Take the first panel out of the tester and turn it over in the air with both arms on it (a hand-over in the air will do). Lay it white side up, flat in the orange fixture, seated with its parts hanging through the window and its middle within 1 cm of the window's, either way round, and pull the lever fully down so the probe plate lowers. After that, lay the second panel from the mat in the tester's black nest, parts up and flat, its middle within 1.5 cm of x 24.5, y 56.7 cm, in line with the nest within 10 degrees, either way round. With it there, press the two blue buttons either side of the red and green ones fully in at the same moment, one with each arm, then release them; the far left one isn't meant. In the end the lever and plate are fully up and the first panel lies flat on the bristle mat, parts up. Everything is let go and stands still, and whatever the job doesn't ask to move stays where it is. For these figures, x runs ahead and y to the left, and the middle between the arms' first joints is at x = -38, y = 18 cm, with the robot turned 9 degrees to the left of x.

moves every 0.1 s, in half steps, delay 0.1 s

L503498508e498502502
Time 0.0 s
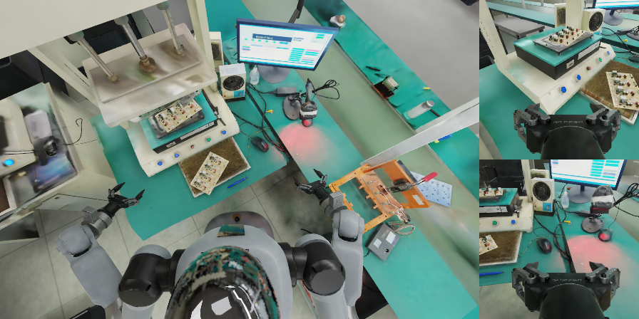C573 R574725304472556578594498535102e579690157 L376729289525560576595501468102e409699160

L509494529506502499500e491506511
L523484560512502497500e482510522
L534476585515504494500e474514533
L546468605519504494500e465518544
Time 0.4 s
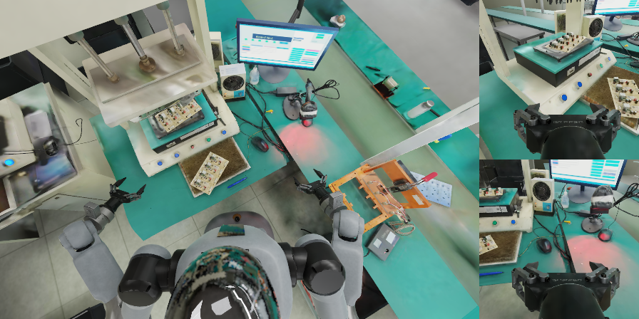C573 R574725304472556578594498535102e579690157 L379726299527554580594502467102e406700165

L556460622521504492500e460518555
L567454631523504489500e455518563
L574450635521504488500e450514572
L581450630519504488500e446510577
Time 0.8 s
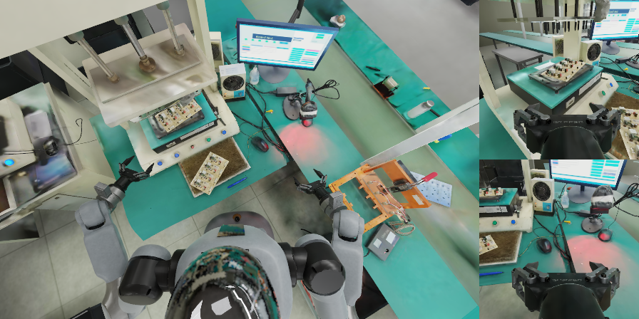C573 R574725304472556578594498535102e579690157 L390717322530540586594501466102e398703175

L583450625515502488500e445502581
L582458616511500489500e445496583
L578468606507498491500e445488583
L573482592501496492500e445480581
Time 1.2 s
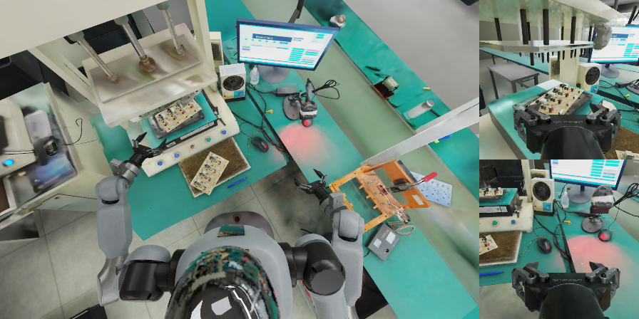C573 R574725304472556578594498535102e579690157 L405707348533528590594497467102e387703191

L565494579495496494500e447474579
L550508565492494499500e450468574
L534522552490490503500e453462568
L521532540487488506500e458460559
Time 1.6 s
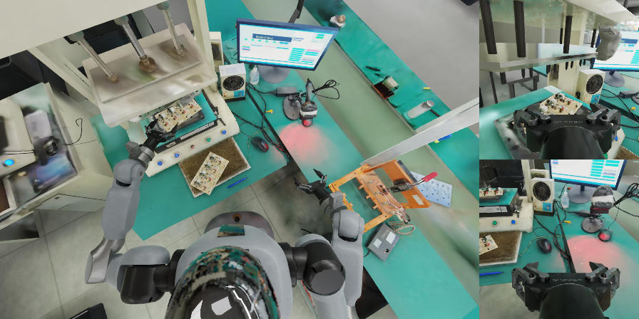C573 R574725304472556578594498535102e579690157 L416706363529530591596493472102e377698206

L507538529485488508500e462458553
L492542519485486510500e467458544
L481544510485486510500e472460535
L476538505487488510500e477464529
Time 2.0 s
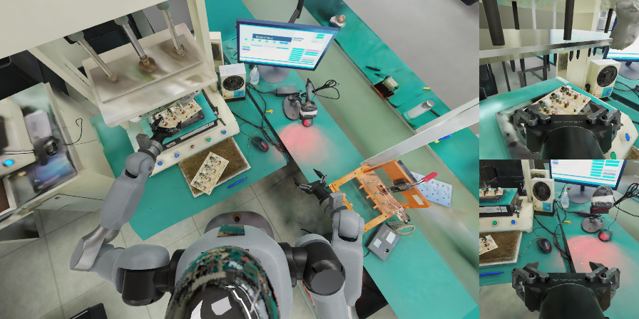C573 R574725304472556578594498535102e579690157 L416715369516542590599497484102e369689217

L474532503489490509500e482470522
L480526498491492507500e488478515
L488516497494494505500e493488509
L494508499e496494502
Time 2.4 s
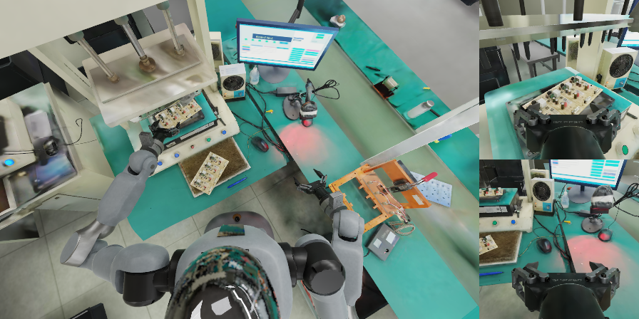C573 R574725304472556578594498535102e579690157 L411719369508547588600501490102e366684220

hold
hold
hold
hold
R493498505502502502492 L502502502500500500482
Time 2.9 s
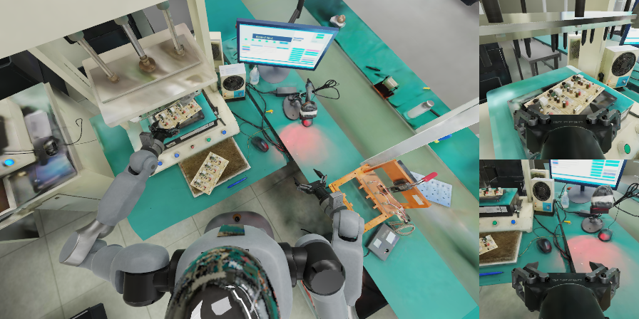C573 R574725304472556578594498535102e579690157 L411720369508548588600501490102e365683221

R487496508503502506492 L501504506500500500482
R470490516505504509487e502498498 L501512510500500500469e493488513
R458488523508508513491e500498498 L502516514500500500479e494486517
R444488524508508515487 L500520514500500500469
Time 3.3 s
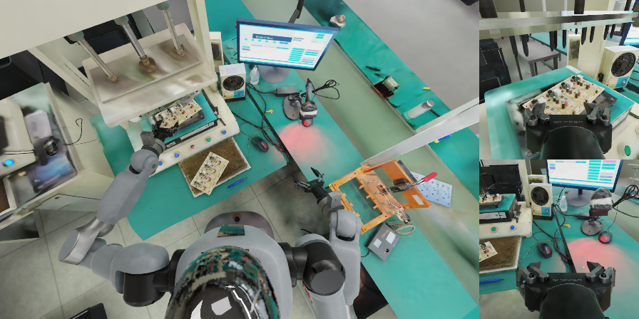C573 R571724307473552581595502531091e578691158 L412721371508547588600501490075e365683222

R445486526510508517491 L500520516500500500478
R445484528510508519487e492508503 L502522518500500500468
R447486528510510519491e506500503 L502520518500500500478
R442488525510508517488 L500522518500500500478e500496520
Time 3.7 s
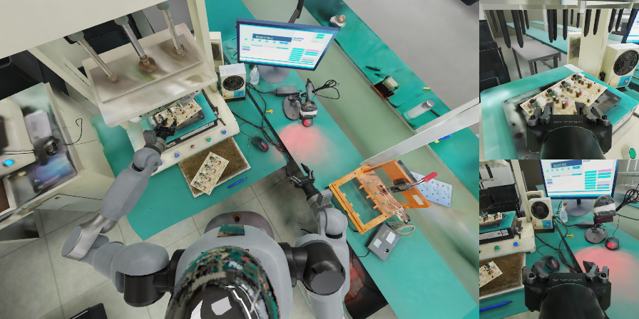C573 R560721313473542587596512524075e574693158 L412725374508547588600501490034e366684226

R442486525510506517492 L500520518500500500488e500494520
R445484528510508517487e497514512 L498522518500500502491
R447484530510510517491e512510513 L502522520
R440488525508506517487 L502518516
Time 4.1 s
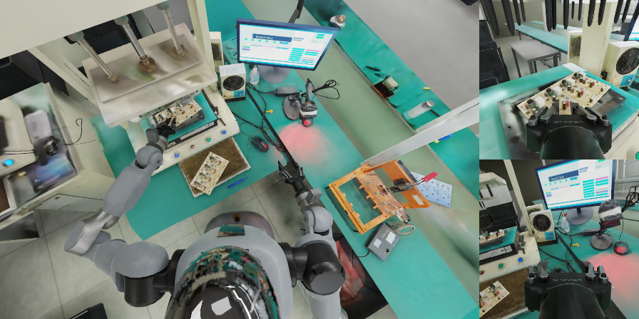C573 R551719318475534591596521519063e573696160 L412728378508547588599501490022e367684229

R443486527508508517491 L499512512
R449486528510510517487e496522521 L499506506500500500479e497492508
R447486528510508519491e511520523 L502504502500500500480e493488507
R442492525508506517488 L498500500500500500488
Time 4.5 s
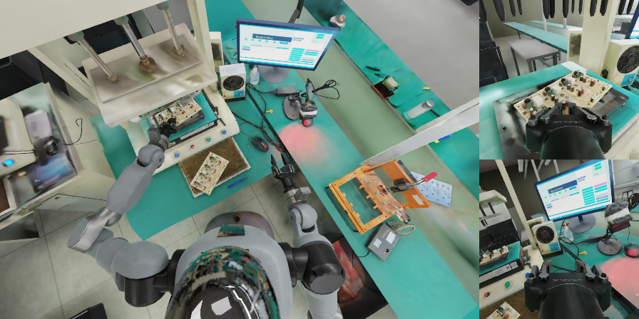C573 R541715324478525594594531514049e571700163 L412731380508547588599501490011e368685231

R445488528510508517492 L500500500500500500492
R445486528510510517488e494530533 L500500500500500500492
R447490528508510517491e508530537 L500500500500500500492
R442490525508506517490 L502488496
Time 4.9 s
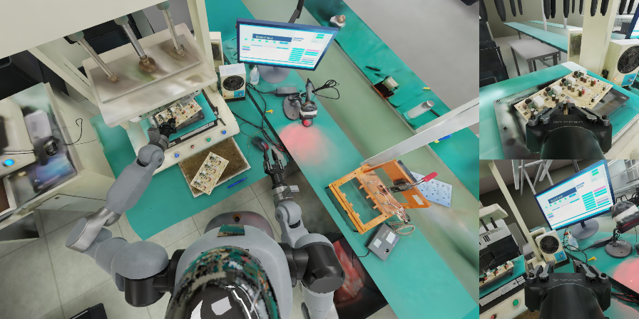C573 R531713329482516597591541510035e568705168 L412731380508547588599501490009e367684231

R448490524508506517494 L505478491
R464494518505506511500e508522533 L515458474
R477496513505504507500e536516534 L524448463e478464484
R483498506 L523456471e481466490
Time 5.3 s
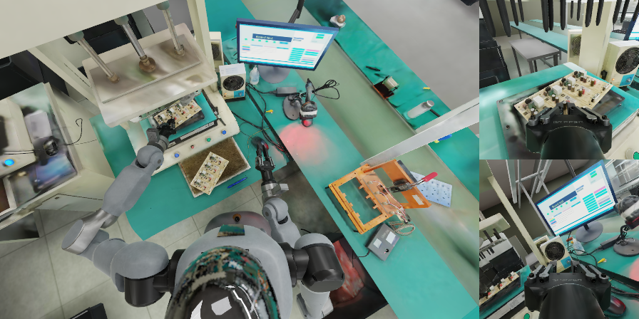C573 R523710334486508599587549508028e568710175 L413725375507548588600501491009e365681229

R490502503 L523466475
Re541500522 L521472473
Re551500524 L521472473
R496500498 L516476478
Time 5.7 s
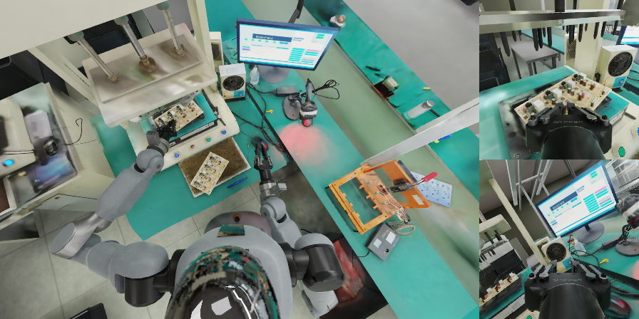C573 R522710334486508599586550508028e573711178 L417719370508547588600501490000e362676227

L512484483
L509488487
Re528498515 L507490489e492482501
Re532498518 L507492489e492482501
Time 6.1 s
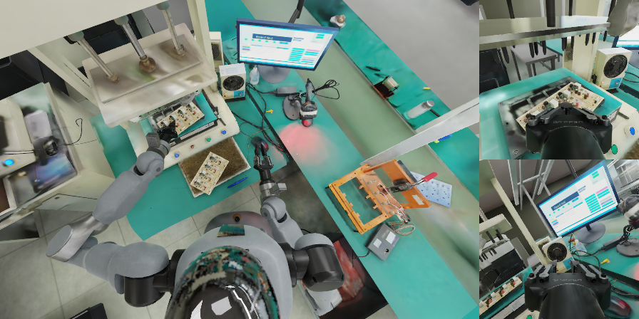C573 R522711334486508599586550508028e577711180 L419717367508547588600501490000e361674226

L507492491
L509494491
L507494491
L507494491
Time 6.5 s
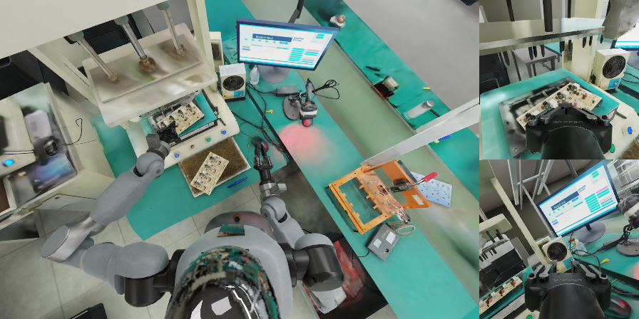C573 R522711334485508599586549509028e580711182 L420716366508547588599501490000e360672225

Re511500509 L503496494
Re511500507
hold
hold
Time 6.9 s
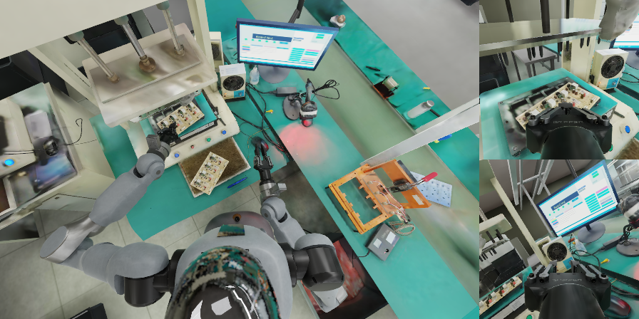C573 R522711334486508599586549509028e581711182 L420715365508547588599501490000e360671225

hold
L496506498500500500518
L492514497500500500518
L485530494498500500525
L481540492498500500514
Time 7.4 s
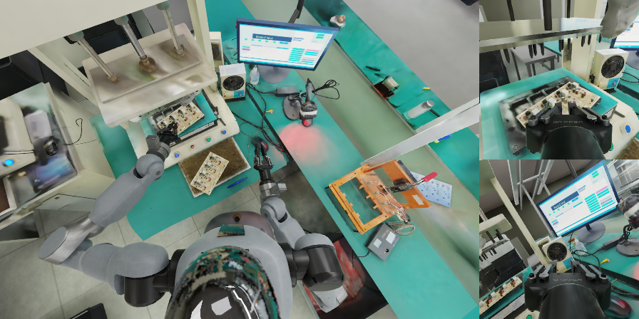C573 R522711334485508599586549509028e581711182 L419716364509547588599501490017e360671224

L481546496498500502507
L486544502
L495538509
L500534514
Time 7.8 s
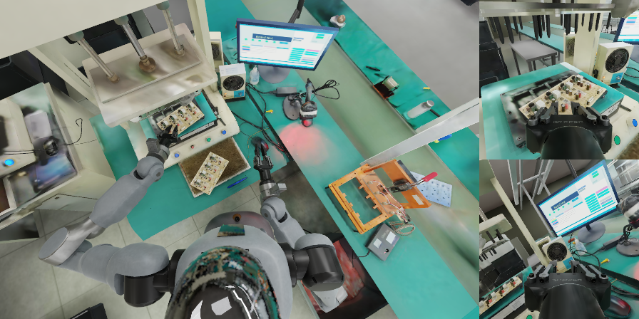C573 R522711334485508599586549509028e581711182 L416725364508547588599502490027e360673224

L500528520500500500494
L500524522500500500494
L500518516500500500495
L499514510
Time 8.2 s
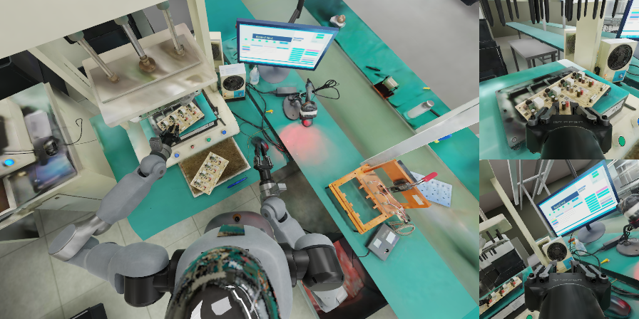C573 R522711334485508599586549509028e581711182 L417729368508547588599501490022e362676225

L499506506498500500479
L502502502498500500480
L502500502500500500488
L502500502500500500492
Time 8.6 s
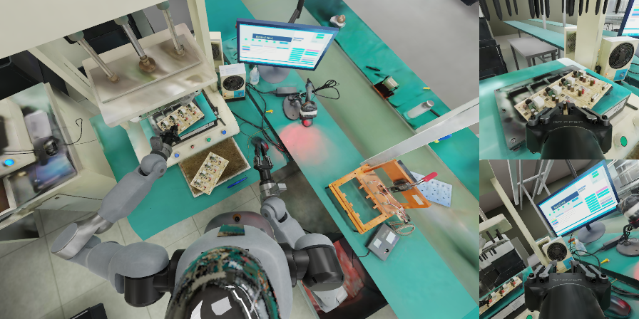C573 R522711334485508599586549509028e581711182 L417730369508548587600501490009e363677226

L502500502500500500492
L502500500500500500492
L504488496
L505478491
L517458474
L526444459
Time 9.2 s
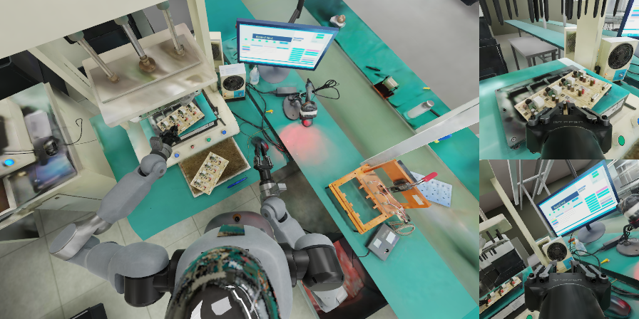C573 R522711334485508599586549509028e581711182 L417728367507548587600501491009e362676225

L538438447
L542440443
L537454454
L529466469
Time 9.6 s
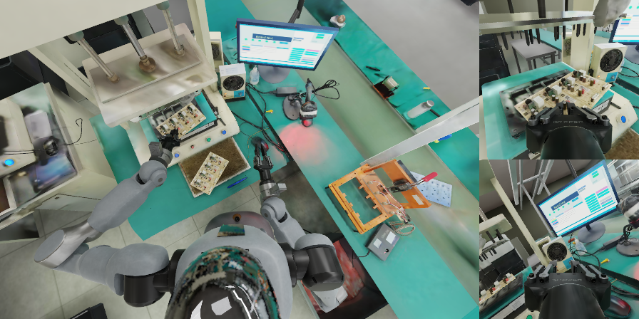C573 R522711334485508599586549509028e581711182 L422718357507549587600501491009e359669222

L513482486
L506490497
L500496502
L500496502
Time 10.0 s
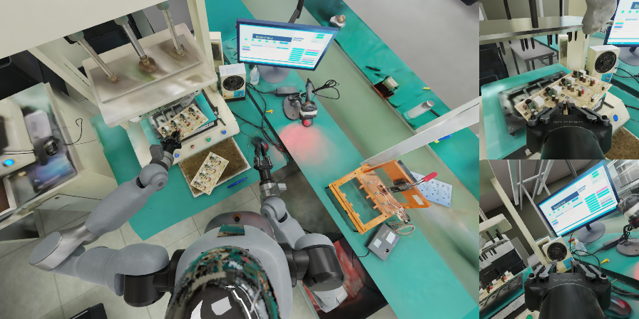C573 R522711334485508599586549509028e581711182 L425715354508548587600501490009e358667221

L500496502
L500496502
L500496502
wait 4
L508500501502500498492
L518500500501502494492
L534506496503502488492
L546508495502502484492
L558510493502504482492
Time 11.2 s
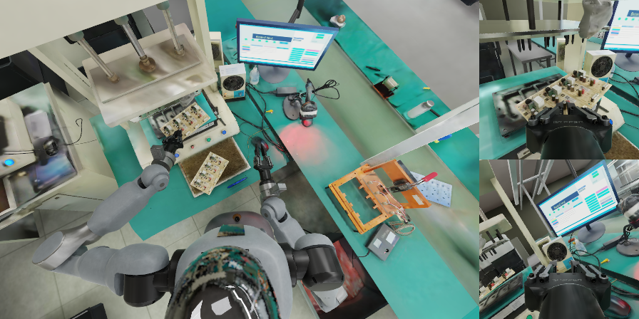C573 R522711334485508599586549509028e581711182 L429715354511545588599496490009e359669221

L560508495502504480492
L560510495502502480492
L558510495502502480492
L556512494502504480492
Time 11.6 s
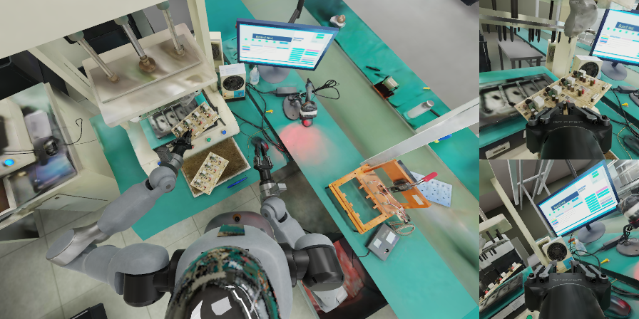C573 R522711334485508599586549509028e581711182 L441715354519541589598482488009e362677222

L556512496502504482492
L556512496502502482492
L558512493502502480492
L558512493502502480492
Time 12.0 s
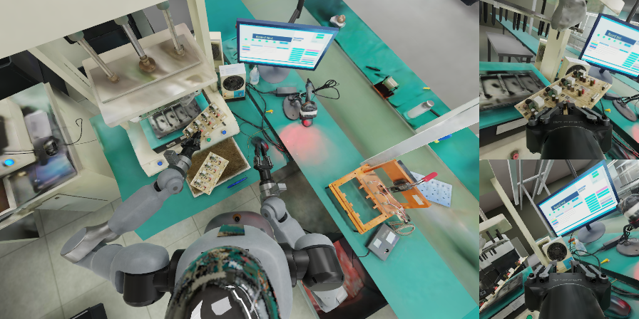C573 R522711334485508599586549509028e581711182 L454716353527535590593467485009e367685222

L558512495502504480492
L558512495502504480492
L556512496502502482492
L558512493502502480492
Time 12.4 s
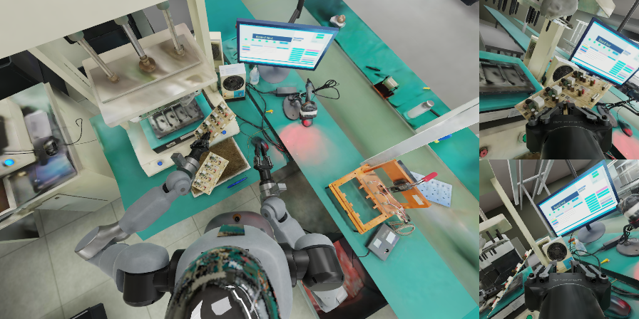C573 R522711334485508599586549509028e581711182 L465717353533528590587454482009e372693222

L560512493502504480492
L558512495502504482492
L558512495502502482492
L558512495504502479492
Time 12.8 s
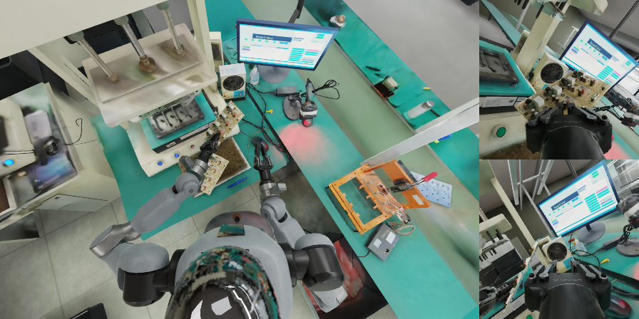C573 R522711334485508599586549509028e581711182 L477718352538521590579443480009e379701222

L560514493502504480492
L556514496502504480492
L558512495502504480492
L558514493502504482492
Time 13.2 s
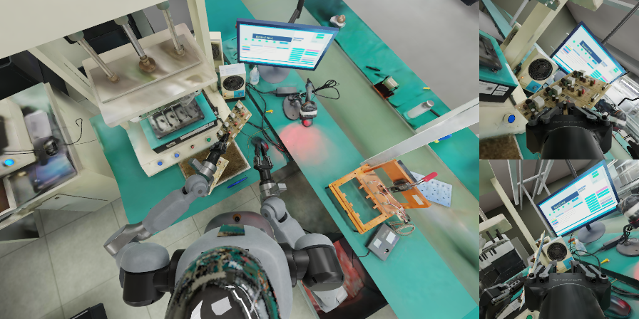C573 R522711334485508599586549509028e581711182 L487719352542513590571433476009e386707222

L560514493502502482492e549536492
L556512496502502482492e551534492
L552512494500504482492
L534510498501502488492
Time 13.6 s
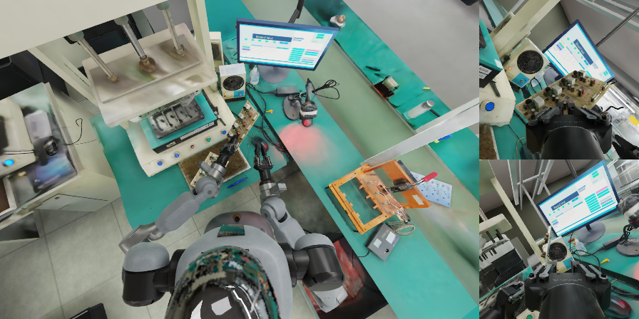C573 R522711334485508599586549509028e581711182 L498720351545505589561425474009e395713221

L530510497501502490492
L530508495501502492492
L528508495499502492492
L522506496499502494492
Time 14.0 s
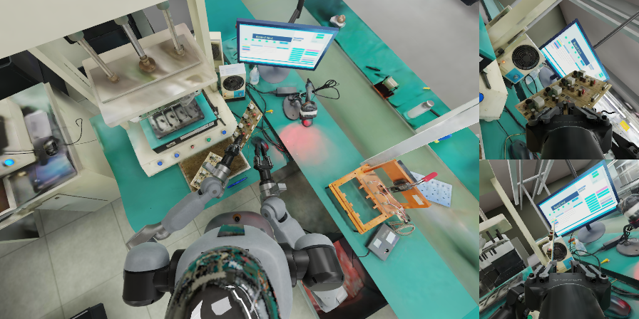C573 R522711334485508599586549509028e581711182 L503720351546501589555421472009e400716221

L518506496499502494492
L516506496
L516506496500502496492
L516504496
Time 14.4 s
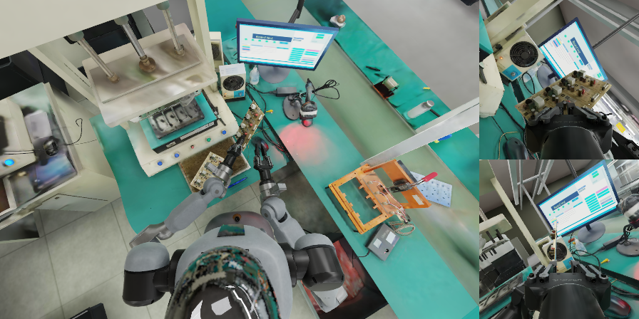C573 R522711334485508599586549509028e581711182 L506721351546499589552419472009e403718222

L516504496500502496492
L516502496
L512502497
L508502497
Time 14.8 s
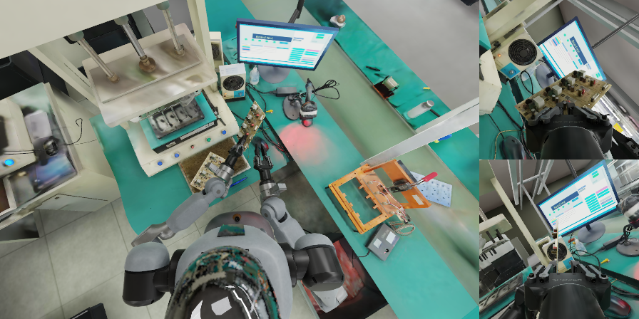C573 R522711334485508599586549509028e581711182 L508721351547498588551419472009e404718222

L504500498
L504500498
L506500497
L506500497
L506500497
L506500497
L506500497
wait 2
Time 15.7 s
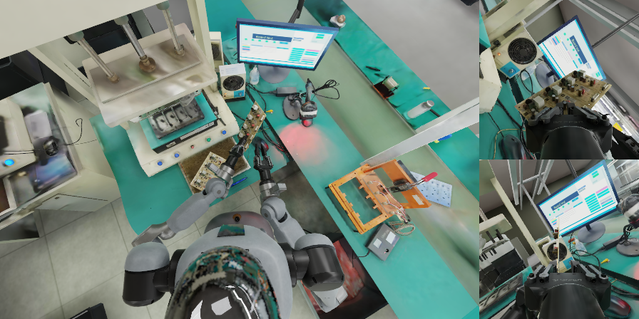C573 R522711334485508599586549509028e581711183 L508722350547498588550418472009e404718222

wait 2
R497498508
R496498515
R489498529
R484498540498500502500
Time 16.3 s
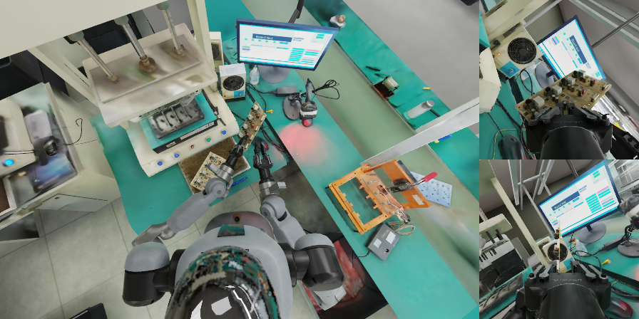C573 R521710336485508599587549509028e580712185 L508722350547498588550418472009e404718222

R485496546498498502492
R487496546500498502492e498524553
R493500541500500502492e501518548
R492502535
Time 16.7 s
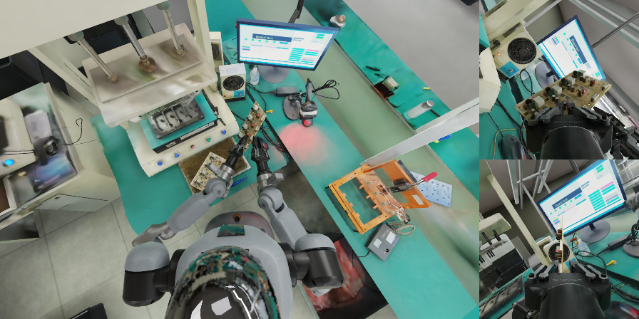C573 R518710345484509598586551509021e578717193 L508722350547498588550418472009e404718222

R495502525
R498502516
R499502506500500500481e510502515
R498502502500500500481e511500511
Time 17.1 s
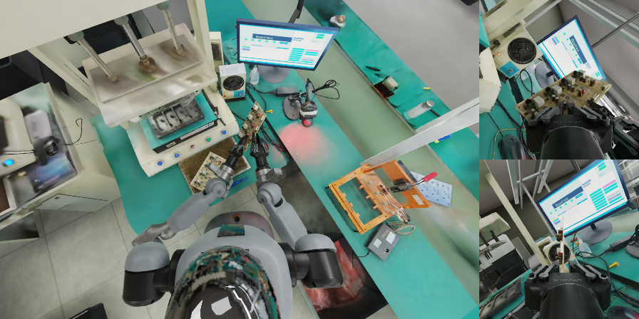C573 R518710349484508598586551509014e577719198 L508722350547498588550418472009e404718222

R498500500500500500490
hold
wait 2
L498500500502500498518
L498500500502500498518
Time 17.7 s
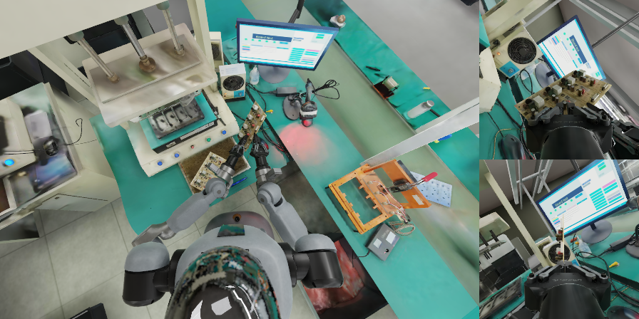C573 R517710349484508598586551509002e578719199 L509721350547498588550418471010e404718222

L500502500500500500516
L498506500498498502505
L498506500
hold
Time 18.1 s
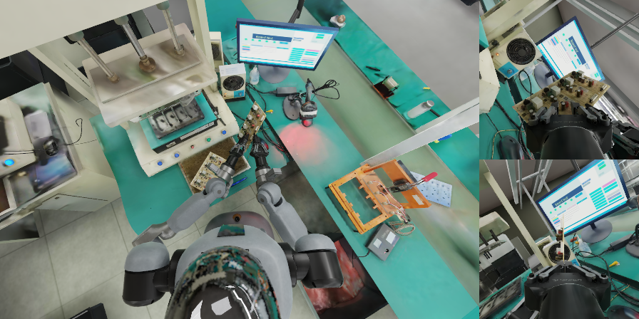C573 R517711349484509598586551509002e578719199 L509721350547497588550418471026e404718222

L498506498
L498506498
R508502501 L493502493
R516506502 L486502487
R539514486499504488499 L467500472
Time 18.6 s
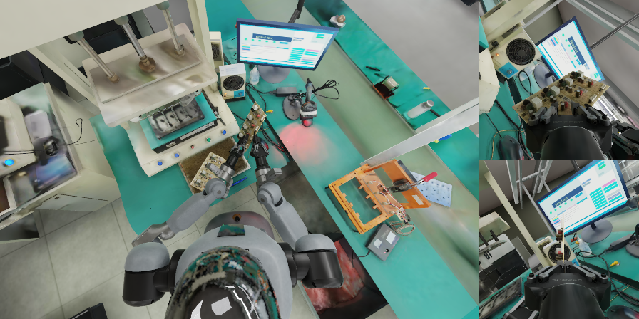C573 R518711349484509598585551509002e579718199 L508721349547497588550418471026e403718221

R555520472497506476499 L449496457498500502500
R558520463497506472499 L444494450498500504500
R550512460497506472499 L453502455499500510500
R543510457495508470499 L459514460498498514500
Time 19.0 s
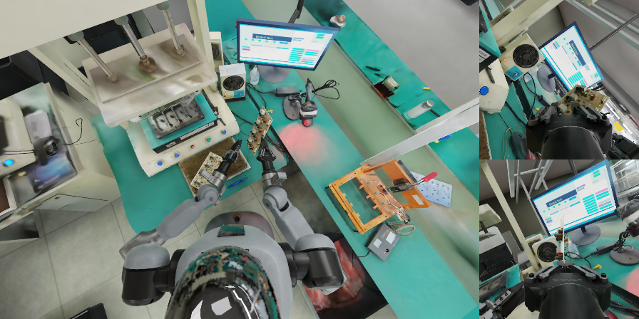C573 R528714344490512599593537505002e586714194 L499720341547499588552420471026e394713214

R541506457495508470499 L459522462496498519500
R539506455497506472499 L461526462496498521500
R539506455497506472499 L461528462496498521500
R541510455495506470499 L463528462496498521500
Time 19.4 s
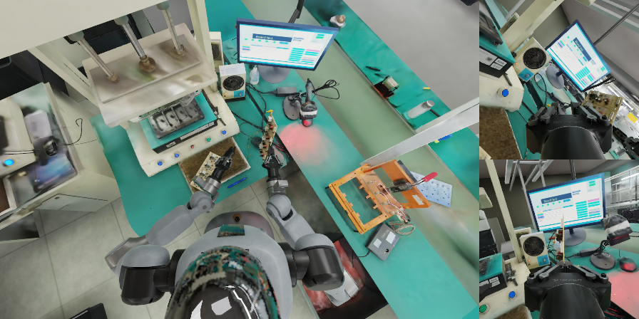C573 R537716335499516599599517499002e592708187 L491725334545507589563427474026e385706209

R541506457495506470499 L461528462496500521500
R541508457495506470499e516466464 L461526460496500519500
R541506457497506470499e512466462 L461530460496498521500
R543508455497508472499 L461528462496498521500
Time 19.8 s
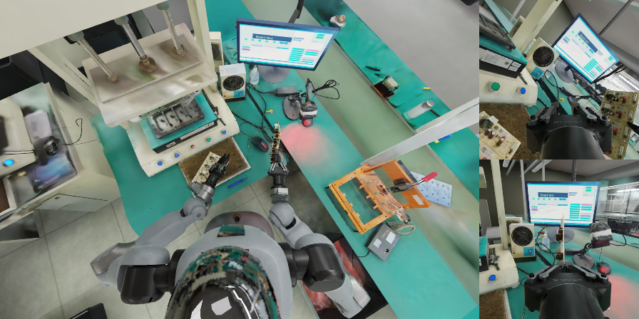C573 R545717327507519598600496494002e596701181 L483730326543515589573437476026e378699205

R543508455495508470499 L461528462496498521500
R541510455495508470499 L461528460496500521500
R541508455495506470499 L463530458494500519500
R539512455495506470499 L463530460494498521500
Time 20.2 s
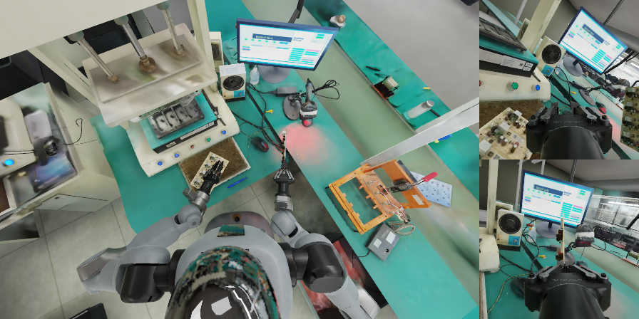C573 R555719317518519597595472488002e600693175 L474736318539525589583449478026e372691202

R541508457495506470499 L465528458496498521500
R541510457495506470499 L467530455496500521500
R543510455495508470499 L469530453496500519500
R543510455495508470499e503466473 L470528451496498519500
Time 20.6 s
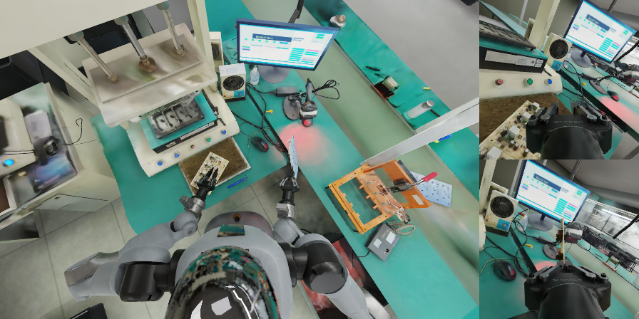C573 R563720309526518595587453485002e603686171 L467741310534531589590461479026e368684199

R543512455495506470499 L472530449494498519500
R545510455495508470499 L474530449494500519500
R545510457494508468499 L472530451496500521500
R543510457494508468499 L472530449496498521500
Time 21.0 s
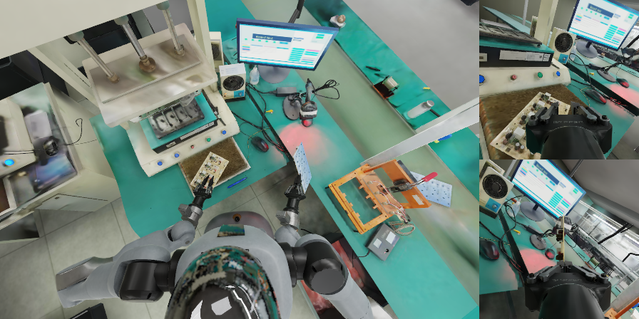C573 R571722301534515593576437482002e604680167 L462746302529536589594472481026e365679197

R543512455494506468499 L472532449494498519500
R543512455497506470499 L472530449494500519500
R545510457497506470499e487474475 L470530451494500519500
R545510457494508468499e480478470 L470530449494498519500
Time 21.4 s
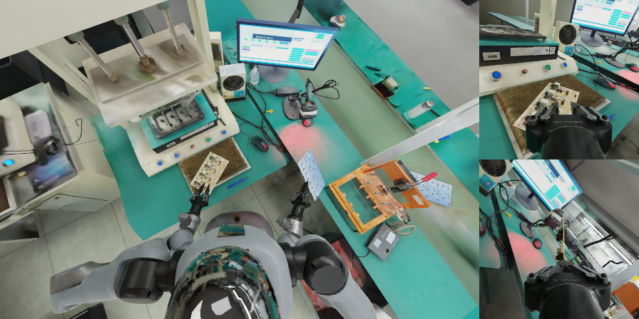C573 R580723292541508591558421481002e604674163 L455752292522543588597486483026e364675195

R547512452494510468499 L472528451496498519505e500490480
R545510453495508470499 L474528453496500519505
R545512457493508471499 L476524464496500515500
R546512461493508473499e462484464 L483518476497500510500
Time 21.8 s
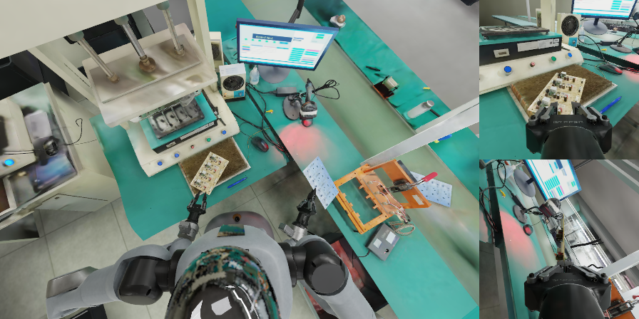C573 R588725284547503588542411481002e601671159 L451755284516546587599496484030e364673193

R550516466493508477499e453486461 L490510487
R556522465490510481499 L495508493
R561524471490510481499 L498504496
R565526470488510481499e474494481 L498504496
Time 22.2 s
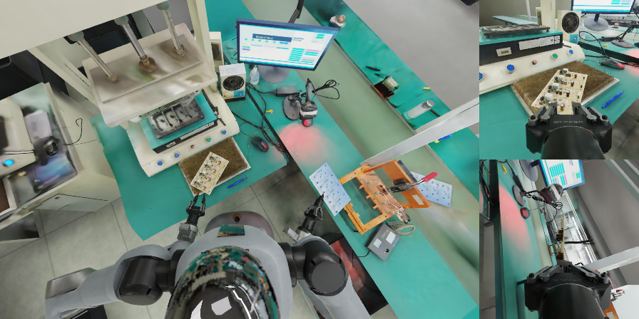C573 R599729277553501585525404485002e595668153 L450757282515547587599499483030e364673192

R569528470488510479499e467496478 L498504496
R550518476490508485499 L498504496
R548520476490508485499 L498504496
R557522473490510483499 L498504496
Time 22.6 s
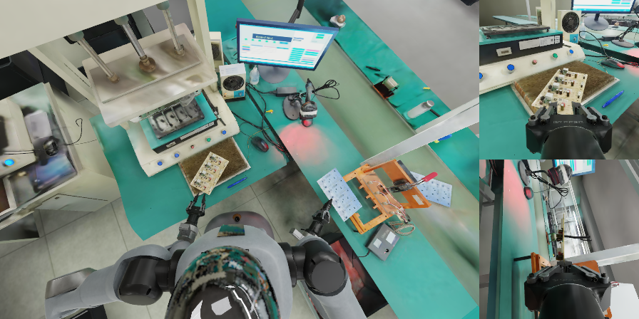C573 R609733273557501582515402491002e591668151 L450757282515547587599499483030e364673192

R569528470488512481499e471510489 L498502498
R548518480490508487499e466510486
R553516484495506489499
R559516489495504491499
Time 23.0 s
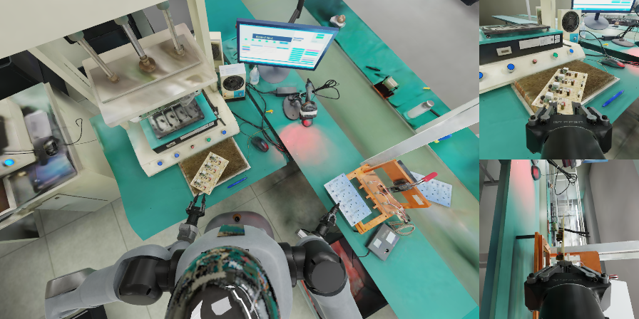C573 R619738268562501579505400497002e588669150 L449757282515548587599499483030e364673192

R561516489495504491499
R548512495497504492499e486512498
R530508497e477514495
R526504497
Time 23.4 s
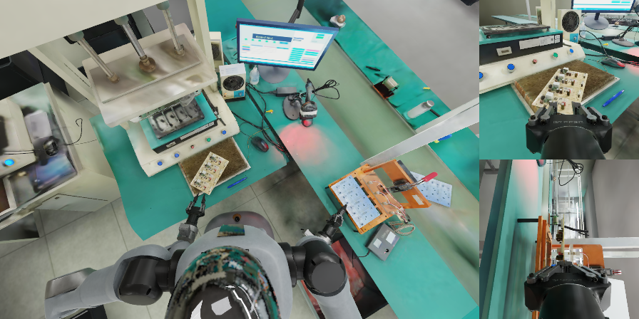C573 R629741267564500577501400500002e587670150 L449757282515548587599500483030e364673192

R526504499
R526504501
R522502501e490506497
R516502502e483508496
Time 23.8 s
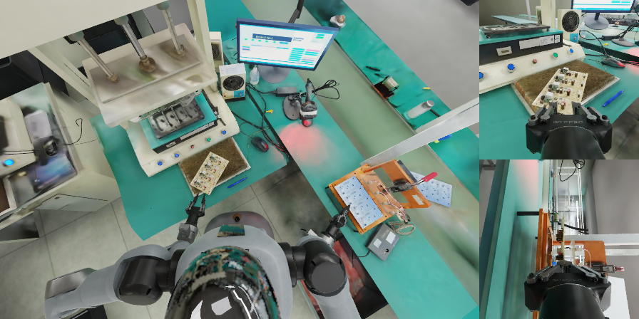C573 R634742267564500577500400500002e586672150 L449757282515548587599500483030e364673192

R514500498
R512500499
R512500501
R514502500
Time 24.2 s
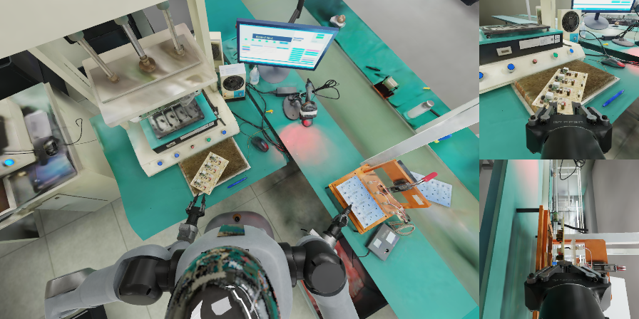C573 R636743267564500577500400500002e584673150 L449757282515548587599500483030e364673192

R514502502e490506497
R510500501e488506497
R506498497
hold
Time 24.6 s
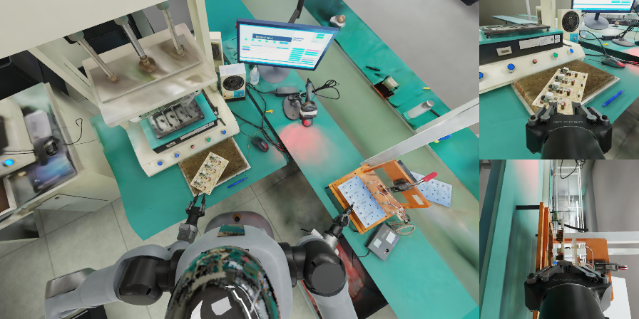C573 R638743267564500577500400500002e584674150 L449757282515548587599500483030e364673192

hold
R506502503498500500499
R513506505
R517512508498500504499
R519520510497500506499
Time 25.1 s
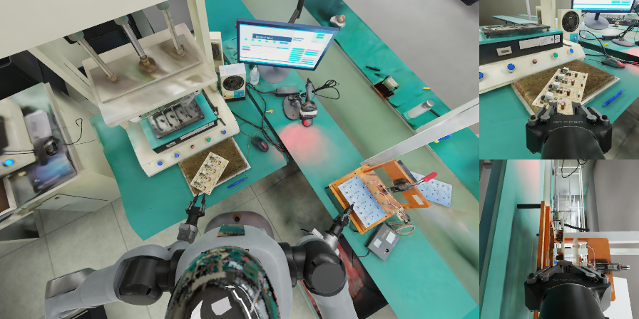C573 R639744268564502577501400501002e584674150 L449757282515548587599500483030e364673192

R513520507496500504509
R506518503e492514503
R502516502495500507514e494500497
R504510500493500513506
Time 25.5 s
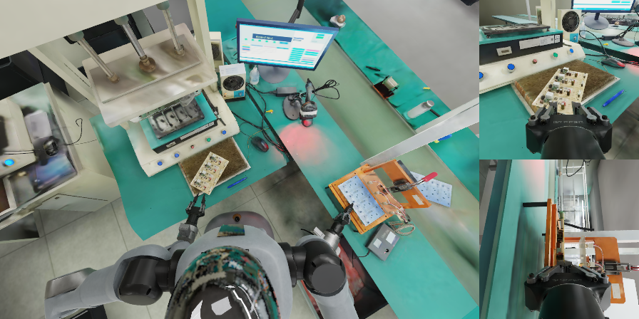C573 R641748269564506577505400503003e585674151 L449757282515548587599500483030e364673192

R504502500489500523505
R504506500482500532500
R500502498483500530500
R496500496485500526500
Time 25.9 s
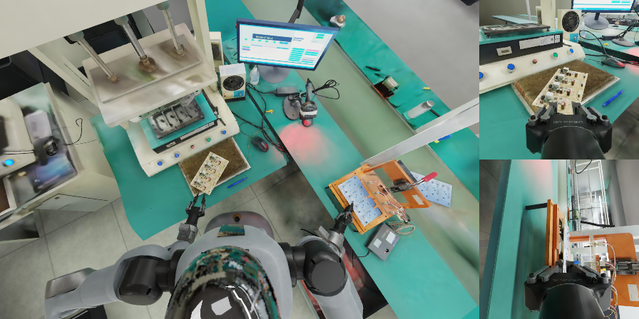C573 R641750269562524575523403512008e588667149 L449757282515548587599500483030e364673192

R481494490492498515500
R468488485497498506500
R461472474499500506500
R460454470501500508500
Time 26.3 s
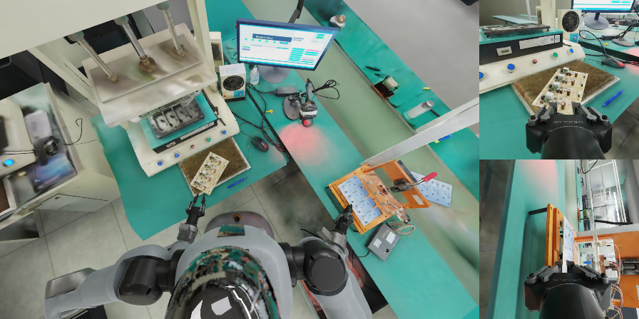C573 R637748267558534574532407517010e589657147 L449757282515548587599500483030e364673192

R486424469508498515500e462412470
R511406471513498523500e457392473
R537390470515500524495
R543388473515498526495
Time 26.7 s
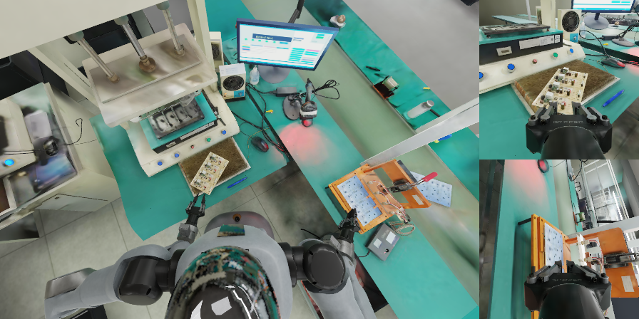C573 R635733261553537577545412511009e582640142 L449757282515548587599500483030e364673192

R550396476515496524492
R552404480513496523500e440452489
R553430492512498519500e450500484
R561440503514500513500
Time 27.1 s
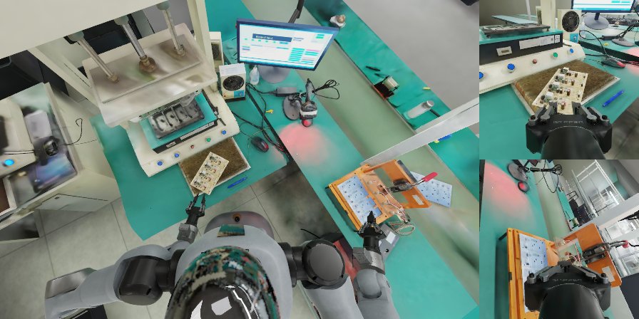C573 R644712258542537583563423502000e575624141 L449757282515548587599500483030e364673192

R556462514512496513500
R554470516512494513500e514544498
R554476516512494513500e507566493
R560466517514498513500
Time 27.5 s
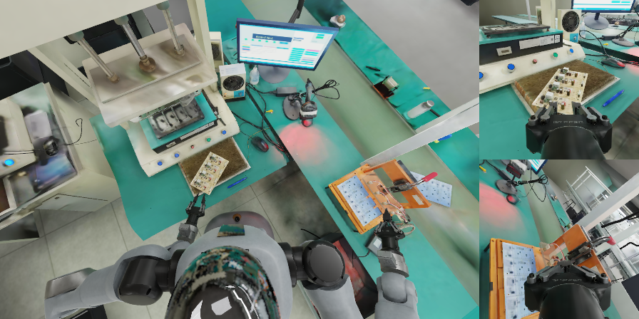C573 R652706261536534587571429499000e576628140 L449757282515548587599500483030e364673192

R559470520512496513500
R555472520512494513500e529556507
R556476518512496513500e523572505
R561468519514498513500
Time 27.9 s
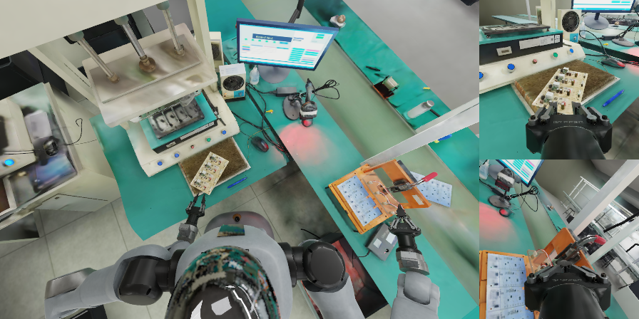C573 R663699266529529591579438495000e583638142 L449757282515548587599500483030e364673192

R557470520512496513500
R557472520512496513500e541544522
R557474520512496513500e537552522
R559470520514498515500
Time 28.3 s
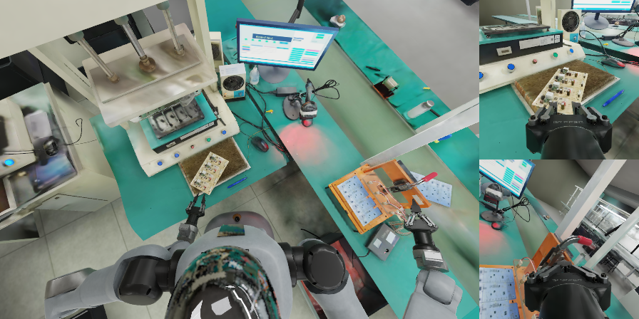C573 R673693271522524595585447493000e591645146 L449757282515548587599500483030e364673192

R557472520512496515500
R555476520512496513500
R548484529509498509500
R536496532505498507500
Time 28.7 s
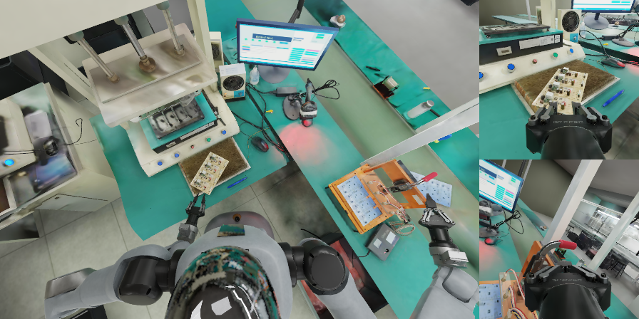C573 R682688275518518597589455492000e598650151 L449757282515548587599500483030e364673192

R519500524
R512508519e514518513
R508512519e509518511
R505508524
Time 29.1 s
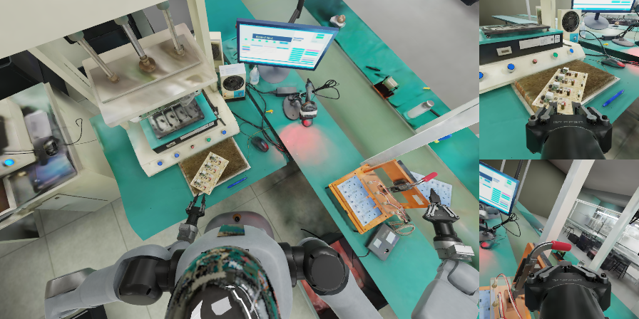C573 R685688279517517597590457492000e603652155 L449757282515548587599500483030e364673192

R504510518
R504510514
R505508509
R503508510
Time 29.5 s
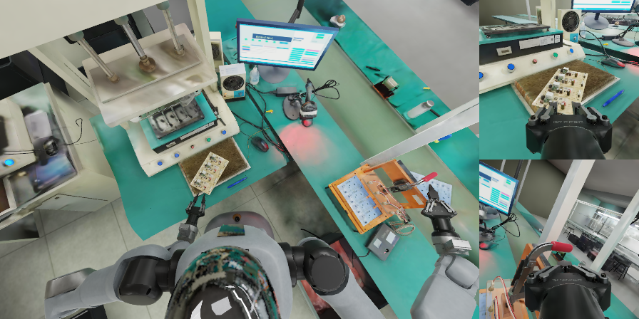C573 R686689283516517597590458492000e605654156 L449757282515548587599500483030e364673192

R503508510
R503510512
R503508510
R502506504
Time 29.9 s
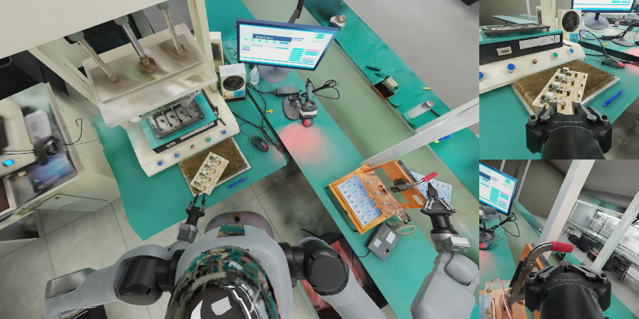C573 R686690285516517597590457492000e606654157 L449757282515548587599500483030e364673192

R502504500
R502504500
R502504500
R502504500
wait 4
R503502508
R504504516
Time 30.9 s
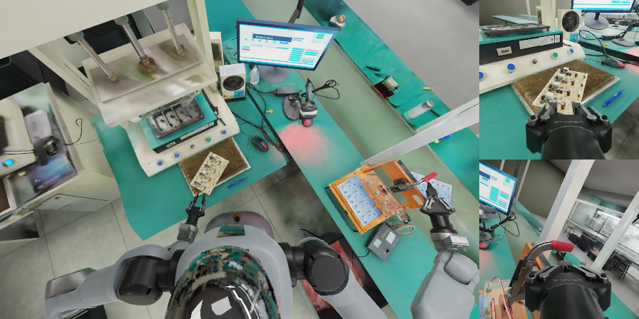C573 R687691285517517597590458492000e607655159 L449757282515548587599500483030e364673192

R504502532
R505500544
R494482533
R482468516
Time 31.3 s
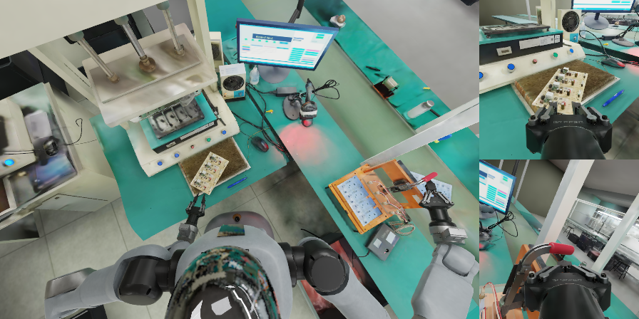C573 R687691291517518597590458492000e609655160 L449757282515548587599500483030e364673192

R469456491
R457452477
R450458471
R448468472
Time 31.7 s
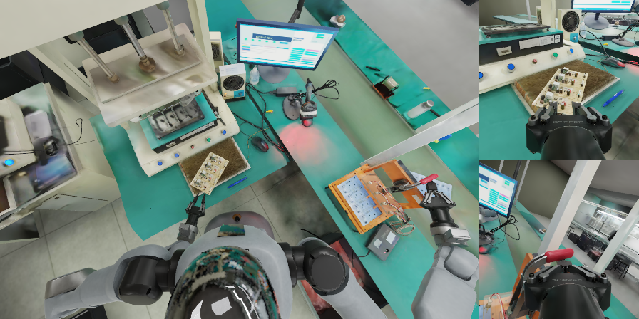C573 R682685289517518597590458492000e605652156 L449757282515548587599500483030e364673192

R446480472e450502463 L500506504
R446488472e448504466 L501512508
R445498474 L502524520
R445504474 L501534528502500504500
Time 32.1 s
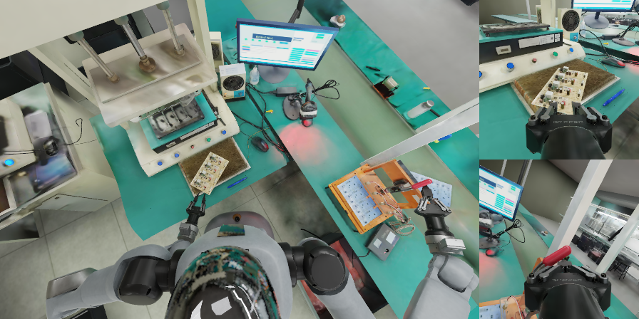C573 R672682283517518597590458492000e596652149 L450759283515548586599499483030e364674192

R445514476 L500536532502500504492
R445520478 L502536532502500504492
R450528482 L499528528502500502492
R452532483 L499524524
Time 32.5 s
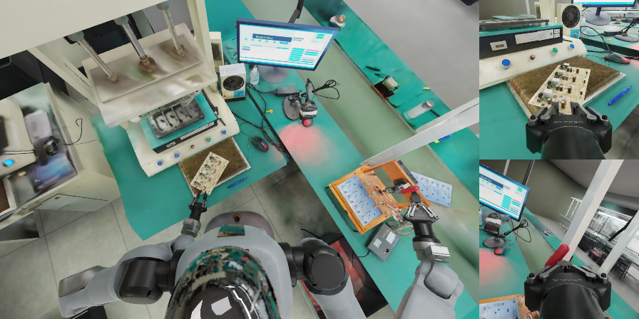C573 R663686278517518597590457492000e587652145 L450765288514547587599501483023e368681191

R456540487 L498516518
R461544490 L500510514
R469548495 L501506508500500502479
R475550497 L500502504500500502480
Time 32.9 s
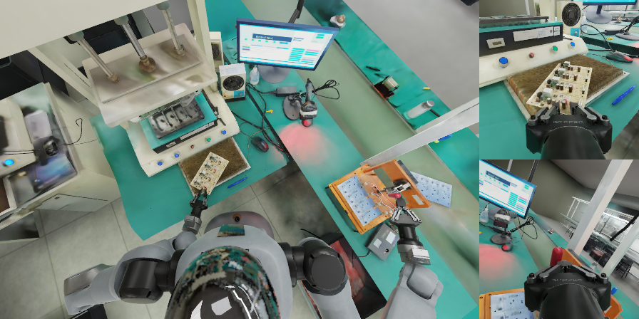C573 R655696275517518597590457492000e581655143 L450769291514547587599502483013e369683192

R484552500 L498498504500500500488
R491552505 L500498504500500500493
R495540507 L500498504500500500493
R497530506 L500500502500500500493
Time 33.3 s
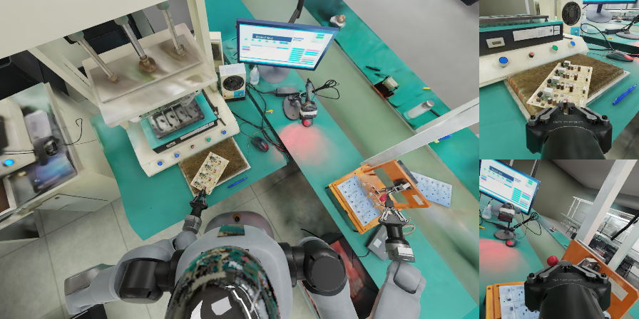C573 R653705275517518597590458492000e580659143 L450769291514548587599502483009e369683192

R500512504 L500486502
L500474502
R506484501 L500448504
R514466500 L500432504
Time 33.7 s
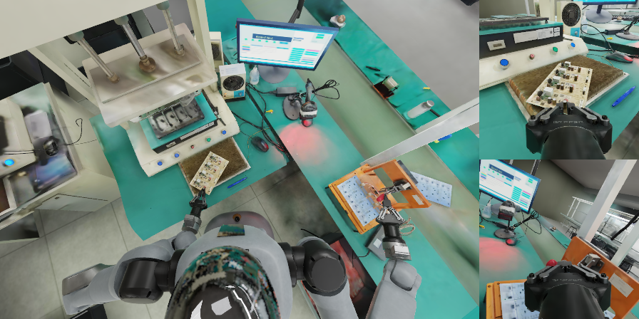C573 R653707276517517597590458492000e581661144 L450765291513549586599502483008e368681193

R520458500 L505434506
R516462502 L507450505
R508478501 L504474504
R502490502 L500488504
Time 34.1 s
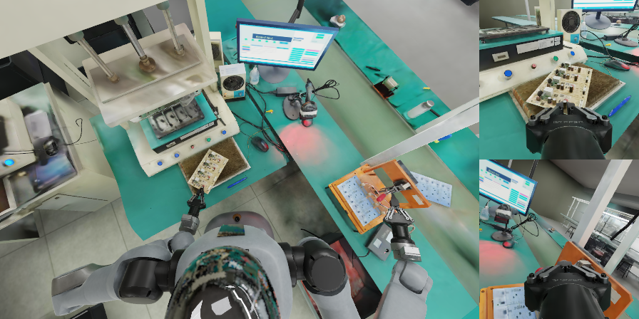C573 R656701276517517597590458492000e583658144 L450756291514548587599502483008e365677194

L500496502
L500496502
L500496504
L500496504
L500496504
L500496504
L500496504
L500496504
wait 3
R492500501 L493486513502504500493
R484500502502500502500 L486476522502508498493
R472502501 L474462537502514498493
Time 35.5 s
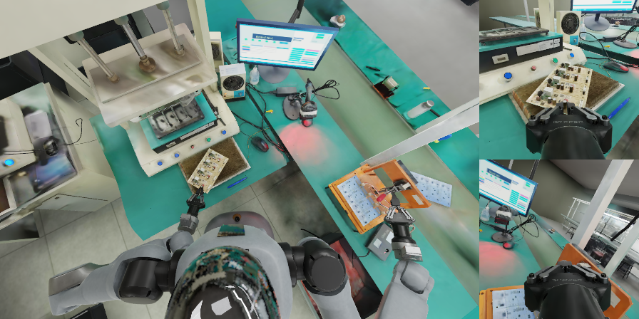C573 R655699277516517597590458492000e582658144 L449753293516548586598501481008e362671197

R466506502500498502500 L471452546500516498493
R464504504 L470446552502516500493
R466504504500498502500 L473446549502518500493
R464504504500498502500 L469450546502518498493
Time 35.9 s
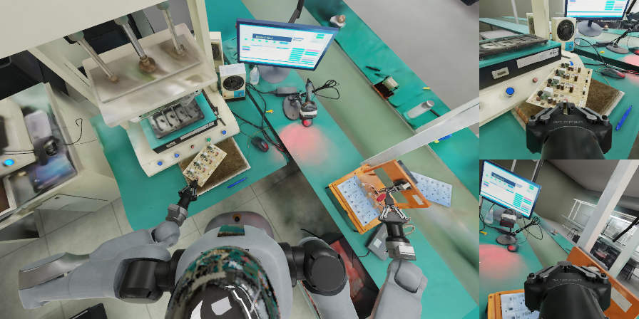C573 R649700278515517598591459493000e580658143 L444745301526548584596499471008e356656206

R462506504500496502500e493482493 L467448550502518498493
R474504501e500478496 L476468535502512500493
R468506502 L472472537502512502493
R458504507500498502500 L467472542500516500493
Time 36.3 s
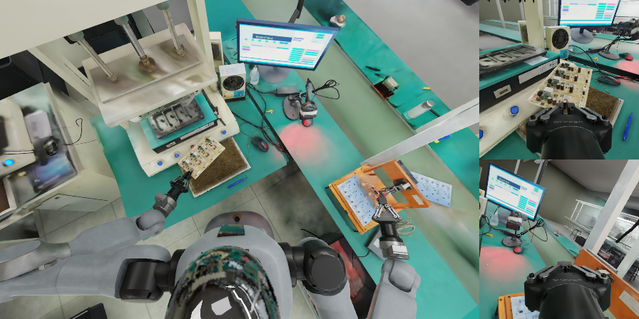C573 R643700278513517598591460495000e578655142 L439737308536547581592498460008e353637216

R460504505 L463468546502512502493
R458504505500498502500 L465480542502510502493
R450506506500496504500e491478493 L467486544500512500493
R443506511500494504500e497474494 L456484557502512500493
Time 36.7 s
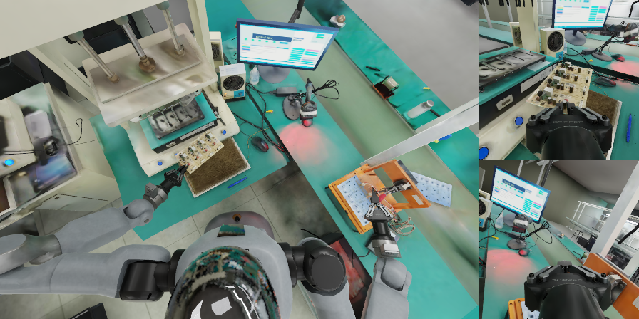C573 R635701280511516598592461496000e576654141 L434732316545547576587496451008e354627220

R443506513500494504500 L454486556502512500493
R444508522500496504500 L454488554500510500493
R449510526501496506500 L454486556500510502493
R450510534501494506500e523494505 L456484555502510500493
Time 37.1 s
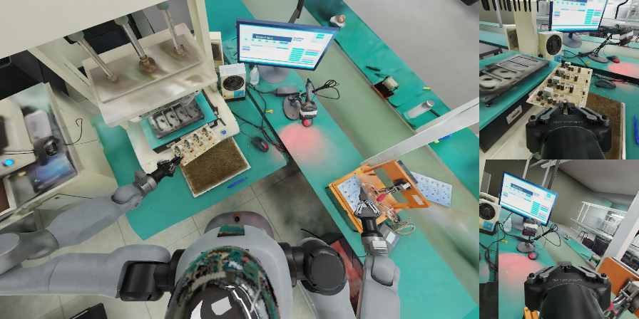C573 R623702284507517598593464500000e576652140 L427729327553546571581495442008e354627219

R454510535501494506500e531494509 L454484556502510500493
R450514536501494506500 L452486556502510500493
R452514536500494504500 L452484558502510500493
R452510538501494506500 L450488558502506500493
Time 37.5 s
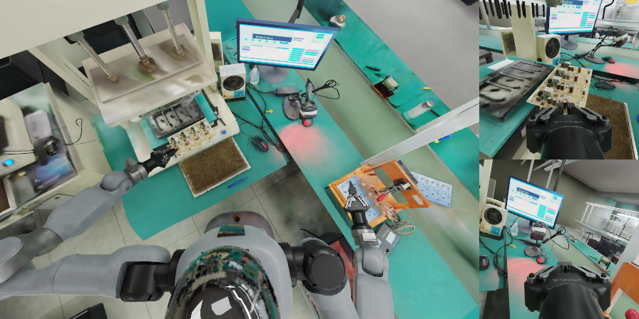C573 R614705291502517599594467503000e580653142 L420727336561546565575494434008e354639216

R452508538501494506500 L450488560502502500493
R452510538503494506500 L452492558
R452510538503494506500e526522515 L454492558
R452512538501496506500e524522515 L454498556
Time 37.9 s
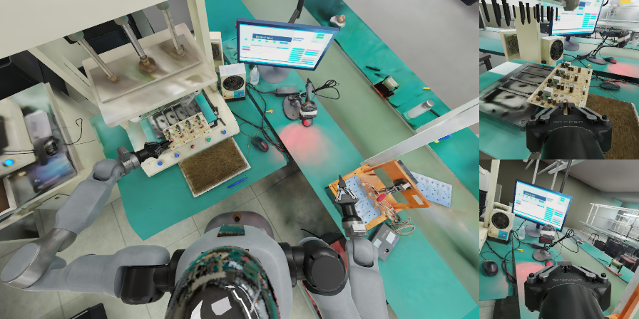C573 R606706297499516599595471506000e583658144 L413725345562545564574495432008e355656213

R452512536500494504500 L456502551
R452508536503494506500 L456502551
R454510537501494506500 L456502551
R454510537501494506500 L457504549
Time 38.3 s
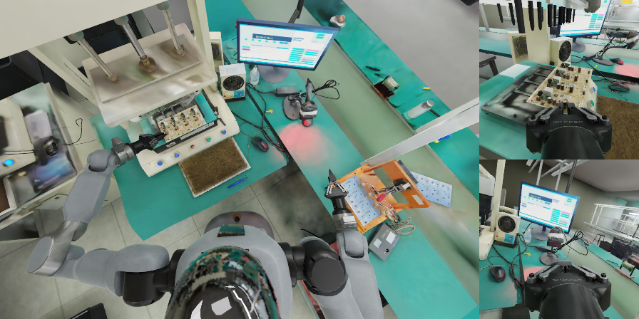C573 R597709304495516599596474509000e587663147 L406725355562545564574495432008e358668219

R459506533502496504500 L461504545
R468506524502496504500 L469504532
R474504519 L475502525
R480506516 L480504522
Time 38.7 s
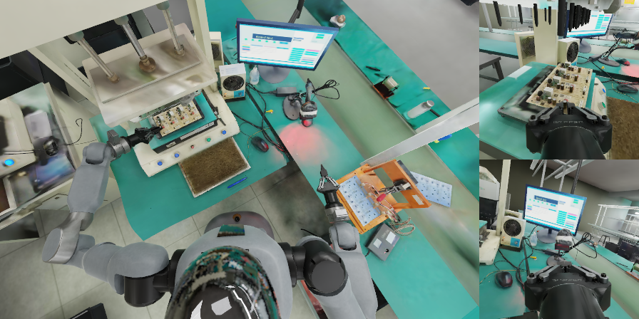C573 R590710310491515598597477512000e591668151 L399725363561545565574495433008e361674226

R481506514500498502500 L482502520
R483502512 L484502516
R489502509 L487502512
R491502507 L491502509
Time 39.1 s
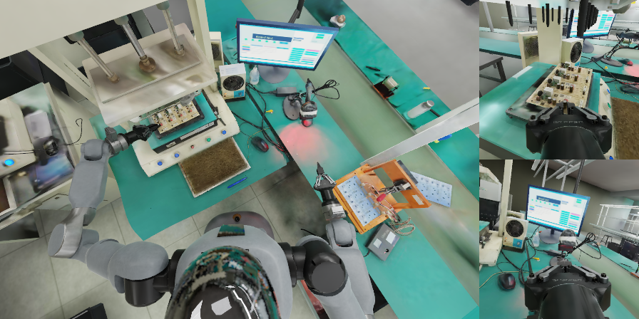C573 R587711312490515598597478513000e592670153 L397725366561545565574495433008e362675229

R491502507500498502500 L493504507
R491502507 L491504509
R493504507 L491502509
R493504507 L491500509
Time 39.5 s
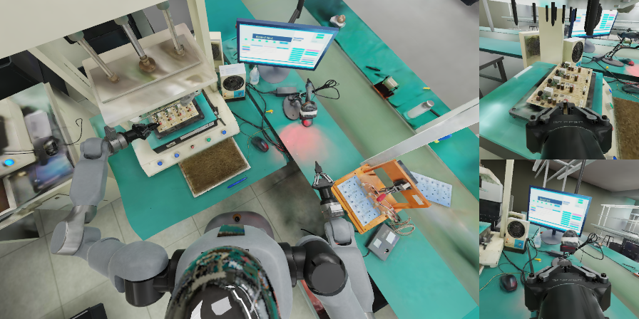C573 R585711314489515598597479514000e593672154 L396726368561545565574495433008e363676231

R496502504 L494500505
hold
hold
hold
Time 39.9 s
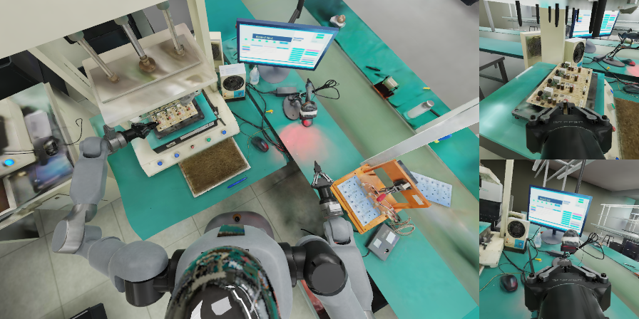C573 R585712314489515598597479514000e593672154 L395726369561545565574495433008e363677232

R493504505 L500508500
R485506508500498502500 L498514500
R470510518498496502500 L498520498
R463514524496494502500 L498524498
R453514529498492504500 L500520498
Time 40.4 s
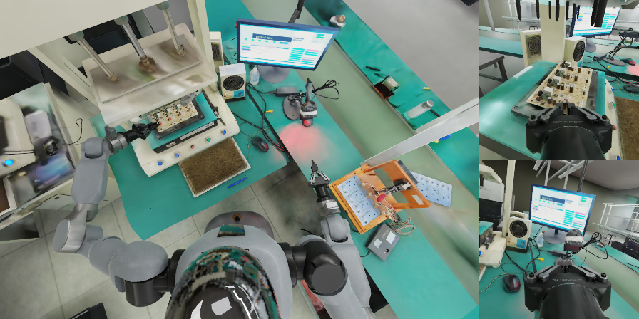C573 R580714317487516598597480516000e595676157 L395728369561545565574495433008e364677232

R451514530498492504500 L500516498
R451520530498494502500 L498508498498500500517
R451518530498494502500 L498504500498500500517
R449518530498494504500 L498504500500500500514
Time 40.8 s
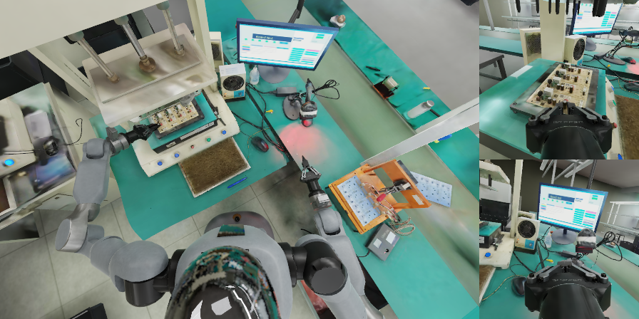C573 R571717322482517597596482521000e597681162 L395730369561545565574495433015e364678233

R451516530498494504500 L500506498500500500505
R451518530496494504500 L492496487
R451518532498494502500 L484484480
R451516532498492502500 L476472464498500500494
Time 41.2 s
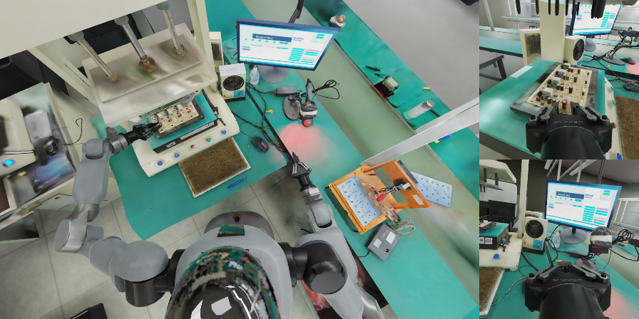C573 R561720328478518596596485525000e599689169 L394729368561545565574495433024e363677231

R451518530498492504500 L480470452498500500493
R451516530498494504500e488542536 L493488442498500500489
R451520530496494502500e484544536 L507502441500502500493
R451518530498494504500 L515514438498502500492
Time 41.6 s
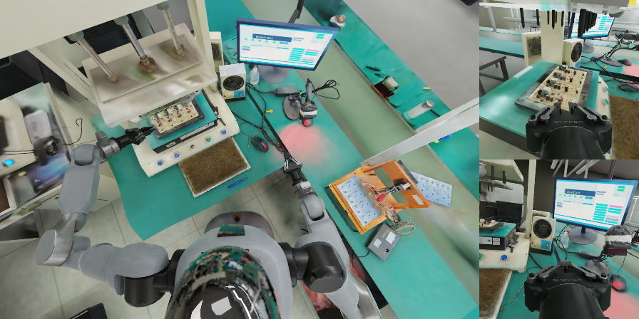C573 R550724335472520594594487531000e598697178 L391724357562545565574495433014e358667222

R451518530498492504500 L515512440498500502495
R451524526498492502500 L517512440500502502489
R451522526500490500500 L519514437498502500492
R448526522500488500500 L520520441498496500500
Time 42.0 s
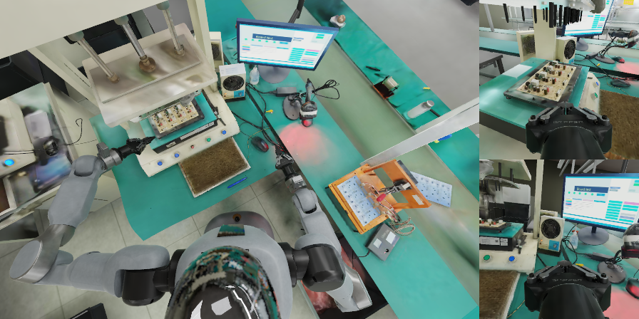C573 R542727339467520592593489536000e597703185 L393726347561545565574495433002e355656215

R450526522500488500500 L524522447500492502500
R450526522500488502500 L537534452498482502500
R448524522502488502500 L543542457498474500500
R448524520502488500500 L555548452498472500500
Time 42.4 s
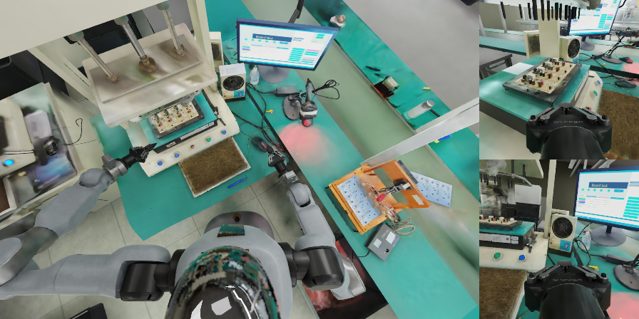C573 R532732343459519589589489543000e596708193 L396728340552544573582498443000e353635217

R448526520502488500500 L553546456498468500500
R448524522502488500500 L554540460500468498500
R448526522500488500500 L554540462502468498500
R448524520500488500500 L552542462502466498500
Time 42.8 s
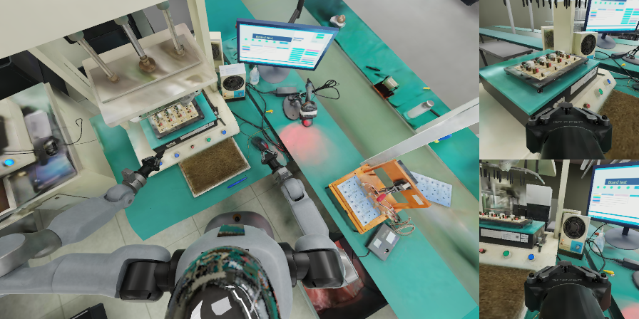C573 R521737347452519585585488551000e594712201 L404736334532543584593500464000e354633218

R448524520502488502500e474524537 L552538464502464498500
R448526520502488502500e472524537 L549536466502466498500
R450528522500488500500 L547536471502468498500
R448526522502488500500 L531538486500474500500
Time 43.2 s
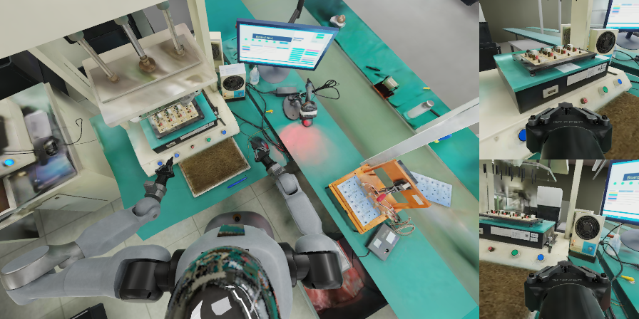C573 R510742351443518580580487559000e589716209 L413745327507540591600501492000e356656208

R448524522502488500500 L518540500500482498500
R446526520500488500500 L494538519500490500500
R448524522502488500500 L481546524
R448524522502488500500 L480534522
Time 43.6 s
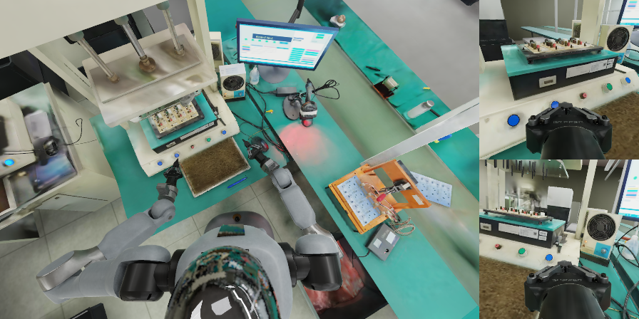C573 R500747356437517575574486566000e585719218 L414752330500540592600499500000e361672203

R448528520500488500500 L485528512
R448524522500490500500 L494514505
R448522524500492500500 L496508500
R449518526 L500504498
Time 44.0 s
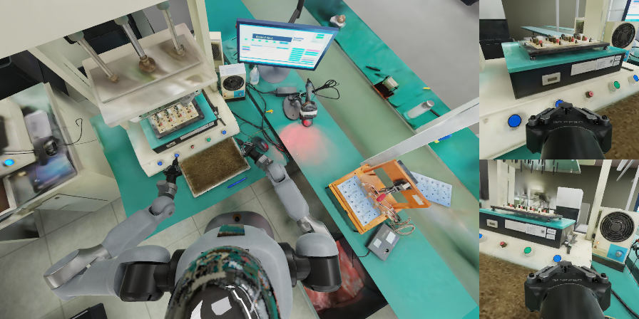C573 R491751359432517571570486570000e581721226 L413755332499540592600500501000e362676203

R455516525 L500504498
R466512520 L500504498
R474510517 L500504498
R478508515 L500504498
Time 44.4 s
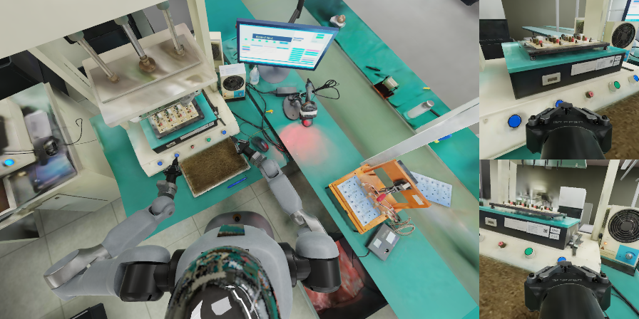C573 R484754364431517570569486571000e575723232 L413755332499540592600500501000e362676203

R477506511 L500504498
R481504510
R485502508e504496520
R489502505e510494519
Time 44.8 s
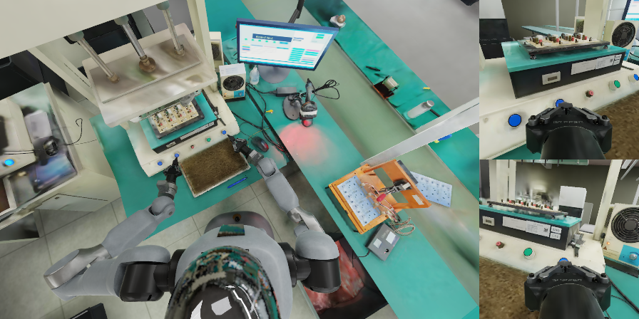C573 R480755366431517571569486571000e573723235 L412755332499541591600500501000e362676203

R490504503
R491504505
R489502507
R487500506
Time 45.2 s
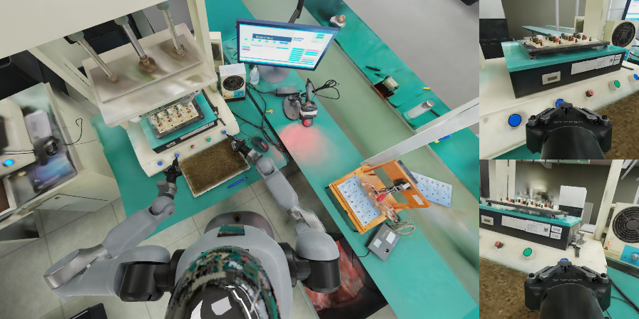C573 R479756367431517570569486571000e574722237 L413755332499541591600500501000e362676203

R492500503e505496511
R496500500e509496509
hold
hold
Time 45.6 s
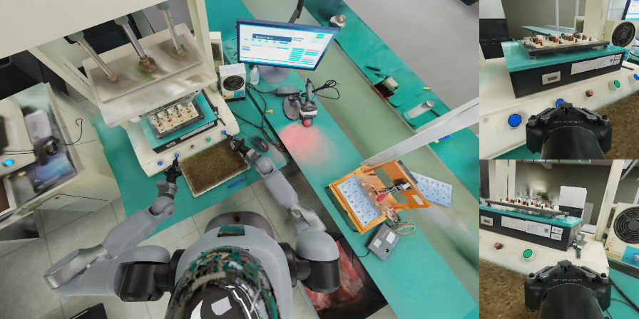C573 R478756368431517570569486571000e574722239 L413755332499541591600500501000e362676203

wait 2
R498504502 L498504502
R497506506 L496506504
R493512511 L493512511
R489512513 L492514515
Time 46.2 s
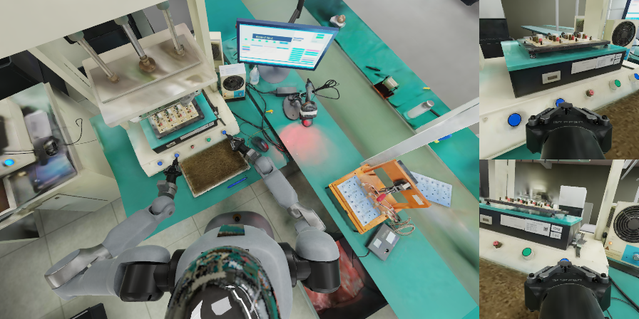C573 R478757369431517570569486571000e574722240 L412756332500541591600500501000e363676203

R491510509 L491512511
R493508507e504494520 L491508509
R493508507e508492521 L493508509
R495510507 L493508509
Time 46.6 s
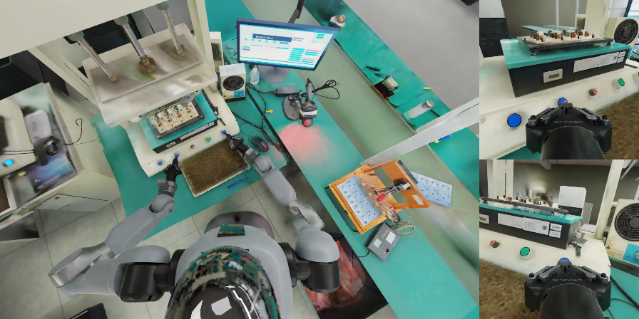C573 R476759371431517570569486571000e573722243 L411759335500541591600500501000e364679204

R497508506 L494508505
R496506504 L496506504
R494504503 L498504504
R494506503 L496504504
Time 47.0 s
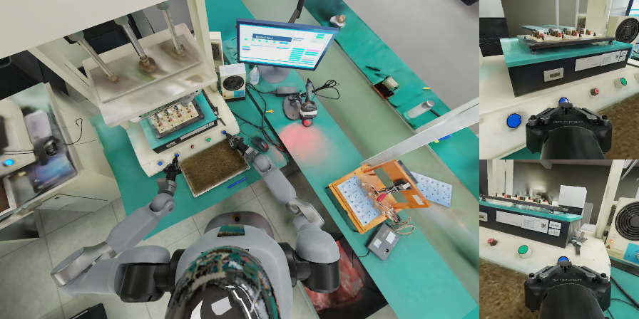C573 R476760372431517570569485571000e573721245 L411760336500541591600500500000e364680204

R494506503e508494515 L494506503
R496506502e510492515 L494506503
R498510500 L494504503
R500512500 L494504503
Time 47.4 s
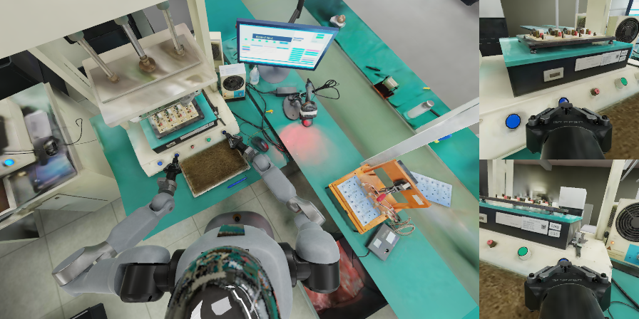C573 R475759372431516570569486571000e574720247 L411760336500540592600500500000e364680204

R502512500 L494504501
R502512500 L492504501
R502512500 L492504501
R502512500 L492504501
R502512500 L492504501
R502512500 L492504499
R502512500 L492504499
R502512500 L492504499
R502512500 L492504499
R502512500 L492504499
R502512500 L492504499
R502512500 L492504499
R502512500 L492504499
R507502491 L497492490
R514492482 L504480479
R521480473 L521462469498502500500
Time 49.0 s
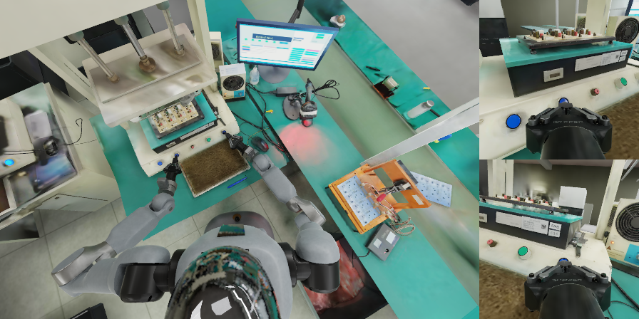C573 R476759372431517570569486571000e575720246 L411759335500541591600500500000e364679204

R527472473 L532448466
R526470477 L535444470498504498500
R526474481 L541446469494506499500
R526478481 L543442473494508501500
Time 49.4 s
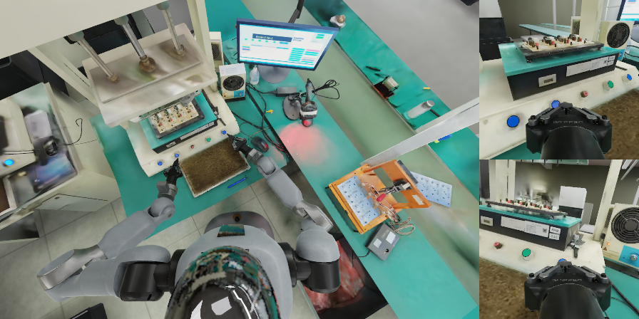C573 R481755367431517570569486571000e581719241 L416751329501543590600501498000e360671204

R530480482 L549440472494510499500
R519488488 L532460482496506498500
R522486485 L537460488497506494514
R530482480 L546458483495508493506
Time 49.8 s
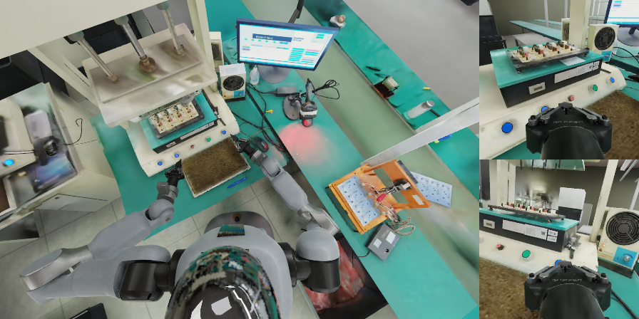C573 R485751364431517570569486571000e586718238 L423742324506546588600500493001e357661206

R532484482 L543456487497508494505
R534482482500504502500 L546466497500506486500
R542480479500506502500 L549472507503504477500
R552480478500510500500 L554472512507504473505
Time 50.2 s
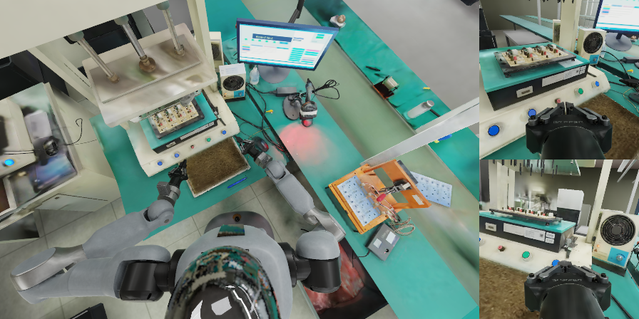C573 R492748360432516571570486570000e592716233 L432735322514547587599492488004e356658207

R554480480500510500500 L552474516507504473505
R552480476500510502500 L550478516507504473507
R554482480500512502500e519490452 L548476519507504473505
R552480478500510502500e516488450 L548478517507504473506
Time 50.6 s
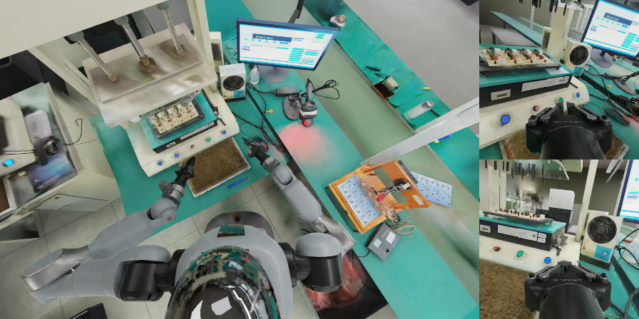C573 R503744357438516576575486564000e598713225 L444730325526539588595473484010e358664206

R552480478500510502500 L548478515507504473500
R554480480500512502500 L548482515507504473505
R552480478500512502500 L548480515507504473500
R552480478500510500500 L548482515505504473506
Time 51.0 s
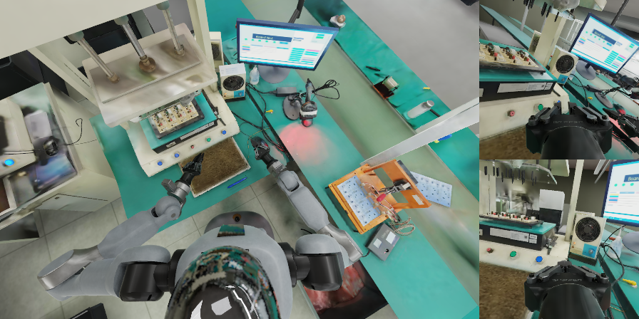C573 R514741353444515581580488558000e602710216 L455725328536528589587456478015e361674204

R552480478500510500500 L548480515505504473500
R554480480500510502500 L548480517507502473506
R552480478500510502500 L548480517507502473500
R554480480500512500500 L548482515505504473505
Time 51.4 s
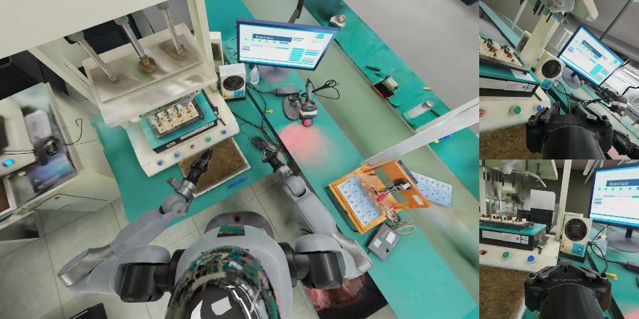C573 R524737349450515585585488552000e606705208 L466721330543516589576441473022e367685203

R552478478500510502500e509478455 L546480517507504473500
R550480478502510502500e507478455 L546482517507504473505
R554482480500512502500 L548484515505504473500
R558480475500512502500 L542484515505502475500
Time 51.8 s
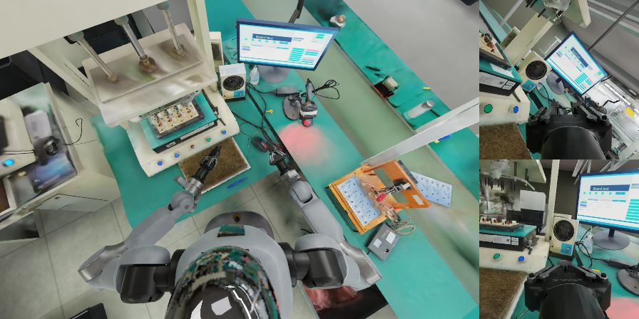C573 R535733345457514589589489545000e609700200 L477716333549503587562429467027e375696204

R564474475500512500500 L540486514505502477500
R565476472500514500500 L536488512504502479500
R542482481500508500500e502478466 L521492510503502488500
R542486481500508502500 L507498505
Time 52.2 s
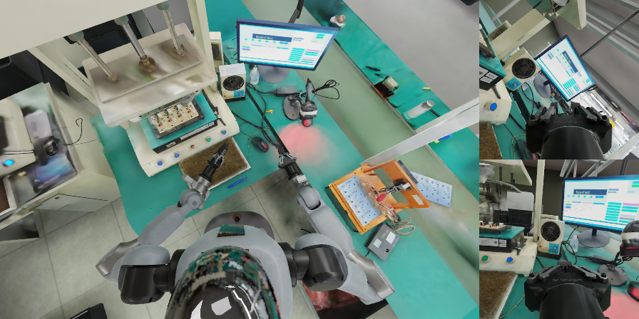C573 R547729341464514592592489537000e612693193 L485713335550492586550422463028e383704205

R558480479500512502500
R568478474500514502500
R544482481500510500500
R538488482500508500500
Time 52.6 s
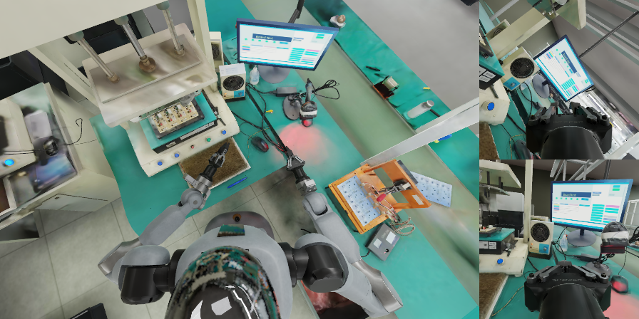C573 R558726337472513595595491530000e613688185 L485713336551491586550422463028e384704206

R542488477500508500500
R549492468500510498500
R546494463500510496500
R544498459500510496500
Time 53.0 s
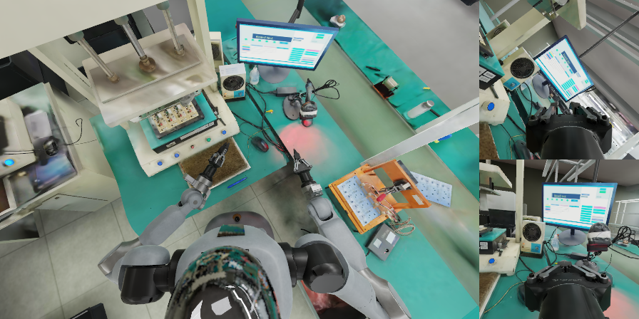C573 R568724331478513597597490523000e612682178 L485713336550491586549421463028e384704206

R544500459500508496500e478476452
R549502454500510496500e474474447
R557500451502512496500
R556502447500512496500
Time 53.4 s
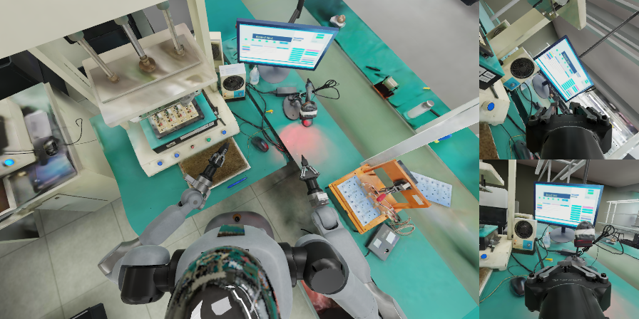C573 R577723322485513598598487516000e609676169 L485713336550491586549421463028e384704206

R538502463500508498500
R538500463500508496500
R547500456500510496500
R556502447500512496500
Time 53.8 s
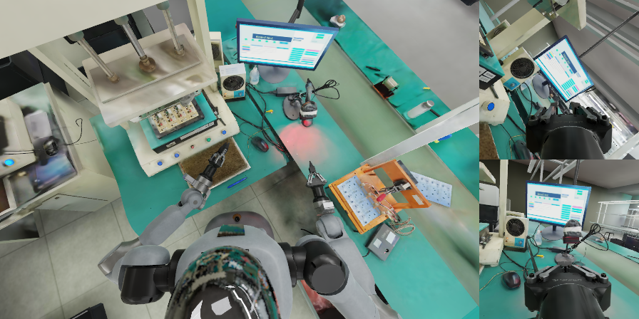C573 R585724316491513599598485511000e606670163 L485713336550491586549421463028e384704206

R540502465500508496500
R537504468498508496500
R538500465500508496500
R549502454500510496500e464478466
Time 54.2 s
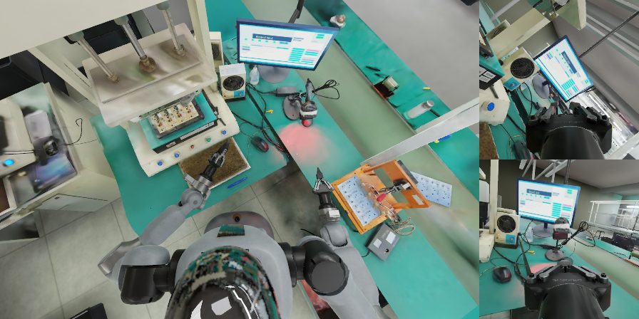C573 R594724307498514599598483504000e601664156 L485713336550491586549421463028e384704206

R557502449499512494500e460478464
R560502445499514494500
R540502463500508496500
R540504463498508496500
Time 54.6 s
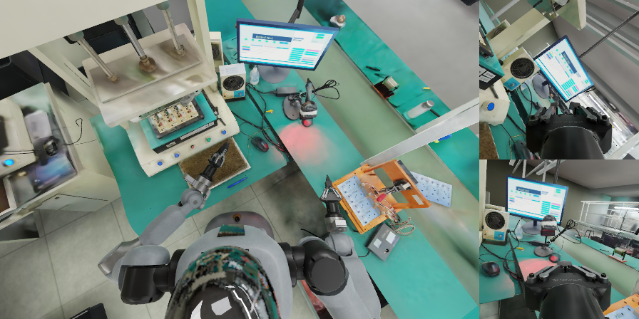C573 R604724298506514599598480497000e595660151 L485713336550491586549421463028e384704206

R549500456500510496500
R560504445500512496500e450490469
R542504463500508496500e453504475
R541502467500510496500
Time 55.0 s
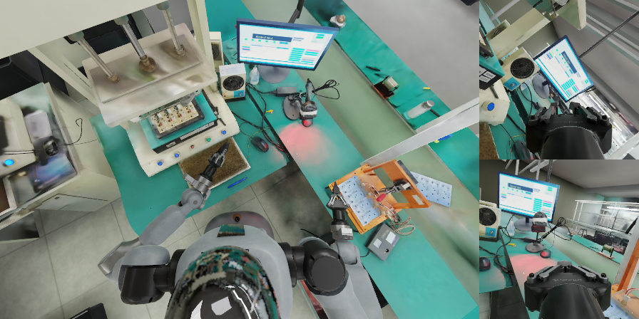C573 R613724290512514598597478491000e590657147 L485713336550491586549421463028e384704206

R539498467500508496500
R545502457500510496500
R547502456500510496500e460500482
R547502456498510496500e458504483
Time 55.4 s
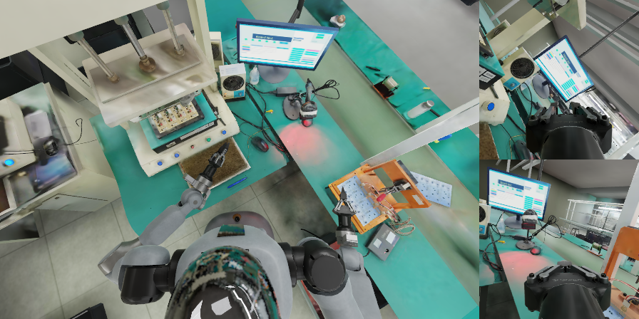C573 R619724285517513598596476486000e585657145 L485713336550491586549421463028e384704206

R552498460500510496500
R553494468500508498500
R555492474
R553486484e498500498
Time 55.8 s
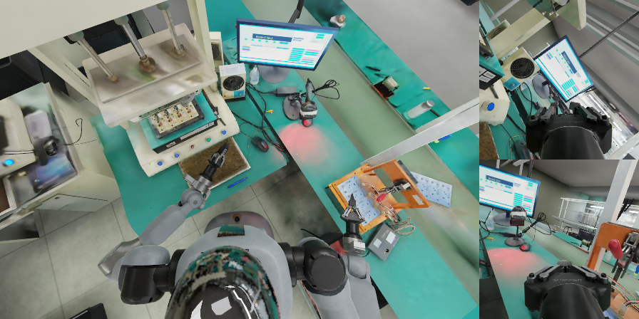C573 R629723278523513596595475481000e581656143 L485713336550491586549421463028e384704206

R547486493e494510499
R540486495
R532490494
R526492497
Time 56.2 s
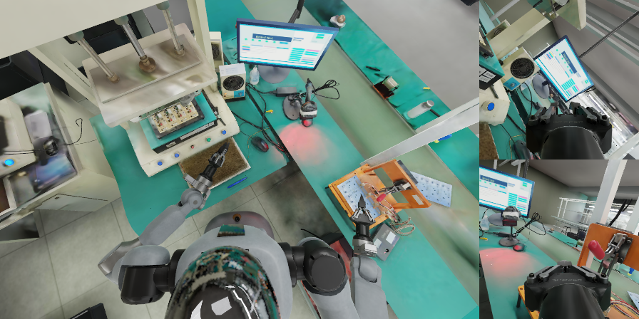C573 R637721276523513596595475480000e581657143 L485713336550491586549421463028e384704206

R524492497e490512499
R518494498e484518498
R520492496
R514496496
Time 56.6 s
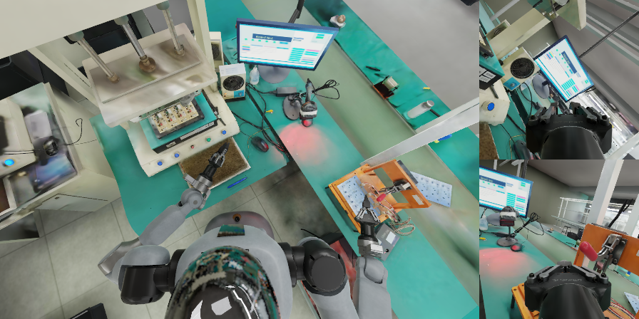C573 R641719276523513596595474481000e581658143 L485713336550491586549421463028e384704206

R512498497
R510498499e492510499
R512496499e490514499
R514494496
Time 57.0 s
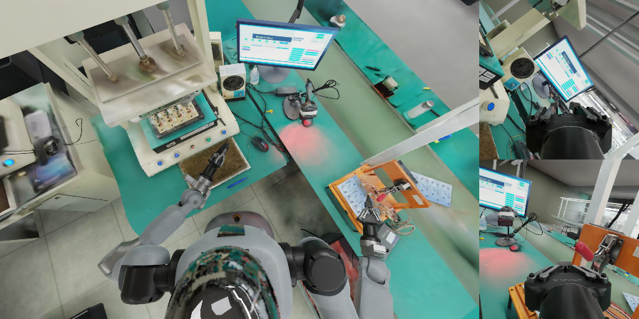C573 R643719276523513596595474481000e581659143 L485713336550491586549421463028e384704206

R510498497
R504500498
hold
hold
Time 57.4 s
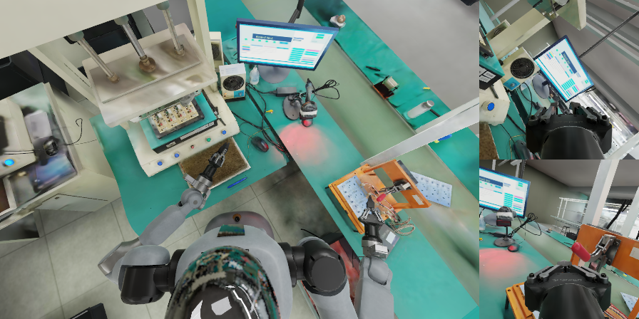C573 R644718276523513596595474481000e580659143 L485713336550491586549421463028e384704206

R504486498
R508470499
R506434501
R502408502
R507384509e488442487
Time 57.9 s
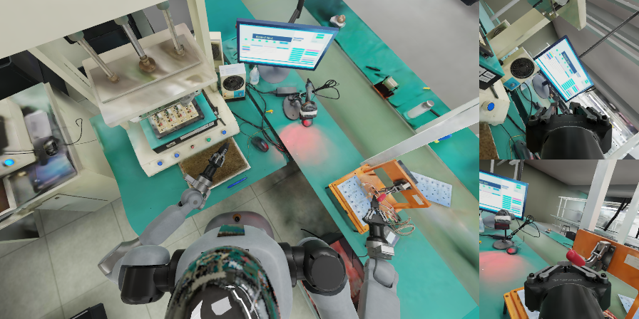C573 R646708275523514596595475481000e580653142 L485713336550491586549421463028e384704206

R514378519
R531384527
R544394533
R554414536e534504512
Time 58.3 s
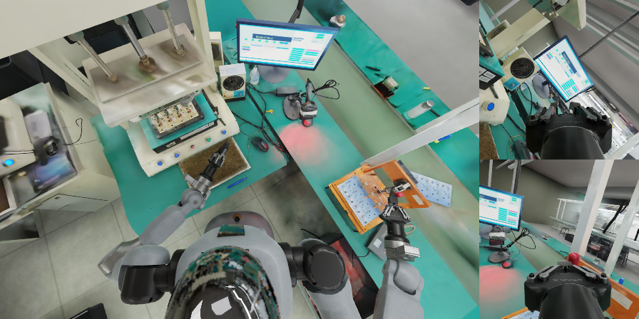C573 R650688279523513596595476480000e581645141 L485713336550491586549421463028e384704206

R560432535e536522518
R570452530
R572468530
R572480530
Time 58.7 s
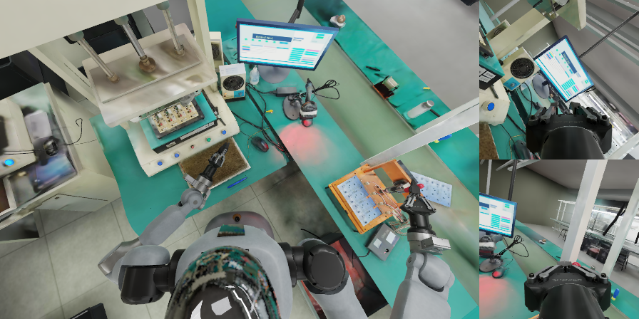C573 R661676286523513597595475481000e589647145 L485713336550491586549421463028e384704206

R550488518e533520520
R546498515e526524519
R552502516
R561510519
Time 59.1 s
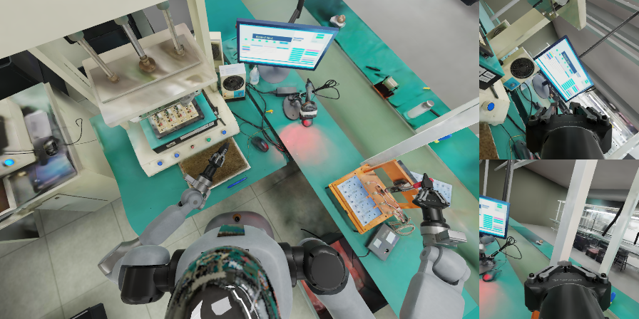C573 R672674292522513597595474481000e599650151 L485713336550491586549421463028e384704206

R560516517
R556522516
R552526514
R544526511
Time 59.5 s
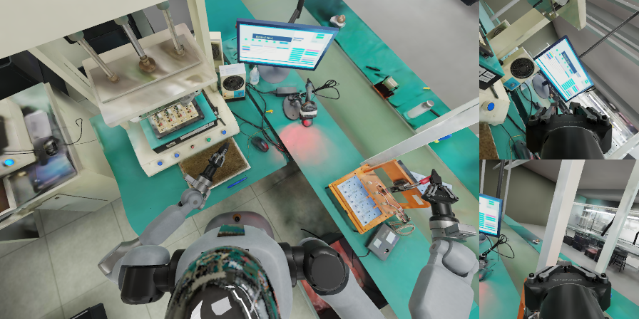C573 R682677295523513597595474481000e605652156 L485713336550491586549421463028e384704206

R537526508
R529522505
R523520503
R514514500
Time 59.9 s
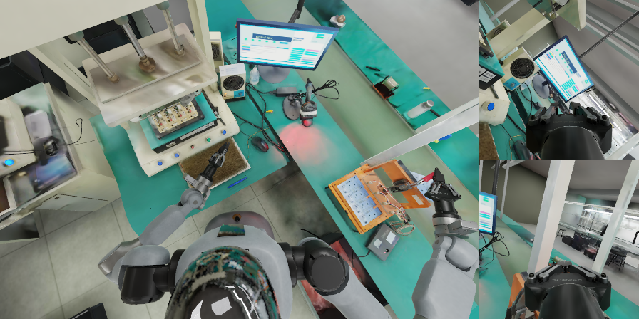C573 R688680297523512597595474481000e610653161 L485713336550491586549421463028e384704206

R508514499
R496498496
R485482494
R470472485496504500500
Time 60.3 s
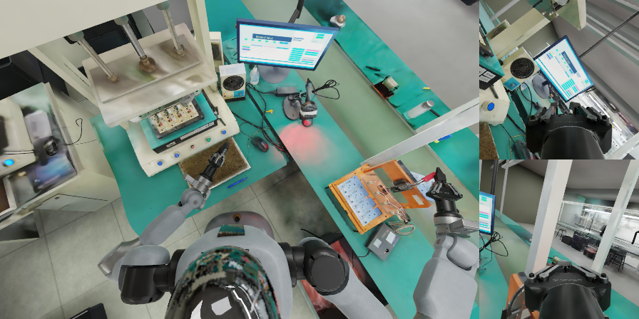C573 R688679297523513596595474481000e609653160 L485713336550491586549421463028e384704206

R463470478496504502500
R450490465494504505500e451496457
R447508456495506507500e440500454
R442516450495506507500
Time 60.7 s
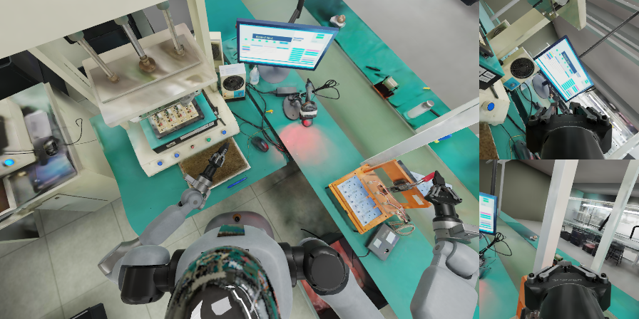C573 R681676292526517595595476478000e603651154 L485713336550491586549421463028e384704206

R458512469496504504500
R464512470496504504500
R460514466494504505500
R457518459494506505500
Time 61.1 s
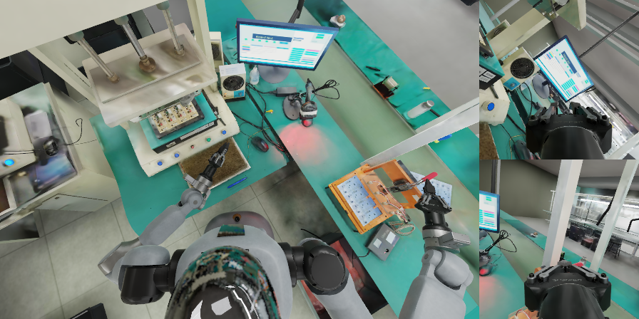C573 R673678285529520594595479475000e593649147 L485713336550491586549421463028e384704206

R455516461495506507500
R455520461493506507500
R455518461495506507500e439504475
R458528469495510507500e441514480
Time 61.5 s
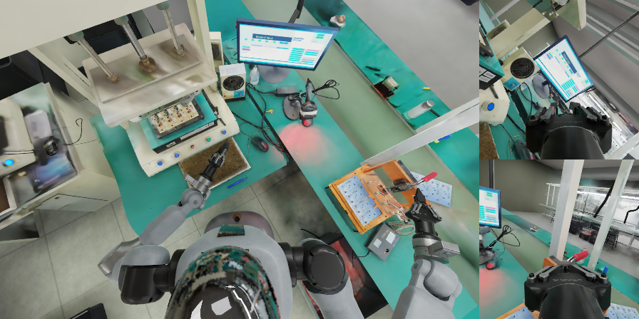C573 R665682277532525591594482472000e582647142 L485713336550491586549421463028e384704206

R463534476495512507500
R464544486495516509500
R471550489493520511500
R467554494495520511500
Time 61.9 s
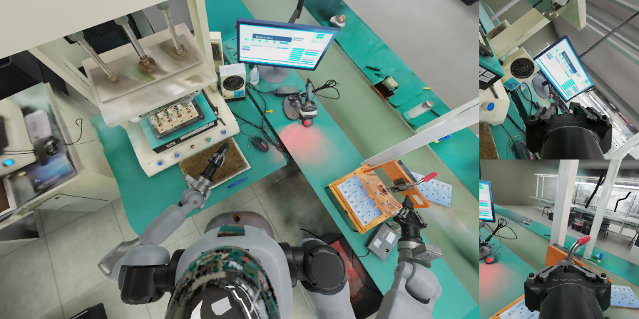C573 R660689272541530586591485462000e573649139 L485713336550491586549421463028e384704206

R467552496495520509500
R467554494495520511500
R467552496495520511500e494492497
R469554493495520511500e502488500
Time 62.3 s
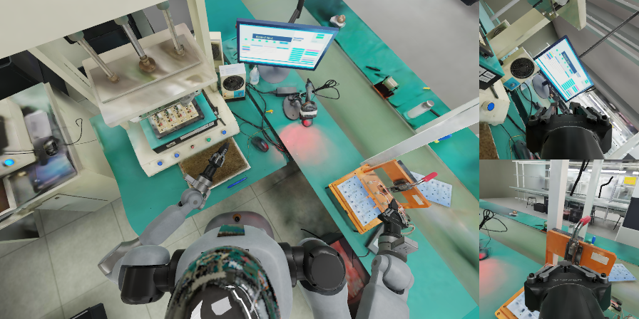C573 R655701270554537576584490446000e568652138 L485713336550491586549421463028e384704206

R463556496493518511500
R465556496493518511500
R468552498495520511500e517508504
R472552497495520511514e527506507
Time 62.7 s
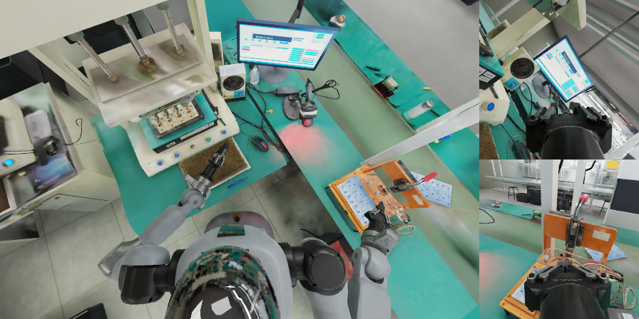C573 R650712267562544565575493434000e569653139 L485713336550491586549421463028e384704206

R470556501495518511508
R483556506497518510514
R491554513499518510508e543544521
R504554516499516510516e552544528
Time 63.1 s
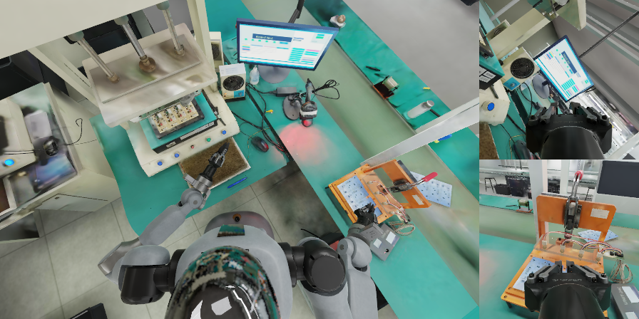C573 R647722267567550555566495425011e573659141 L485713336550491586549421463028e384704206

R510558517499516508511
R514556517499516506517
R510550517499514508512
R507536511499510506508
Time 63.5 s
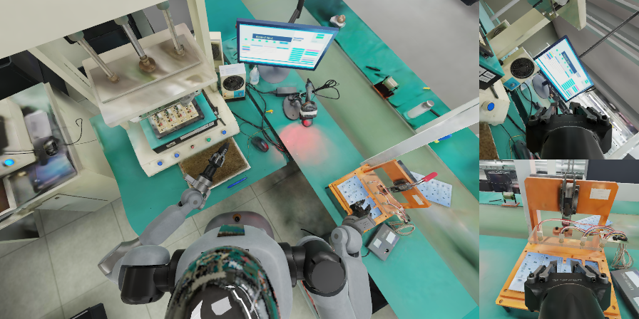C573 R650734270570555546556498417032e581671147 L485713336550491586549421463028e384704206

R507528509500508504507
R507526507500508504506e516524518
R507524505498506502500e516520518
R505518506498504502500
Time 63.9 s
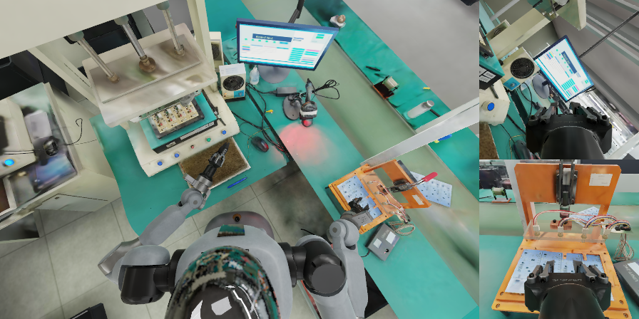C573 R651739271571557542551499414039e583677151 L485713336550491586549421463028e384704206

R502516504500504502500
R502510504
R502510504500504500500
R504510504498504500500
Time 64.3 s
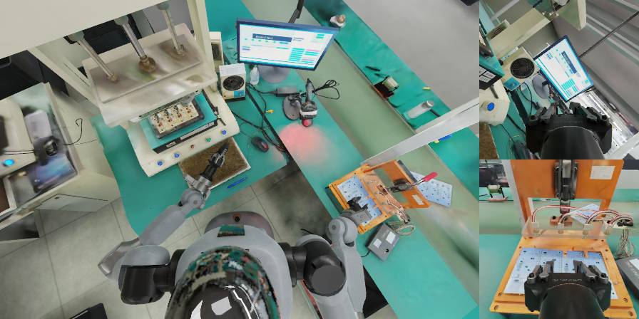C573 R652741272571557540549499413039e584679153 L485713336550491586549421463028e384704206

R503512506500504502500
R502510502
R500506500
hold
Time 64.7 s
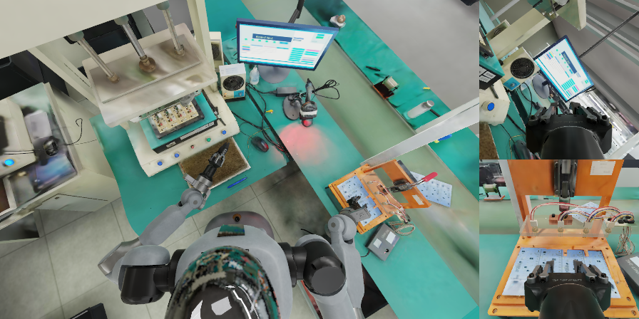C573 R652743272572558538548499412039e584682154 L485713336550491586549421463028e384704206

hold
hold
R493502505498500504489
R485502508497500506489
R472498521493500511480
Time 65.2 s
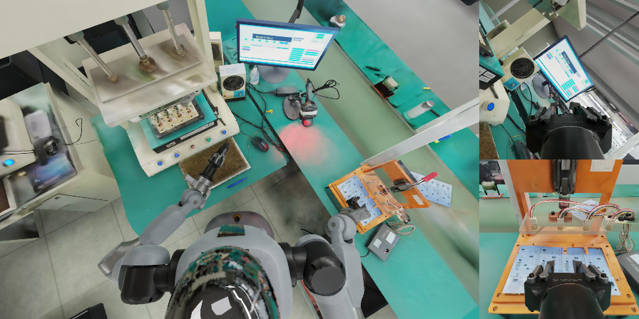C573 R651744272571560537547500412034e585683155 L485713336550491586549421463028e384704206

R459498529490500517486
R452492538490498519482
R452492538492498519488
R452494538492498519485
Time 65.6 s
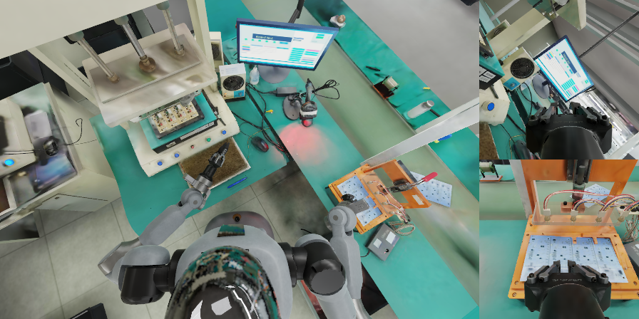C573 R643745276562572532547499411011e589688161 L485713336550491586549421463028e384704206

R452496538492498519492e558510552
R456502537495498513500e564496547
R464508534495498507500
R470516523
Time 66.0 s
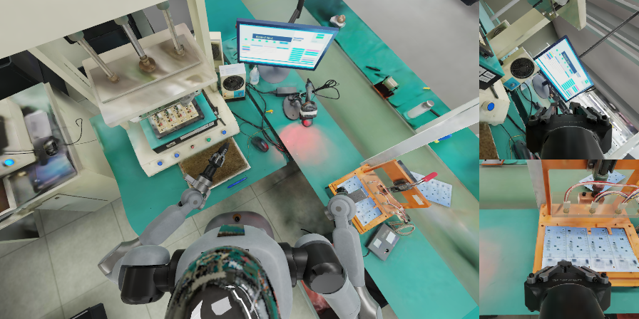C573 R632747283553580527547499412000e598691170 L485713336550491586549421463028e384704206

R484514518
R493512507e519486504
R498510502e522480501
R502508498
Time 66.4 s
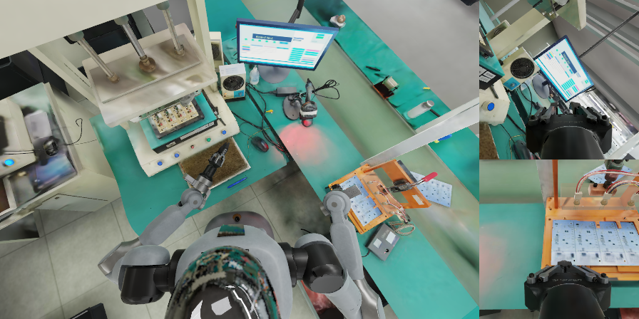C573 R630749286552581527547500412000e600692174 L485713336550491586549421463028e384704206

R500510498
R500508500
R500508500
R502500502
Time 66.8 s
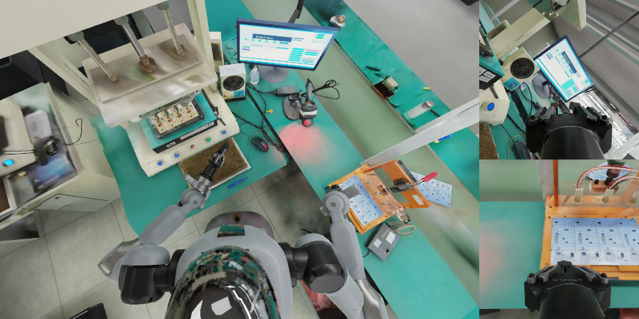C573 R630750286552581527547499412000e602690174 L485713336550491586549421463028e384704206

R502496502
R505488507e517488506
R508480513e523488511
R515482528
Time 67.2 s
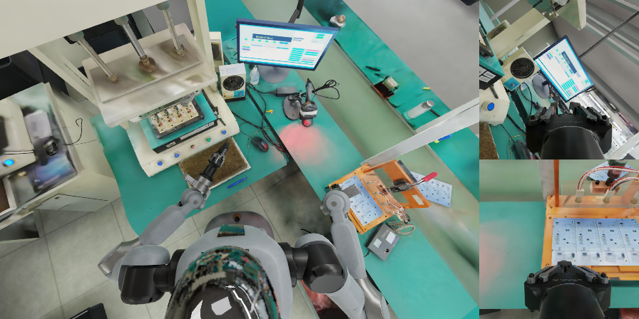C573 R630750286552581527547499412000e603690175 L485713336550491586549421463028e384704206

R516488536
R513494527
R511500523
R508502521e529486523
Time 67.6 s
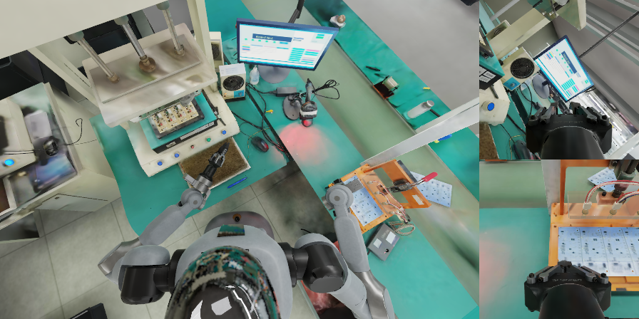C573 R633747292552581527547500412000e607690181 L485713336550491586549421463028e384704206

R510500521e531480523
R510498517
R508502515
R505500511
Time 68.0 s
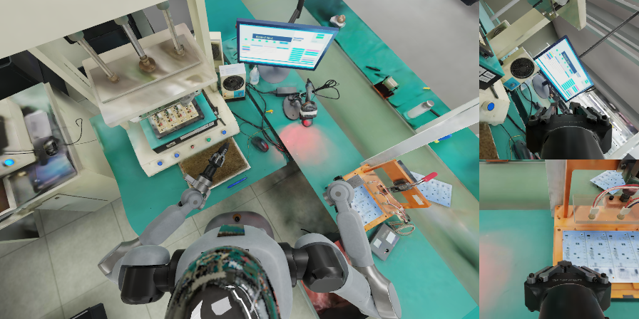C573 R635748296552581527547499412000e612688185 L485713336550491586549421463028e384704206

R505500509e521480510
R505500509e525476511
R507500511
R503502508
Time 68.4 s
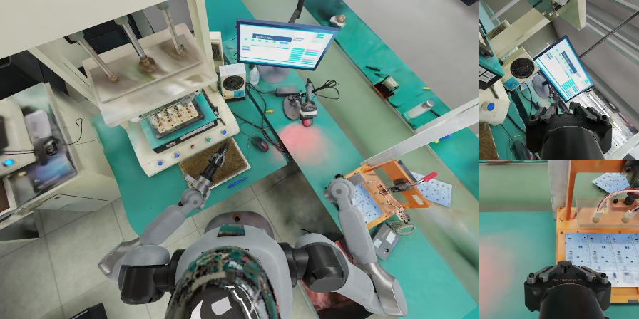C573 R636748298552581527547499412000e615686187 L485713336550491586549421463028e384704206

R500500504
Re510486501
Re510486501
hold
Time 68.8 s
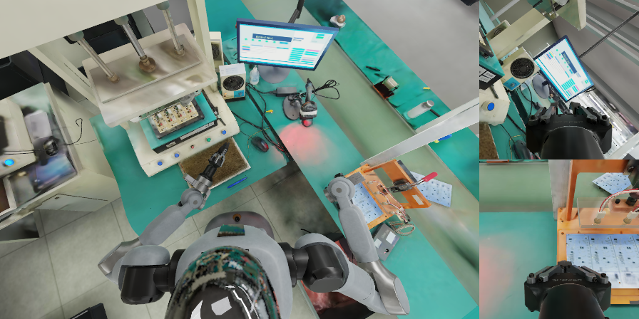C573 R636748299552581527547499412000e616685188 L485713336550491586549421463028e384704206

hold
hold
R502502502
R504506502
R506510501
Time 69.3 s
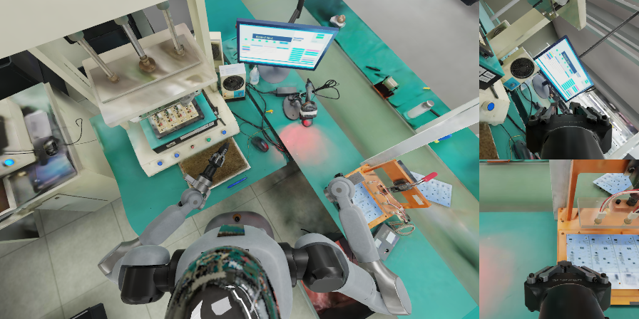C573 R636748299552581527547499412000e617684188 L485713336550491586549421463028e384704206

R506512501e514480502
R506510499e518474502
R506508495
R503506494
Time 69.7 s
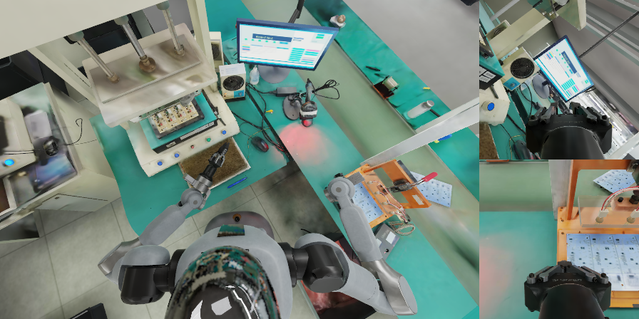C573 R637750299552581527547499412000e619682189 L485713336550491586549421463028e384704206

R504504496
R506502495e510480497
R505500493e512476497
R507500491
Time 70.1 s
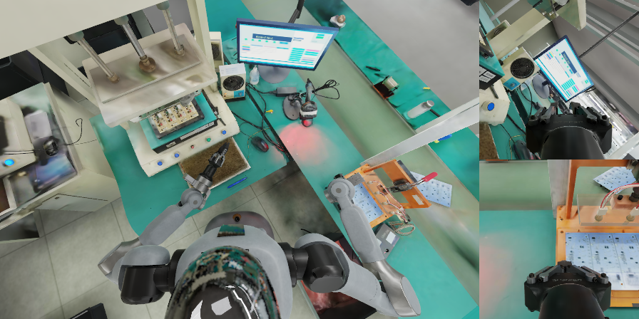C573 R637751298552581528547500412000e620680189 L485713336550491586549421463028e384704206

R505500493
hold
R502500498e513480505
R502492498500500498514e515474504
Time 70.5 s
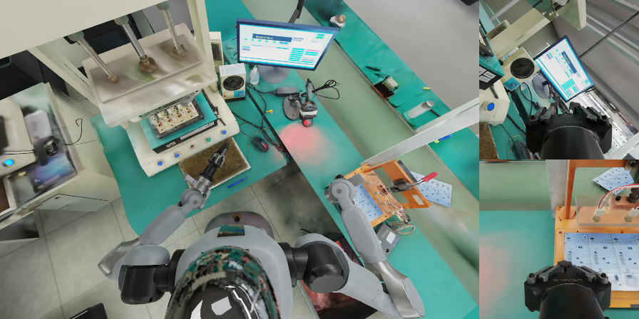C573 R637751298552581528547500412000e621678188 L485713336550491586549421463028e384704206

R504484496500498498506
R510474483502500496508
R520470467501502494500
R529480450503502488514e484474449
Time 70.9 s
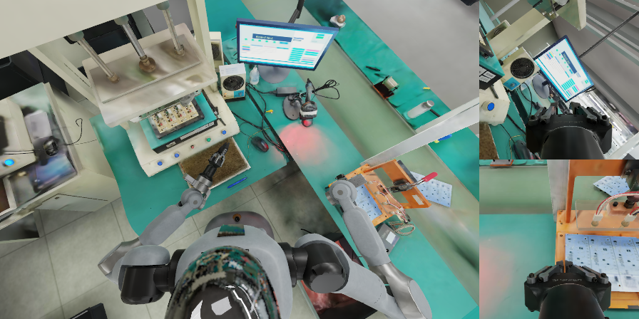C573 R637745298553579532549502413006e621673185 L485713336550491586549421463028e384704206

R541494435502504484512e477470438
R550504422502508482518
R544506427504506483514
R526500445506500485516
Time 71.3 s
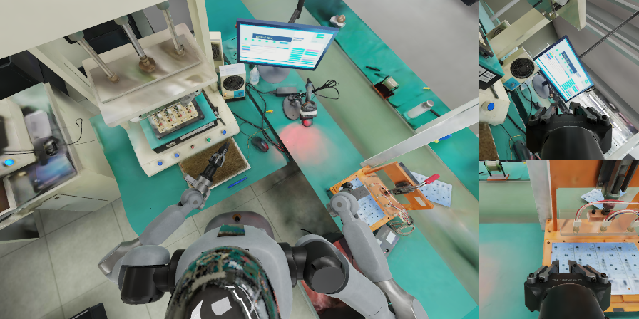C573 R644744287561572533548500412022e617670175 L485713336550491586549421463028e384704206

R523500451507502487511
R518500464505502491507
R513502470503500492506
R513500474503500492505
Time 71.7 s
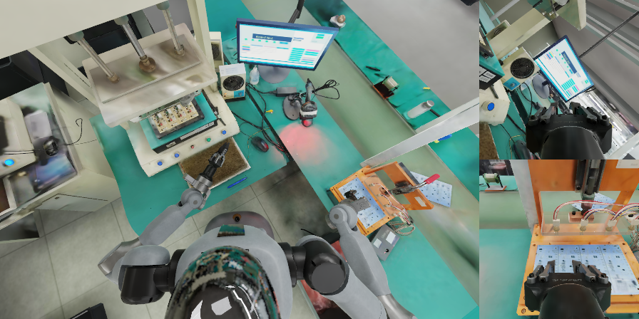C573 R649743280567564536548500412035e611666166 L485713336550491586549421463028e384704206

R511502475
R512500479502502496500
R512498485503502494500
R507502487
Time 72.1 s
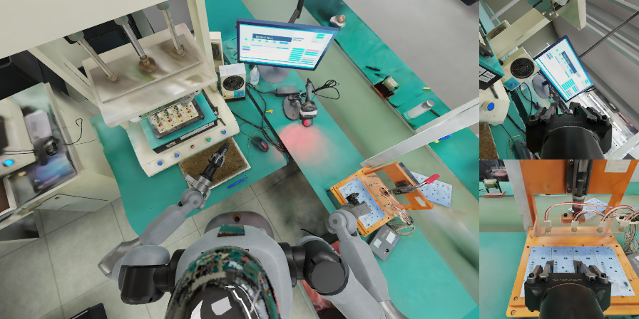C573 R651743276570561537547500412039e608664162 L485713336550491586549421463028e384704206

R505502487
R507498487502500496500
R511498487
R507502487
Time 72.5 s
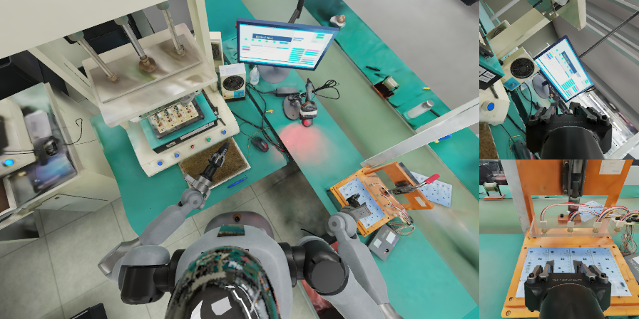C573 R652743274571559538548500412039e607663161 L485713336550491586549421463028e384704206

R505500491
R504498498
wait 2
R496498504498500500494
R489500509496500502494
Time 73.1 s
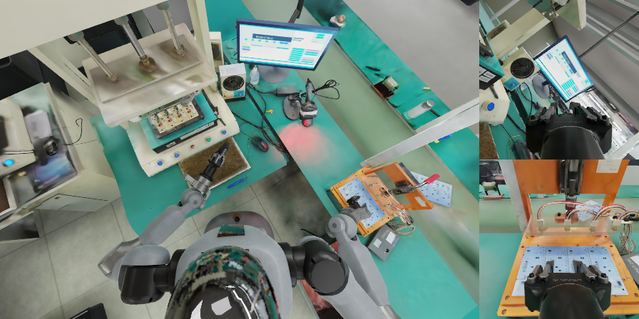C573 R652743272571559537547499412038e607663161 L485713336550491586549421463028e384704206

R470500521493498509490
R459502531490498515493
R456496539490496515489
R455494543490496515492
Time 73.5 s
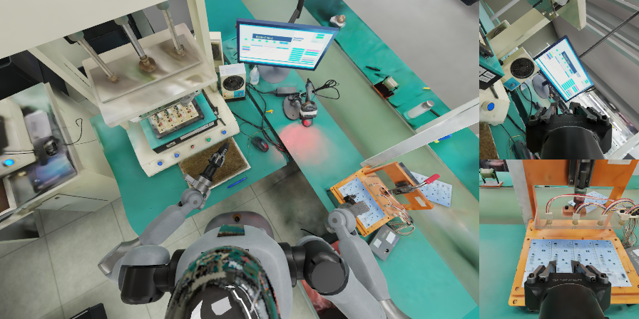C573 R645745276565568533548497412027e611665166 L485713336550491586549421463028e384704206

R452496542488496515489
R458494541490496515493
R473494529495498509495
R481496524496498504500
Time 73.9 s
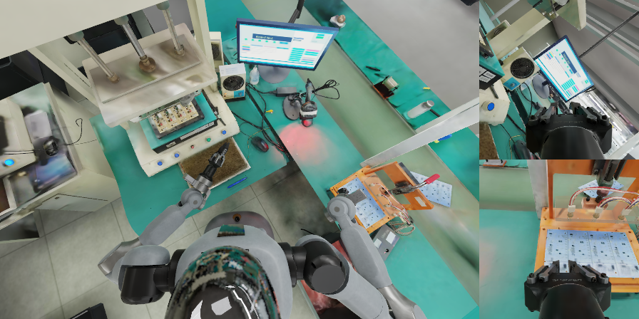C573 R638745282558577528549495413017e616668174 L485713336550491586549421463028e384704206

R476504519495498507500
R478504521496498504500
R484504516496500502500
R487506512e521488528
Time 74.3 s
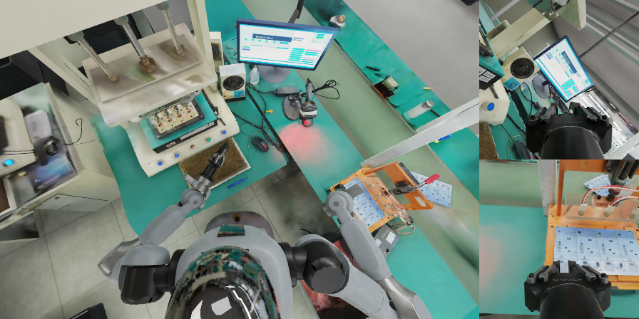C573 R633746286555580526550494413016e620670180 L485713336550491586549421463028e384704206

R491506511e521482522
R493508507
R493510505
R494506505500498502500
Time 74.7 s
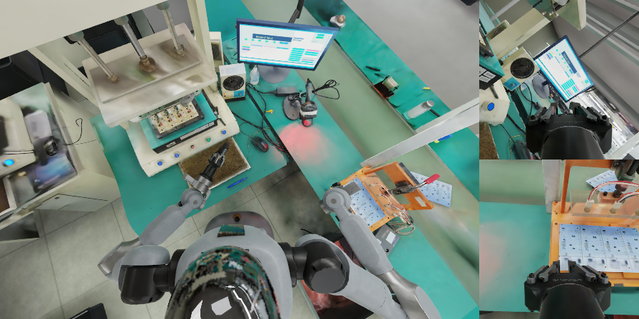C573 R631748287554580526550494413016e623668184 L485713336550491586549421463028e384704206

R498506502e514480513
R500506500e518474516
R502502500
hold
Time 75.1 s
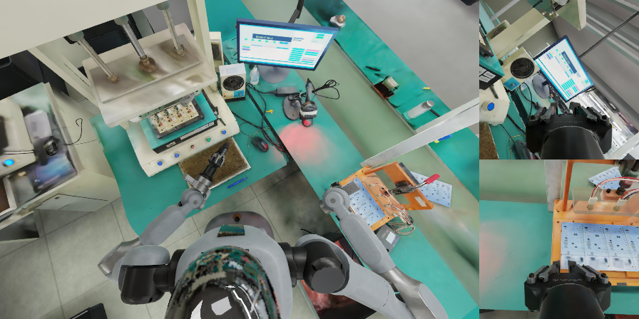C573 R631748288554580526550495414016e625666186 L485713336550491586549421463028e384704206

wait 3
R500502500
R502502502
R502504500
R500504500e512484515
R500506500e516480518
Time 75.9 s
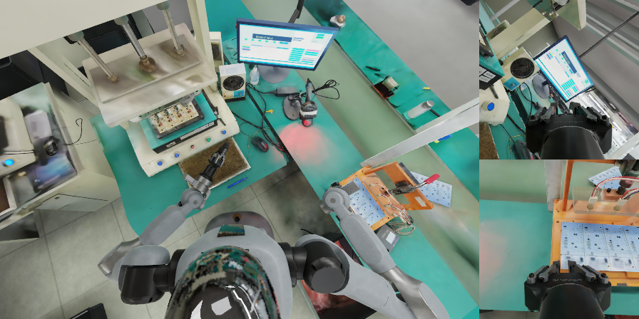C573 R631749288553580526550495414016e625665186 L485713336550491586549421463028e384704206

R502506500
R502506500
R500506498
Re510486515
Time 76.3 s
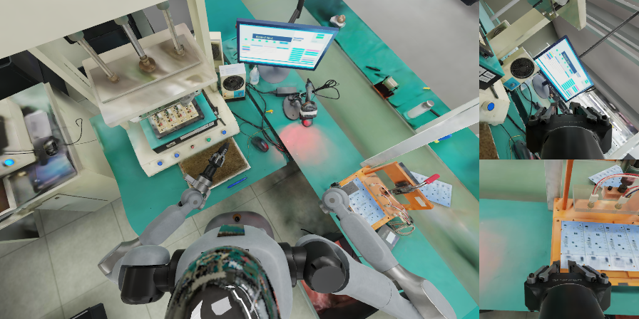C573 R631750288554580526550494414016e627662188 L485713336550491586549421463028e384704206

R500502500e512484517
hold
hold
hold
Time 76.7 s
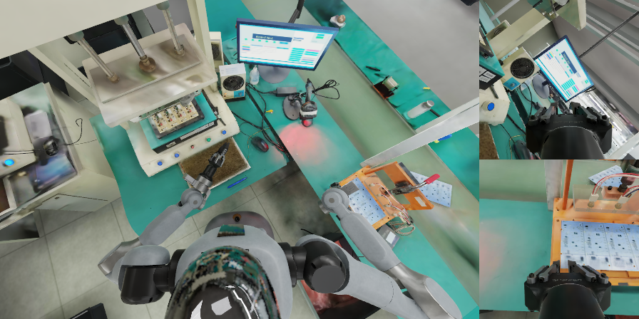C573 R631750288554580526550494414016e629660190 L485713336550491586549421463028e384704206

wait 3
R502502500
R502502498e507486509
R502502496e509482511
R504502496
R504502496
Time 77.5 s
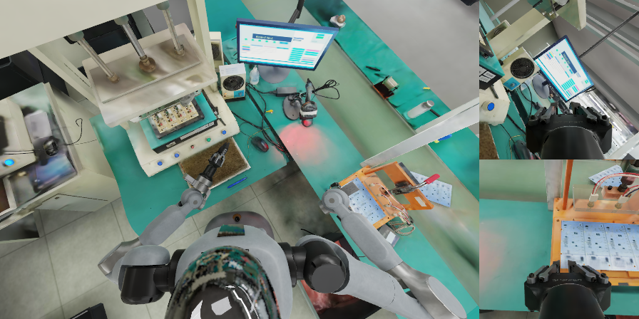C573 R631750288553580527551495414016e629658191 L485713336550491586549421463028e384704206

R504502496
R504502496
R504502496e505494507
R504502496e505494507
R504502496
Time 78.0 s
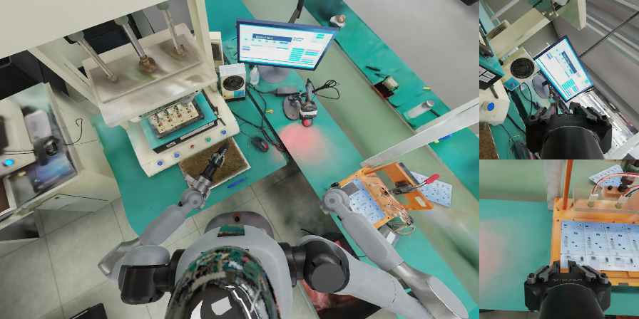C573 R631750288553580527551495414016e630657191 L485713336550491586549421463028e384704206

R504502496
R504502496
R504502496
R504502496
R504502496
R504502496
R504502496
R504502496
R502502496
R502502496
R504502496
R504502496
R503502494498502498500e508488515
R503502494e510484517
R503502494
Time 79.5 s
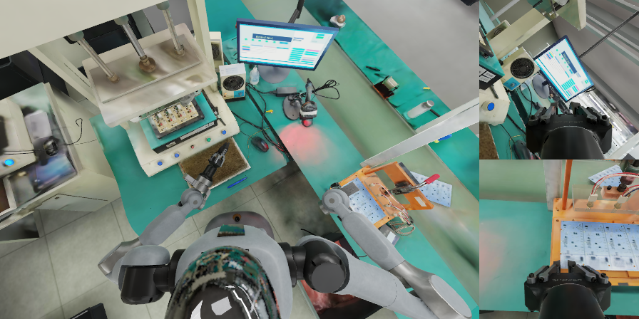C573 R631750288554580527550495414015e631655192 L485713336550491586549421463028e384704206

R503502494496500498500
R503502494
R503502494
R503502494
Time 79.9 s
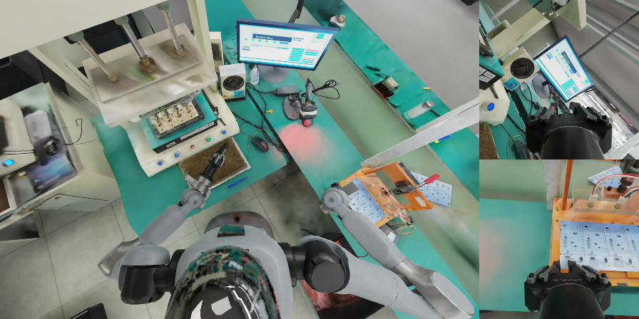C573 R631750287554580526551494414015e631654194 L485713336550491586549421463028e384704206

R503502494
R501502494
R502502496
R502502496
R502502496
R502502496
R502502496
R502502496
R502502496
R502502496
R502502496
R501502494
R503502494
R503502494
R503502492
R503502492
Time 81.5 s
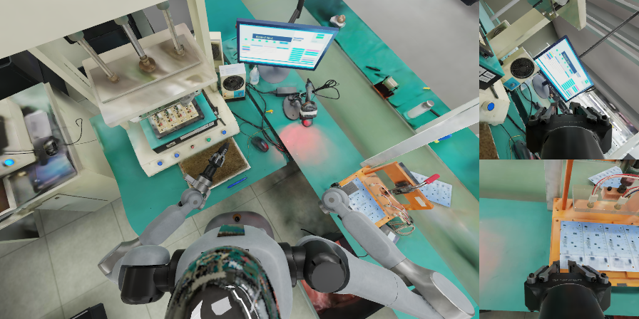C573 R631750287554580526551493414016e631654194 L485713336550491586549421463028e384704206

R503502492e505486506
R503502494e505484506
R503502494
R503502494
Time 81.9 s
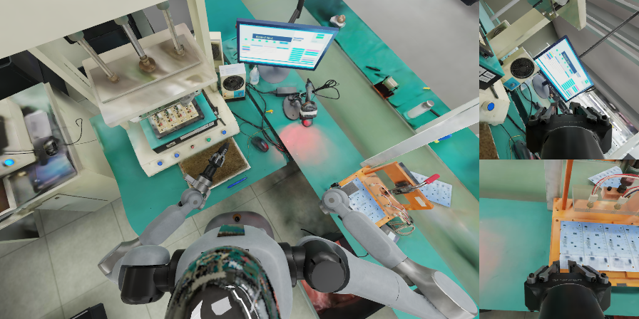C573 R631750287554580526551493414017e632652195 L485713336550491586549421463028e384704206

R503502494
R503502494
R503502494
R503502494
R503502494
R503502494
R503502494
R503502494
R503502494
R503502494
R503502494
R502502496
R500502500
R498502502500502500500
hold
R498502502
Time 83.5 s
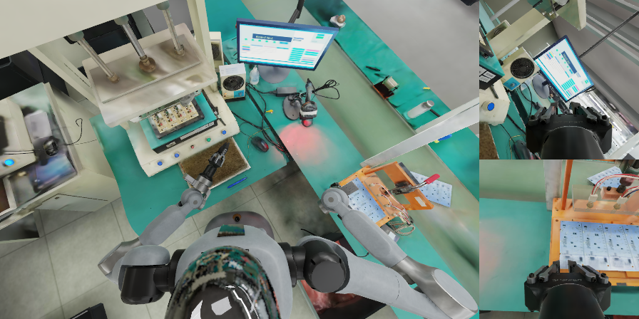C573 R631750287555580525550493414017e633652196 L485713336550491586549421463028e384704206

R498504502502500502500e505486507
R498506502e505484509
R498506502
R498506502
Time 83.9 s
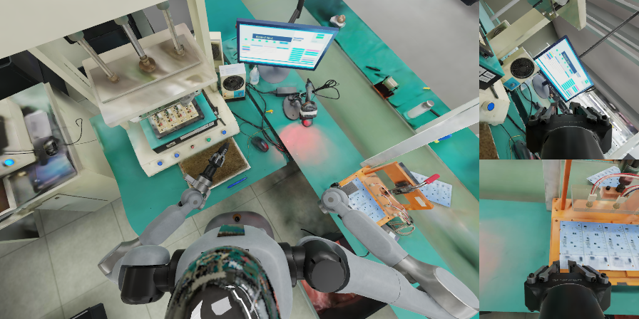C573 R631750287555580525550494413017e633650197 L485713336550491586549421463028e384704206

R500506500
R500506498
R502506498
R502506496
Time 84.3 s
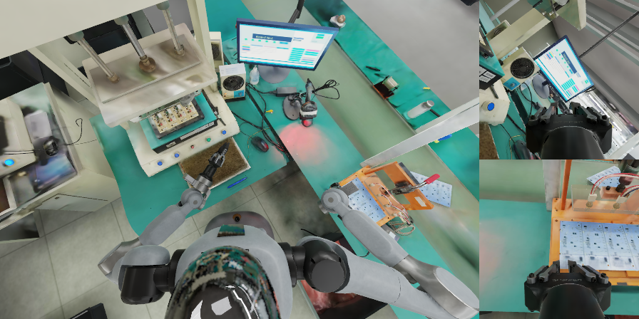C573 R631750287555580526550494413017e633650197 L485713336550491586549421463028e384704206

R503504494e500488496
R503504492e500486498
R505506491
R505506491
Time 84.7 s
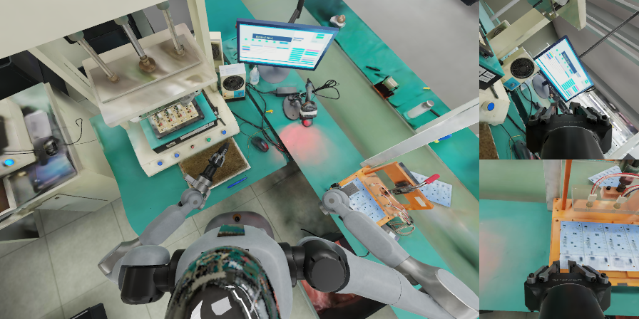C573 R631750287554580527551495414017e633649196 L485713336550491586549421463028e384704206

R505506491
R505506491
R505506491
R505506491
R505506491
R505506491
R505506491
R505506491
R505506491
R505506491
R505506491
R505506491
R505506491
R505506491
R505506491
R505504489
R507504489
R507504487
R507504487
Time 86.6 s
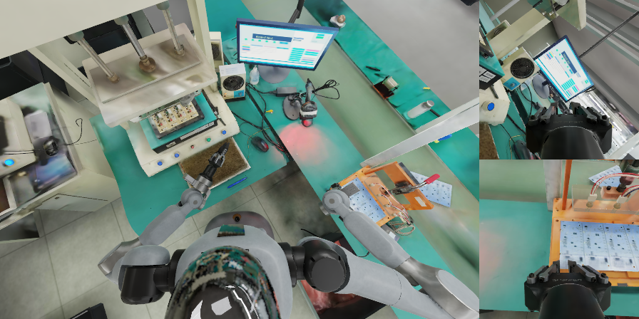C573 R631750287553580527551495414017e633649196 L485713336550491586549421463028e384704206

R507504487
R507504487
R509504487
R507504487e500490500
R507504487e502490500
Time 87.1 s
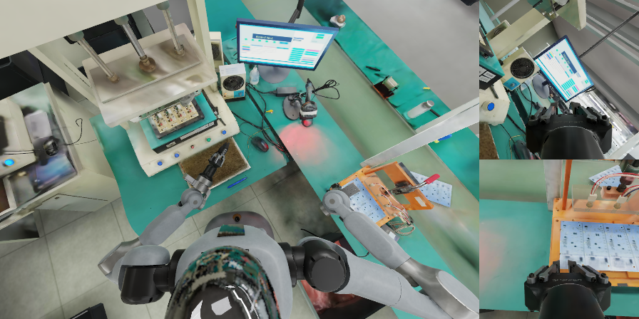C573 R631750287553580528551496414017e633648195 L485713336550491586549421463028e384704206

R509504487
R507504487
R507504487
R507504487
R507504487
R507504487
R507504487
R507504487
R507504487
R507504487
R507504487
R507504489
R505504491
R503504494
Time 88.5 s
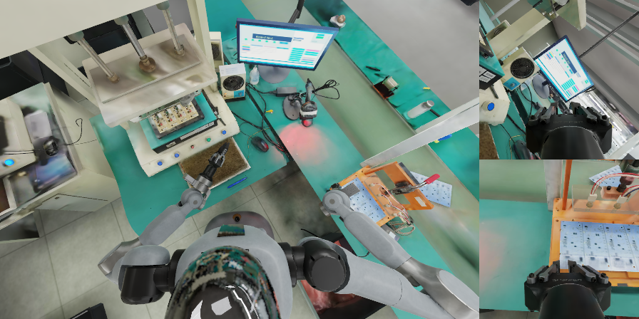C573 R631750287553580528551495414017e633648196 L485713336550491586549421463028e384704206

R503502494
R503502494
R503500494
R503498494
R503496494
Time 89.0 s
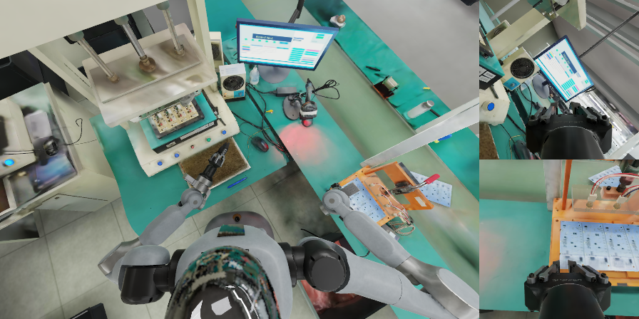C573 R631750287554580527551495414017e633648197 L485713336550491586549421463028e384704206

R503494494e500490500
R503494494e500488498
R503492494
R503492494
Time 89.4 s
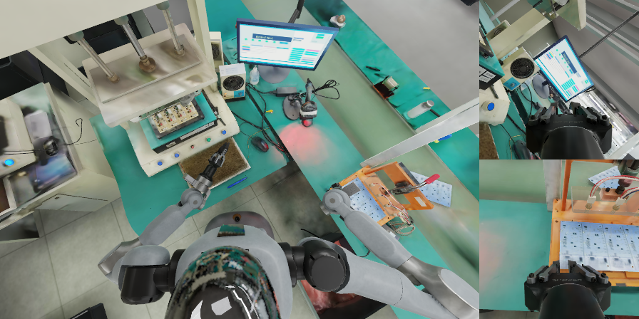C573 R631749287554580527551495414017e633647197 L485713336550491586549421463028e384704206

R503490494
R504492496
R504496496
R504498496
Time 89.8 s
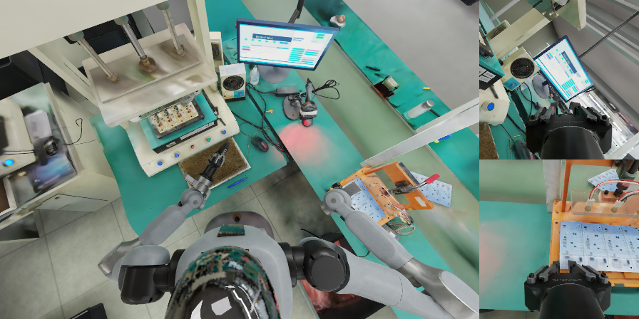C573 R631748287554580527551495414017e633647196 L485713336550491586549421463028e384704206

R504498496
R504498496
R504498496
R504498496
R504498496
R504498496
R504500496e500492502
R504500496e500492502
R504500496
R504500496
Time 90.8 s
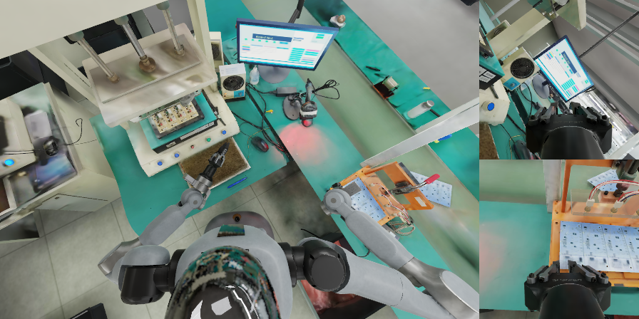C573 R631747287554580527551495414017e633646196 L485713336550491586549421463028e384704206

R504500496
R504500496
R503500494
R501500494
R501500494
R499500494
R499500494
R499500494
R497500494
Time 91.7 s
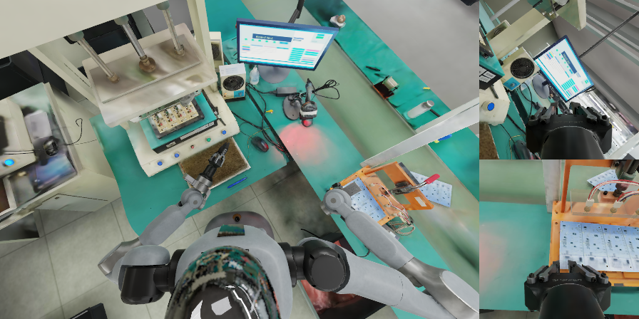C573 R631747287554580527551495414017e633646196 L485713336550491586549421463028e384704206

R497500494
R499500494
R499500494e502490504
R499500494e502490504
R499500494
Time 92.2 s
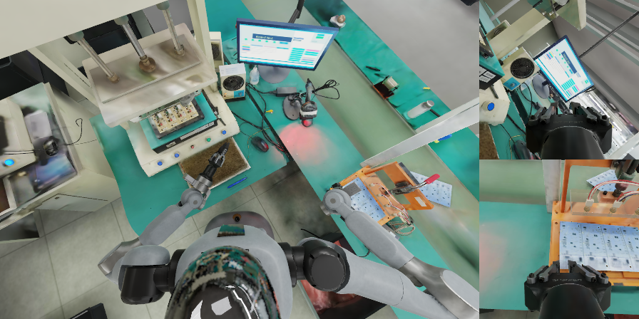C573 R631747287554580527551495414017e633645197 L485713336550491586549421463028e384704206

R500500496
R500502496
R500502496
R502500496
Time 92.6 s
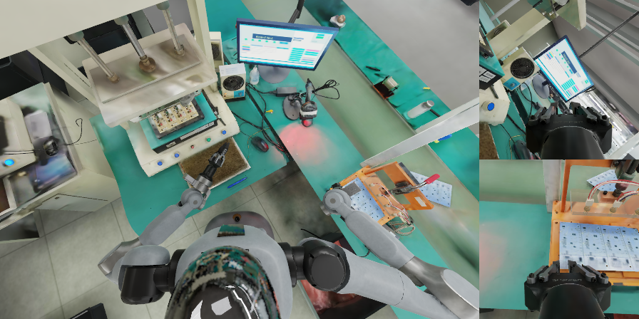C573 R631747287554580526551494414017e634645197 L485713336550491586549421463028e384704206

R500500496
R500500496
R500500496
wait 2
R500500496
R500500496
R500500496
R497500494
R497500494
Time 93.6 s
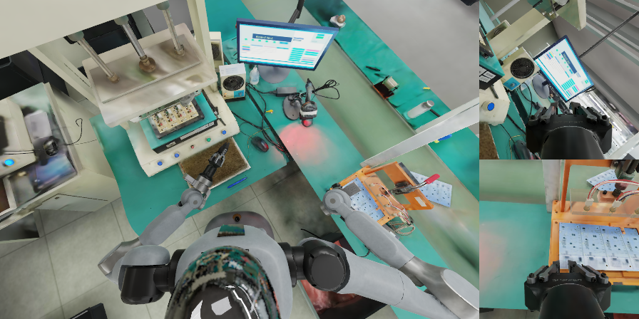C573 R631747286554580526551494414017e634645197 L485713336550491586549421463028e384704206

R497502494
R497504494
R497504494
R497506494
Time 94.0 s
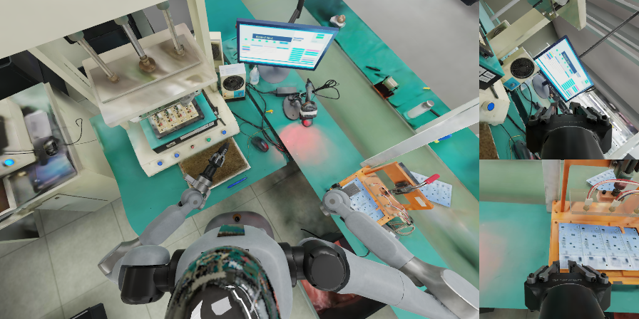C573 R631747286554580527550495414017e634645197 L485713336550491586549421463028e384704206

R497508494
R497510494
R497512494
R499512494
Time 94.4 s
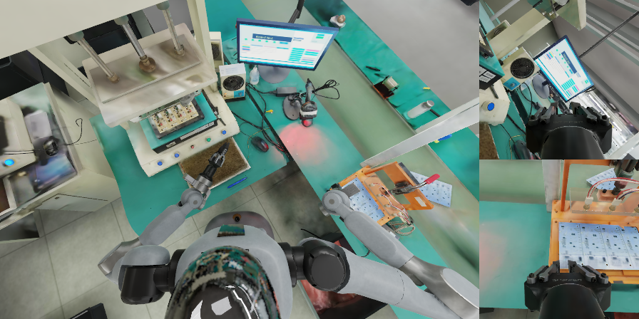C573 R630748286554580527550495414017e634645198 L485713336550491586549421463028e384704206

R500510496
R495502511e503492512
R493500513
R494500515
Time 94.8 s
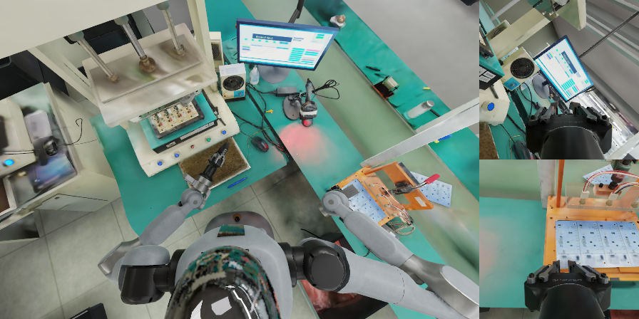C573 R631750283555580524549493413016e634644199 L485713336550491586549421463028e384704206

R494502515
R493502513
R493502513
R495502513
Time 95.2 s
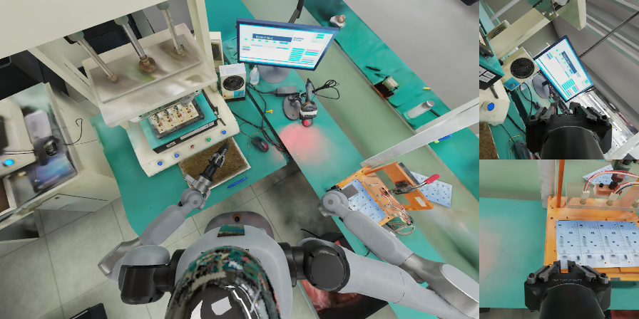C573 R631750284555580524549493413014e634644200 L485713336550491586549421463028e384704206

R495502513
R495502513
R495502513
R495502513
R495502513
R495502513
R495502513
R495502513
R495502513
R495502513
R495502513
R495502513
R495500513
R495498511
R495492513
R495486513
R497478510
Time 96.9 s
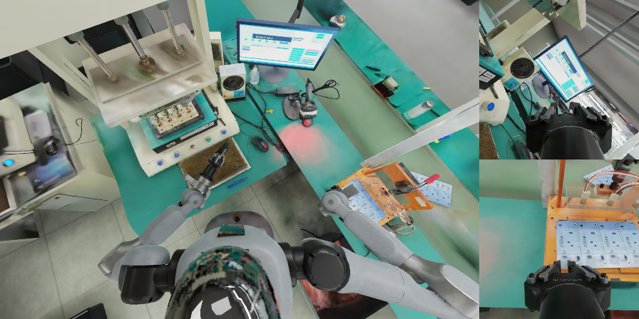C573 R631750284555580524549492413014e634644199 L485713336550491586549421463028e384704206

R497470508
R508474501508498497508
R520478496511496493508
R530488484513496490511
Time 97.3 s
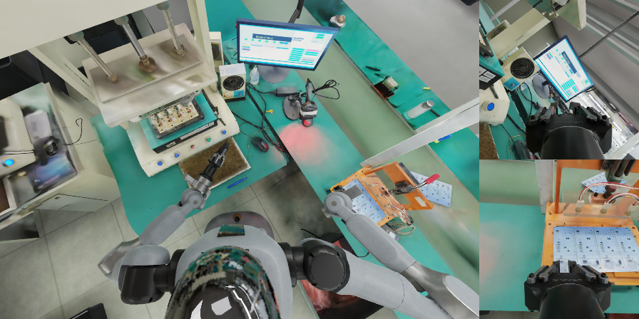C573 R634746282556578526549493413019e632644193 L485713336550491586549421463028e384704206

R536492482515498488507
R537496476513500488509
R539496475511498489506e467508439
R540494477513498488509e463514436
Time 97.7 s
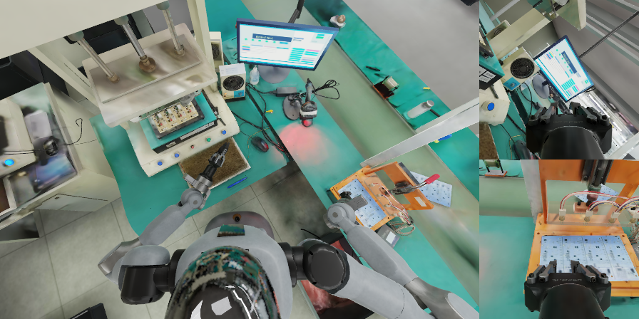C573 R642744277563571533550496413030e628642183 L485713336550491586549421463028e384704206

R534496480511500491506
R523496491509498493500
R518496496507498493500e479512470
R516496496507498495500e476516468
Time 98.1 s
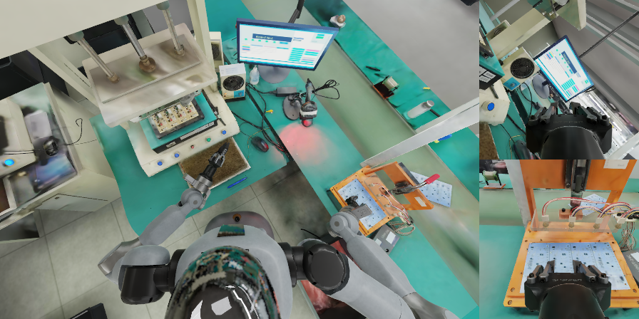C573 R650744272568564536549497413036e623643174 L485713336550491586549421463028e384704206

R512496501508498497500
R510494503506498495500
R506496503506498495500
R503496506e484512482
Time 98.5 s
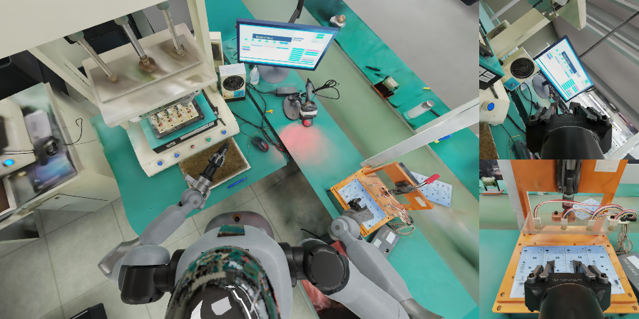C573 R653744270570561538549498413036e619644170 L485713336550491586549421463028e384704206

R503496506e481514478
R503494508506496499500
R507492507508496497500
R505494507506498497500
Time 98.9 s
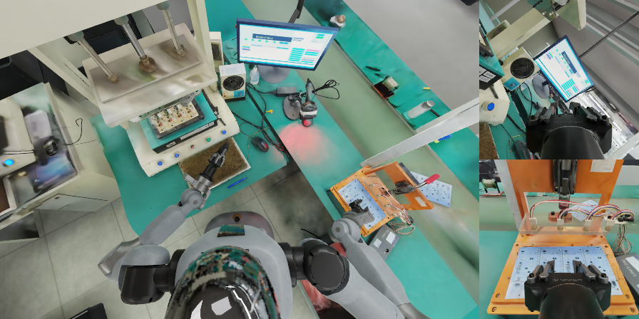C573 R654744269570559539549498413036e617646167 L485713336550491586549421463028e384704206

R497496510
R494494515
R494492517
R494492517
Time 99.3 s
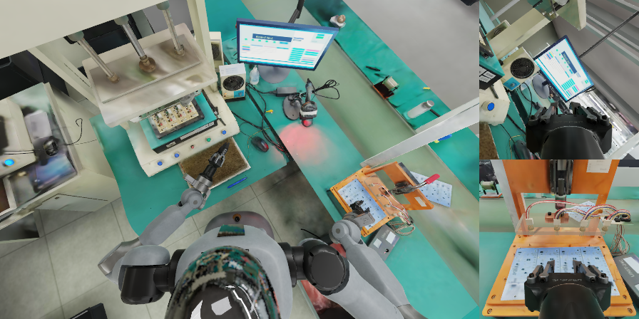C573 R655744268571559539549498413036e616646166 L485713336550491586549421463028e384704206

R494492517
R494492517
R494492517
R496494515
R497496508
R498498504
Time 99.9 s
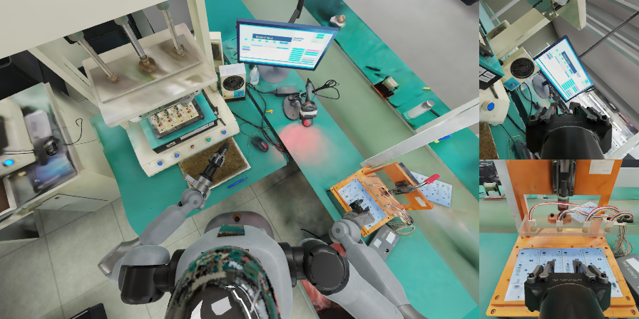C573 R655743269571558540550499413036e616646166 L485713336550491586549421463028e384704206

R498498504
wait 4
R507502505498498502500
R513504509
R530510513495498507500
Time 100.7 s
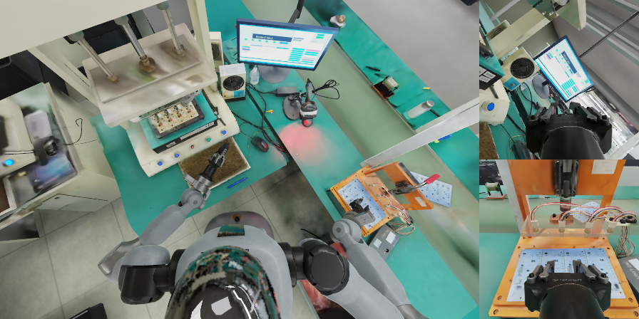C573 R655743270570559541551500414036e617646166 L485713336550491586549421463028e384704206

R536516516491496511500
R549510523495498507500e505514506
R551514522496498504500e505520509
R547514523
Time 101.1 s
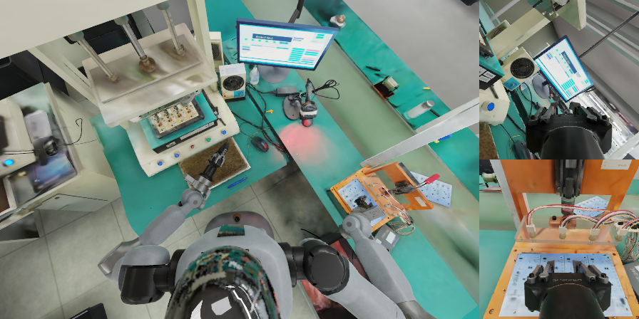C573 R663747275564565540553500415036e618647169 L485713336550491586549421463028e384704206

R544512519
R525508511
R517508506
R513512505
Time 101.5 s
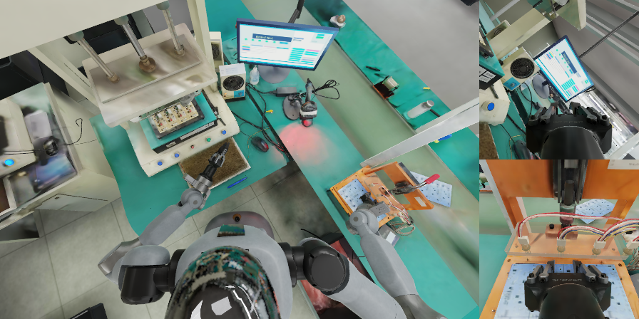C573 R668748278565565540553500415036e620649171 L485713336550491586549421463028e384704206

R510512503
R504512498
R498512496
R496512496496500504500
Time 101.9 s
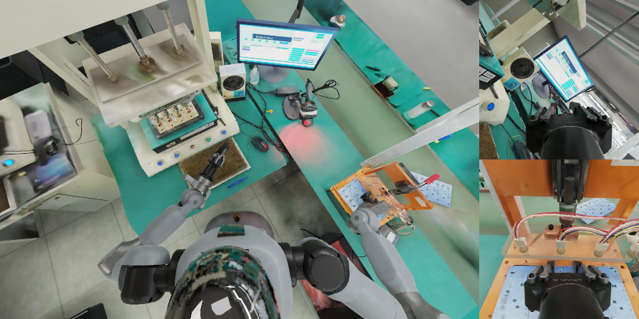C573 R670749279565565540553500415036e621649172 L485713336550491586549421463028e384704206

R491508493491500511500
R485508492490500517500
R485508492491500513500
R485508490493500511500
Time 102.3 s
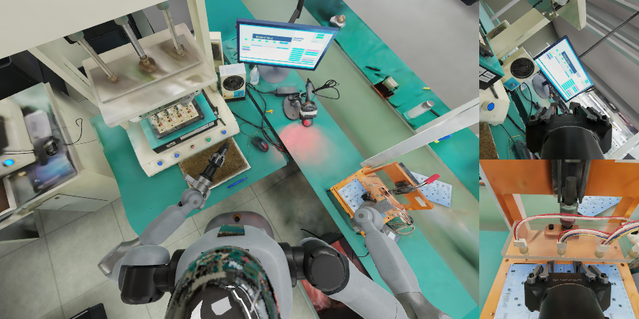C573 R669750278560571537553500415037e621648172 L485713336550491586549421463028e384704206

R483508488491500513500
R482508486490500515500
R485508488491500513500
R486510487493500511500
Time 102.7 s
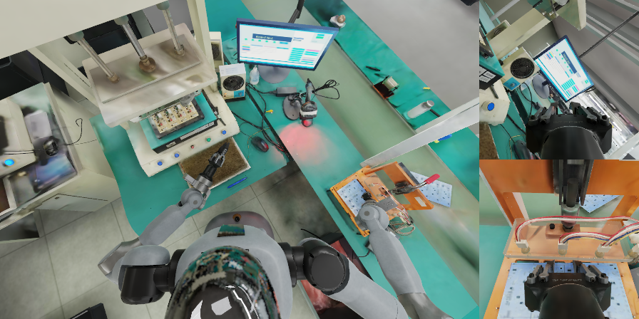C573 R667750278554577533553500415037e621647172 L485713336550491586549421463028e384704206

R486510487493500509500
R488510487495500507500
R491510489496500504500
R491510491
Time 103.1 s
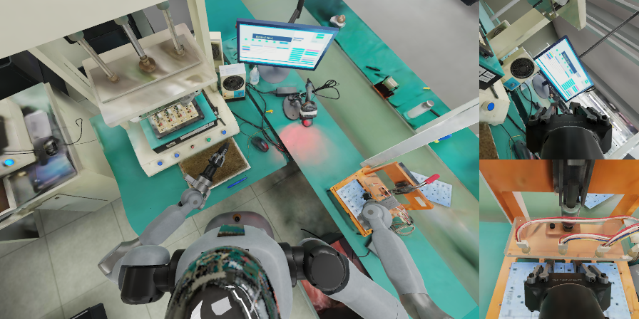C573 R666750277552579532553500415037e621647172 L485713336550491586549421463028e384704206

R491510491
R491510491
R493510491
R491510491
R493510491
R493510491
R493510491
R493510491
R493510491
R493508491
R495506493
R497502494498500500500
R504498498503502494500
R508496503507502487500
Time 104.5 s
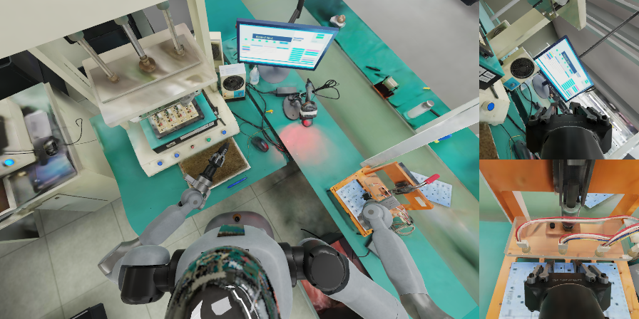C573 R666750277553579532553500415037e621647172 L485713336550491586549421463028e384704206

R511500505507502487500
R511502507507500491500
R505504506502500498500
R500504498496500504500
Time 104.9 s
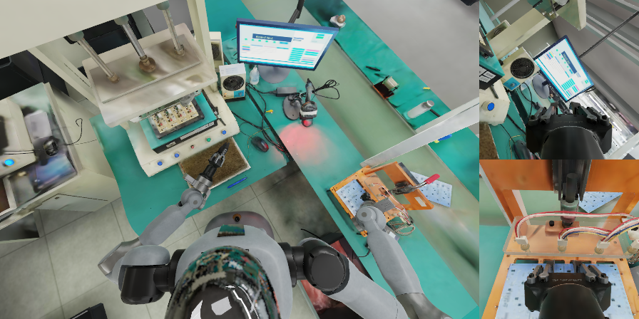C573 R667750277557575535552500415037e621648172 L485713336550491586549421463028e384704206

R489504493491500513500
R481504488488500517500
R479504488490500515500
R481504488491500513500
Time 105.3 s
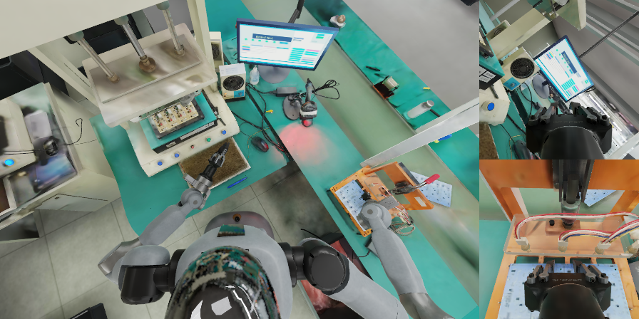C573 R664751276550582530552500415037e621647172 L485713336550491586549421463028e384704206

R485502490495500507500
R491500493
R493490495501496494500
R491480495504494485500
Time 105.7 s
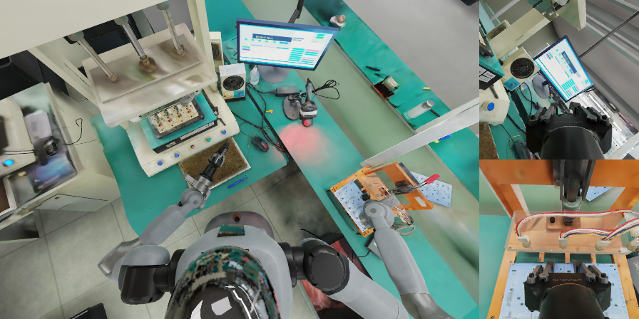C573 R663750275548583528552499415037e621646172 L485713336550491586549421463028e384704206

R485478490503488477500e477498470
R478480486499480474500e477496470
R472488483495476474493
R470492483493474475493
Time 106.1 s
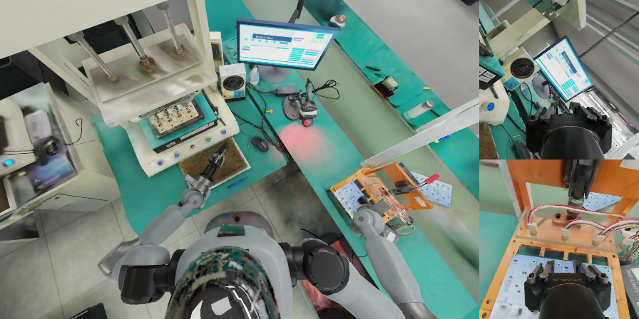C573 R660747273557574534561489421036e617645167 L485713336550491586549421463028e384704206

R465496480491472475492e481488478
R467496480491472475500e477496474
R467496478493474475494
R468494482493474475500
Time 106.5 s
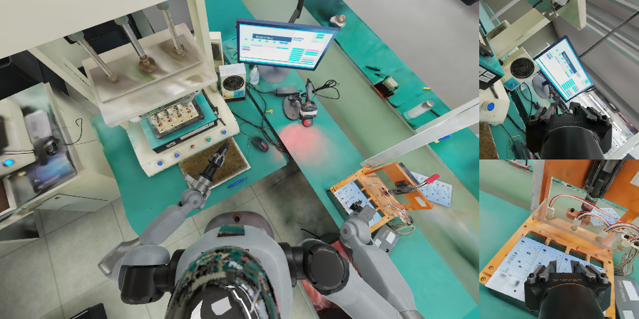C573 R654745269563565542572472436028e614642163 L485713336550491586549421463028e384704206

R467498478491474475494e482492480
R467496480491472475495e475500475
R469498477491474475494
R469496479491472475500
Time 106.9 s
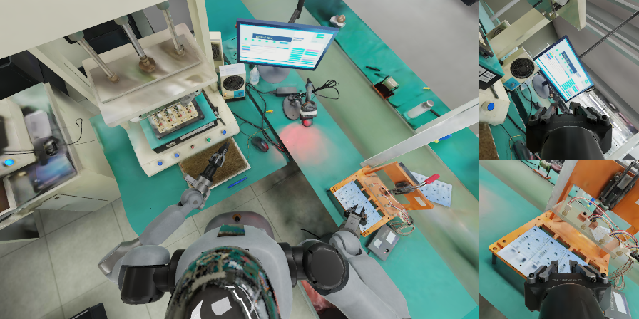C573 R647744265565556552576454454021e611640160 L485713336550491586549421463028e384704206

R469498479491472475494e484494484
R471498477491474473500e475502477
R477502476493478473500
R478504482491478471500
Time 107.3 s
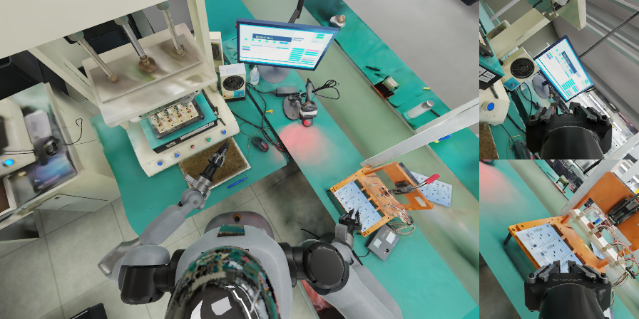C573 R640743261564547561573437472015e609638158 L485713336550491586549421463028e384704206

R481510488490478469500
R481512492490480467500e491534493
R485514492490482467500e486540487
R489514489490484467500
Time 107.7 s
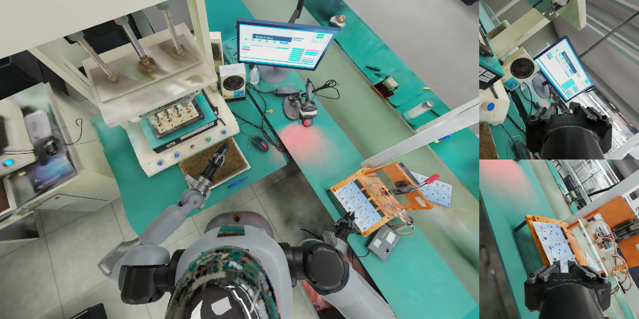C573 R636745259563537568559420488015e610642159 L485713336550491586549421463028e384704206

R487514491490482467500
R485514494490482467500
R485514494490484469500
R487512495491484473500
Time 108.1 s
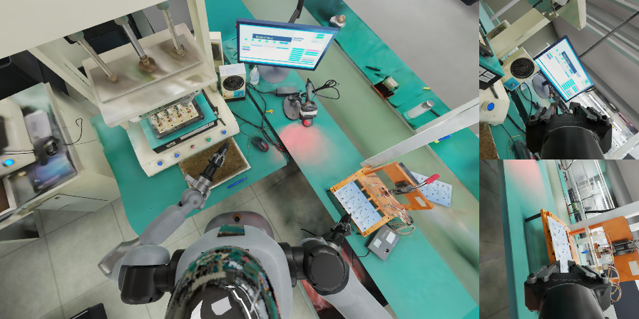C573 R633747256563527573539408501015e609648159 L485713336550491586549421463028e384704206

R492508497494488479500
R496508502496490480500e487524493
R497510506496490480500e485526492
R502508504496494486500
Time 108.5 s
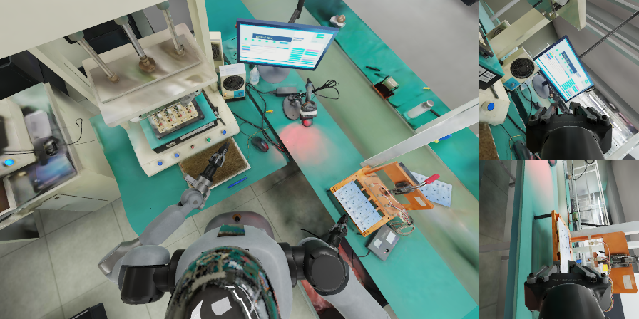C573 R631749256560521577523403508015e608653159 L485713336550491586549421463028e384704206

R505506507499496492500
R505502511499496494500
R505500509
R501498508e489506493
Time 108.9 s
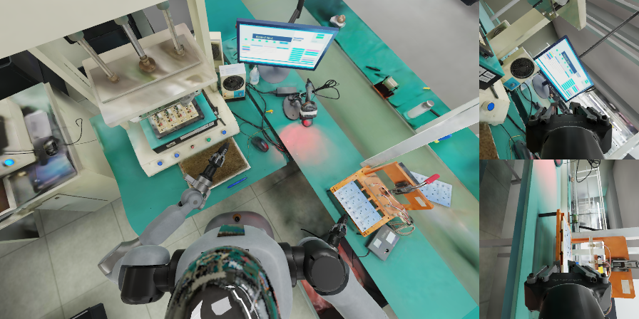C573 R632751256559520578518402511015e608655159 L485713336550491586549421463028e384704206

R501498506e489506491
R504496504
R503496506
R503496506
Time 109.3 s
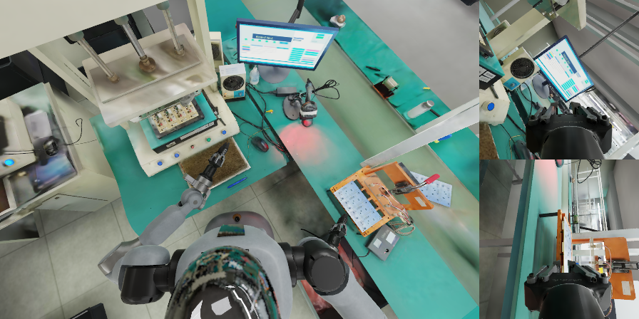C573 R632751256559520578517402512015e607656158 L485713336550491586549421463028e384704206

R501496506
R500498504
hold
hold
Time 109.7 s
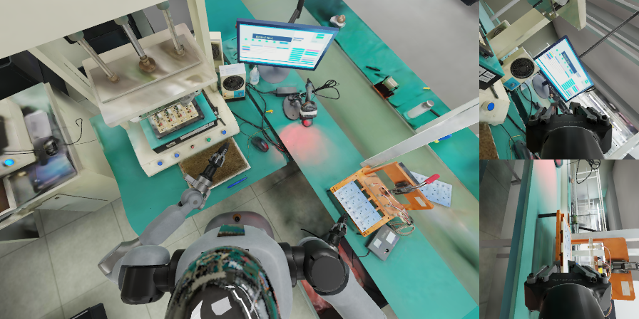C573 R632751257559519579517402511015e607656158 L485713336550491586549421463028e384704206

hold
R502500504
R505500506
R509500511
R514500515
R516500518
R518500516
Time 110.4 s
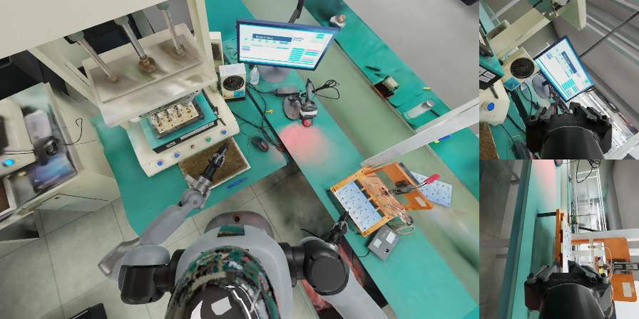C573 R634751259559519579517402511015e607657159 L485713336550491586549421463028e384704206

R514500515504500498495
R511500511506500495495e492518497
R505500506505500491494
R502502500507500487500
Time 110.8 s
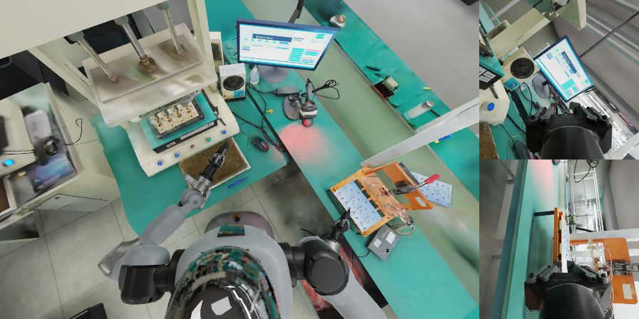C573 R636751262559515579514401508010e607660159 L485713336550491586549421463028e384704206

R500502498509500487500
R500506498507500487500
R500504498505500489500e471532489
R500504498503502494500e470524487
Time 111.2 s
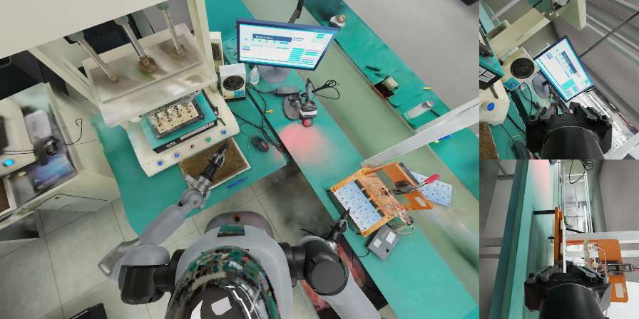C573 R636751262559507580506400504006e604666159 L485713336550491586549421463028e384704206

R504502496502502498494
R502498500500500498494
hold
hold
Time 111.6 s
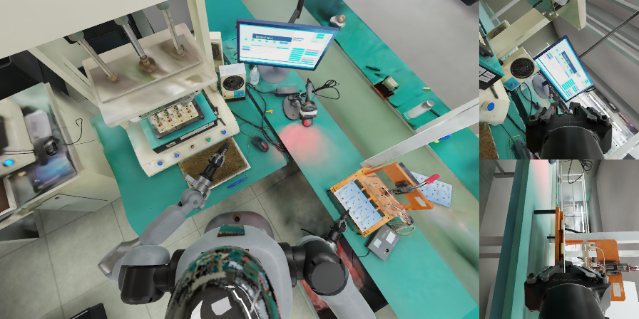C573 R636752261560504580504400502003e601668157 L485713336550491586549421463028e384704206

hold
R502494500
R502488502502500498498
R500472500504500496498e486492485
R500458500505500493498e482486480
R498458498504502496499
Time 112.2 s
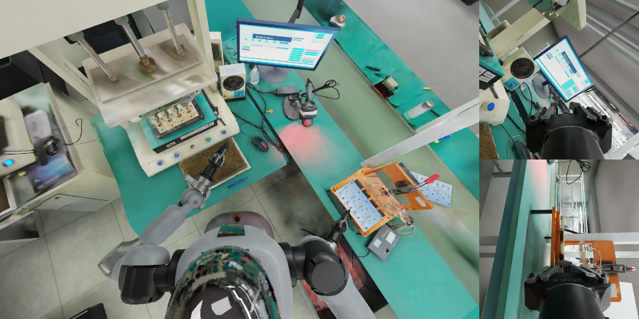C573 R636748261560503580502400502002e600667156 L485713336550491586549421463028e384704206

R496464500504500496499
R496478500
R500488500e489500491
R500494502e487504493
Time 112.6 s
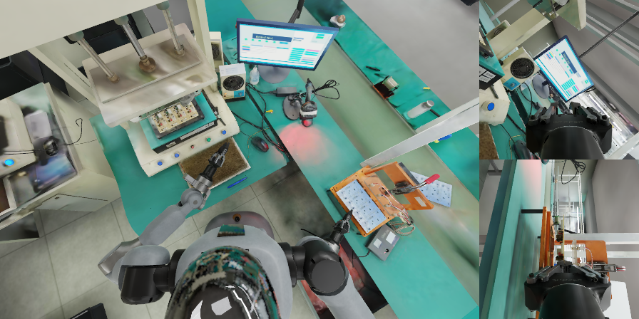C573 R636743261560500580500400501002e598664154 L485713336550491586549421463028e384704206

R500494500
R498496502
R498496502
R498496502
R498496502
R498496502
R500496502
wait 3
R492494501
R484490502
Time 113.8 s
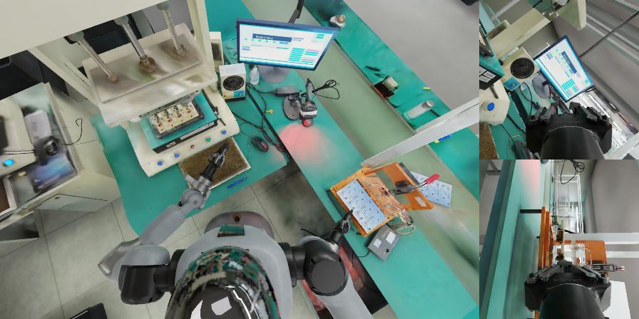C573 R636743261560500580500400500002e597664153 L485713336550491586549421463028e384704206

R468484504
R456480503e472496481
R447478508503498506499e467496480
R449480510505498511499
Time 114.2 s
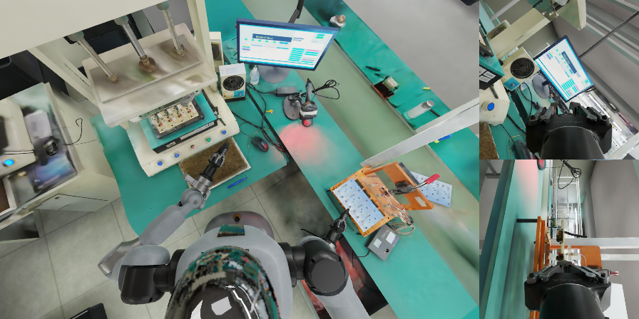C573 R628739262559500580500400499002e594664151 L485713336550491586549421463028e384704206

R445480516508494513499
R444482518510492515499
R444482518510492515499e483498490
R444482518508492515499e481498488
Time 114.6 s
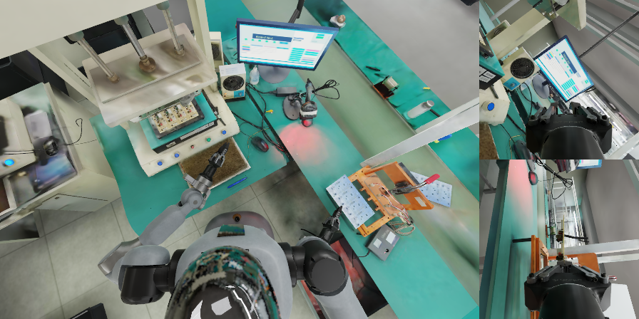C573 R618735266556500583509401494002e592663149 L485713336550491586549421463028e384704206

R445482516508494515499
R446482518508494513499
R444482518510492515499
R444480520510492515499
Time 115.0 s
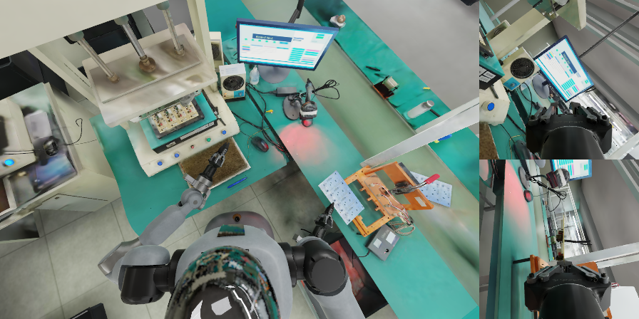C573 R606731270551500586520403488002e589662148 L485713336550491586549421463028e384704206

R444480520510492515499
R444480522510492515499
R446484524508494517499
R447484528506494519499
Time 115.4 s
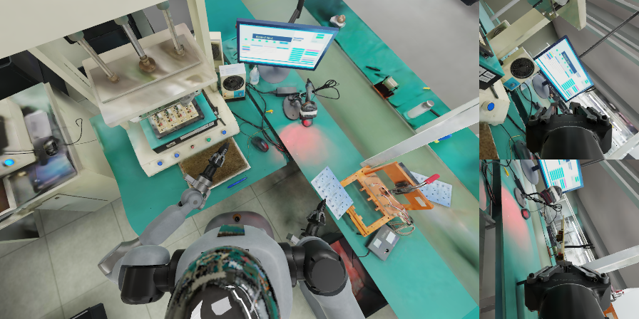C573 R597728274547500588529406484002e589663148 L485713336550491586549421463028e384704206

R450486536505492524499
R454490539505492528499
R455490543505494528499e496516504
R455490543503494528499e492520503
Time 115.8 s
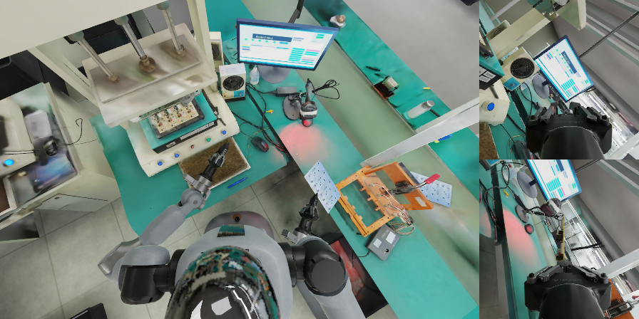C573 R586725282542505591548414483002e590666149 L485713336550491586549421463028e384704206

R455488543505494530499
R455486543505494530499
R455488543503494528499
R455488543505492528499
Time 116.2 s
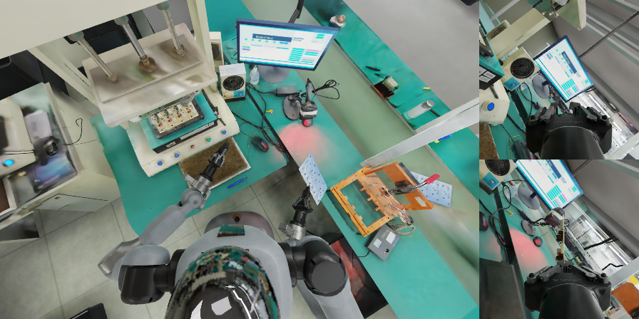C573 R578724290537511592564425483002e589671151 L485713336550491586549421463028e384704206

R455488543505492528499
R455488543505492528499
R453486544505494528499
R453488544503494528499
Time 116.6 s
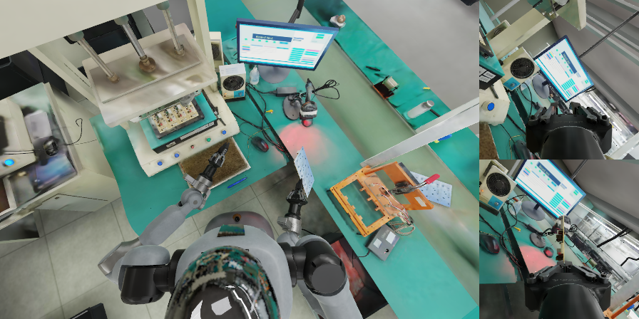C573 R570722297531514594577438484002e589676153 L485713336550491586549421463028e384704206

R455488543503494530499
R457486543505494528499
R455486543505492528499
R453488544505492530499
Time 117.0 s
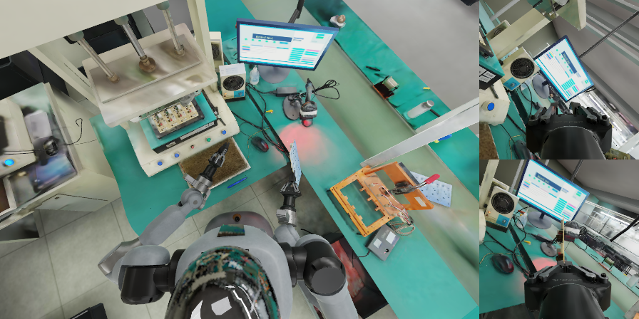C573 R561721306524518596588455487002e587683157 L485713336550491586549421463028e384704206

R455486543505494528499e474544519
R455486543505494528499e472546521
R455488543505494528499
R455486543505492528499
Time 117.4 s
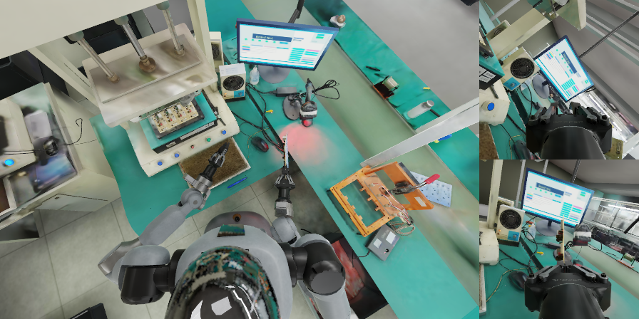C573 R552718316515519597596476490002e582693162 L485713336550491586549421463028e384704206

R453490544503492528499
R455488543503494528499
R454490541503494528499
R454490541505494528499e495540543
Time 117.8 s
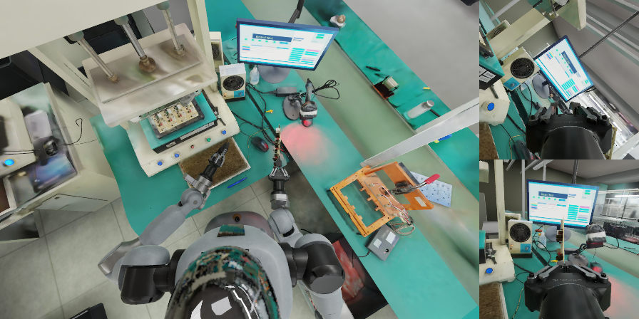C573 R544716323508519598600493494002e579701167 L485713336550491586549421463028e384704206

R455490543505492528499e499538546
R451490544505492528499
R452490542505492528499
R452490542503492528499e493534549
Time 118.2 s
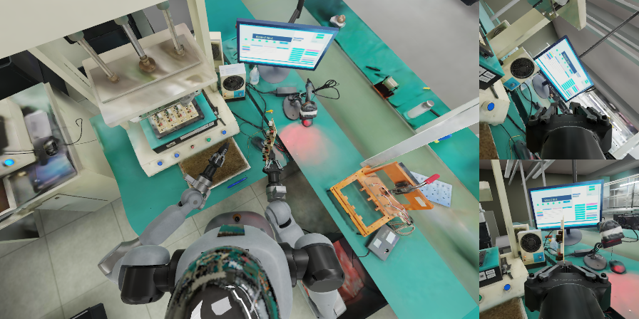C573 R535715331500517599599513498002e576708176 L485713336550491586549421463028e384705206

R455490543503494528499e502532554 L508502503
R453488544505492526499 L515506504
R454490539505492526499 L529514509
R460492535505494524499 L536520512
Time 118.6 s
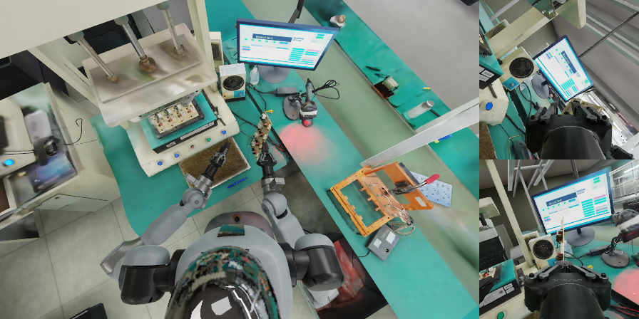C573 R527713340492514599595532503002e575714185 L487714337550491586549421463028e385706206

R469494526502496518499e511516541 L529518509
R474496521502496514499e525510541 L523516507
R474494519503494510499 L523514507
R476496517501496510499 L523512507
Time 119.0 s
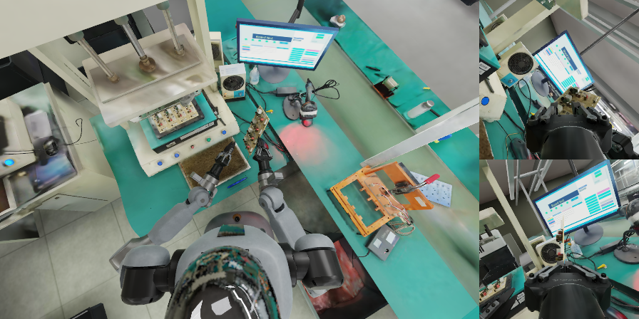C573 R521711346488510599590544506002e574718192 L494717339550491586549421463028e391710209

R481496512501496510499 L517510506
R483496510501496508499e521502526 L513508505
R489498507e529500525 L510506503
R487496506502498504499 L508506503
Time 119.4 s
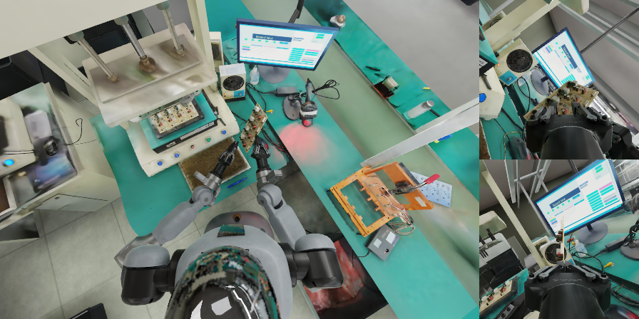C573 R519711348487510599587548507002e575719195 L496718339550491586549421463028e393712210

R487498506503498506499 L510506503
R487500506501496506499e512502517 L511506505
R487498508501496506499e516500520 L510506503
R490498503 L506504501
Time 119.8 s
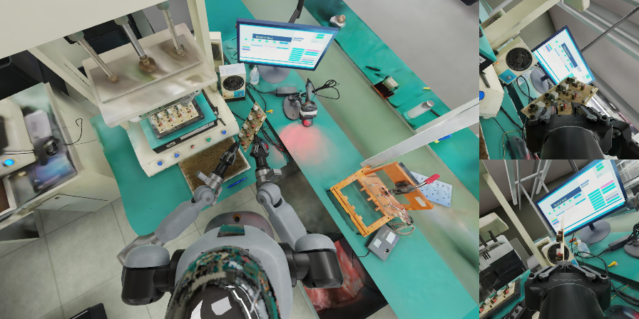C573 R518710349485508599585551509002e577719198 L498719340550491586549421463028e395713211

R492500501
R496500498
R496500498
R496500498
R496500498
R496500498
R496500498
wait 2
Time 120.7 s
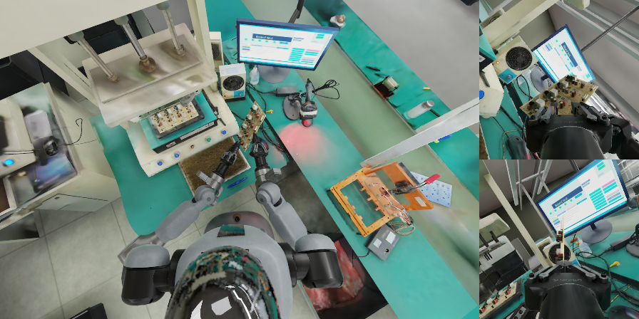C573 R517710349485508598585552509002e578719200 L499719340550491586549421463028e395714211

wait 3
L505502506
L509504511
L519506522500498502500
L525510529500498504500
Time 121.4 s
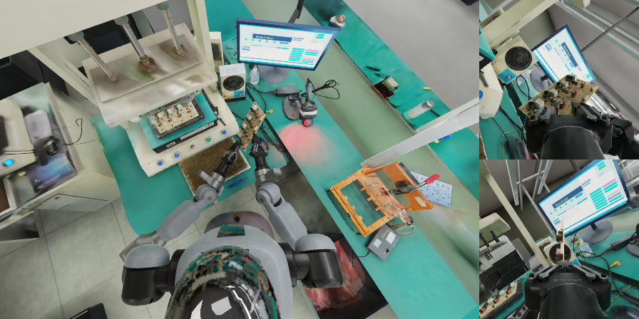C573 R517710349484508598585552509002e578719200 L500720342550491586550422463028e397715213

Re515498510 L530510531500500504494
Re515498512 L528514531500500504494
L523510528500498502493
L521510524
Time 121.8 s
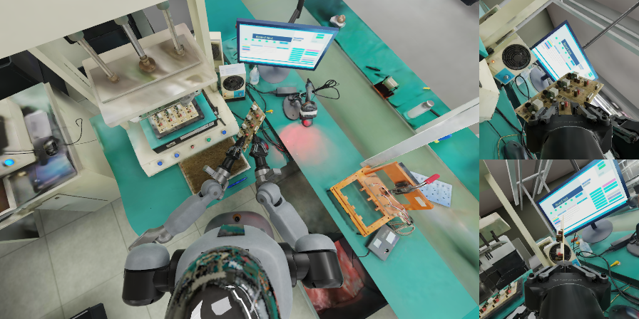C573 R517711349484508598585552509002e580719201 L505721348549491587552423463023e403718218

L514506515
L507504509
L504504504500502502480
L502502502500502500480
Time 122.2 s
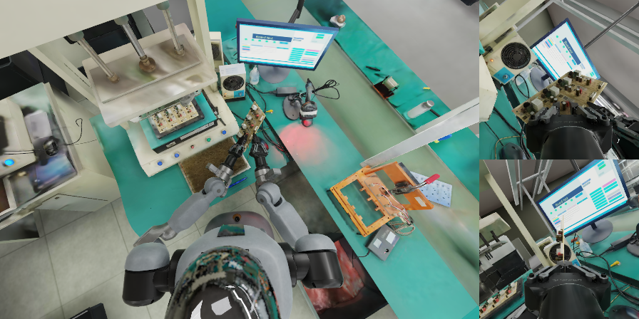C573 R517711349484508598585552509002e580719201 L508722351549492587552423463016e406719220

L502502500500500500488
L502500498500500500492
L502500498500500500492
L502500498500500500492
R500500500500500500523
R500500500500500500523
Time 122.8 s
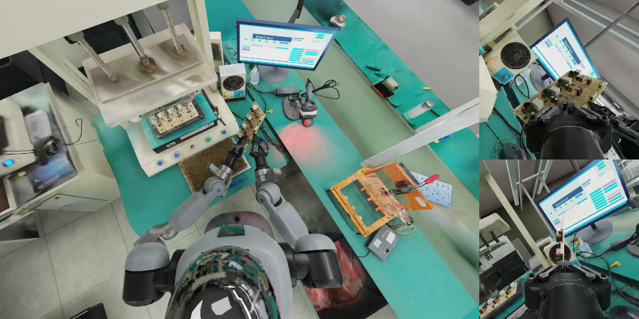C573 R517710349484508598585552509003e580719201 L508722351549492587553423463009e406719221

R500500500500500500518
R500500500500500500505
hold
hold
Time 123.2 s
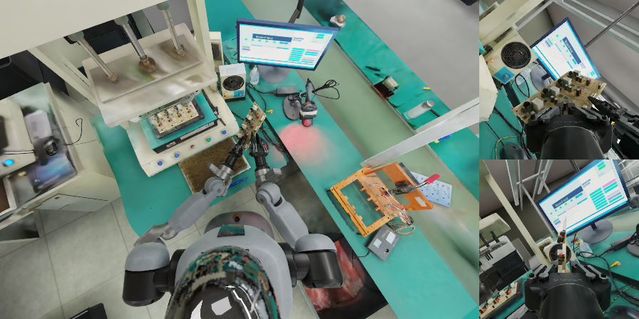C573 R517710349484508598585552509023e580719201 L508722351549492587553423463009e406719220

hold
R501500492
R502498484
R506498467 L496502498498500502493
R507498455 L491504495498500504493
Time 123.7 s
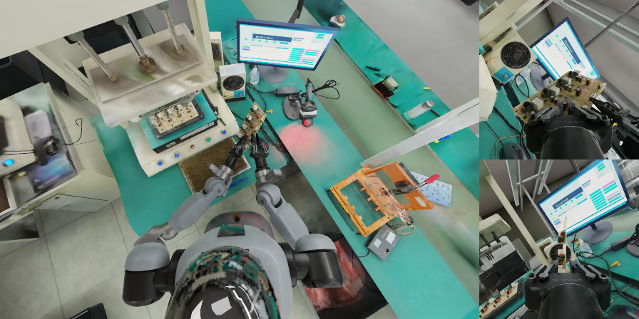C573 R517710347484507598585552510023e581718199 L508722351549492587553423463009e405719220

R514498450498500500505 L478514486497500512493
R521498451498500500505 L469522479496502519493
R538494461500500500508 L463524474497502523493
R545494471500500498506 L458524471497500523493
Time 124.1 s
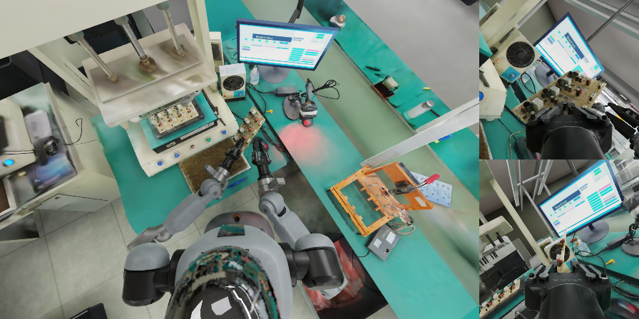C573 R520709338484508598585552510028e586712191 L504726348550499586560428464009e400716218

R554494476500502498509 L458526469495500525493
R552492476500500500506 L458526469495502525493
R552494478500500500506 L460522468495502525493
R550494480 L458526469495500525493
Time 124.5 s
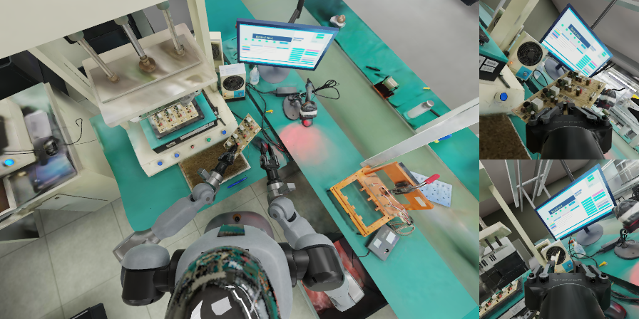C573 R530707333484507598585552510037e594705184 L495732341550511586572439466009e390710215

R538498484 L458524471497500525493
R527498489 L458526469495500525493
R513500494e501492488 L458528469495502525493
R504500498e493500491 L460526468495502525493
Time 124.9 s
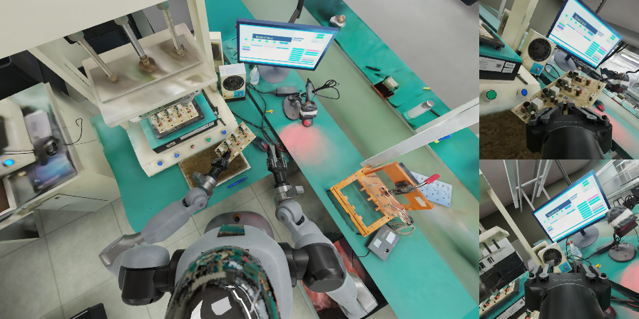C573 R537706331484507598585552510039e599698181 L486738335547523585581452468009e382703212

L458528469495500525493
L460528466495500525493
L460528466495502525493
L458528469495502525493
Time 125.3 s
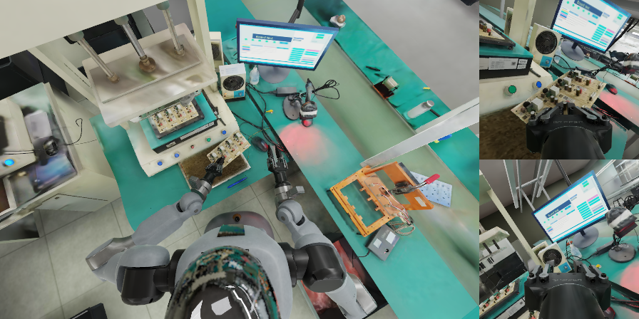C573 R537706330484507599585552510039e598698180 L478744329543535584589466469009e375697210

L458528469495500525493
L458530469495500525493
L461532474499504522493
L458534481500504520493
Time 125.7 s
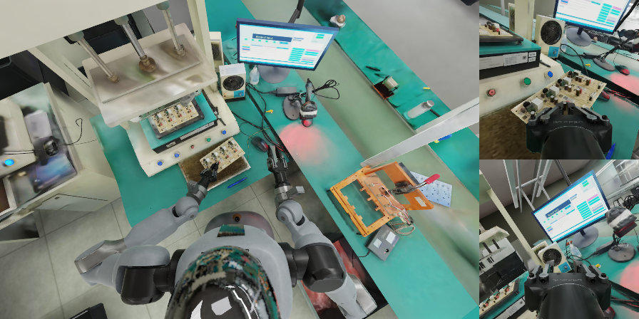C573 R537706330484507598585552509039e598698180 L470750322537544582593481468009e370691209

L456542487502504518493
L461540490504504514493
L469532495503504510493
L475528497501504508493
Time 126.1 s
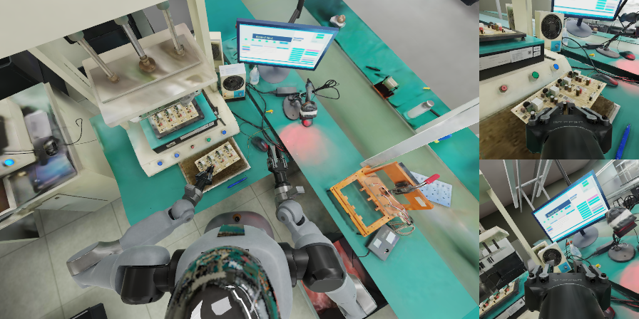C573 R537706330484508598585552509039e598698180 L462757320535546581593493464009e367686208

L478522499503502508493
L478520499503502506493
L482518498500502504493
L482516500500502504493
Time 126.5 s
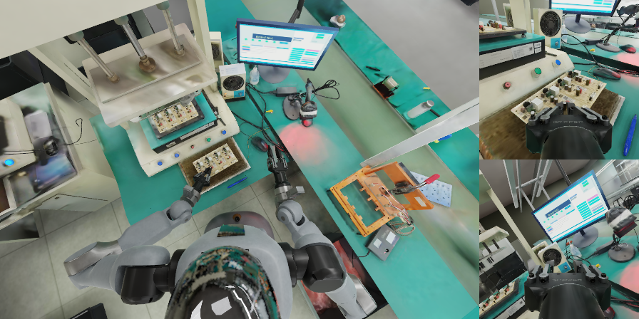C573 R537706330484508598585552509039e598698180 L460760319535546581593496462009e367685208

L488510499
L488510499502500504493
L488510499
L488512499500500504493
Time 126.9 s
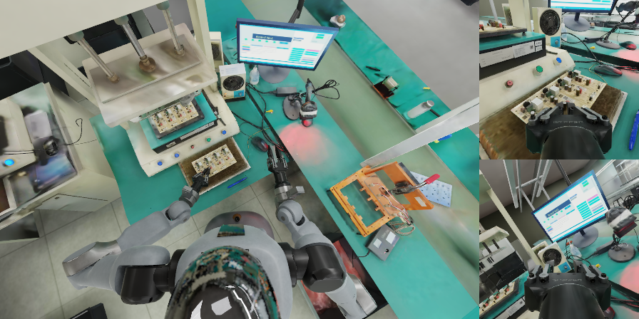C573 R537706330484508598585552509039e598698180 L458762319535546581592498461009e366684208

L488510499
L490506499
L492502501
L496502500
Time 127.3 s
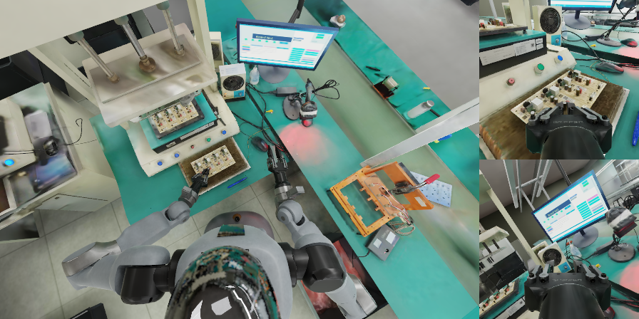C573 R537706330484508598585552509039e598698180 L457763319535547581592499461009e366684208

hold
L496502502
L496500502
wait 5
L498508502
L498516502502502498493
L498524502502504496493
L496530502502504496493
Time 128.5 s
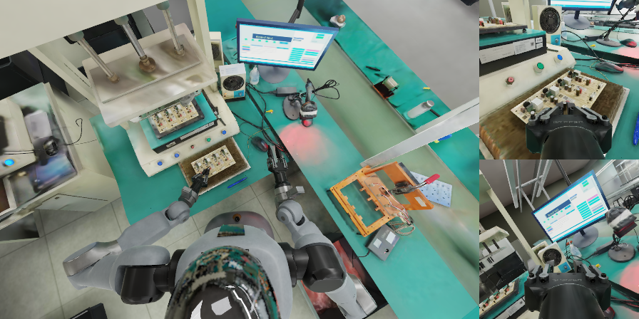C573 R537706330484508598585552509039e598698180 L457765319536546581592499460009e366684208

L496522502
L498516500
L500506502500500500517
L502502502500500500517
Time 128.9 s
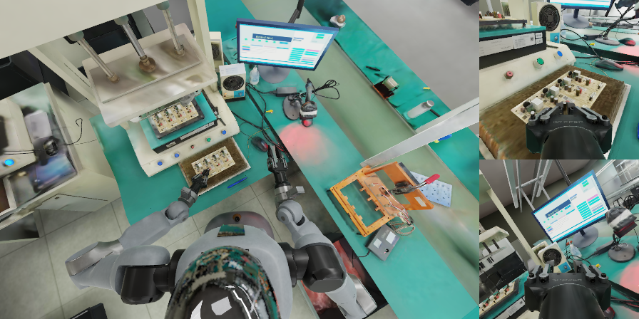C573 R537706330484508598585552509039e598698180 L456769319538545581591497459009e367686208

L500502500500500500514
hold
hold
hold
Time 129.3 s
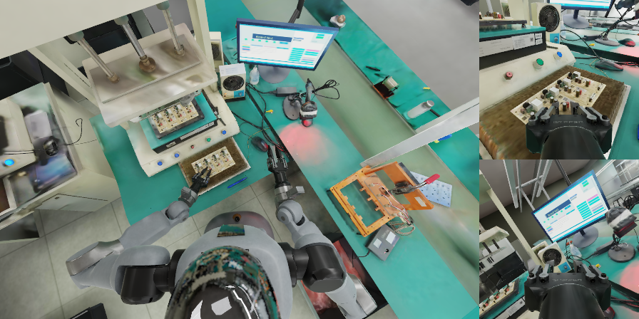C573 R537706330484508598585552509039e598698180 L456769319538545581591497459024e367685208

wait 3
L497492490
L492482483
L483458472500500500507
L478438466500500500507
L477420474500500500511
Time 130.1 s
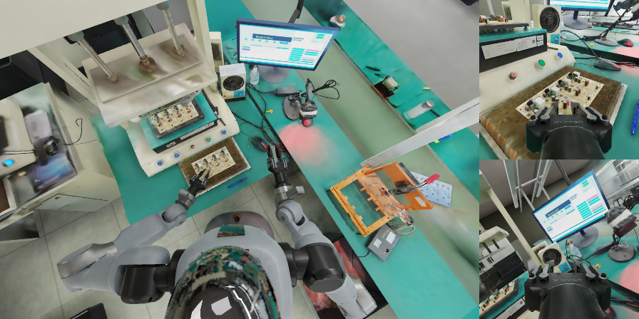C573 R537706330484508598585552509039e598698180 L453764315538545581591498459027e363679208

L478410482500500498508
L477408491502500498508
L479412492502500498505
L487434493
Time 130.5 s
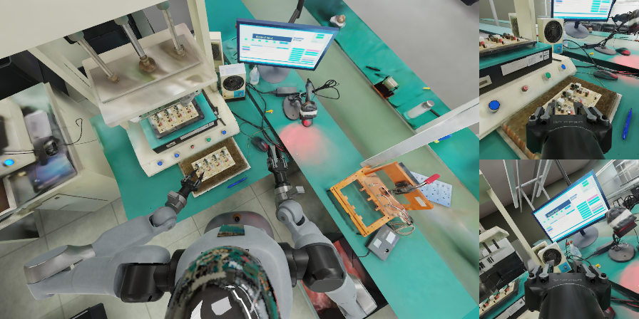C573 R537706330484508598585552509039e598698180 L447746311538545581591497459039e356659210

L494454497
L498480496
L498492502
L500498500
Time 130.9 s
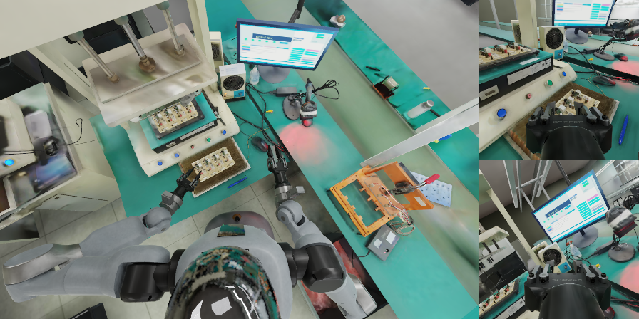C573 R537706330484508598585552509039e598698180 L446740311538545581591497459040e354650212

hold
hold
hold
hold
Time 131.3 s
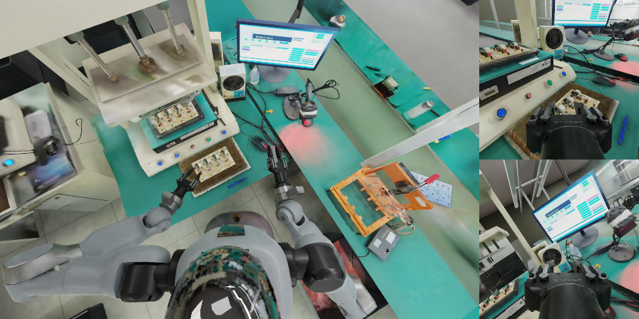C573 R537706330484508598585552509039e598698180 L446740310538545581591497459040e354650212

hold
hold
hold
hold
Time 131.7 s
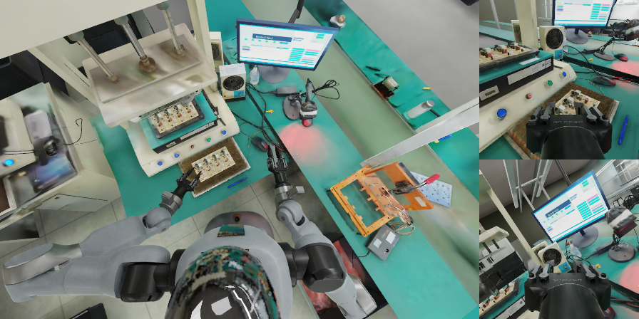C573 R537706330484508598585552509039e598698180 L446740311538545581591497459040e354650212

hold
hold
hold
hold
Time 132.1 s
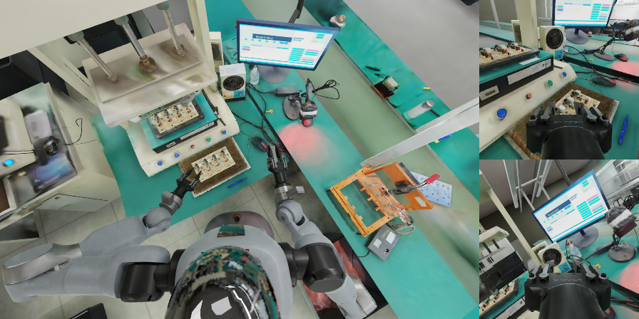C573 R537706330484508598585552509039e598698180 L446740311538545581591497459040e354650212

done
